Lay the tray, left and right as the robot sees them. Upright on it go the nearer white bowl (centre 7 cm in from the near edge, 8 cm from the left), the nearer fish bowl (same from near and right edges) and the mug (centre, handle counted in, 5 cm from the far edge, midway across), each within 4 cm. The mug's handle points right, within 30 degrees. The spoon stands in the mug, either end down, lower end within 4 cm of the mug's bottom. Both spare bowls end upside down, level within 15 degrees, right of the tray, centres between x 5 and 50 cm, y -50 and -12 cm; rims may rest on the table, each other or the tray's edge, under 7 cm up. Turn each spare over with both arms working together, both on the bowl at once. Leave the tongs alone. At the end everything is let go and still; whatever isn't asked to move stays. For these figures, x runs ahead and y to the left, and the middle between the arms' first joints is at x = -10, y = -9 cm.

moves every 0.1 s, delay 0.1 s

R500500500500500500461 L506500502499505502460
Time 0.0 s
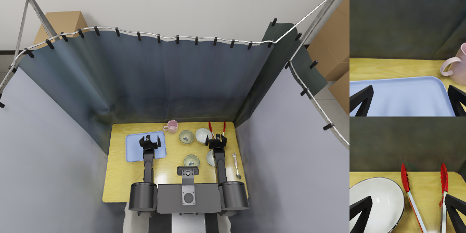C561 R569816389497536593600498504099e585814269 L453816385496535594600498505100e448815265

R502499500500500500461 L510499505497509504460
R502499500500500500474 L516498508496514505460
R501498500500500500495 L515494512497517507473
R502499500 L516495513497518508489
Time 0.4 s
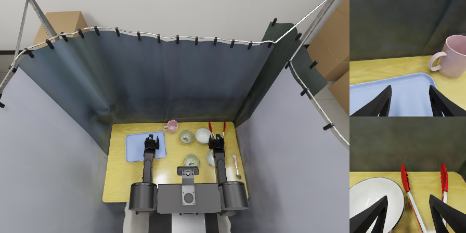C561 R569816389497537593600498504059e585814269 L461816387511540591599503486041e443814268

R502498500 L516497512496518508500
L518498512496518508500
L517497513496517508500
R506501488497501500500 L516498513496517507500
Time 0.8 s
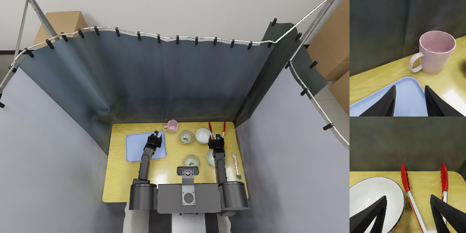C561 R569816389497537593600498504059e585814268 L471815390531548582591509460038e433810278

R513502476493503499500 L517498513496518507500
R519499465491504498500 L512499511496515508500
R522502460490504498500 L509499511497513507500
R520499464492504498500 L509499509497511505500
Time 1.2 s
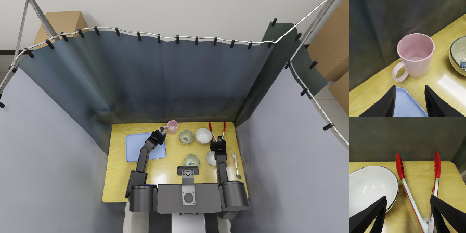C561 R574818379501548588600497500059e586813263 L479814393546554571578513439038e428806290

R520498465492504498500 L507500510497511506500
R519499464491504498500 L508499509497511506500
R521500463490504498500 L507500510497511506500
R520500463490503498500 L507500510497511505500
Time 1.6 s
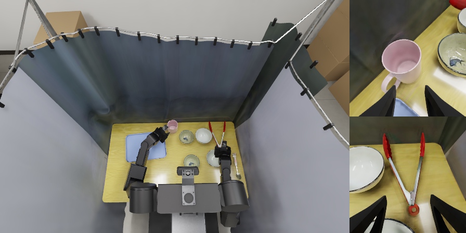C561 R582819366507560580600495495059e589811253 L486814395554560559566514426038e425802300

R520498463491503497500 L507501510496511506500
R521499463491504497500 L506500510496511506500
R520499463491504498500 L507499511497511506500
R519499463490503498500 L506500511497510506500
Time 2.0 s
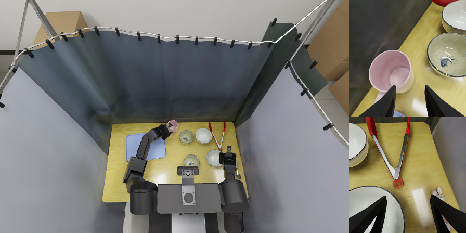C561 R589819354512570570599492491059e593807245 L492814398560566546550514415038e425797310

R519499465491503498500 L506500510497509505500
R513498477495502498500 L503500508498506503500
R510499481495502498500 L503500507498505503500
R509499481495502498500 L504500505498505503500
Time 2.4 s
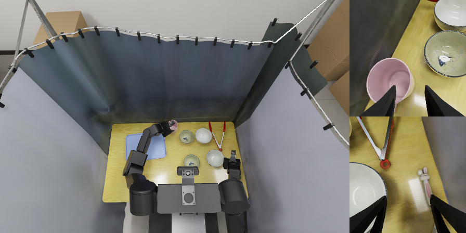C561 R594820345515576563599490488059e595803238 L494815400561570537540513409038e425792318

R511499480495501498500 L504498507499505503500
R509500482496501499500 L505497506499504502500
R508499486497501498500 L506497505499503501500
R506499488497501499500 L507498503499503500500
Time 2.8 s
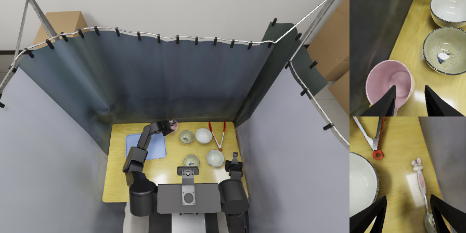C561 R597820339518579559598488486059e597801235 L495815401560573532534513407038e425790322

R506499489497500499500 L506497503499503500500
R506499489497500499500 L505497504499502501500
R506499488497501498500 L505496505500502501500
R505499489 L506496504500503500500
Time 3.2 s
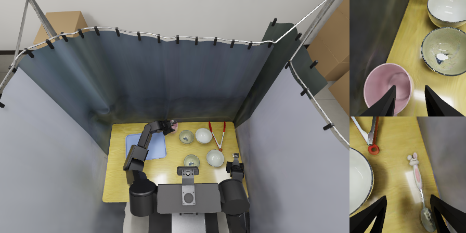C561 R599820337518581556598488486059e598800234 L496815401560574529530512406038e426788324

R503499492 L504497503
R503500494 L502497503
R502499496 L502497502
R502499495 L502497502
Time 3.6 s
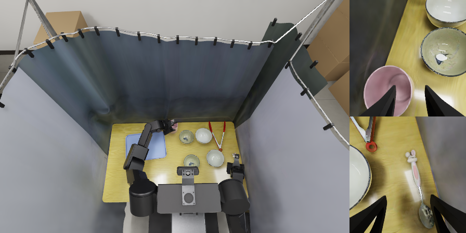C561 R599820336519581555598487485059e598800233 L496815402561574528529512405038e427788326

R502499496 L502497502
R502499495 L502497502
R501500497 L502498501
R501500498
hold
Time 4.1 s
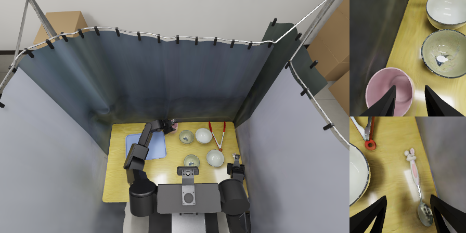C561 R600820335519581555598486485059e598799232 L497814402561574528529512405038e427787326

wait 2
L504508501
L508515501
L507516500
L504515498
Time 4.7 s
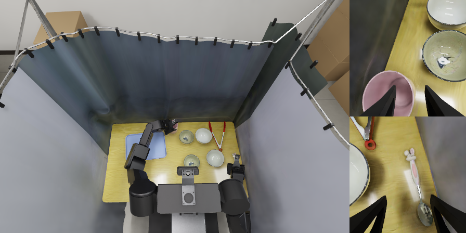C561 R600820335519581555598486486059e598799232 L500817403562573528528512405038e428788327

L500516499
L500516498
L501515497
L501514497
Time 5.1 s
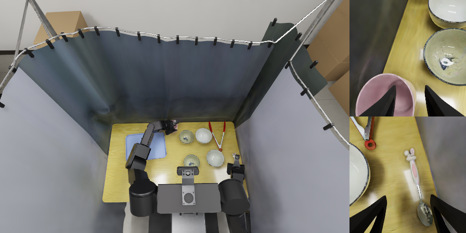C561 R600820335519581555598486486059e598799232 L500820404562573529529513405038e430788327

L500514497
L500515496
L501514496
L500511495
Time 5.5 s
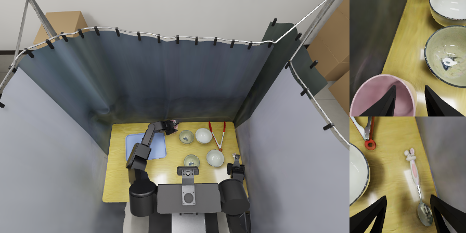C561 R600820335519581555598486486059e598799232 L500823404562573529529513405038e430788327

L500509495
L499508495
L499508495
L499508495
L499508495
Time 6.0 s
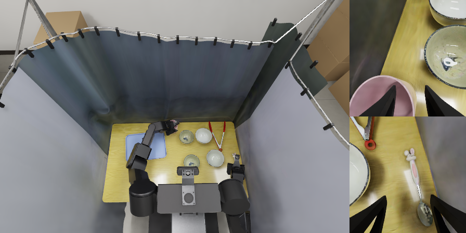C561 R600820335519581555598486486059e598799232 L501823404562573529529513405038e430788327

L499507496
L499504498
hold
hold
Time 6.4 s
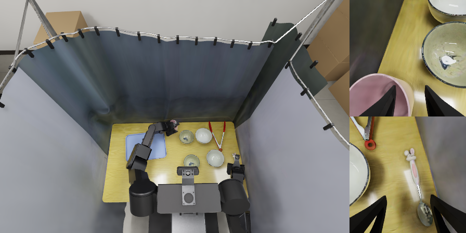C561 R600820335519581555598486486059e598799232 L500825403561574528528512405038e430789327

L499500500
hold
L497485500501500501500
L495471501502500501500
L497465508508500500500
L498465514512500501500
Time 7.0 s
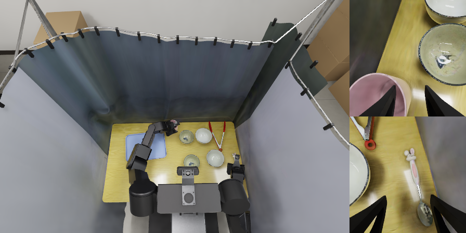C561 R600820335519581555598486486059e598799232 L501820402561574528527514405038e430789327

L497476511508500501500
L496481509505500500500
L495486508503499500500
L495487507503499500500
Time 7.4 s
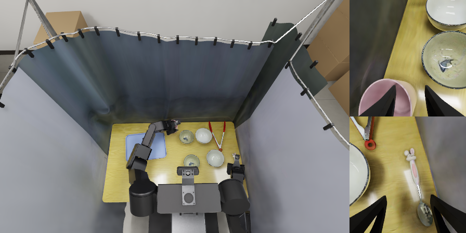C561 R600820335519581555598486486059e598799232 L502818403560574531527518405038e430789327

L495487507503499500500
L495489506
L495494504
L497498501
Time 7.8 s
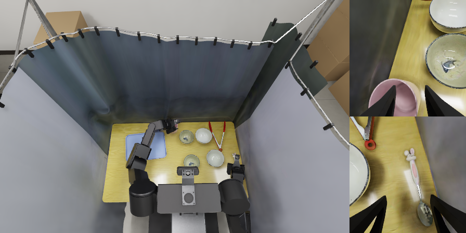C561 R600820335519581555598486486059e598799232 L500814405559573533528520406038e430788327

hold
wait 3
L497508496
L495515493
L494518492
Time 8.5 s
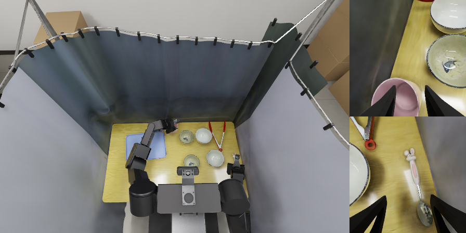C561 R600820335519581555598486486059e598799232 L500814405560572535528522407038e429788327

L497523491
L501521494
L502520495
L503521495
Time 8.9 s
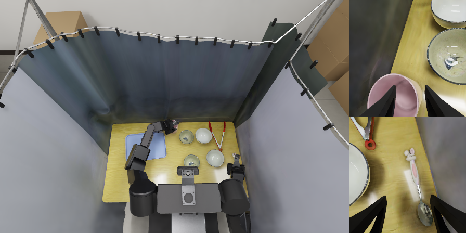C561 R600820335519581555598486486059e598799232 L499817405560572536528523407038e428789326

L504522493497501501500
L505522493497501500500
L505522492497500500500
L504522492497500501500
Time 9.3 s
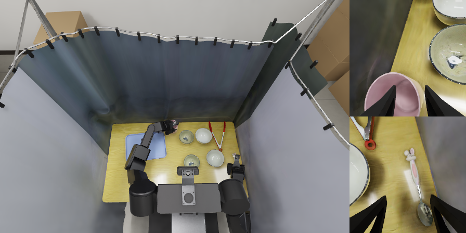C561 R600820335519581555598486486059e598799232 L498820405560571537529523407038e428789325

L505518491497501501500
L504514493497501501500
L504512493497501501500
L504512493497501501500
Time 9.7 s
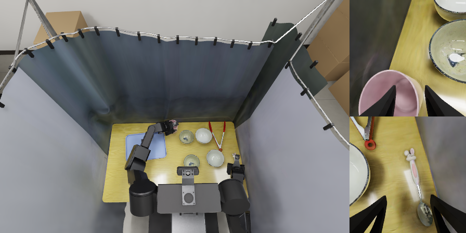C561 R600820335519581555598486486059e598799232 L498822405559572536529523407038e428789325

L504511494
L504511494
L504508495
L504506495
L505503497
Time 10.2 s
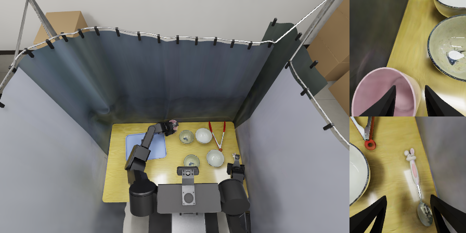C561 R600820335519581555598486486059e598799232 L498824404559573535529522407038e429789325

L504502498
L502501499
hold
hold
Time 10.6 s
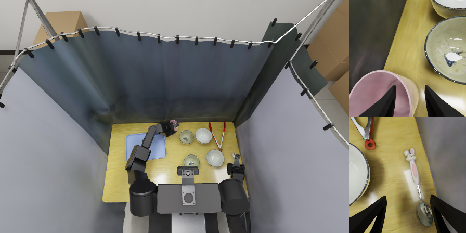C561 R600820335519581555598486486059e598799232 L499825404559573534528521406038e429790325

hold
L500500500500500500462
L500500500500500500462
L500501500500500500476
L500501500500500500485
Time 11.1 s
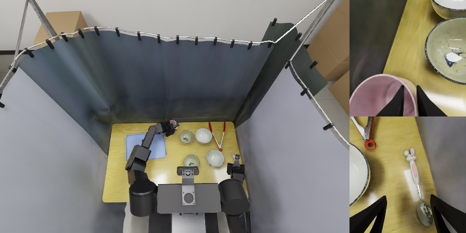C561 R600820335519581555598486486059e598799232 L499824404560573534528521406016e429790325

L499502500500500500485
L500502499500500500485
L497492498499497500490
L496481496499494500490
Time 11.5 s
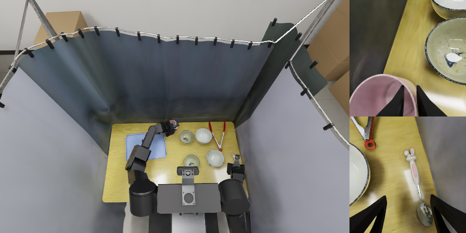C561 R600820335519581555598486486059e598799232 L499825403558574534529520406016e429791323

L493475492501489499490
L492468491503487497490
L489472487503485496490
L485478486503483497490
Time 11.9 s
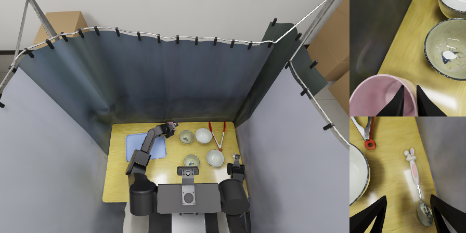C561 R600820335519581555598486486059e598799232 L495820399550576542547518413016e429796315

L484483484502482497490
L484484484502483497490
L482482488503482496490
L481482491503482496490
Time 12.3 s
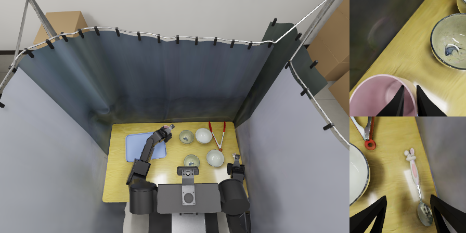C561 R600820335519581555598486486059e598799232 L487819392538576552568515429016e430803303

L478483493503482496490
L476484494503482496490
L474485496503482497490
L475486497503482497490
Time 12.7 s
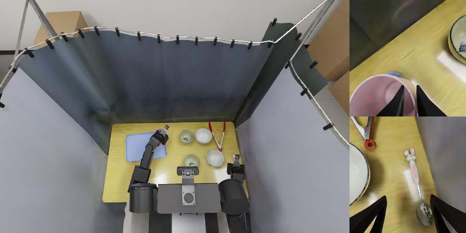C561 R600820335519581555598486486059e598799232 L477818389524576560585514449016e433808294

L475486499503481497490
L475486500503481497490
L475488502503482497490
L473488505503481497490
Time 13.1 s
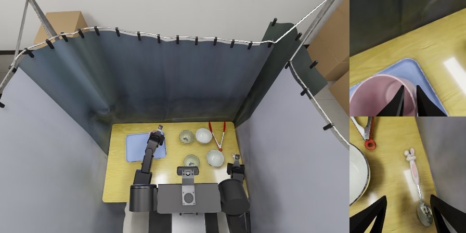C561 R600820335519581555598486486059e598799232 L466817388508576565596512473016e437810288

L473490509503481498490
L475491512503481498490
L477496514502482498490
L478499515502484499490
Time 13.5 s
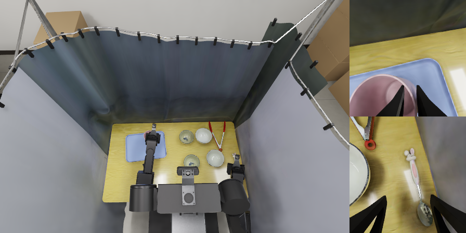C561 R600820335520581555598486486059e598799232 L456818390491575565599512499016e442812288

L484495514503489499490
L489496512503493499490
L491499510503494499490
L492500510502494499490
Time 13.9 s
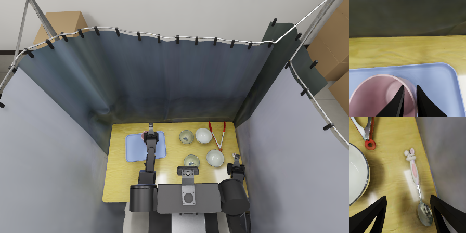C561 R600820335520581555598486486059e598799232 L452821392484575564599512511016e446813289

L494498509502495499490
L495496510503496499490
L493495510504496500490
L493498509503496500490
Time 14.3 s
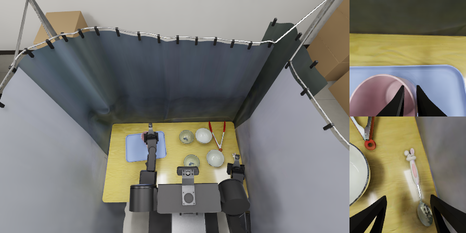C561 R600820335520581555598486486059e598799232 L451823393481575564598512515016e447813289

L493500507501496499490
L494501506501497499490
L495501505
L496500503
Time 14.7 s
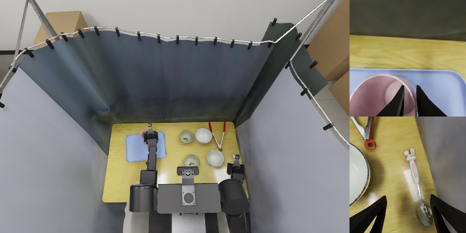C561 R600820335520581555598486486059e598799232 L450823394479574565598512518016e448813290

L495500503
L495500503
L496499503
L496499503
L495499503
L495499503
L495499503500498499524
L495498503500498499524
L496487501500499499521
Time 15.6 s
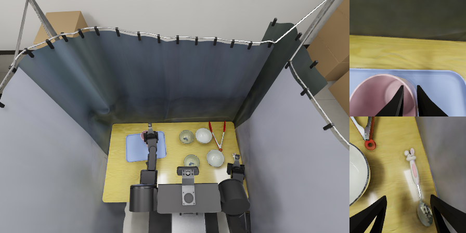C561 R600820335520581555598486486059e598799232 L450824394479574564598511519034e448813290

L498474499
L497465500503503499500
L495458503505507499500
L491466505505511499500
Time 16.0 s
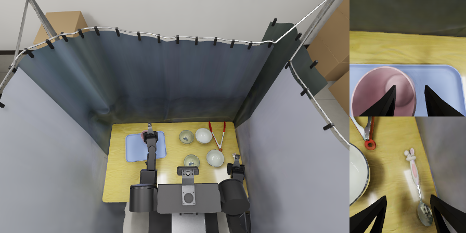C561 R600820335520581555598486486059e598799232 L452819392486578561599508513038e446812290

L482474506505513500500
L478483505503515501500
L480486506503516500500
L479488506503515500500
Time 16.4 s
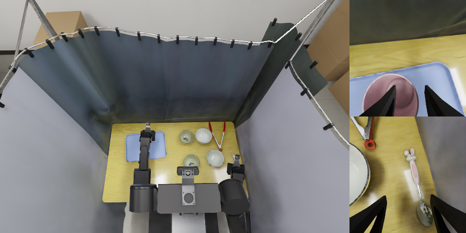C561 R600820335520581555598486486059e598799232 L450815393505576564599503489038e435809290

L479492506502515500500
L481493506501515501500
L480493507501515501500
L481492508501516499500e461475510
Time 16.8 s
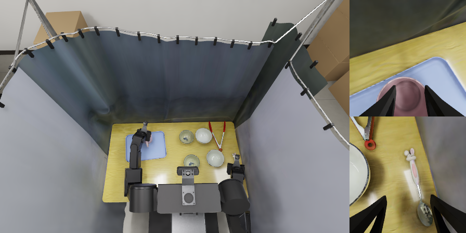C561 R600820335520581555598486486059e598799232 L447814393523575561594500465038e422803291

L480494507500516500500e461473511
L482496505500509503500
L488496505500508501500
L494495504501513499500
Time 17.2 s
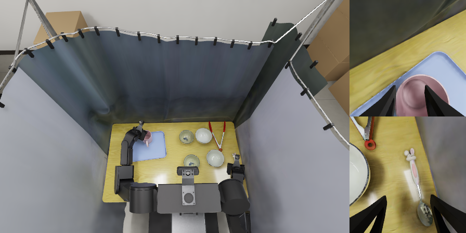C561 R600820335520581555598486486059e598799232 L443814394536575556586497449038e412796293

L488494506501510501500
L481494506500508501500
L489495504500513499500
L489496505500510501500
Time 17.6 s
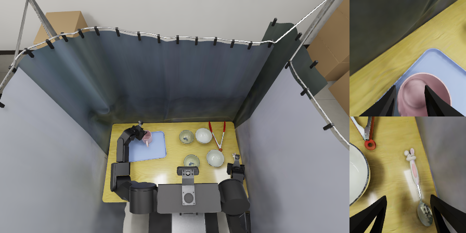C561 R600820335520581555598486486059e598799232 L442814395548574548575495434038e408792296

L487495505500503502500
L493494503
L497493502
L497492502
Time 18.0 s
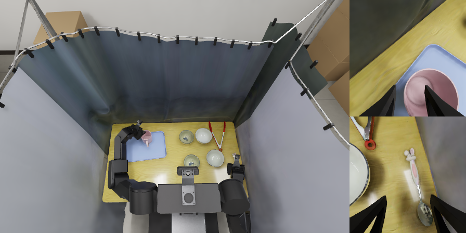C561 R600820335520581555598486486059e598799232 L439815395548575546573495432038e406789299

L497492502
L497493502
L498495501
L500497501
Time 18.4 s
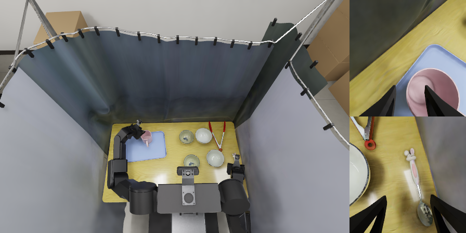C561 R600820335520581555598486486059e598799232 L438814396547575546573496432038e405788299

hold
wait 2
L503507503
L504515506
L504516506
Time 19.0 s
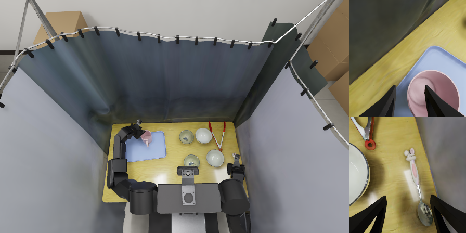C561 R600820335520581555598486486059e598799232 L438814397547574548573498431038e405788299

L503518503
L507517502
L509517501
L509516501
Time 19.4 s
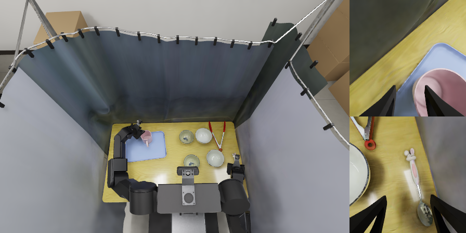C561 R600820335520581555598486486059e598799232 L438818398546575548573499432038e405788300

L507515501
L507515501
L508514501
L509513501
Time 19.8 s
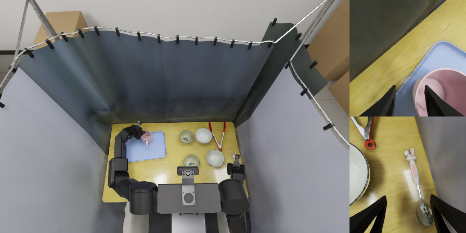C561 R600820335520581555598486486059e598799232 L438822398546575548573498432038e406789301

L508510500
L508509499
L507509499
L507508499
L507508499
L508508499
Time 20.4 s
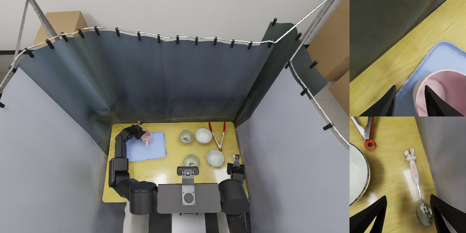C561 R600820335520581555598486486059e598799232 L438822399547574548573498432038e407789301

L506507499
L503505498
L500504498
L500503499
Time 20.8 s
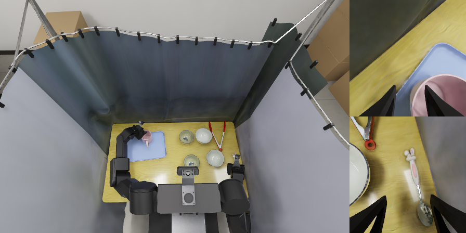C561 R600820335520581555598486486059e598799232 L440823399547574547573497432038e408790301

L500502499
L500502499500500500462
L500502499500500500462
L500502499499500500476
L500503499499500500488
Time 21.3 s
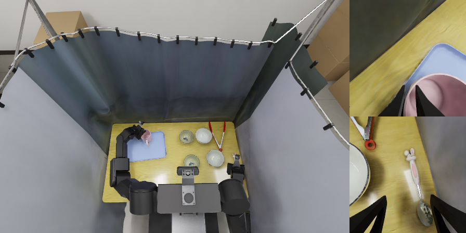C561 R600820335520581555598486486059e598799232 L440823399547574548573498431013e408790301

L500503499499500500488
L500503499499500500488
L498498498499496500490
L497493497499492500490
L496491494501488500490
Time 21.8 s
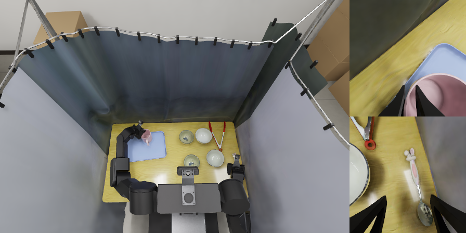C561 R600820335520581555598486486059e598799232 L439823400543576548577496436013e409791300

L496489493502485499490
L497489494503484499490
L498488495504484500490
L497488495504483500490
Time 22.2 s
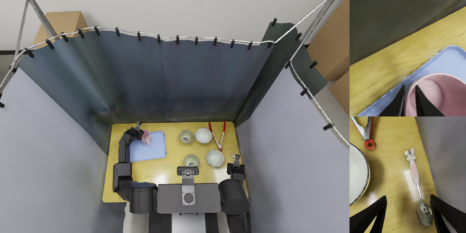C561 R600820335520581555598486486059e598799232 L435823397530577557590496457013e413797293

L497488495504483500490
L498487495504483499490
L498487495504483499490
L497487494504483500490
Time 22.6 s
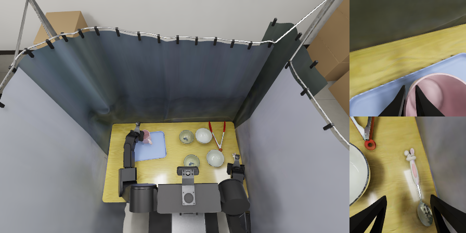C561 R600820335520581555598486486059e598799232 L433823395513577563598498483013e421803289

L497487494504482500490
L497487494504482500490
L499488494504483499490
L498488494504483499490
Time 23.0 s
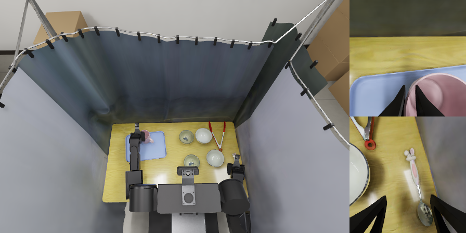C561 R600820335520581555598486486059e598799232 L431822393494576564600500509013e431808286

L497489493504482499490
L497490493504482499490
L498491493503482499490
L498491492503482500490
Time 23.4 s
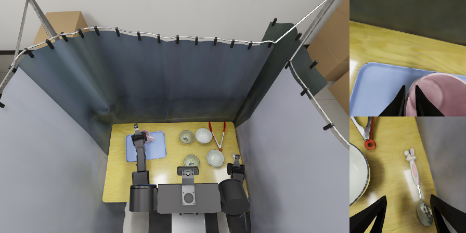C561 R600820335520581555598486486059e598799232 L430822390477576561594500535013e441812287

L499491493503482499490
L500491495503482499490
L499492496503481499490
L499493500504486499490
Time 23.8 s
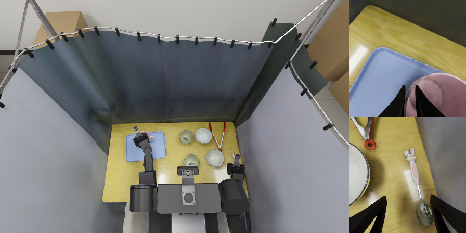C561 R600820335520581555598486486059e598799232 L430822385460575553581501559013e452814288

L499497502503491499490
L495500500502492500490
L494500500502491500490e500499506
L495500501502493499490e496499505
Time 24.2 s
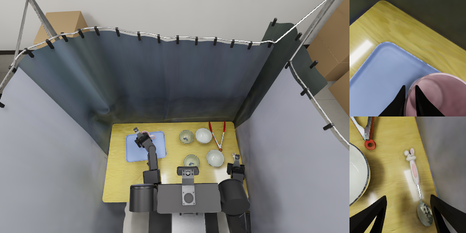C561 R600820335520581555598486486059e598799232 L430823384455575549572498569013e457814290

L497500503
L497500502
L496500501
L496500501
L496500501
L497500501
L497500501
L497500501
L497499501500500500527
L497499501500500500527
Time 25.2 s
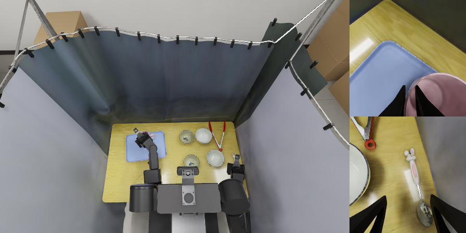C561 R600820335520581555598486486059e598799232 L431823385454574549571498570015e458814290

L500487499500501500523
L503475497500501500505
L510464497503505502500
L518460498505508501500e492499500
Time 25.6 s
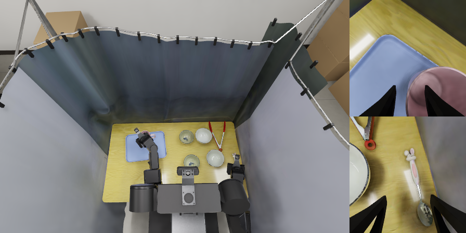C561 R600820335520581555598486486059e598799232 L435820383458578547574499568038e457814290

L526471496505512500500e493501493
L528482495505515500500
L521493491503511500500
L522496491502511500500
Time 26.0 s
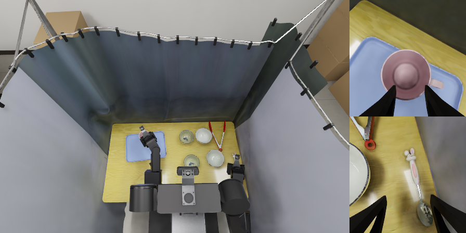C561 R600820335520581555598486486059e598799232 L447815382468577555584496554038e457814289

L528494493502514499500
L524494493503512500500
L523495492503511499500
L528496492502514499500
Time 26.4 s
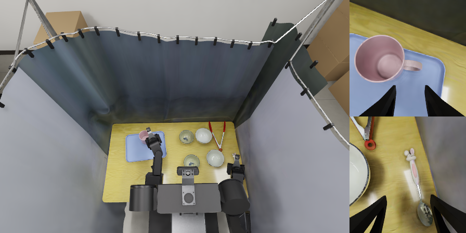C561 R600820335520581555598486486059e598799232 L459815381481577560592493538038e457815285

L524495493502512500500
L523495492502511499500
L527496492502514498500e488499495
L524496492502512499500e487499496
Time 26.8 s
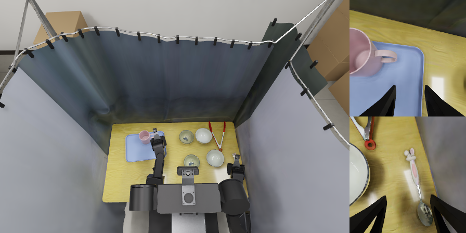C561 R600820335520581555598486486059e598799232 L472816379497578563598489519038e457815283

L521496493503512501500
L527496493503514499500
L525497492502512499500
L523497493502512500500
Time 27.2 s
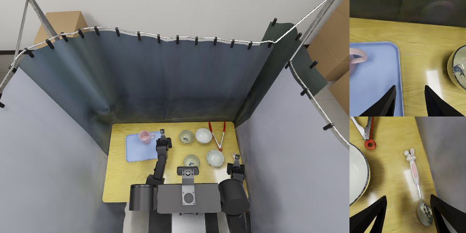C561 R600820335520581555598486486059e598799232 L484816378509577563599487501038e455815283

L528496493502514499500
L524496493502512499500
L524497494502512499500e489498507
L528498494501514499500e489497510
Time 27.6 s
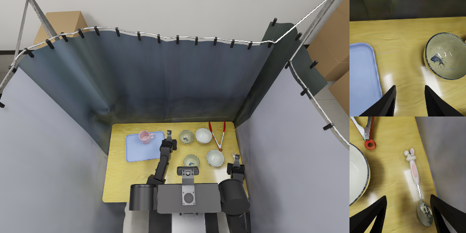C561 R600820335520581555598486486059e598799232 L496817375523576560597484483038e454815283

L522497496502512500500
L523495500503511499500
L529496498502514499500
L526497498502512499500
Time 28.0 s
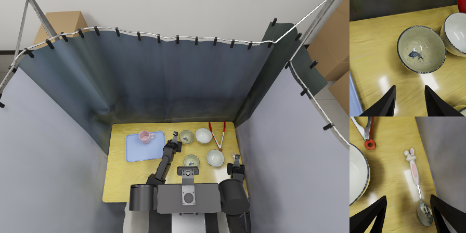C561 R600820335520581555598486486059e598799232 L509818372536576554592482464038e453814286

L525496500502511499500
L531496498502514498500e496495519
L527495499502512498500e495495520
L526496500503513499500
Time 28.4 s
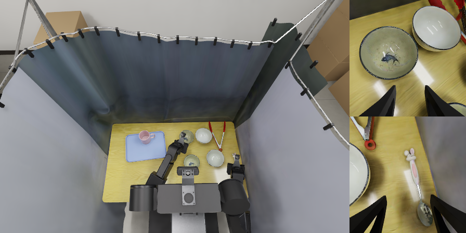C561 R600820335520581555598486486059e598799232 L522818371548574547583479448038e453813291

L526499499502514499500
L523500499501511500500
L525498500502511499500
L532497497502514498500
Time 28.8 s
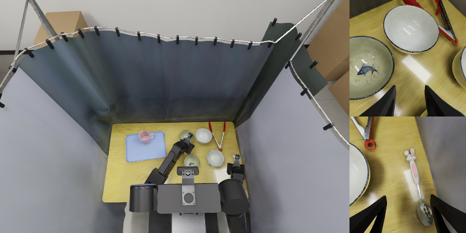C561 R600820335520581555598486486059e598799232 L531819369556573539573479435038e453812297

L529497498502512498500
L531495499501512497500e506492525
L535496497501515497500e507490528
L529496500503512499500
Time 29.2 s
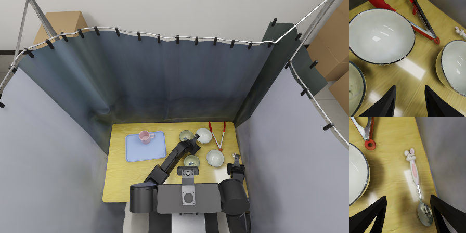C561 R600820335520581555598486486059e598799232 L544820367565572526557477421038e455810304

L529497500501511498500
L532497496501513497500
L531496499502512498500
L518495501501506499500e505490520
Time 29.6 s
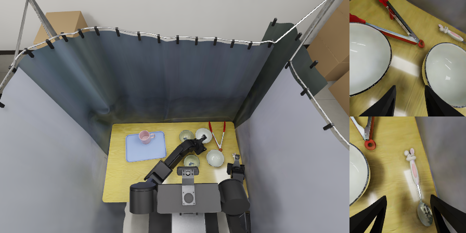C561 R600820335520581555598486486059e598799232 L554821366570570516543476413038e459806312

L515496501501505499500e503490518
L514496500502507499500
L512497502501506499500
L513495501501505498500
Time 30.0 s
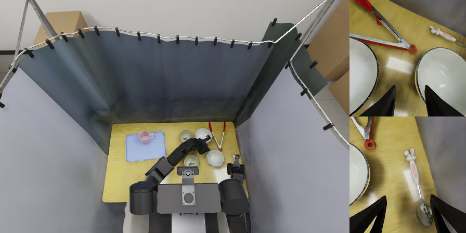C561 R600820335520581555598486486059e598799232 L559823365571570510537475410038e461804318

L514492500502504498500
L512492501502504498500e503491514
L511492501502504498500e501490515
L508494503503504500500
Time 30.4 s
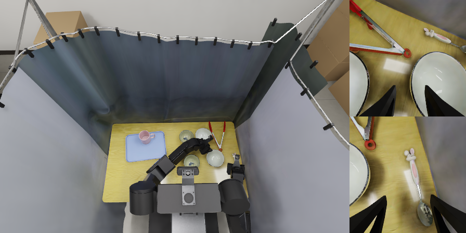C561 R600820335520581555598486486059e598799232 L564822364573568506531475408038e462802321

L507496502502503499500
L506495500
L505493501
L505490501
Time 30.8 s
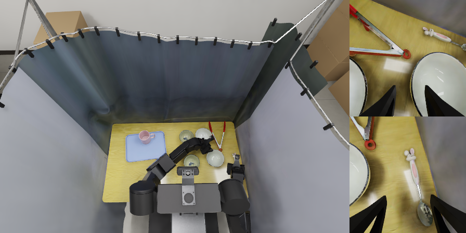C561 R600820335520581555598486486059e598799232 L564823364572569504529475408038e462800323

L504490502
L504490502
L504490502
L504492501
L503494500
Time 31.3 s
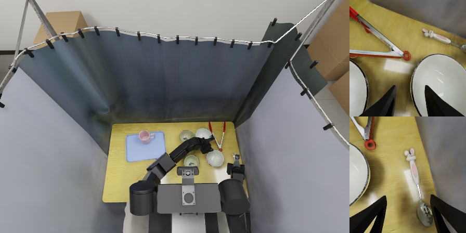C561 R600820335520581555598486486059e598799232 L565822365573568505529476407038e463800323

L501497500
L500497500
L500498500
hold
hold
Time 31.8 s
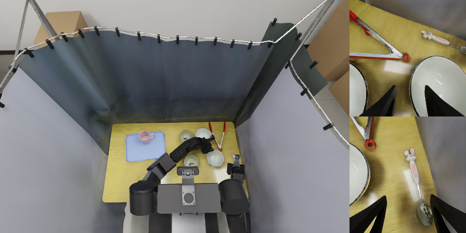C561 R600820335520581555598486486059e598799232 L565822365573568505528476407038e463800324

hold
L504508498
L508514497
L507517495
L505520494498500502500
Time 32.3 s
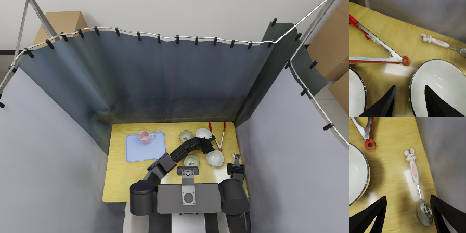C561 R600820335520581555598486486059e598799232 L568822365575566506528477407038e464800324

L502520495e500498503
L502521494498500503500e499497504
L499520495499501503500
L497516502
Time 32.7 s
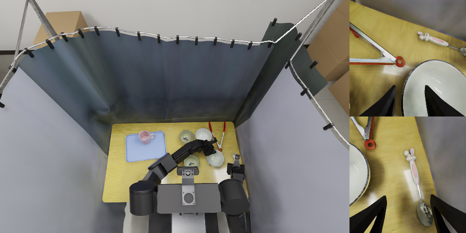C561 R600820335520581555598486486059e598799232 L571826362575566504527476407038e465799324

L496516501499499503500
L496517500499499503500
L497516499
L497514499e497497504
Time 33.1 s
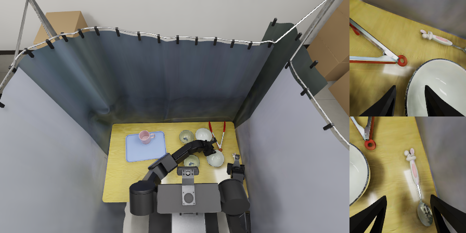C561 R600820335520581555598486486059e598799232 L570829363575566505528476407038e465799325

L497511498e497497504
L495509500
L495507503
L495507503
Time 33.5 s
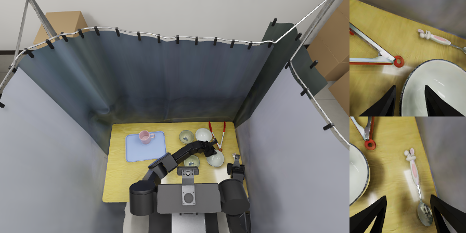C561 R600820335520581555598486486059e598799232 L572830361575566504526476407038e466799325

L495507503
L496506502
L496505501
L497503501
L497503501
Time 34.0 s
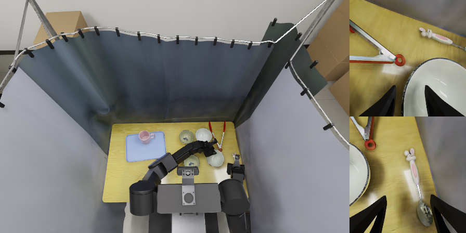C561 R600820335520581555598486486059e598799232 L571830362574567504527475407038e465799325

L497503501
L498502501
hold
hold
hold
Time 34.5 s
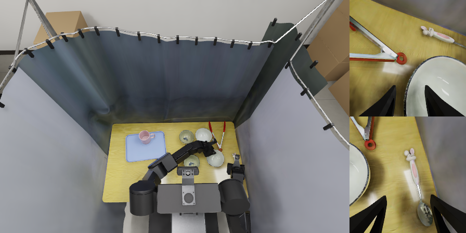C561 R600820335520581555598486486059e598799232 L571831362574567504528475407038e465799325

L500500499500500500462
L500500500500500500462
L500500499500500500476
L500500499500500500490
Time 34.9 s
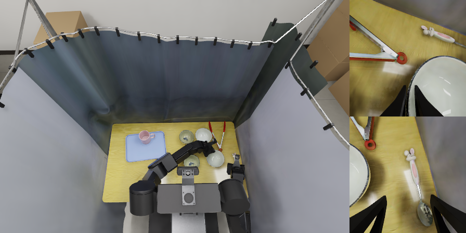C561 R600820335520581555598486486059e598799232 L571831362574567504528476407011e465799325

L500499499500500500490
L501499499500500500490
L497486499500498500490
L494473500500496500490
L491454499501494497490
L490442498501493495490
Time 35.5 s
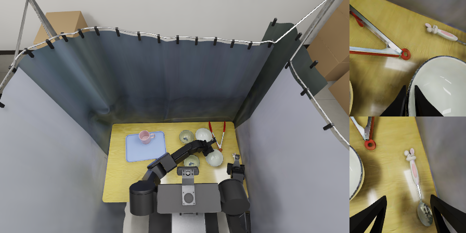C561 R600820335520581555598486486059e598799232 L566826364569571509535477409011e462799325

L481444494501493494490
L470452494501492495490
L463468495501492497490
L464477495501493497490
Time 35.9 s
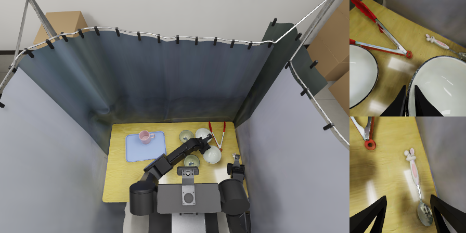C561 R600820335520581555598486486059e598799232 L555810363569570517545477414011e456801321

L467480495501493497490
L481485496501496497490e482501494
L480486496501496497490e481499495
L473486495500495499490
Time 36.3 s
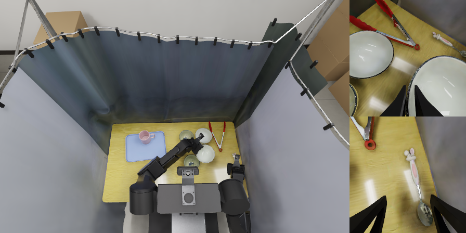C561 R600820335520581555598486486059e598799232 L544807363568570523552476418011e446802316

L466482495501494499490
L479486497501496497490
L479490495500496496490
L472491494498493495490
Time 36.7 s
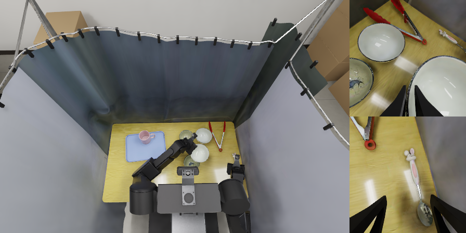C561 R600820335520581555598486486059e598799232 L534803362566570528558477422011e438802312

L465492494498491495490
L464495494498490494490e471501474
L467495492497489492490e473501470
L468497491498490494490
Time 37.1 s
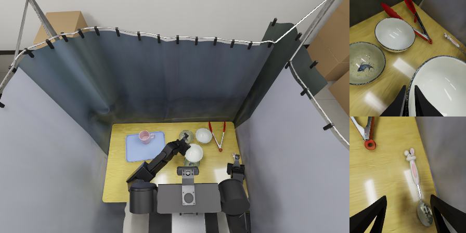C561 R600820335520581555598486486059e598799232 L520803361566567535567470432011e429803303

L468499491497490493490
L468498491497489491490
L468499493498489493490
L467500493497489493490
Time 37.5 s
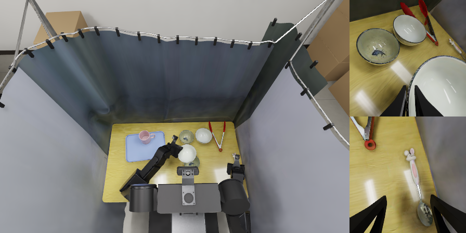C561 R600820335520581555598486486059e598799232 L507805358565563543574462444011e421803290

L467497493497488492490
L467498494498489494490
L468497497497489497490
L466493501497488498490
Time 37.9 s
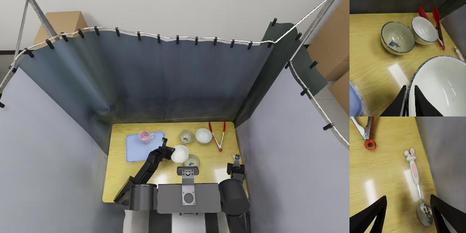C561 R600820335520581555598486486059e598799232 L494806357562561550579454459011e415801278

L468490502499489498490
L467491504499489500490
L467491506498489502490
L467488508499489502490
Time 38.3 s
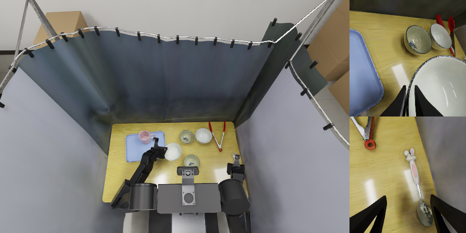C561 R600820335520581555598486486059e598799232 L480805359552564557585453475011e412800273

L466487509499488503490e497498497
L465487510499488504490e499499499
L468486511499488502490
L468485512500488502490
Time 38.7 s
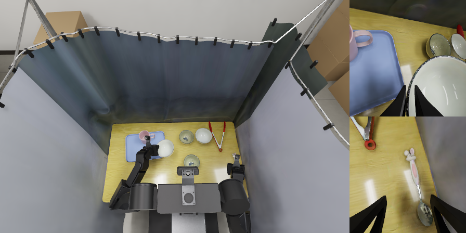C561 R600820335520581555598486486059e598799232 L466803362539570560590457493011e410798273

L465483514501488504490
L464484514500488504490
L465486513500489504490
L463489512500489504490
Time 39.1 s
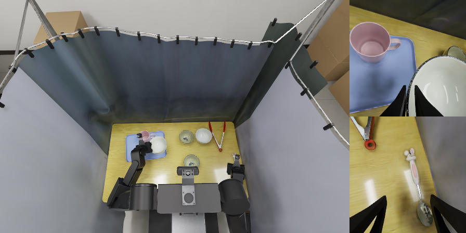C561 R600820335520581555598486486059e598799232 L453799365525573564592462508011e407795275

L463492511500489504490
L461498507501491504490e483485494
L462502503502493504490e484486484
L460507498501493505490
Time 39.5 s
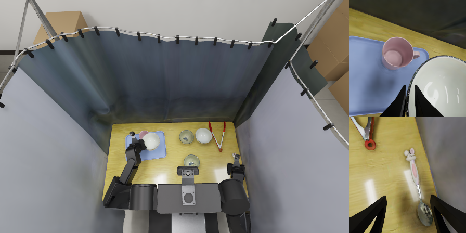C561 R600820335520581555598486486059e598799232 L439798368513573567592466518011e402792273

L464515493501495504490
L466517490502497503490
L461519488502496504490
L473513492501497502490
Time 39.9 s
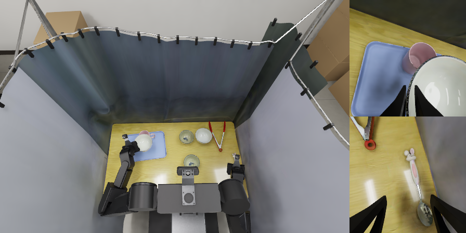C561 R600820335520581555598486486059e598799232 L426803365506570571593471521011e399788263

L475514492500497502490
L473515492503497503490
L465520488502496503490
L469530487499494502490
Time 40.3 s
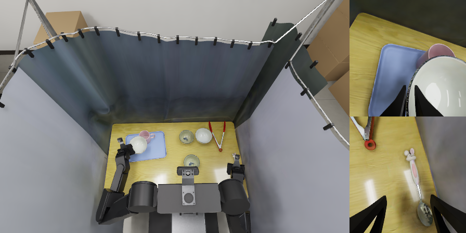C561 R600820335520581555598486486059e598799232 L417809362502568573594474522011e399786254

L473531491500493502490
L480530493500494501490
L489521493499496499490
L495520494499496499490
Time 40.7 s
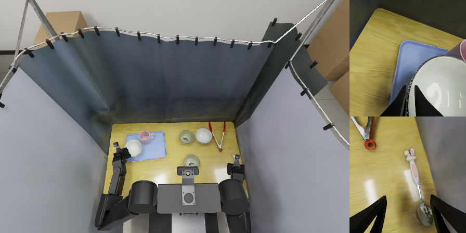C561 R600820335520581555598486486059e598799232 L408819360495568573593477528011e400786249

L498518496501495499490
L500521495500495498490
L501522494499496497490
L501517495499498498490
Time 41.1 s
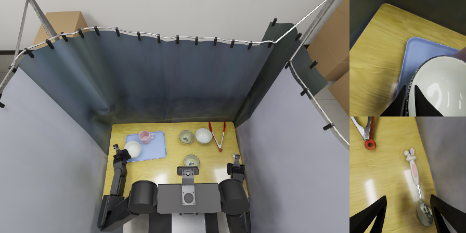C561 R600820335520581555598486486059e598799232 L407824360491567574592477532011e403788248

L500514495499498499490
L501513495
L503514495499498498490
L504514495499497498490e511509496
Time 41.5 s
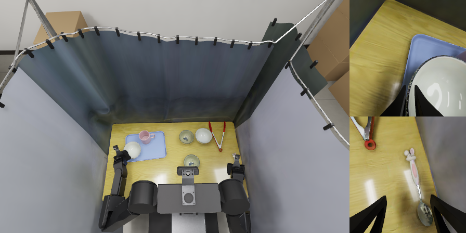C561 R600820335520581555598486486059e598799232 L406827360489567574591477534011e404789248

L503513496499497498490
L504509497
L503505498
L503503498
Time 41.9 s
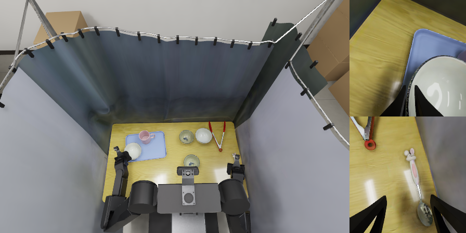C561 R600820335520581555598486486059e598799232 L406829359488568573591477536011e406791248

L503503498
L503503498
L503502498
L503502499
L502502499
L502502499
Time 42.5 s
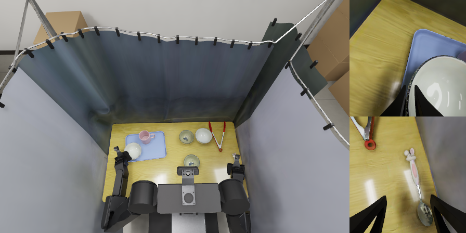C561 R600820335520581555598486486059e598799232 L406829359488567573590476536011e406791247

L502501499
hold
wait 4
R500500500499500500482 L500501499500501500528
R500500500499500500482 L500500499500501500528
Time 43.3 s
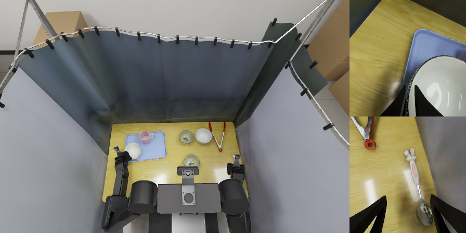C561 R600820334519582554598486486052e598799232 L406830359489567573590476536014e407791247

R500499501500500500490 L499489495499500500524
R501498502 L499477492500500501506
R501499501 L510467492502504502500
R500499502 L519466493501506502500
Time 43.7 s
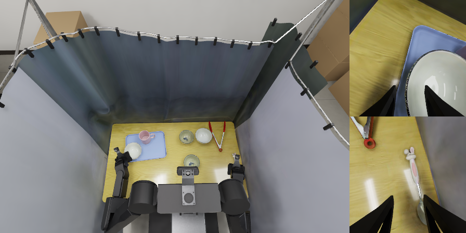C561 R600820334520582554598486486040e598799232 L409826355490569571590475536038e407791245

L528475495501507503500
L533483498501508503500
L539492497499509501500
Re505498500 L538493498500508502500
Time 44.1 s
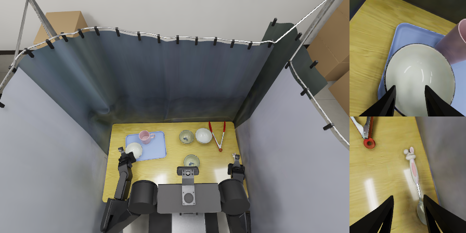C561 R600820334520582554598486486040e599799232 L421821353495571570593478529038e407791245

Re505497500 L538493499501508502500
L542494499500508500500
L527492503501505500500
L526490505502505500500e508510508
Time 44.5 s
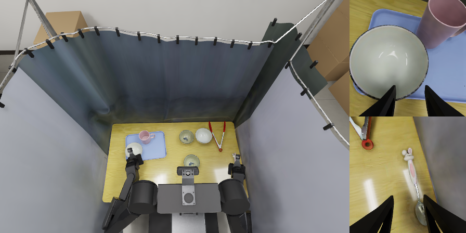C561 R601819334520582554598485485040e600798232 L435822351500573569595479522038e409793247

L530492502501506501500e511511509
L543493501501508499500
L527492503502505500500
L525492503502505500500
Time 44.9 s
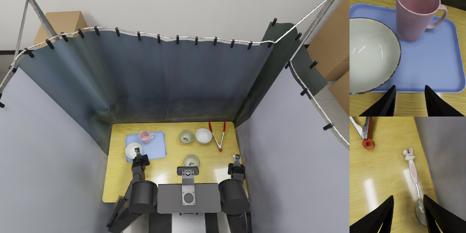C561 R600820334520582554598486485040e600798232 L446822350504574567597480515038e413797249

L529493502501506501500
L541493501501508500500
L526492503502505499500
L525493502501505499500
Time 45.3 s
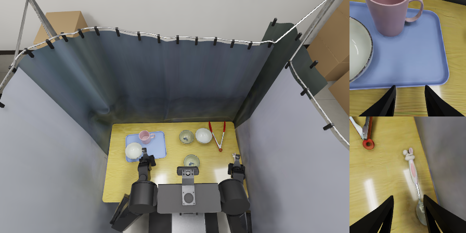C561 R600820335520582554598486485040e600798232 L457821349508575566598481509038e417801253

Re505497499 L529494501501505501500
Re506496499 L541492501501507500500
L528493502501505499500
L524493503502505500500
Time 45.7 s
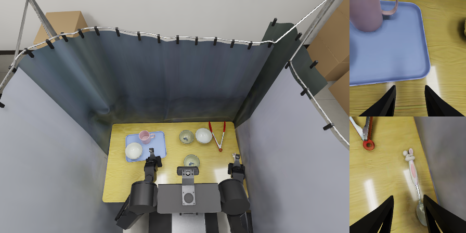C561 R600819335520581554598486485040e601798233 L469821347513576563598482503038e423805256

L527494502501505502500
L540494500500507500500
L526495503501505499500
R506507507498504498500 L523497502501505500500
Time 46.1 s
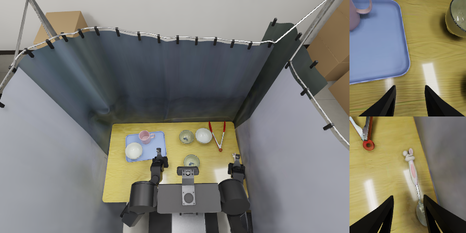C561 R600819335520581554598486485040e601799234 L481820346516577562598482496038e430809260

R512513516496508497500 L526499501500505502500e520509509
R514518526496509497500 L539499500500507501500e529512512
R508511524499506498500 L526499502500504500500
R504513516498506500500 L522501502500505501500
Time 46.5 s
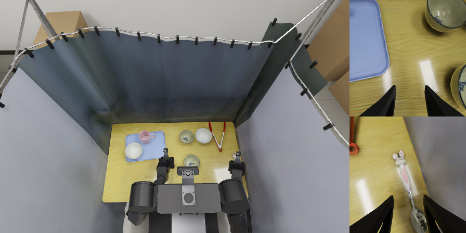C561 R605823340530582549595479477040e600802241 L493820345521578560598482490038e437812262

R506514514496507499500 L525502502500505503500
R506513521497507499500 L535503500499506501500
R503508519499505500500 L526502502500505500500
R500508511499503501500 L516503503500504502500
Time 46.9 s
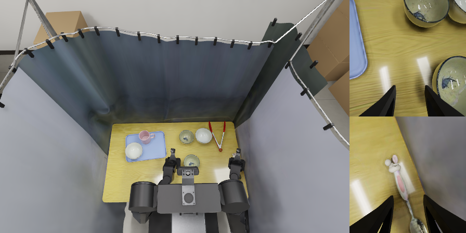C561 R608827344536583542593475471040e599805247 L503821344524579557597482484038e444814265

R500506508 L513502504500503503500
R500504509500502500500 L518501503500503501500
R500503510 L515500503501503501500
R498503509500502501500 L510501503501503502500
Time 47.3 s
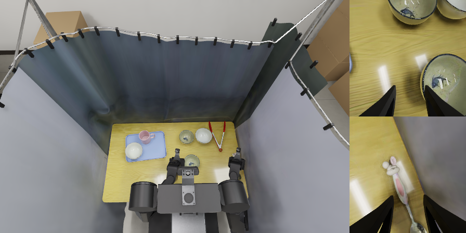C561 R609828345537583541592473470040e599806249 L509822343525580555597483481038e448815267

R498503508 L507501504
R498502508 L507500505
R498502508 L507500505501502501500
R498502507501502501500 L507500504
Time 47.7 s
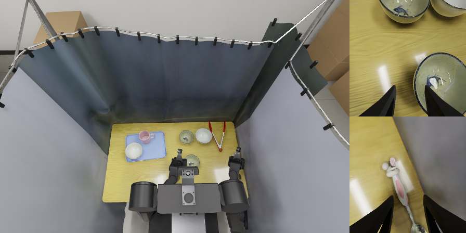C561 R609829345537584539592473470040e598807250 L512822343526580554596483479038e451815267

R499502508 L506501504e507501502
R498502508 L504501504e506501501
R498501507 L501501503
R497501507 L496502503
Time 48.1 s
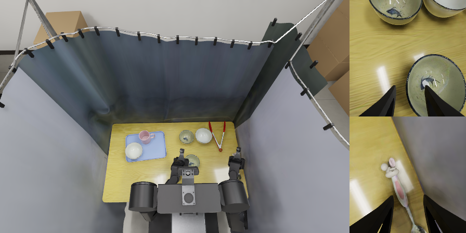C561 R610829346538584539591473469040e598807251 L515822344527580554596483478038e453816268

R497500507 L496502503
R498500505 L496502503
R499501502 L496502503
L496502503
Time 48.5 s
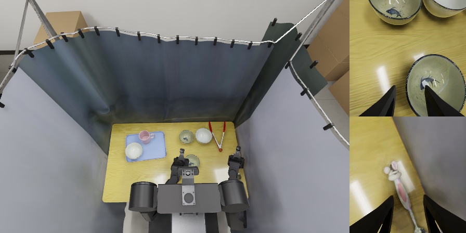C561 R609829347537584540591474468040e597808252 L515822344527580554596483478038e453816268

L496502502
L497501502
L499500501
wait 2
R500509502 L501508502
R499517504 L502515502
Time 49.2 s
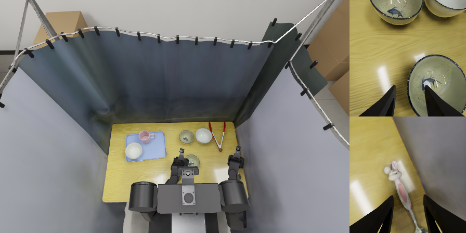C561 R609830348538583541591474468040e596808252 L515822345526579556596484478038e453816268

R499517501 L502515500
R500515500 L500515499
R502513501 L501513499
R501514500 L500514498
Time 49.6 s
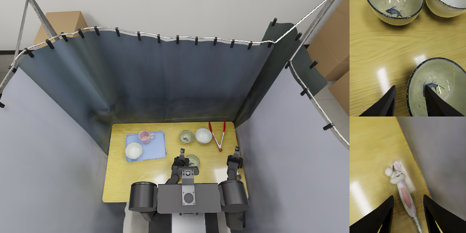C561 R609836349538583540591474468040e595808252 L516827346526579556596484478038e453816268

R501512500 L500513497
R501509500 L500512497
R501508500 L500512496
R500509501 L500512496
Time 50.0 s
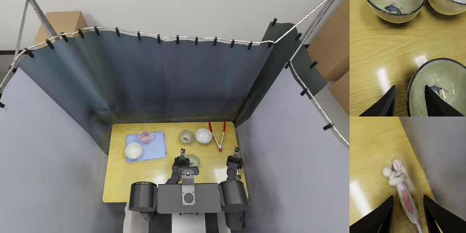C561 R610839349538583540591474468040e595809252 L516830347526579556596484478038e453816268

R500509501 L500512496
R500506500 L499510495
R500503500 L499507495
L499505495
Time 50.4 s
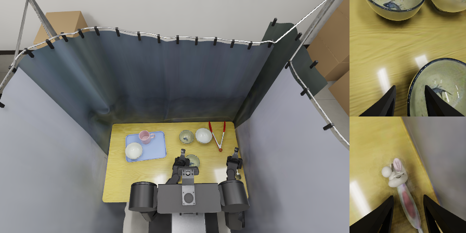C561 R610841349538584540591474468040e595809252 L516832347526579556596484478038e453816267

L499504495
L499504494
L499504495
L499503495
L499502498
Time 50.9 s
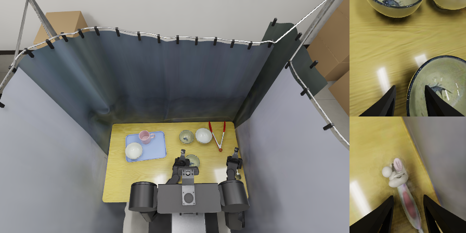C561 R610841349538584540591474468040e595809252 L517832346526579555596484478038e453816267

L499501499
hold
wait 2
R500500500500500500460 L500500499500501501462
R500500500500500500460 L500500499500501500462
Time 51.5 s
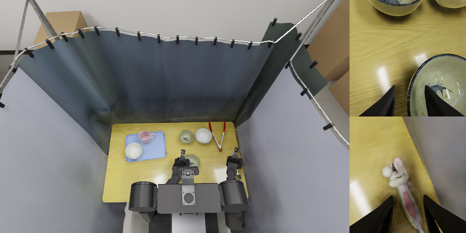C561 R610842349538584540591474468027e595809252 L516833346526580555596484478025e452816267

R500500500500500500474 L500500500500500500476
R500501498499500500486 L500500500500500500491
R500500499499500500486 L501499500500500500491
R500500499499500500486 L501499500500500500491
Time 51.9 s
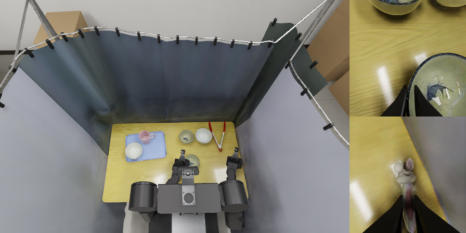C561 R610841350538584540591474468015e595809253 L516833346526580555596484477010e452816267

R497487500 L497487501500498500491
R493473502 L493476502500497500491
R488462506504499499490 L486471507502494498491
R484454512509498499490 L479468513504492498491
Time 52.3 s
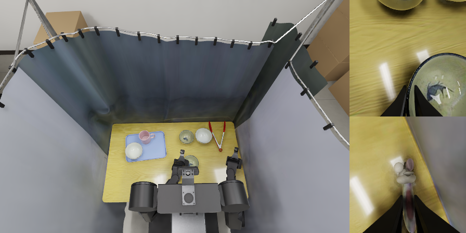C561 R607836349537585537591474468015e594809253 L513830344523582552597485481010e452816267

R484460510509498499490 L477472513503492498491
R479466510511498500490 L474479515504492498491
R474470510512498501490 L466484518504491499491
R471470509513498502490 L461487519504490500491
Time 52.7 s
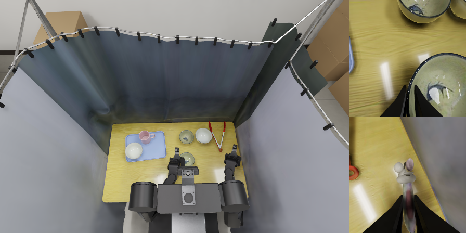C561 R600825352536581547592478467015e591810255 L502825347517582555598485492010e450815266

R470470509514497502490e473507499 L462487519504491500491
R471471509515497501490e472506497 L464487519504492499491
R470473507515498503490 L462487520504492499491e487497503
R481483502508498501490 L474488516504494500491e494499502
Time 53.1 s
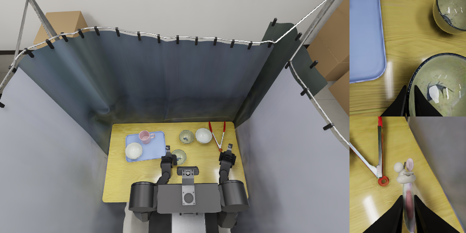C561 R589816356531571563594487468015e582813254 L488824351511582556599485503010e444814265

R482484500508499501490 L475488515503494500491
R478481502511498501490 L473490514503494499491
R469478502513497502490 L461488519504491500491
R481486498507499501490 L473488516504494501491
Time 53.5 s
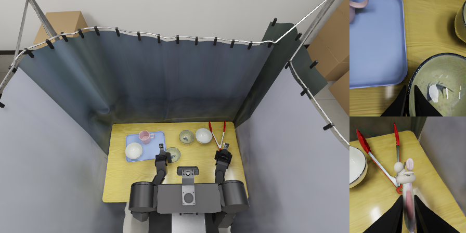C561 R580808359529561574595493469015e576814255 L476824354505582557598485512010e440813265

R482489496506499502490 L477489516504495500491
R479485498509498501490e498499494 L472491516503493499491
R470482498511497502490e496499494 L459491519503490501491
R480490495506497501490 L472492516503494501491
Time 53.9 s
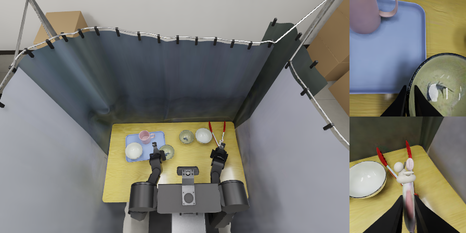C561 R571801362525551582596500471015e572814255 L466823357501581558597485520010e436812265

R482491495506498501490 L477497514503494500491
R478486497509499502490 L475502514502493499491
R472485497509498503490e496500498 L467503514501491501491
R482492495505499502490e508499499 L476501512501494501491
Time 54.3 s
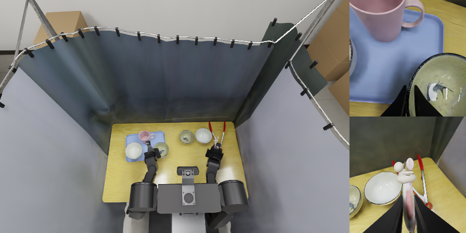C561 R563795363523541588596507472015e569815256 L456825360496581558595485529010e433811265

R486492497505497499490 L487502511502496500491
R490491498506498499490 L492505509502497500491
R489493498505498500490 L492507508502497500491
R491495497503499500490e508500503 L493507506501497500491
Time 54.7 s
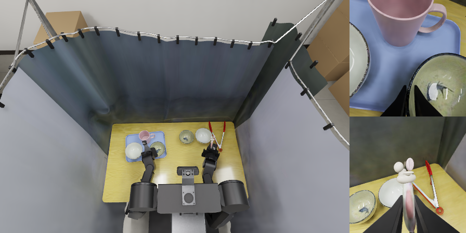C561 R557791363520533592597509476015e570815257 L452828362493580559593485532010e432810265

R492497497502500500490e510500504 L495506504
R491496499503498499490 L497504504501498499491
R496495501503499499490 L497504503
R496496501503499499490 L497504503501497499491
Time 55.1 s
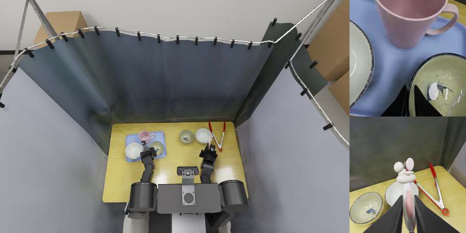C561 R554790362519531593597512477015e571815258 L450830363491580559593485534010e432810265

R495495501503499500490e510501508 L497506502
R495497501e511501510 L498504501
R497496503502499498490 L499502501
R501497501
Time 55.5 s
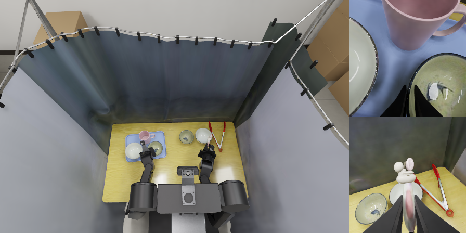C561 R552789363518528594597513478015e572815260 L449831363490580559592485536010e432810264

R502499500
R502499500
R502499500
R502499500
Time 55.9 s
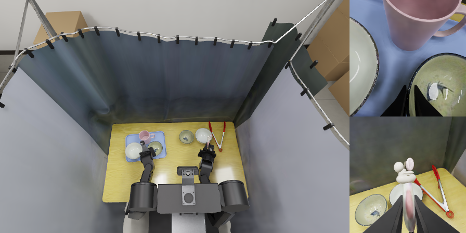C561 R552789363518528594597513478015e572815260 L448831363490580559592485536010e432810264

R502499500
hold
L502500500
L502500500
hold
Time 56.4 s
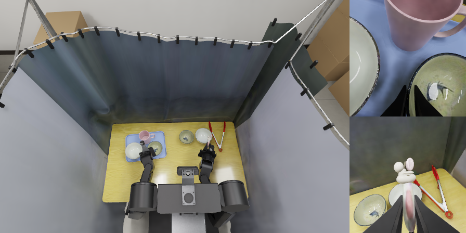C561 R553789363518528594597512477015e573815260 L448831363490580560592484536010e432810264

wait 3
R492495495504499502490 L501500500500500500529
R484490490509499505490 L501499500500500500529
R474490482511498509490 L499489498500500500524
R470493476511498512490e488497478 L496478496500500501506
R477501479504498510490e494497484 L495477499503500502500
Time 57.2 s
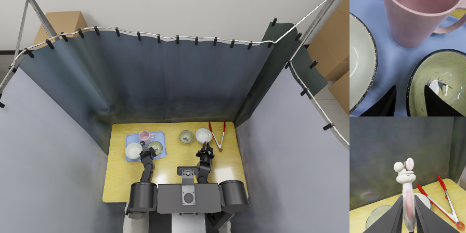C561 R546781359517509598595524481015e571815259 L449830362491582557592485537038e432810264

R477497481505497508490 L489472500505500502500
R476491479510499510490 L480468498505499502500
R477498480506498508490 L477468500505499504500
R475499480505498509490e493498489 L473472501506499504500
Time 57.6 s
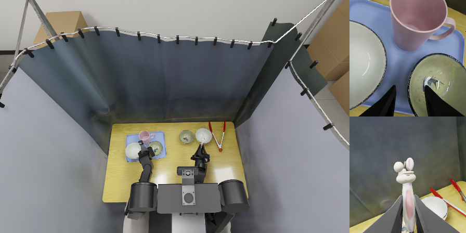C561 R537777354513497599593535489015e569815256 L446821361490579560591483537038e430809264

R473494480510498510490e494499494 L472476501507500504500
R473497485506496507490 L474481500505499504500
R473506491501494504490 L480487497503499504500
R467507492502492504490 L486490499503500502500
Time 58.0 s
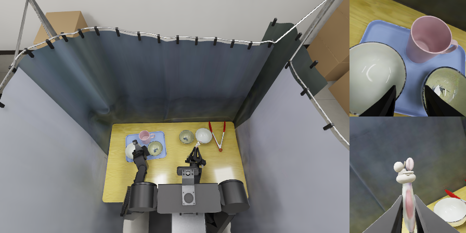C561 R530772349512484598589546497015e567815256 L439815361487575565591483537038e425807262

R471509494500493503490e500501504 L487491498
R472513500497491500490e504502512 L489493498501499503500
R466510507498487498490 L494495499
R468509509500488498490 L496496499e490495501
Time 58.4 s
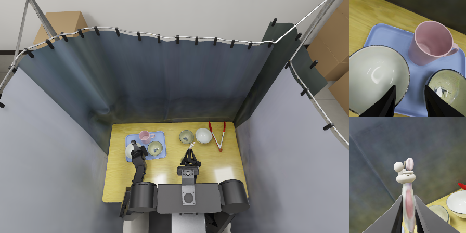C561 R517775348498485599588547509015e567815259 L437814361487574566591483537038e423806262

R468510509499488498490 L496497499e490495501
R465513509498486496490 L497496500501502503500
R468511510498487497490 L498498500
R468511510498487497490 L499500499
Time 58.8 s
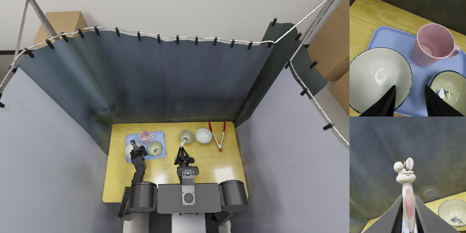C561 R505778352480487597586544524015e569816268 L436813361486573567592484537038e422805262

R465511510499486497490e504501530 L499500499
R468511510499487496490e505500530
R468511510499487496490
R466513510498486497490
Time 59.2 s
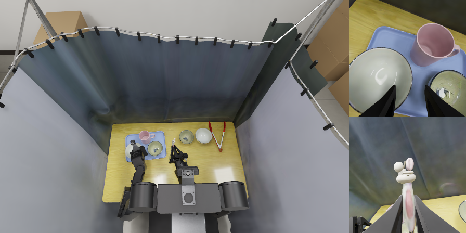C561 R492781355461489592582542539015e570816278 L435813361486573567592485536038e421805261

R467512510498487497490
R469510512499488496490
R466511511499487497490
R468510511500488497490
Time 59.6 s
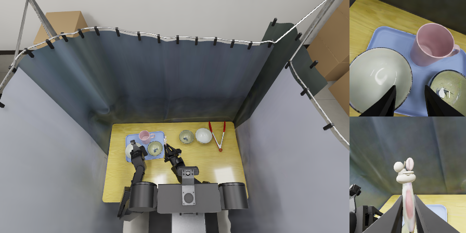C561 R478785359444492582574539554015e569815289 L435813361486573567592485536038e421805261

R469506514502489497490
R466503516503488497490 Le495497502
R469501517503490497490 Le495497502
R469496519505491498490
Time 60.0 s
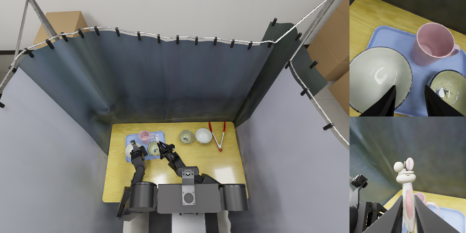C561 R467787364431492572567532567015e568812302 L435813361486573566592485536038e420804262

R467494519507490498490e489484541
R468493522508491498490e489482543
R468492522509490497490
R467494521507490498490
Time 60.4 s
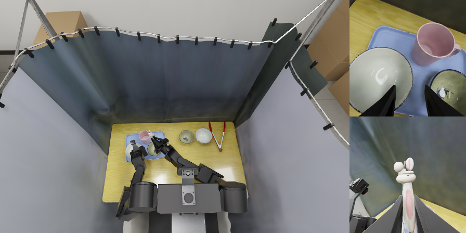C561 R456783371421486560557521579015e565805317 L435813361486573566592485536038e420804262

R468495521507491498490
R468494523507491497490
R468495521507490497490
R470495521507492497490
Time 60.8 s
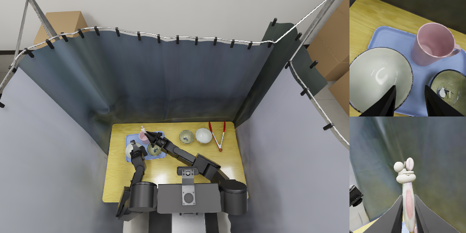C561 R445781379413481546545509589015e560797330 L435813361486573566592485536038e420804262

R480498514503495498490
R482500509502496499490e487480519
R482499507503495500490e488480519
R480497508504495498490
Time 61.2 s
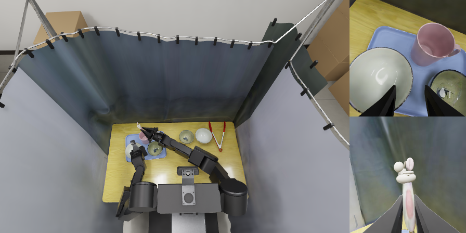C561 R439780384410481538538502592015e555789339 L435813361486573566592485536038e419804262

R483495507502496499490 Le495497502
R486497504501497500490 Le495497502
R489497504501498500490
R488497502501497500490 L497498500
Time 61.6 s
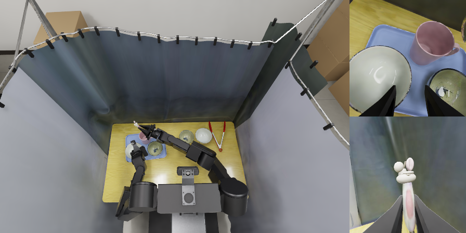C561 R436779387408481535536498593015e552783344 L436814360486574566592484536038e419804262

R487496501501497500490e490485510 L498499500
R487496502501497500490e489484511 L498499500
R488496500502497500490
R491498499
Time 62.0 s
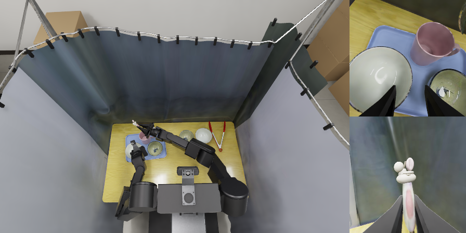C561 R433778389407480531533495594015e550779347 L436813360486573566592485536038e419803262

R492499496
R493498495
R493497495
R493497495
R493497495
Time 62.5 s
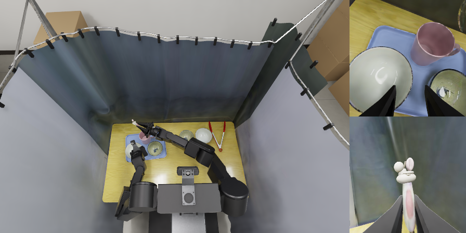C561 R433779389407480531532495594015e549778347 L435813360486573566592485536038e418803262

R495498495
R498499498
hold
hold
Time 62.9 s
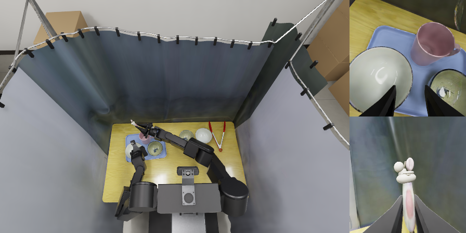C561 R431778388407480530532496595015e548776348 L435813360486573566592485536038e418803262

Re502489508
Re502476516
R500501498503499497490e503466522
R505500505e503464521
R505503503e501467517
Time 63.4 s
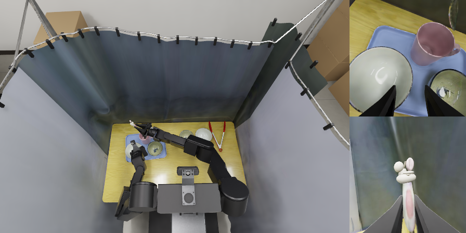C561 R431777388407479530532496595015e547770352 L435813360486573566592485536038e418803262

R501503499
hold
R503501502
R503500503
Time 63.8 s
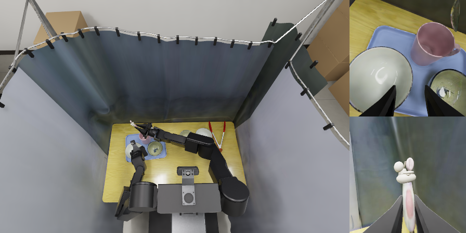C561 R430778387407480530531497595015e547765354 L435813360486573566592485536038e418803262

R503499503
R502500503
hold
hold
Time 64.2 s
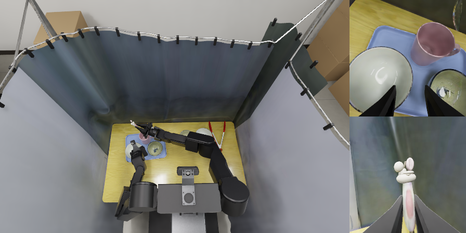C561 R431778388407480530531496595015e547763355 L435813360486573566592485536038e418803262

hold
R502511501
R503523501
R504537502
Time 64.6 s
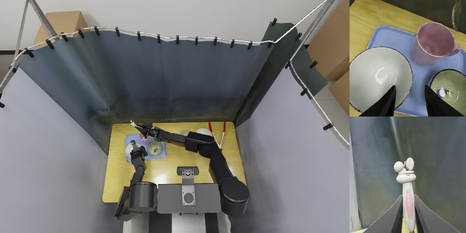C561 R431778388407478529530495595015e547764355 L435813360486573566592485536038e418803262

R504544502
R502546498497501498490
R498542492496500498490
R495533491497500499490
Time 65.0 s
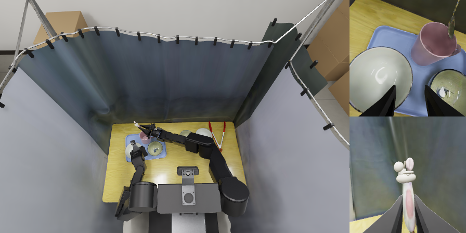C561 R434789391407479530532494595015e546766354 L435813360486573566592485536038e418803262

R496528491
R496527492497500499490
R497525491497500499490
R497523491497500499490
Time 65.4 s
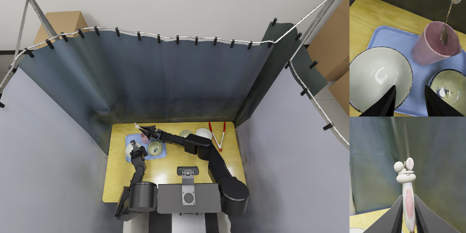C561 R435794391407479530532493595015e544768352 L435813360486573566592485536038e418803262

R496522490497500500490
R495522490497500500490
R495522490497500500490
R495520490497500499490
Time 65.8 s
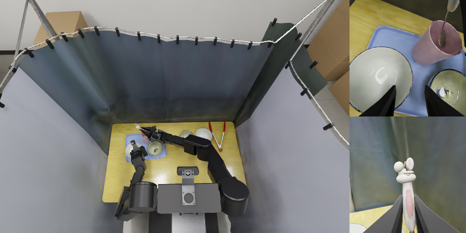C561 R435797391407478530532493595015e543768352 L435813360486573566592485536038e418803262

R495517490497500499490
R495514489497499500490
R495514489497499500490
R495514490497500500490
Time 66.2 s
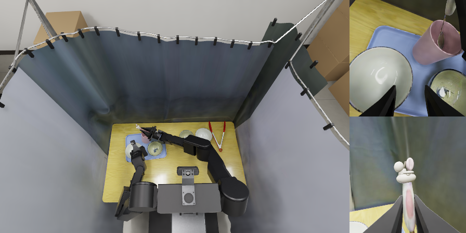C561 R435798391407479530532493595015e542769351 L435813360486573566592485536038e418803262

R494513490497500500490
R495510490
R498504496
hold
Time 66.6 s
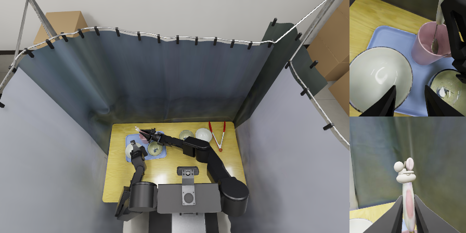C561 R434801388407479530531496595015e541771350 L435813360486573566592485536038e418803262

hold
R501501500500500500531
R500501500500500500531
R500501500500500500526
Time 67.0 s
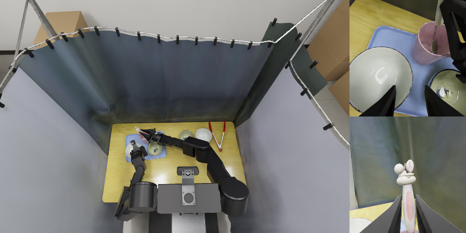C561 R434801388407479530531496595039e541771350 L435813360486573566592485536038e418803262

R500501500500500500507
hold
hold
hold
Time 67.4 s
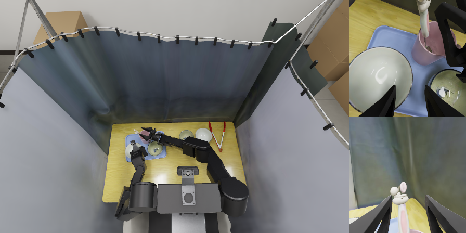C561 R434801389407479530532496595045e542771350 L435813360486573566592485536038e418803262

R510495495
R520489490499501500500
R530484485496501504500
R534486486493503507500
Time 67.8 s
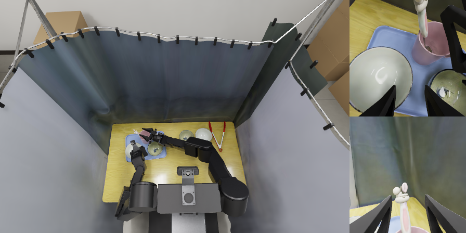C561 R440799386407481532533496594045e549773350 L435813360486573566592485536038e418803262

R527489488489506510500
R520490488487507512500
R517492491487508512500
R519494494487508512500
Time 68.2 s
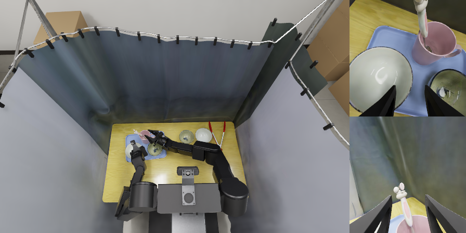C561 R448797383414476546543516589045e560780347 L435813360486573566592485536038e418803262

R521495497487509511500
R522496497487510511500
R521495496487509512500
R520495495486509512500
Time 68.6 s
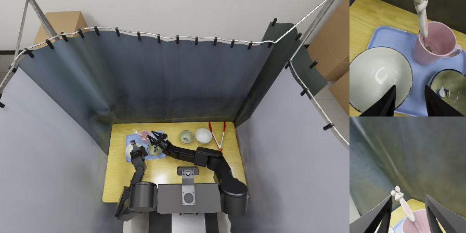C561 R454797382425475561550539577045e564789340 L435813360486573566592485536038e418803262

R521495497487510512500
R522494496487510512500
R524495496487509512500
R527494495487509512500
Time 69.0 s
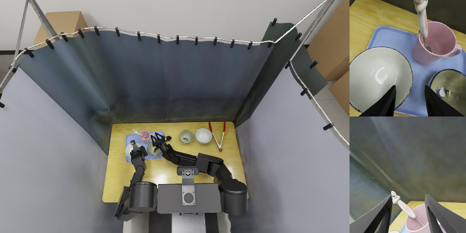C561 R461797380438478575552560560045e566797331 L435813360486573566592485536038e418803262

R533495495487510511500
R536494493488510512500 Le496498503
R538493492488509512500 Le496498503
R538493492487509512500
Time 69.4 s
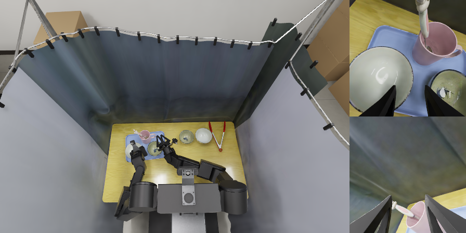C561 R472798378452487587550577539045e570803321 L435814360486574566592485537038e418803262

R539492492488510512500
R539492492488510512500
R539493492488510512500 L515501502500504500500
R540492492489510512500 L528501504501509502500
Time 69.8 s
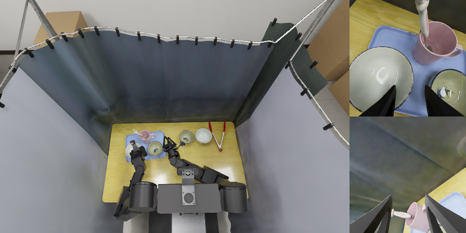C561 R486798376466499594542589516045e574809309 L436814360487574566592485535038e417803263

R536492493490509510500 L537501506502512503500
R533493494491508509500 L538501506502512503500
R528492496493507508500 L537502505501511502500
R527492495494507508500 L540502505501511501500
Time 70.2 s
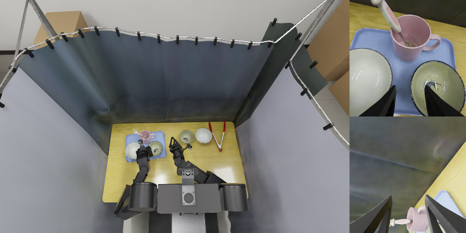C561 R497797373476510597533595498045e576812299 L450814362494572569598490519038e418804266

R526493494493507508500 L539502506502511502500
R527493494492507508500 L540503506502511502500
R526491494493506509500 L539505506501511502500
R526488494495506509500 L540507506500511502500
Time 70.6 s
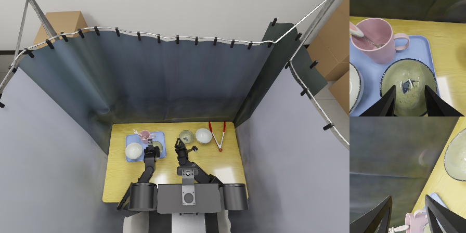C561 R507798371484521596524596483045e577814292 L464814364503570571600494502038e422806271

R527490494495506508500 L538506506500511502500
R530491493495505507500 L539506506500511502500
R533490493497505506500 L539505506501511503500
R535490492498504505500 L540505506501511503500
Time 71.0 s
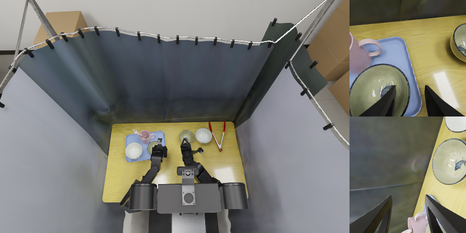C561 R517797369488528595514595473045e579815284 L479815366511569571599499485038e425807277

R538493491499503503500 L539506506501511503500
R544493491500503501500 L538506507501511503500
R544494490500502501500 L538505507500511503500e520506517
R543492490500502501500 L539505507500511503500e521505517
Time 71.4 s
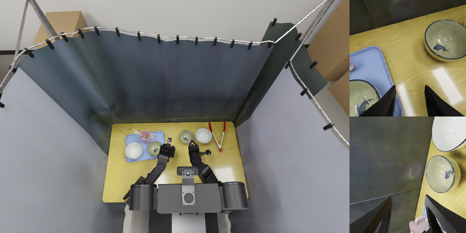C561 R530797366490532594510595469045e586814276 L493816368520569570595504468038e430809284

R543493489 L540504507501511502500
R543491490501502500500 L539506506501511503500
R543493489500502500500 L538505506501511503500
R543491490500503501500 L540505506501511503500
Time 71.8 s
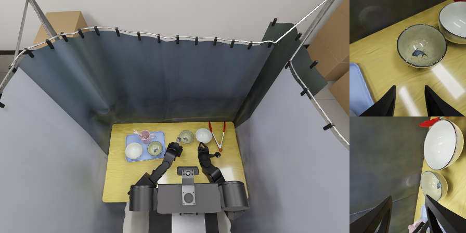C561 R545797362491534593508594466045e597810268 L507818370528569567588509454038e436809292

R543492490 L540504507501511503500
R542491490500502500500 L540505507501511503500
R542493489e516487472 L540505507501511503500
R542490491501502500500e509489471 L540505506500512504500
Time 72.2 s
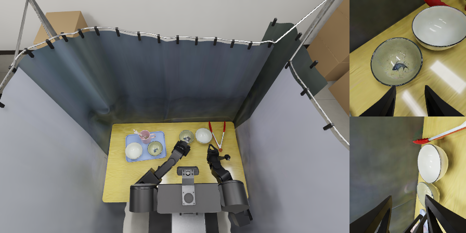C561 R560797359490537593505593464045e604806258 L522818372536569563579514440038e442808301

R538492490500504500500 L541505506500512504500
R532492492 L541504507501511503500
R528491494501501499500 L540505506500511503500
R523493494e495498485 L539505505500511504500
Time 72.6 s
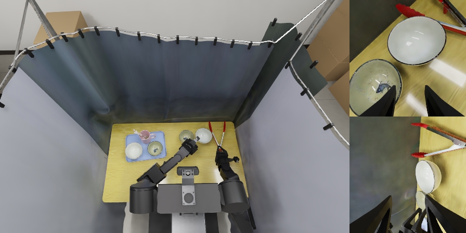C561 R573797356494539592502592461045e606803249 L536820374543570557567518428038e449806310

R516493496e487503489 L539504506501511504500e526492521
R512491497502502502500 L537504505501511503500
R506493497 L526504504500506501500
R504493499 L520504504499505502500
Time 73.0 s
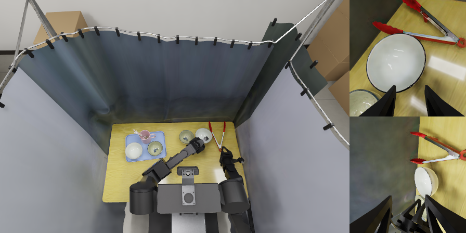C561 R578796355495539592502592461045e604802245 L549820376548570552555522420038e456804317

R500494499e488506501 L519504503499505502500
R500493500e486508501 L522501504500505502500
R499491501 L519500502501505501500
R499490502 L515501502500504501500
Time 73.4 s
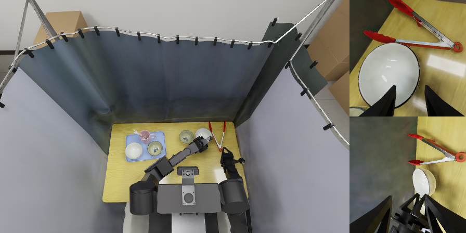C561 R578797354494540592501592460045e602803244 L555821377550571549549524416038e460801321

R500492502 L512502502
R501495502 L513501502500502501500e507491513
R501496502e492505504 L514500501500503501500e507490514
R502497502e491506504 L511500503501503502500
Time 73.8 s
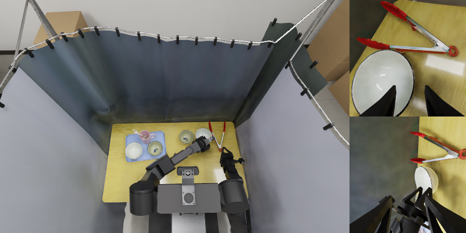C561 R578796354494539592504592461045e601803244 L558822377551572547545525414038e462800324

R499496503 L508501503500502501500
R498497503 L509500500
R499499502 L507499500
L505499501
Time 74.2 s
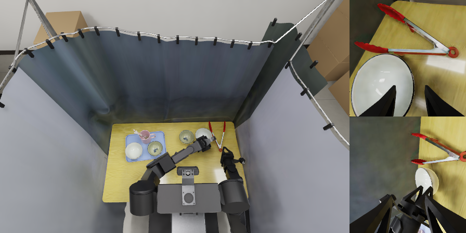C561 R578795355494538592502592462045e600804245 L559822378551572547544525414038e463798326

L505499501
L505499501
L504499500
L502499500
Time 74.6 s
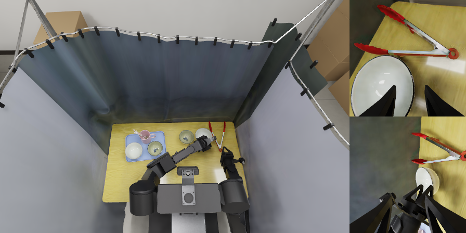C561 R578795355494538592502593462045e599804245 L560822378551572546543525413038e463798326

hold
hold
L501509502
L502515504
L500515502
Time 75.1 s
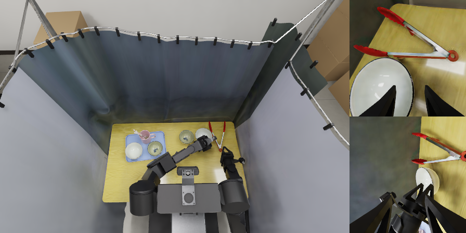C561 R578795355494538592502593462045e599804245 L561824379552572546544524413038e464798327

L500514502
L501512502
L500513502
L500511502e499497504
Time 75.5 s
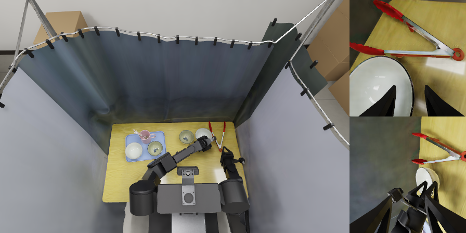C561 R578795355494538592502593462045e599804245 L561828380552572546544524413038e464797327

L500510501e499496505
L499509502
L497509504
L496510503
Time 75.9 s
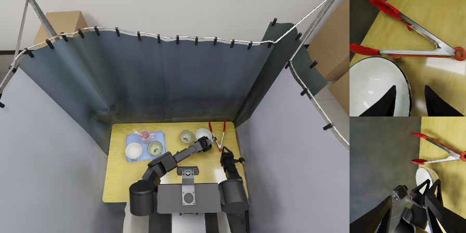C561 R578795355494538592502593462045e599804245 L562831380552572546543525413038e465797328

L497506502
L498503501
L499501501
hold
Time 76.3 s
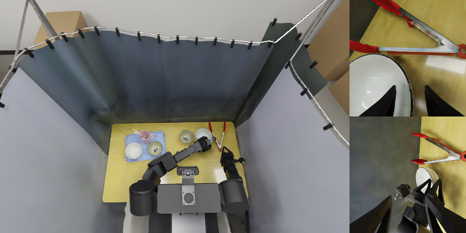C561 R578795355494538592502593462045e599804245 L562832381551573546543525413038e465797328

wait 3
R500500500500500500526 L499500500500500500462
R500500500500500500526 L499500500500500500462
R500500500500500500515 L499500500500499500476
L499501500500499500491
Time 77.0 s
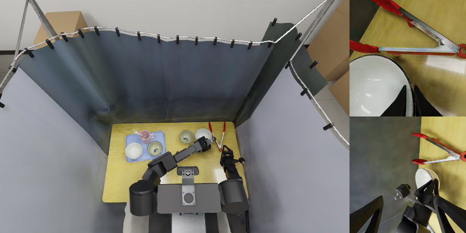C561 R578795355494538592502593462070e599804245 L562832381551572546543525413010e465797328

L500501499500500500491
L500501499500500500491
hold
L498489498503501502491
L497477497505502505491
L496466496510504506491
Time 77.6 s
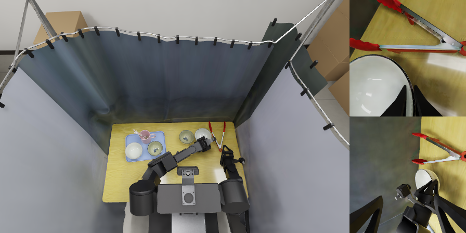C561 R578795355494538592502593462070e599804245 L561832379547575546542527413010e464796329

L495458498515505507491
L488465498516506509491
L483476495516506510491
L481482494516506511491
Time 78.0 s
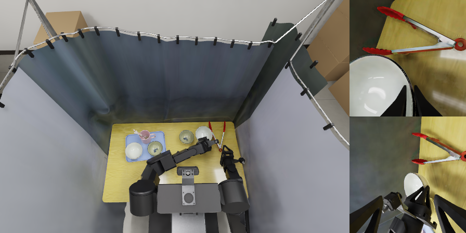C561 R578795355494538592502593462070e599804245 L557821377540571558530549418010e462793332

L481482492515506511491
L482479493516506511491
L483478493516506510491
Re495502501 L482481493516506510491
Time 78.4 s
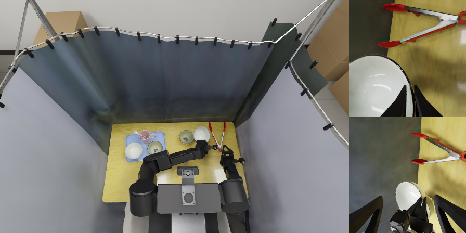C561 R578795355494538592502593462070e599805245 L551816374532566568514568428010e456791334

Re495503501 L482483493516506511491
L481487495515506512491
L482489497515506511491
L481493500515505511491
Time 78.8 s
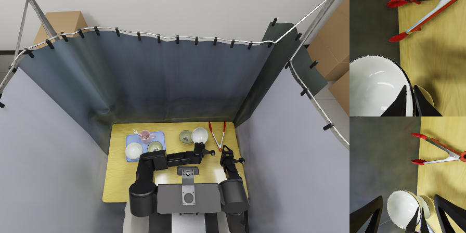C561 R578795355494538592502592462070e598805245 L544813371527556579495582444010e452787337

L480497501515505512491
L480499501515505512491
L480499501515505512491e484496500
R488498501500497500500 L479499501515505512491e484498498
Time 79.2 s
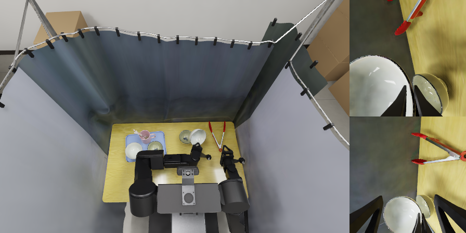C561 R578795355494538592502592462070e598805246 L537813371524542588474590464010e448785338

R476497502500494500500 L479500499513504511491
R464494503500491500500 L481504496512505512491
R460494502500489500500 L483501498512505511491
R467493502501491500500 L486496503510503507491e487500496
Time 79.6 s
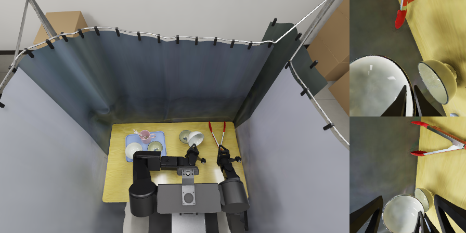C561 R567794356485539591506592461070e598807250 L531815369524531592457588481010e443784338

R468496501501492500500 L486495504510502507491e486502494
R464496502501491500500 L484499501509501507491
R464496502500490500500 L485503497507502507491
R464494502500491500500 L486503497507503507492
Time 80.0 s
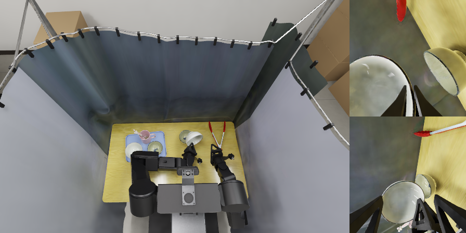C561 R555793356475539589511592462070e597809258 L527815370524522595447585494010e440783337

R465494502501491500500 L488499500508502506492e488502493
R464494501501491502500e497504523 L489497502507502505492e488503492
R478498500500495501500 L491498502
R481499500499495500500 L492501499
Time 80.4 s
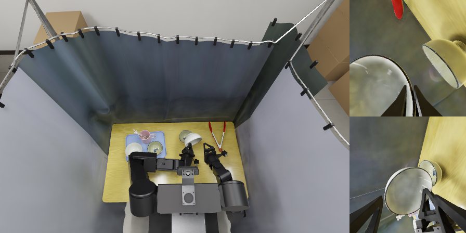C561 R544791357467538586514592464070e596810266 L524815370526515595440580504010e438784336

R483501500499496500500 L494499499501499500492
R481497502501495501500 L495499499
R484500501500496501500 L495500499501500501492e493507491
R488501501 L495501498e492508489
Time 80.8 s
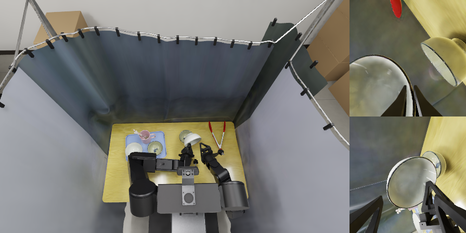C561 R539790357462538585516593466070e595811270 L524815370528513595439579507010e437784335

R489502501499498500500 L493501498
R488503500498497500500 L494497500
R489502501 L495495502502499499492
R489502501499498501500 L496497501
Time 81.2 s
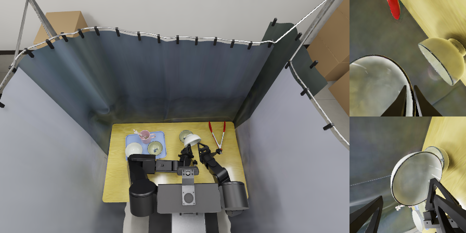C561 R536789357460538583517592466070e594812273 L523815369527514595439579506010e436786333

R490503500e501500504 L497499501
R494504500e503499503 L497500501e495505493
R497505501 L497499501e496504494
R500506501 L498500499
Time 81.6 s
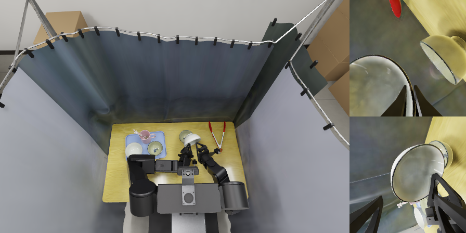C561 R533788357459537583516593466070e594812275 L522815370526512596439579506010e435786332

R500506500
R500506500
R501504500
R501503500
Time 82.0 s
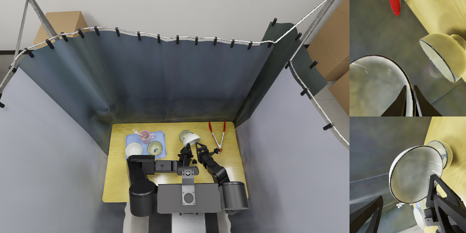C561 R533789357459538583516592465070e594812275 L522815370526512596439579506010e435787332

hold
hold
hold
hold
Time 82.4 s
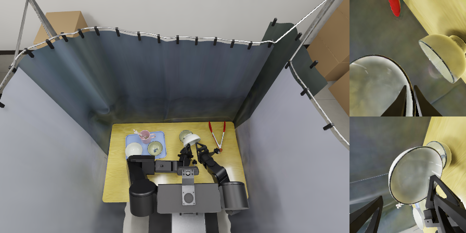C561 R533790357459539583517592465070e593812277 L522815370526513596439579506010e435787332

hold
R492500512
R485499525498500499500
R480496532
R482491522
R488500514
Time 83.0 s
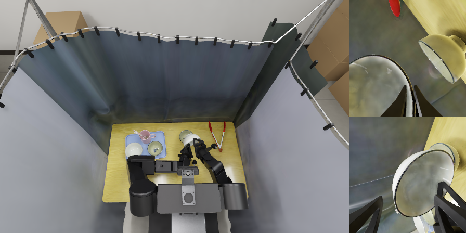C561 R528789366460540582519592464070e589812286 L522815370526513596439579506010e435787332

R490501515
R489497517499500501500
R489495514
R490496511
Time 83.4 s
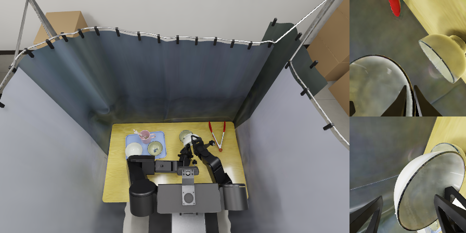C561 R526790371460542582519591463070e586812291 L522815370526513596439579506010e435787332

R492498509
R492497508
R492496508
R491496508
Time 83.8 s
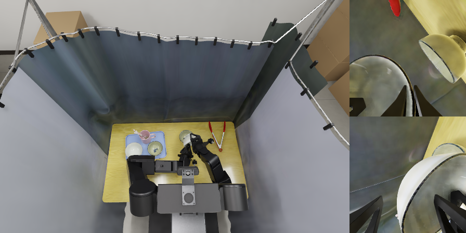C561 R525790374460543581519590462070e584812294 L522815370526513596439579506010e435787332

R492497507
R494496504
R495496502
R495495501
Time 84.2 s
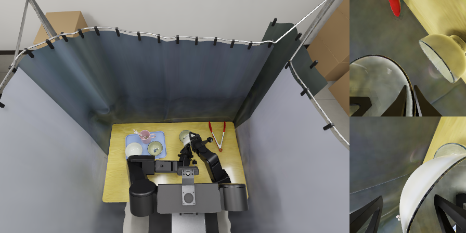C561 R524791375460543581520590462070e583812296 L522815370526513596439579506010e435787332

R495496501
R495496501
R495496501
R497496501
R499498501
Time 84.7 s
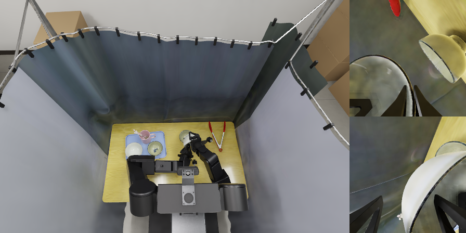C561 R523790375460542581519591462070e583812296 L522815370526513596439579506010e435787332

R499499500
hold
hold
R500500500500500500460
R500500500500500500460
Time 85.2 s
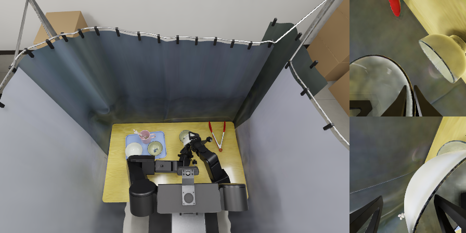C561 R523790376459542581518591463057e582812296 L522815370526513596439579506010e435787332

R500500500500500500460
R500500500500500500465
R500500500500500500481
R497499497500499501488 L499503501
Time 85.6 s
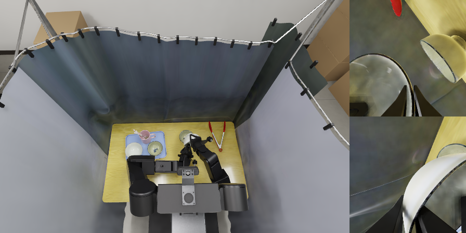C561 R524790376461542582518591463012e582812296 L523814369526513596440580506009e435787331

R497499497500498501489 L498503502
R497500497500498500489 L499502501
R498500496502499502490 L499501502503500503492
R498498495505499503490 L498500504506500504492
R501498492510499505490 L498500506510501506492
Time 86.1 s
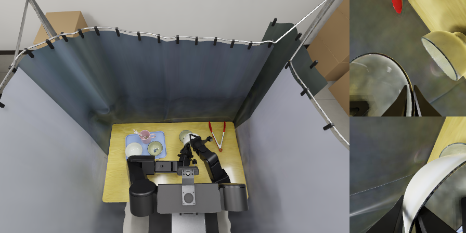C561 R523788377459537583516593467012e585812294 L521813371524508597439579509009e435787332

R504499488514499506490 L497501506513501509492
R505501486515500506490 L497503504514502511492e502500501
R506502486514500506490 L498503505514502511492e501502499
R503507489507500503490 L498507502506501507492
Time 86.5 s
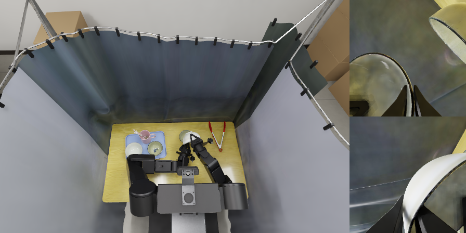C561 R524783375456510589504599491012e591812285 L520808374525487596431566527009e435785333

R502511490505499502490 L498510500504500506492
R502507490507499503490 L498505503507500506492
R504507489508500503490 L499504503508501507492
R503506492505500501490 L500505502505501506492e500503497
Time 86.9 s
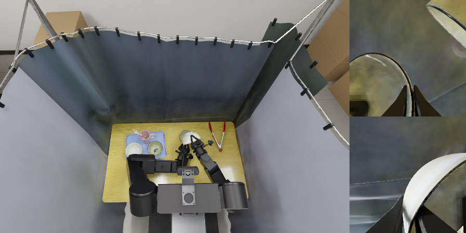C561 R524783373456498590498600502012e594811278 L518808375525479594427559533009e435786333

R504504493505500501490 L501503503505501505492e499504496
R502504492507500502490 L499502503506500505492
R502508491506500502490 L498505502505500505492
R502509493 L500506500502501504492
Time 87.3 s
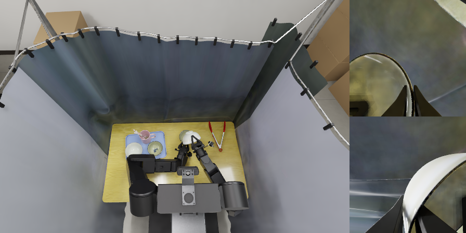C561 R525782372456486589493599512012e595811274 L518806377527471592424552539009e435786333

R502507495 L501506500500501503492
R502505495 L502505499e500502498
R502505495 L502505499e500502498
R501505494 L501505499
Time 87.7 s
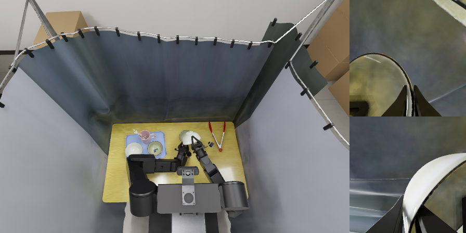C561 R525782372457485589493599513012e596811273 L518806377528470591423550540009e435786333

R501506494 L500506498
R501506494 L501506498
R501506494 L500506499
R501506494 L501506498498500501530
R501506494 L500506499498500501530
R501505495 L500504499499500501525
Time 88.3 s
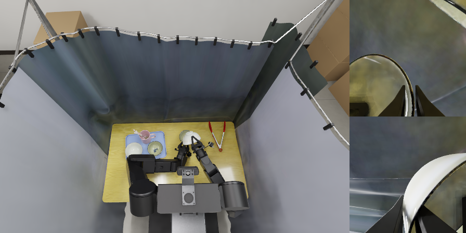C561 R525784371456487589494599512012e596811273 L518807377528471591423550540032e435786333

R503501498 L500502500500500500506
R502498500
R502498500
R501498500
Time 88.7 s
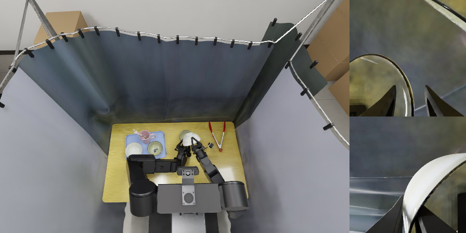C561 R525784370455487589494599511012e596811272 L518807377528471592423549539038e435786332

R501498499 L496503488
R500498499 L491506476499500500500
L485507467494501498500
L478503465491501497500e470510472
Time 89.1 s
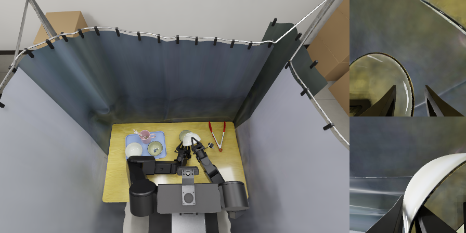C561 R525784370455487589494599512012e596811272 L517809370528473592423552538038e433788329

L479499478493500498500e474507477
L477493483490500494500
L476487486486500493500
R508502503500505500490 L473484489484499492500
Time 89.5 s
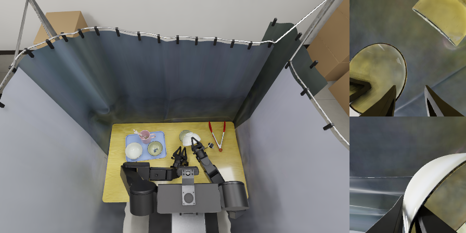C561 R525784370455487589494599512012e596811271 L509809362527486595426560530038e425790321

R517504506501511500490 L481490490482500492500
R525510509501515501490 L494492497483501491500
R530516512500518502490 L499494503484500491500
R529527514499516501490 L500496506486499493500
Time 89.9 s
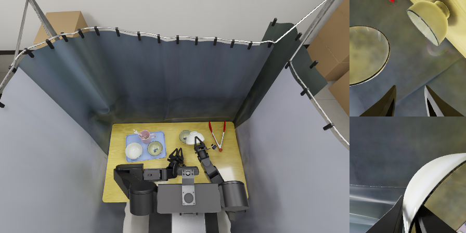C561 R535784372473483595497598517012e595811269 L505810360527510596433574511038e417788318

R526534513499513501490 L500497505487499493500
R521533511498511500490 L501496504490500494500
R517537510497509500490 L502496504491500495500
R515539508498507501490 L502498503490500495500e498502496
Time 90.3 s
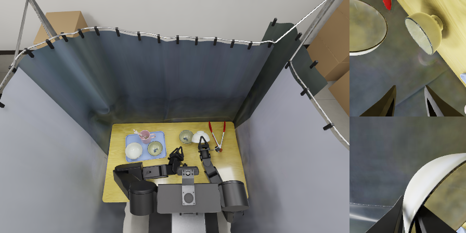C561 R543793376487480597498598520012e593812265 L506812362528525593439579497038e416788317

R518544509497508500490 L503496505491500494500e499502496
R513547507496506500490 L503499505487499493500
R507545505497504500490 L504500506484500493500
R503537503497503500490 L507496508485500492500
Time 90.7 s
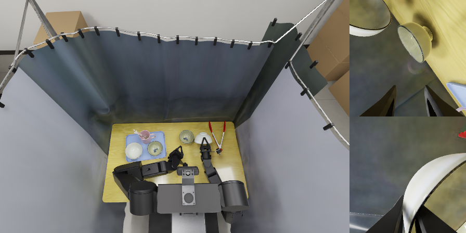C561 R548806378494480598499598520012e591812265 L506815363530542586445581479038e416788316

R502531503497502500490 L509494509485500491500
R502520503 L508494511485499491500
R501515504 L506495513486499493500
R501510504 L505497516486499493500
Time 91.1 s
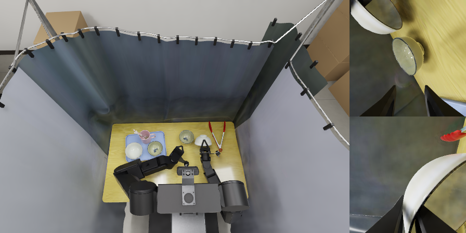C561 R549814378495482598500598518012e590812265 L509816363536560572454578458038e416788316

R500506504 L505496517486499493500
R500504505 L504497517486498493500
R499502505 L505497517486498493500
R499502505 L506498516485499494500
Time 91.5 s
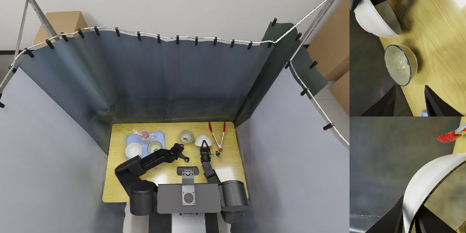C561 R550815378495482598501598518012e590812265 L511818365543571555462570439038e417787318

R499501504 L505497517485499494500
R499501504 L505497519485498493500
R500501503 L504499518485498494500
R500500503 L504500517485498494500
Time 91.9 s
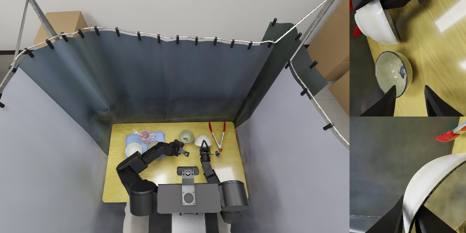C561 R549815378496482598500598518012e589813265 L513820368551578536468556423038e419786321

R500499503 L505499517485498494500
R500499503 L504499517484499494500
R500499503 L505500517484499494500
R500499503 L504500517486498494500e511496512
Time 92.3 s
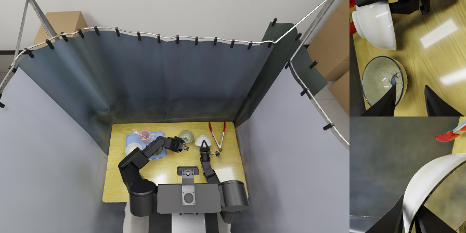C561 R549815378496482598500598518012e589813265 L515822370559579516473538411038e422785325

R500499502 L504500515487498495500
L504498513490498496500
L504498514490499496500
L505497512488500494500
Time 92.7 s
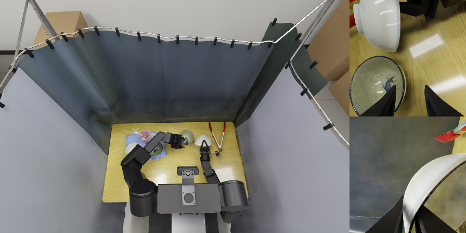C561 R549815378496482598500598518012e589813265 L516823372565576501476522406038e425784328

L504498514491499497500
L502497511496498499500
L502496508
L502495504
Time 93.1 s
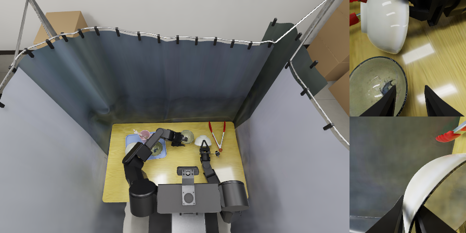C561 R549815378496482598500598518012e589813265 L516824374567574496478515404038e427783331

L502495504
L503495504
L503495504
L503495504
L502496503
L500498501
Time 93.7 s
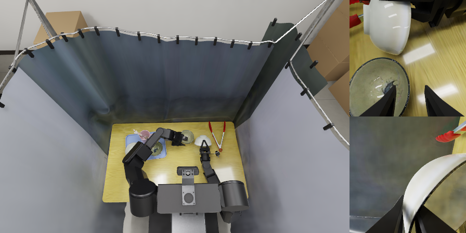C561 R549815378496482598500598518012e589813265 L517823375567574496478515404038e427782331

hold
hold
R500499499496501500540
R500499497493501500540
R500500493489500501540
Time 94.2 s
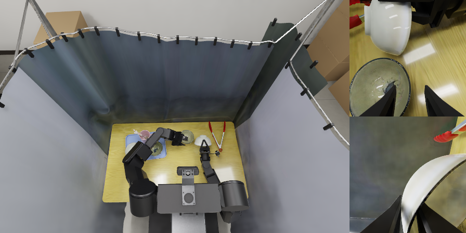C561 R549816379497488599501599512039e589813265 L517823375567574496478516404038e427782332

R500502488485500501540
R501505485483500501532
R501509482481500501519
R502514482480500500505
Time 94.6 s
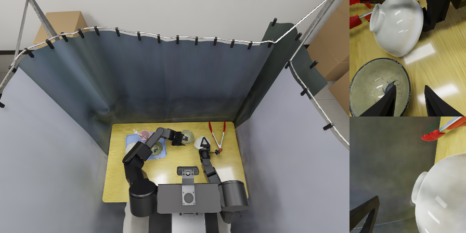C561 R549818379497512599501599488084e589813264 L517823375567574496478515404038e427782332

R502512485481500501500
R502516484482500501500
R502519485482500500500
R501520482482500500500
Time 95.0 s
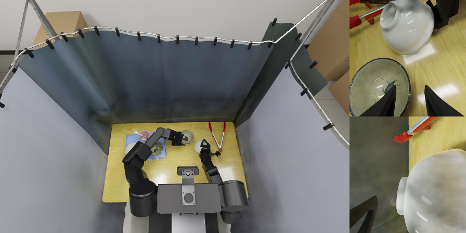C561 R550827374497540592503592460084e589813264 L517823375567574496478515404038e427782332

R500516482482500501500
R499509483485501501500
R500502485488501501500
R498496483492500502500
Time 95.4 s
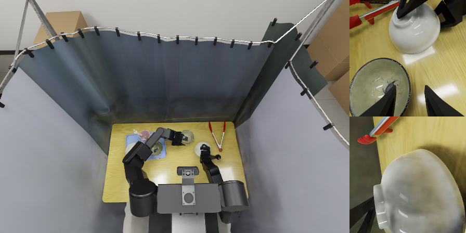C561 R550834366498562579503579438085e587813263 L517823375567574496478515404038e427782332

R500493481496501501500
R500490474
R498489467
R499485468
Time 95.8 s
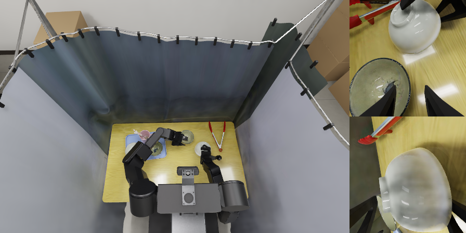C561 R550828362498563578503578438085e585813262 L517823375567574496478515404038e427782332

R499478476497499501500
R499467489 L502506501
R499468494 L504511502
R499470500 L504515503
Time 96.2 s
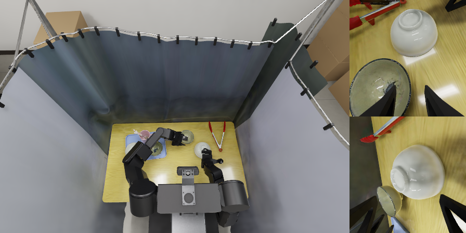C561 R550820355498567575504575433085e583814259 L516824376567574497478516404038e428782332

R500476501 L507512500
R500484499 L507513498
R500490498 L506515498
R499491499 L505516497
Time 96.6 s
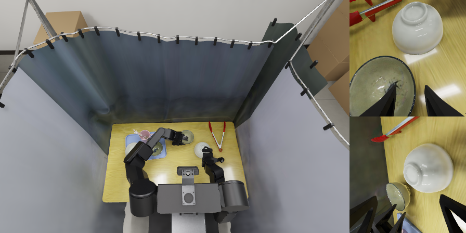C561 R550813356497565576503576435085e579815263 L518827377568574498478517404038e429783332

R500494498 L506515496
R499494498 L505514496
R500495498 L505514495
R499494499 L505514495
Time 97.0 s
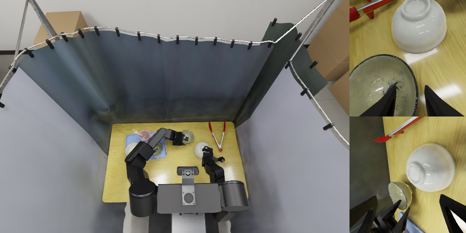C561 R550812356498565576503576435085e578815264 L518830378568574498478517404038e431783333

R499494498 L505513494
R499496498 L505511494
R499497499 L504509494
R500499498 L503508494
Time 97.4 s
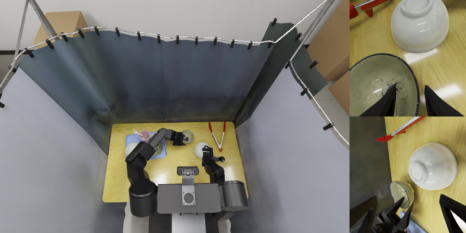C561 R550810356498565576503576435085e577815265 L519832378567574498478517404038e431784333

L503507494
R500500498 L503507494
R499500498 L503506494
R500500498 L502503497
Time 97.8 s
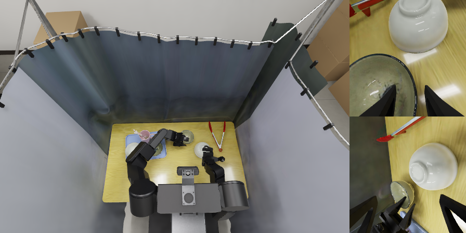C561 R550810356497565576503576435085e577815265 L520833377567574496478516404038e432784333

R500500498
hold
R500502498
R500502498
R500502498
R500502499
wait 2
R500501499500500500485 L500500500500500500463
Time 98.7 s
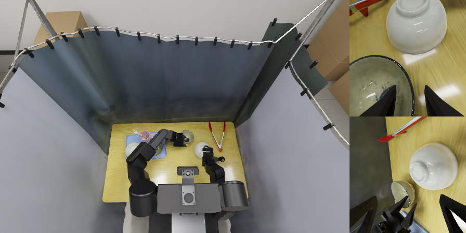C561 R550810356497565576502576436085e577815265 L520833377567574496478516404038e432784333

R500501499500500500485 L500500500500500500463
R500502499499500500492 L500500500500500500477
R500502499 L500500500500500500490
L500500500500500500490
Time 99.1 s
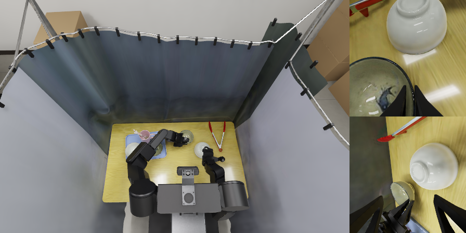C561 R550810356497565576502576436069e577815265 L520833377568574496478516404011e432784332

L499500500500500500490
L500488499503500500490
L500476499507500501490
L501467497512500500490
L503460498517500499490
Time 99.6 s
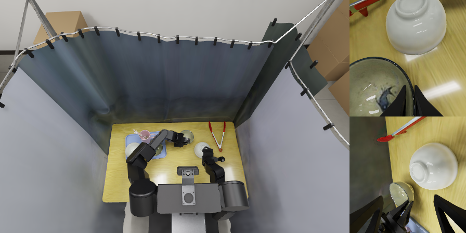C561 R550810356497565576502576435069e577815265 L522829376565576502477522405011e431785331

L498467496519500499490
L498474494520500500490
L500478490519500500490
L502478490520500500490
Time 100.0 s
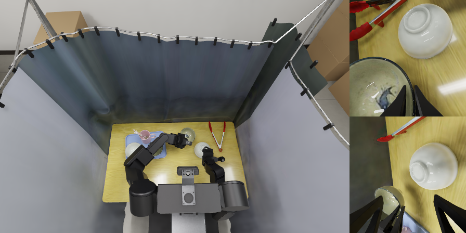C561 R550810356497565576502576435069e577815265 L522821375562575523478545413011e428787327

L501478490520500501490
L500480488520500501490
L501481488519501501490
L501483487518501501490
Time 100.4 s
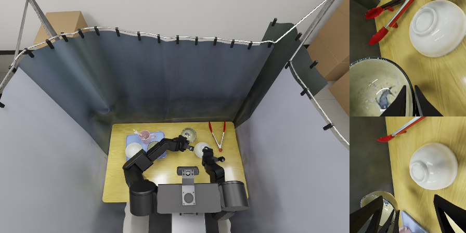C561 R550810356497565576502576435069e577815265 L523815373559568544477566428011e427790322

L500486491519500502490
L500490491519500502490
L499495493518500502490
L499498494518501501490
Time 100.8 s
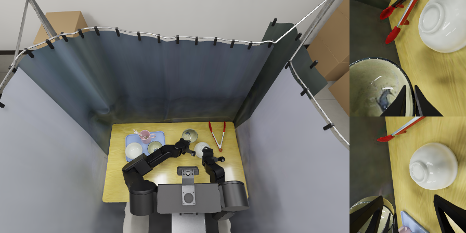C561 R550810356497565576502576435069e577815265 L525812373554556563475582449011e426792319

L498500496518500502490
L496503495517500503490
L498503495517500502490
L497504496516500503490
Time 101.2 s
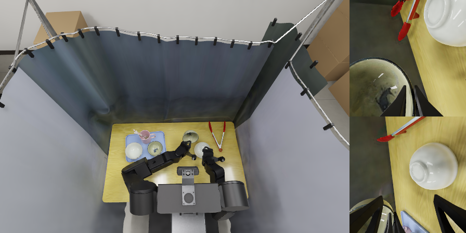C561 R550810356497565576502576435069e577815265 L526811372553538576472592474011e426794317

R493491500503498500500 L496507498516499504490
R487483501506497500500 L494508500517498504490
R478475502510494501500 L494509501517498503491
R473471502513492501500 L494510501516498504491
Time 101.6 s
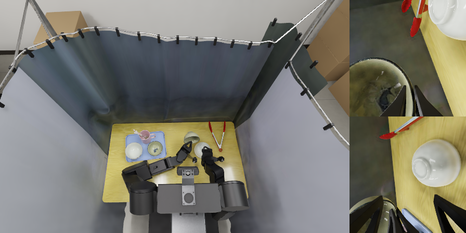C561 R546806356494560580503580440069e577815266 L527811372551517584470595499011e426795315

R473474501513492500500 L493510501513498504491
R477479500511492499500 L495508501509499503491
R482485500509493499500 L496505501507499502491
R491490500506496498500 L496502501504499501491
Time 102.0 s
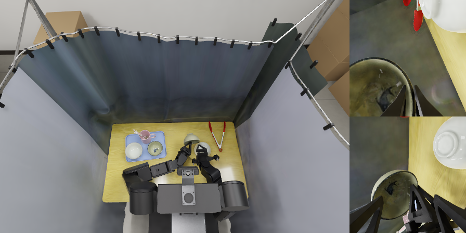C561 R536797356485547587505588453069e579815267 L526814372549506587465593513011e427796315

R494493499504497498500 L496501501502499500491
R493491501505497499500 L497500501
R492490501505496499500 L497500501502500500491
R494491501505497498500 L496500501
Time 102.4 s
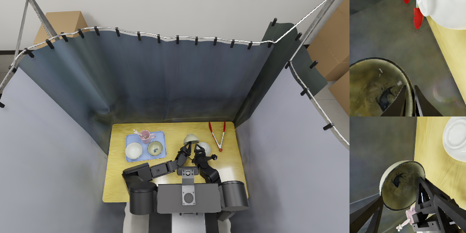C561 R532796356481544588506590456069e580815268 L525814373548504587464592515011e427796315

R495490503505498498500 L496499500502500501491
R495490503505497499500 L498499500
R496489504506497499500e513498512 Le500502496
R497490504506498498500 L499499501502499500491e500503496
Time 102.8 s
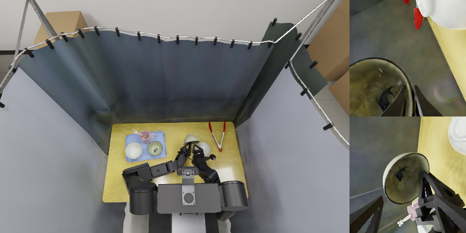C561 R530794355479540589506592461069e582815269 L526814372549503587464592517011e427796314

R497493504504498498500 L498500502
R498495504502498498500 L499498502
R500494504502499498500 L499498502
R501494505503500499500 L500498502
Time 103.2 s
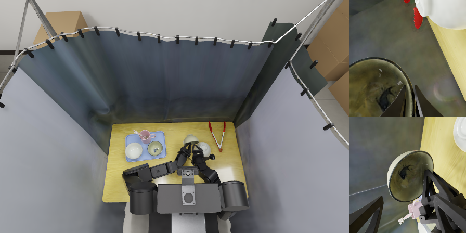C561 R529793355478539589508592462069e583815270 L525814372548503588464592517011e427797314

R500494504 L500499502
R500496503
R501496503
R502498502
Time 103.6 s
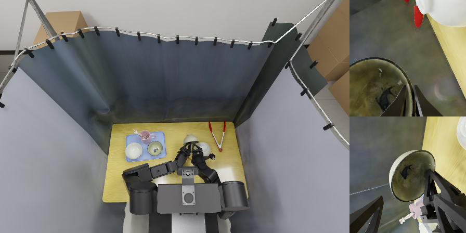C561 R529792356478537590508593464069e583815271 L525814372548502588464592517011e427797314

hold
hold
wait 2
R495500514503501500500
R490500527506501501500
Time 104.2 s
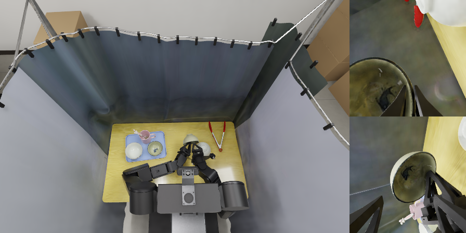C561 R529790357479534592507594467069e584814273 L525814373548502588464592517011e427797314

R487505531506500501500
R492509518
R495510513
R496504515
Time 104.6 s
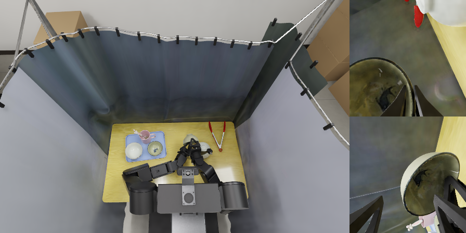C561 R525791366479529593506596472069e583814279 L525814373548502588464592517011e427797314

R496500518
R495500514
R495502511
R496501510
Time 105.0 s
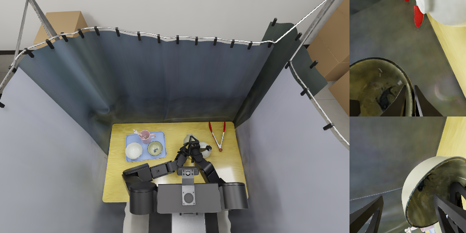C561 R524791371479528594508596473069e583814283 L525814373548502588464592517011e427797314

R496501509
R496500509
R496500509
R497500508
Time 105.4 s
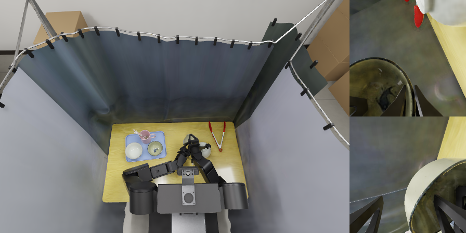C561 R524790374479528594508596473069e582814286 L525814373548502588464592517011e427797314

R497501504
R497501502
R497501501
R497501501
R497501501
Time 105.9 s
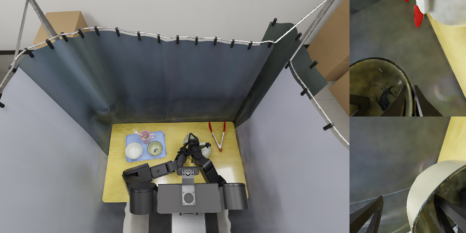C561 R523790375479528593508596473069e581814287 L525814373548502588464592517011e427797314

R498501501
hold
hold
hold
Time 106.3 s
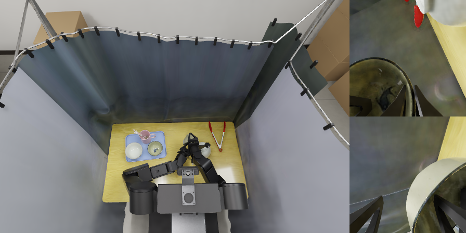C561 R523791375479529593507596472069e580814287 L525814373548502588464592517011e427797314

R500500500500501500460
R500500500500501500460
R500500500500500500460
R500501500500500500465
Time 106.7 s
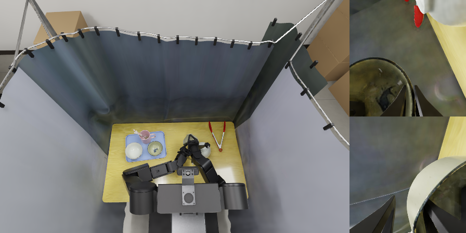C561 R523791375479529593507596471019e580814287 L525814373548502588464592517011e427797314

R501499500501500500482
R501499499501500500488
R500498498501500500488
R500498498500500500489
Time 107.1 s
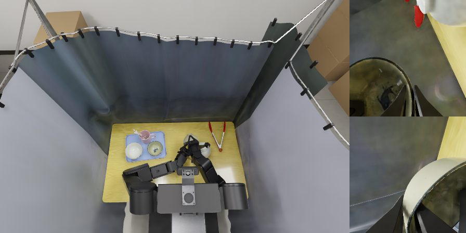C561 R523791376479529593507596471013e580814287 L525814373548502588464592517010e427797314

R500497497503500501490 L500499501503500501491
R501495497507500501490 L499497503506500501491
R500497492511499502490 L498498506511501503491
R502499490514500503490 L499501507514501505491
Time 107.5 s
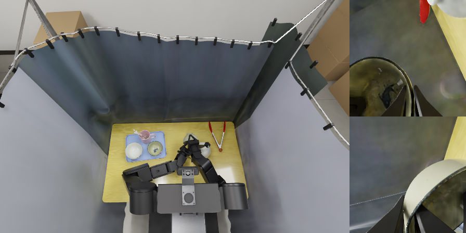C561 R523787376479517596503599483011e583814285 L524810374547492588464589527010e427796314

R502503488515499503490 L500504507515501506491
R501504489515499502490 L499504508516500507491
R501507492508500501490 L500507506509500506491
R502507494506500500490 L501506505506501505491
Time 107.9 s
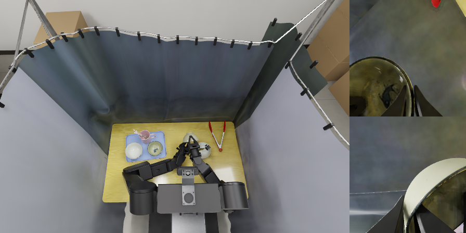C561 R523785373478496597498600504011e589813279 L523808376548476585459579545010e428795317

R502504493508500501490 L501502505509501504491
R503504493509501501490 L502501506510501504491
R502507494505501501490 L502506505505500504491
R501507494505500501490 L502505504505500504491
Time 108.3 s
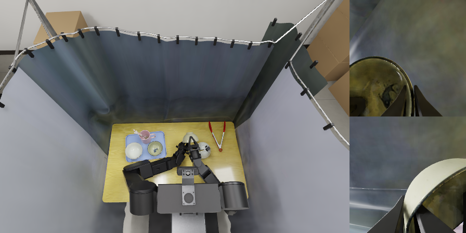C561 R523784372478483596495599516011e591812277 L522806378549468581456572555010e428794319

R502504493508500501490 L502501504508500504491
R502505494507500500490 L502502505508501504491
R501507496 L502504503503501503492
R501507496 L503506502
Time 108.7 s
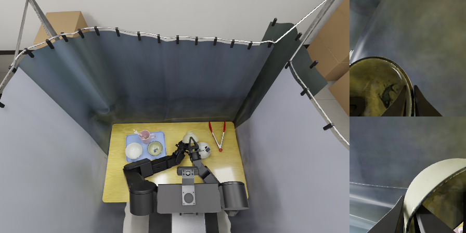C561 R524783371478473594493596526011e592812276 L522805379549461578455565561010e429793321

R502506496 L503505501
R502506497 L503505501
R501505497 L503504501
R501504497 L502503502
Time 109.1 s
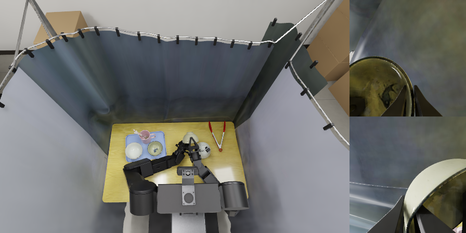C561 R524784370479473594493596526011e593812276 L522805379550462578455565561010e429793321

R500503498 L501502502
R500502499 L501501503
L500501503
L499501503
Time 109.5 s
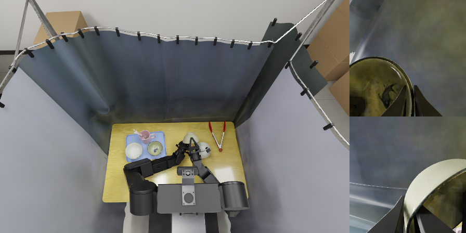C561 R525784370479473594494596526011e593812275 L523806379551462577455565561010e429793321

L499501502
L498501502
L499501502500499500530
L499500502500499500530
L499499501500500500524
L502495497501501498505
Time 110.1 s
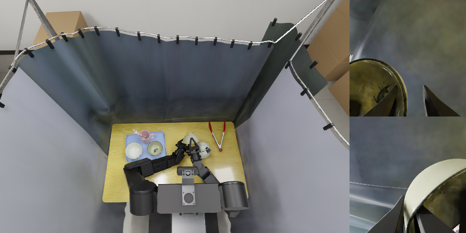C561 R524785370478474594494597525011e593812275 L522808380551464578452563560038e429792322

L501495497
L501497497
L502498497
L494503488499500499500
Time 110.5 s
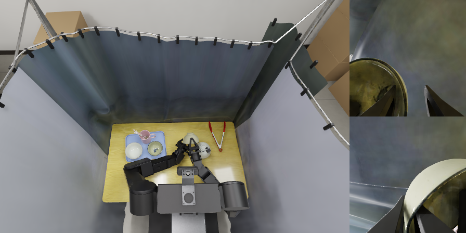C561 R524785370478474594494597525011e593812275 L522807380550463578452564561038e429793321

L487508478499500498500
L482512471497500494500
L476521470494498493500
L479517477492497489500
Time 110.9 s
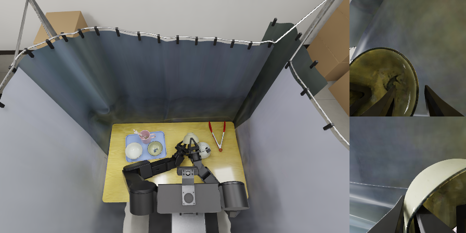C561 R524785370478474594494597525011e593812275 L518808372546459579458568560038e427795317

L485510483490496485500
L484504488490496484500
L481501490490498484500
L473499491489500485500
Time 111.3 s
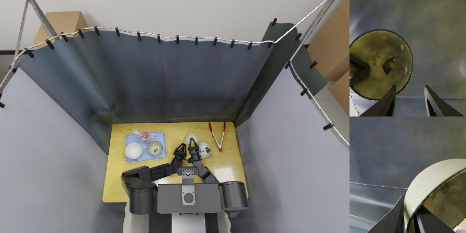C561 R524785370478474594494597525011e593812275 L514808367534460585475584549038e424797310

L463499493487501486500
L456499494487501487500
L457497493488502487500
L474498493493502492500
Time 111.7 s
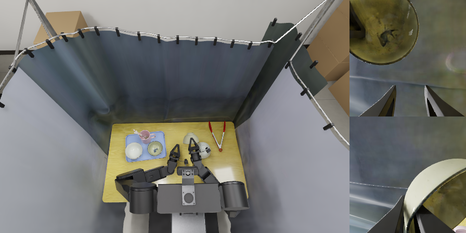C561 R524785370478474594494597525011e593812275 L500807366528469591497594533038e416794305

R499510490 L472499494493501493500
R498520480498500500491 L467498494489502488500
R497525483495500498491 L471499493493501493500
R498531480494499497491 L477500495494500496500e482491486
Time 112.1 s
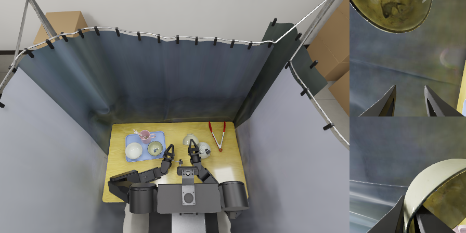C561 R523788365479474594492597525011e594812271 L489805365526474593510597524038e409790302

R500529477497499497491 L484499497491501493500e487494488
R499536471496499497491 L481496496490501491500
R497544472494499497491 L482496498491500492500
R498543475495500497491 L486497500491499493500
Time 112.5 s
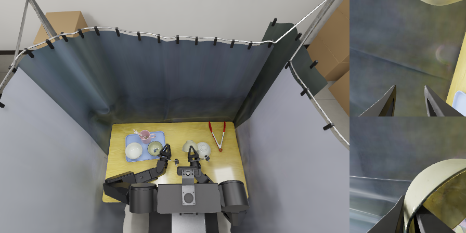C561 R523796356478475594492597524011e595811264 L484804365525483595522597512038e404788299

R499539479496500496491 L493495501491499492500
R499531484496499496491 L494494500495500495500
R500529490497499497491 L493495501496500497500
R501526493 L493496503495499497500
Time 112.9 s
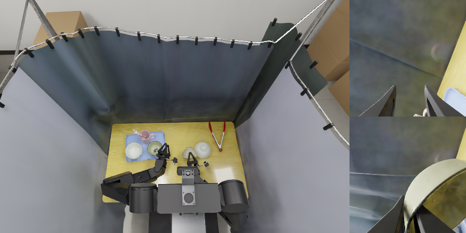C561 R523805351478477595493597522011e596810260 L483804365523491597532595501038e403786299

R500527494497500497491 L494493503497499497500
R499525494497500497491 L495494503498499498500
R499519494 L494496502498499499500
R499517494 L494496503498499499500
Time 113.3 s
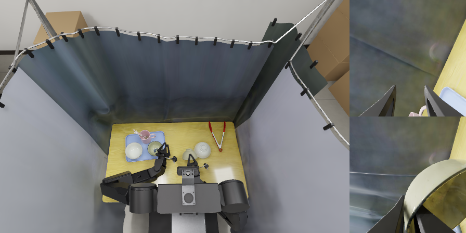C561 R523811350477478595495598521011e596810260 L483802366522494597536593497038e402785299

R499516495 L494496503499499499500
R499516495 L494496503499499499500
R499515495 L494497503498499499500
R498514495 L494496502
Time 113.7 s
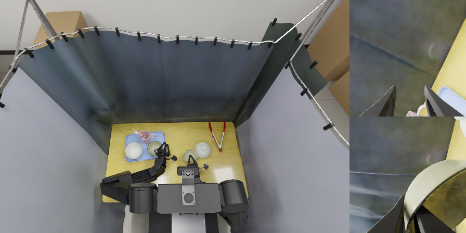C561 R524815349477478595495598521011e596810260 L483802366521497598539592494038e402785299

R498510496 L494496502
R498508497 L494498502
R498505497 L494499502
R498505497 L494499502
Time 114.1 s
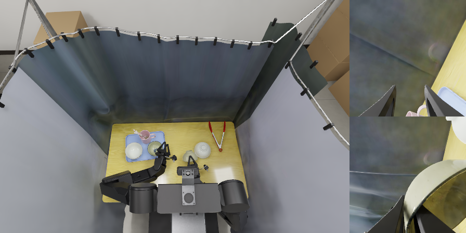C561 R524816349477479595496598521011e596810260 L483801366521497598539592494038e401784299

R498505497 L495499502
R498505497 L498499501
R498503497
R498503497
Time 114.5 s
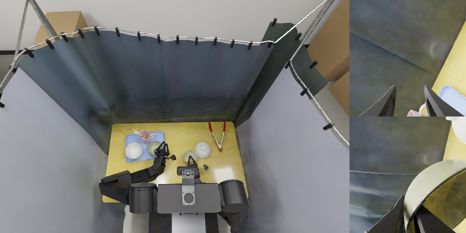C561 R523817349477479595496598521011e596810259 L481801367521497598539592495038e401784299

R499502498
hold
hold
hold
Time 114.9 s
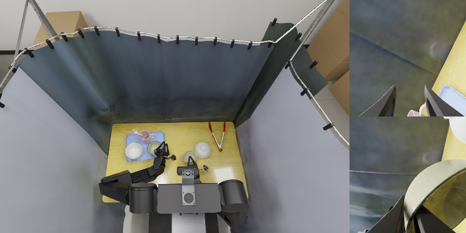C561 R523817348477480595496598520011e595810259 L481801367521497598539592495038e401784299

R500500499495500499540
R500500498490500498540
R502495494488500499540
R504495493486500499540
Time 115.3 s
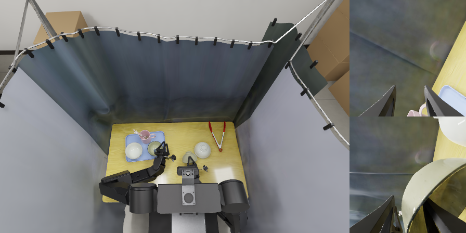C561 R522820348477493597500600507052e596809257 L481801367521497598539592495038e401784299

R504498494484500498534
R505498496484500497520
R506498498485500497505
R507499499485500498500
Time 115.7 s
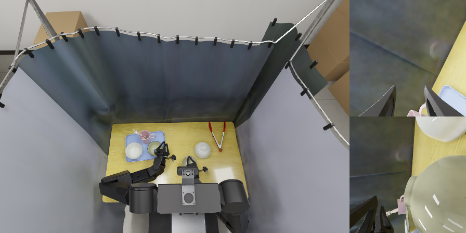C561 R522824345477521595506598480084e596809253 L481801367521497598539592495038e401784299

R506505497484500498500
R506509495484501497500
R504510492484501497500
R504509491484501498500
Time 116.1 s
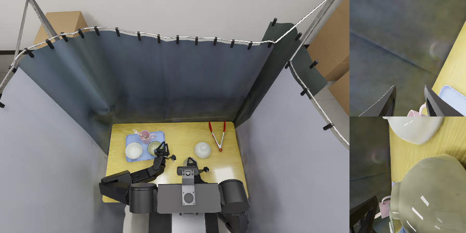C561 R524831341478547586513588455084e594809252 L481801367521497598539592495038e401784299

R505504489486501498500
R506500488488502498500
R505494485492501500500
R505491483495501501500
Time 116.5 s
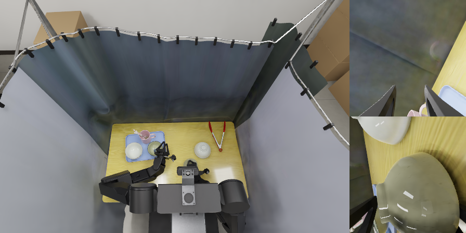C561 R525834336482563575517578439084e592809250 L481801367521497598539592495038e401784299

R507487479
R508483477
R507474483
R507468491
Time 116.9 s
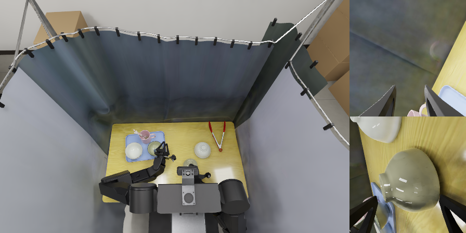C561 R527829327483566573516575435084e591808244 L481801367521497598539592495038e401784299

R504456500
R501450502503500502500
R498453507505501503500
R500462511505501503500
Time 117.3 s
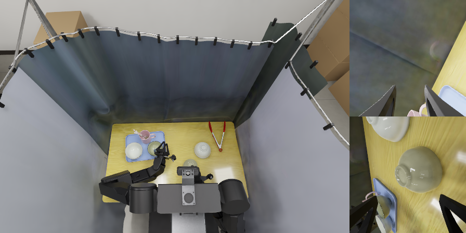C561 R528816323482568571517573434084e587808243 L481801367521497598539592495038e401784299

R502477512505501501500
R503485513505502501500e502504513
R502493509503500500500e506503511
R502493510504499500500
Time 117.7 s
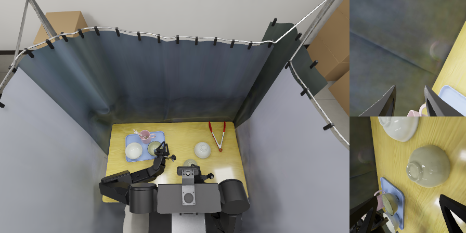C561 R527812324481567572515574434084e584809244 L481801367521497598539592495038e401784299

R504494509504500499500
R504495508503499499500
R503496506
R502497504
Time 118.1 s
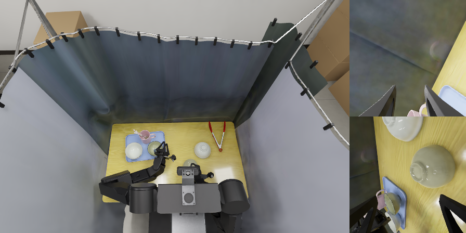C561 R528811326482565573515576437084e584810246 L481801367521497598539592495038e401784299

R502499502
R501500501
hold
hold
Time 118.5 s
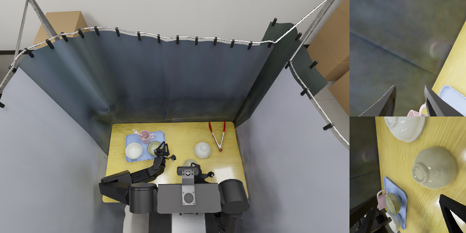C561 R528811326482565574516576437085e585810246 L481801367521497598539592495038e401784299

hold
hold
hold
hold
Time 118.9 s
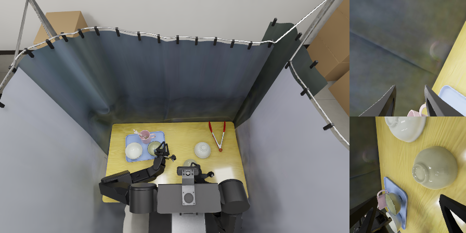C561 R528811327482565574516576437085e585810246 L481801367521497598539592495038e401784299

hold
hold
hold
hold
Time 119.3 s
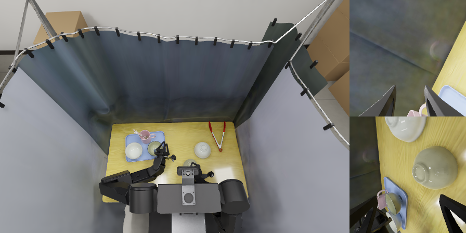C561 R528811327482565574516576437085e585810247 L481801367521497598539592495038e401784299

hold
hold
hold
hold
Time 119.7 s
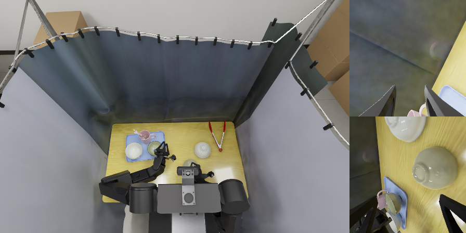C561 R528811327482565574516576437085e585810247 L481801367521497598539592495038e401784299

done
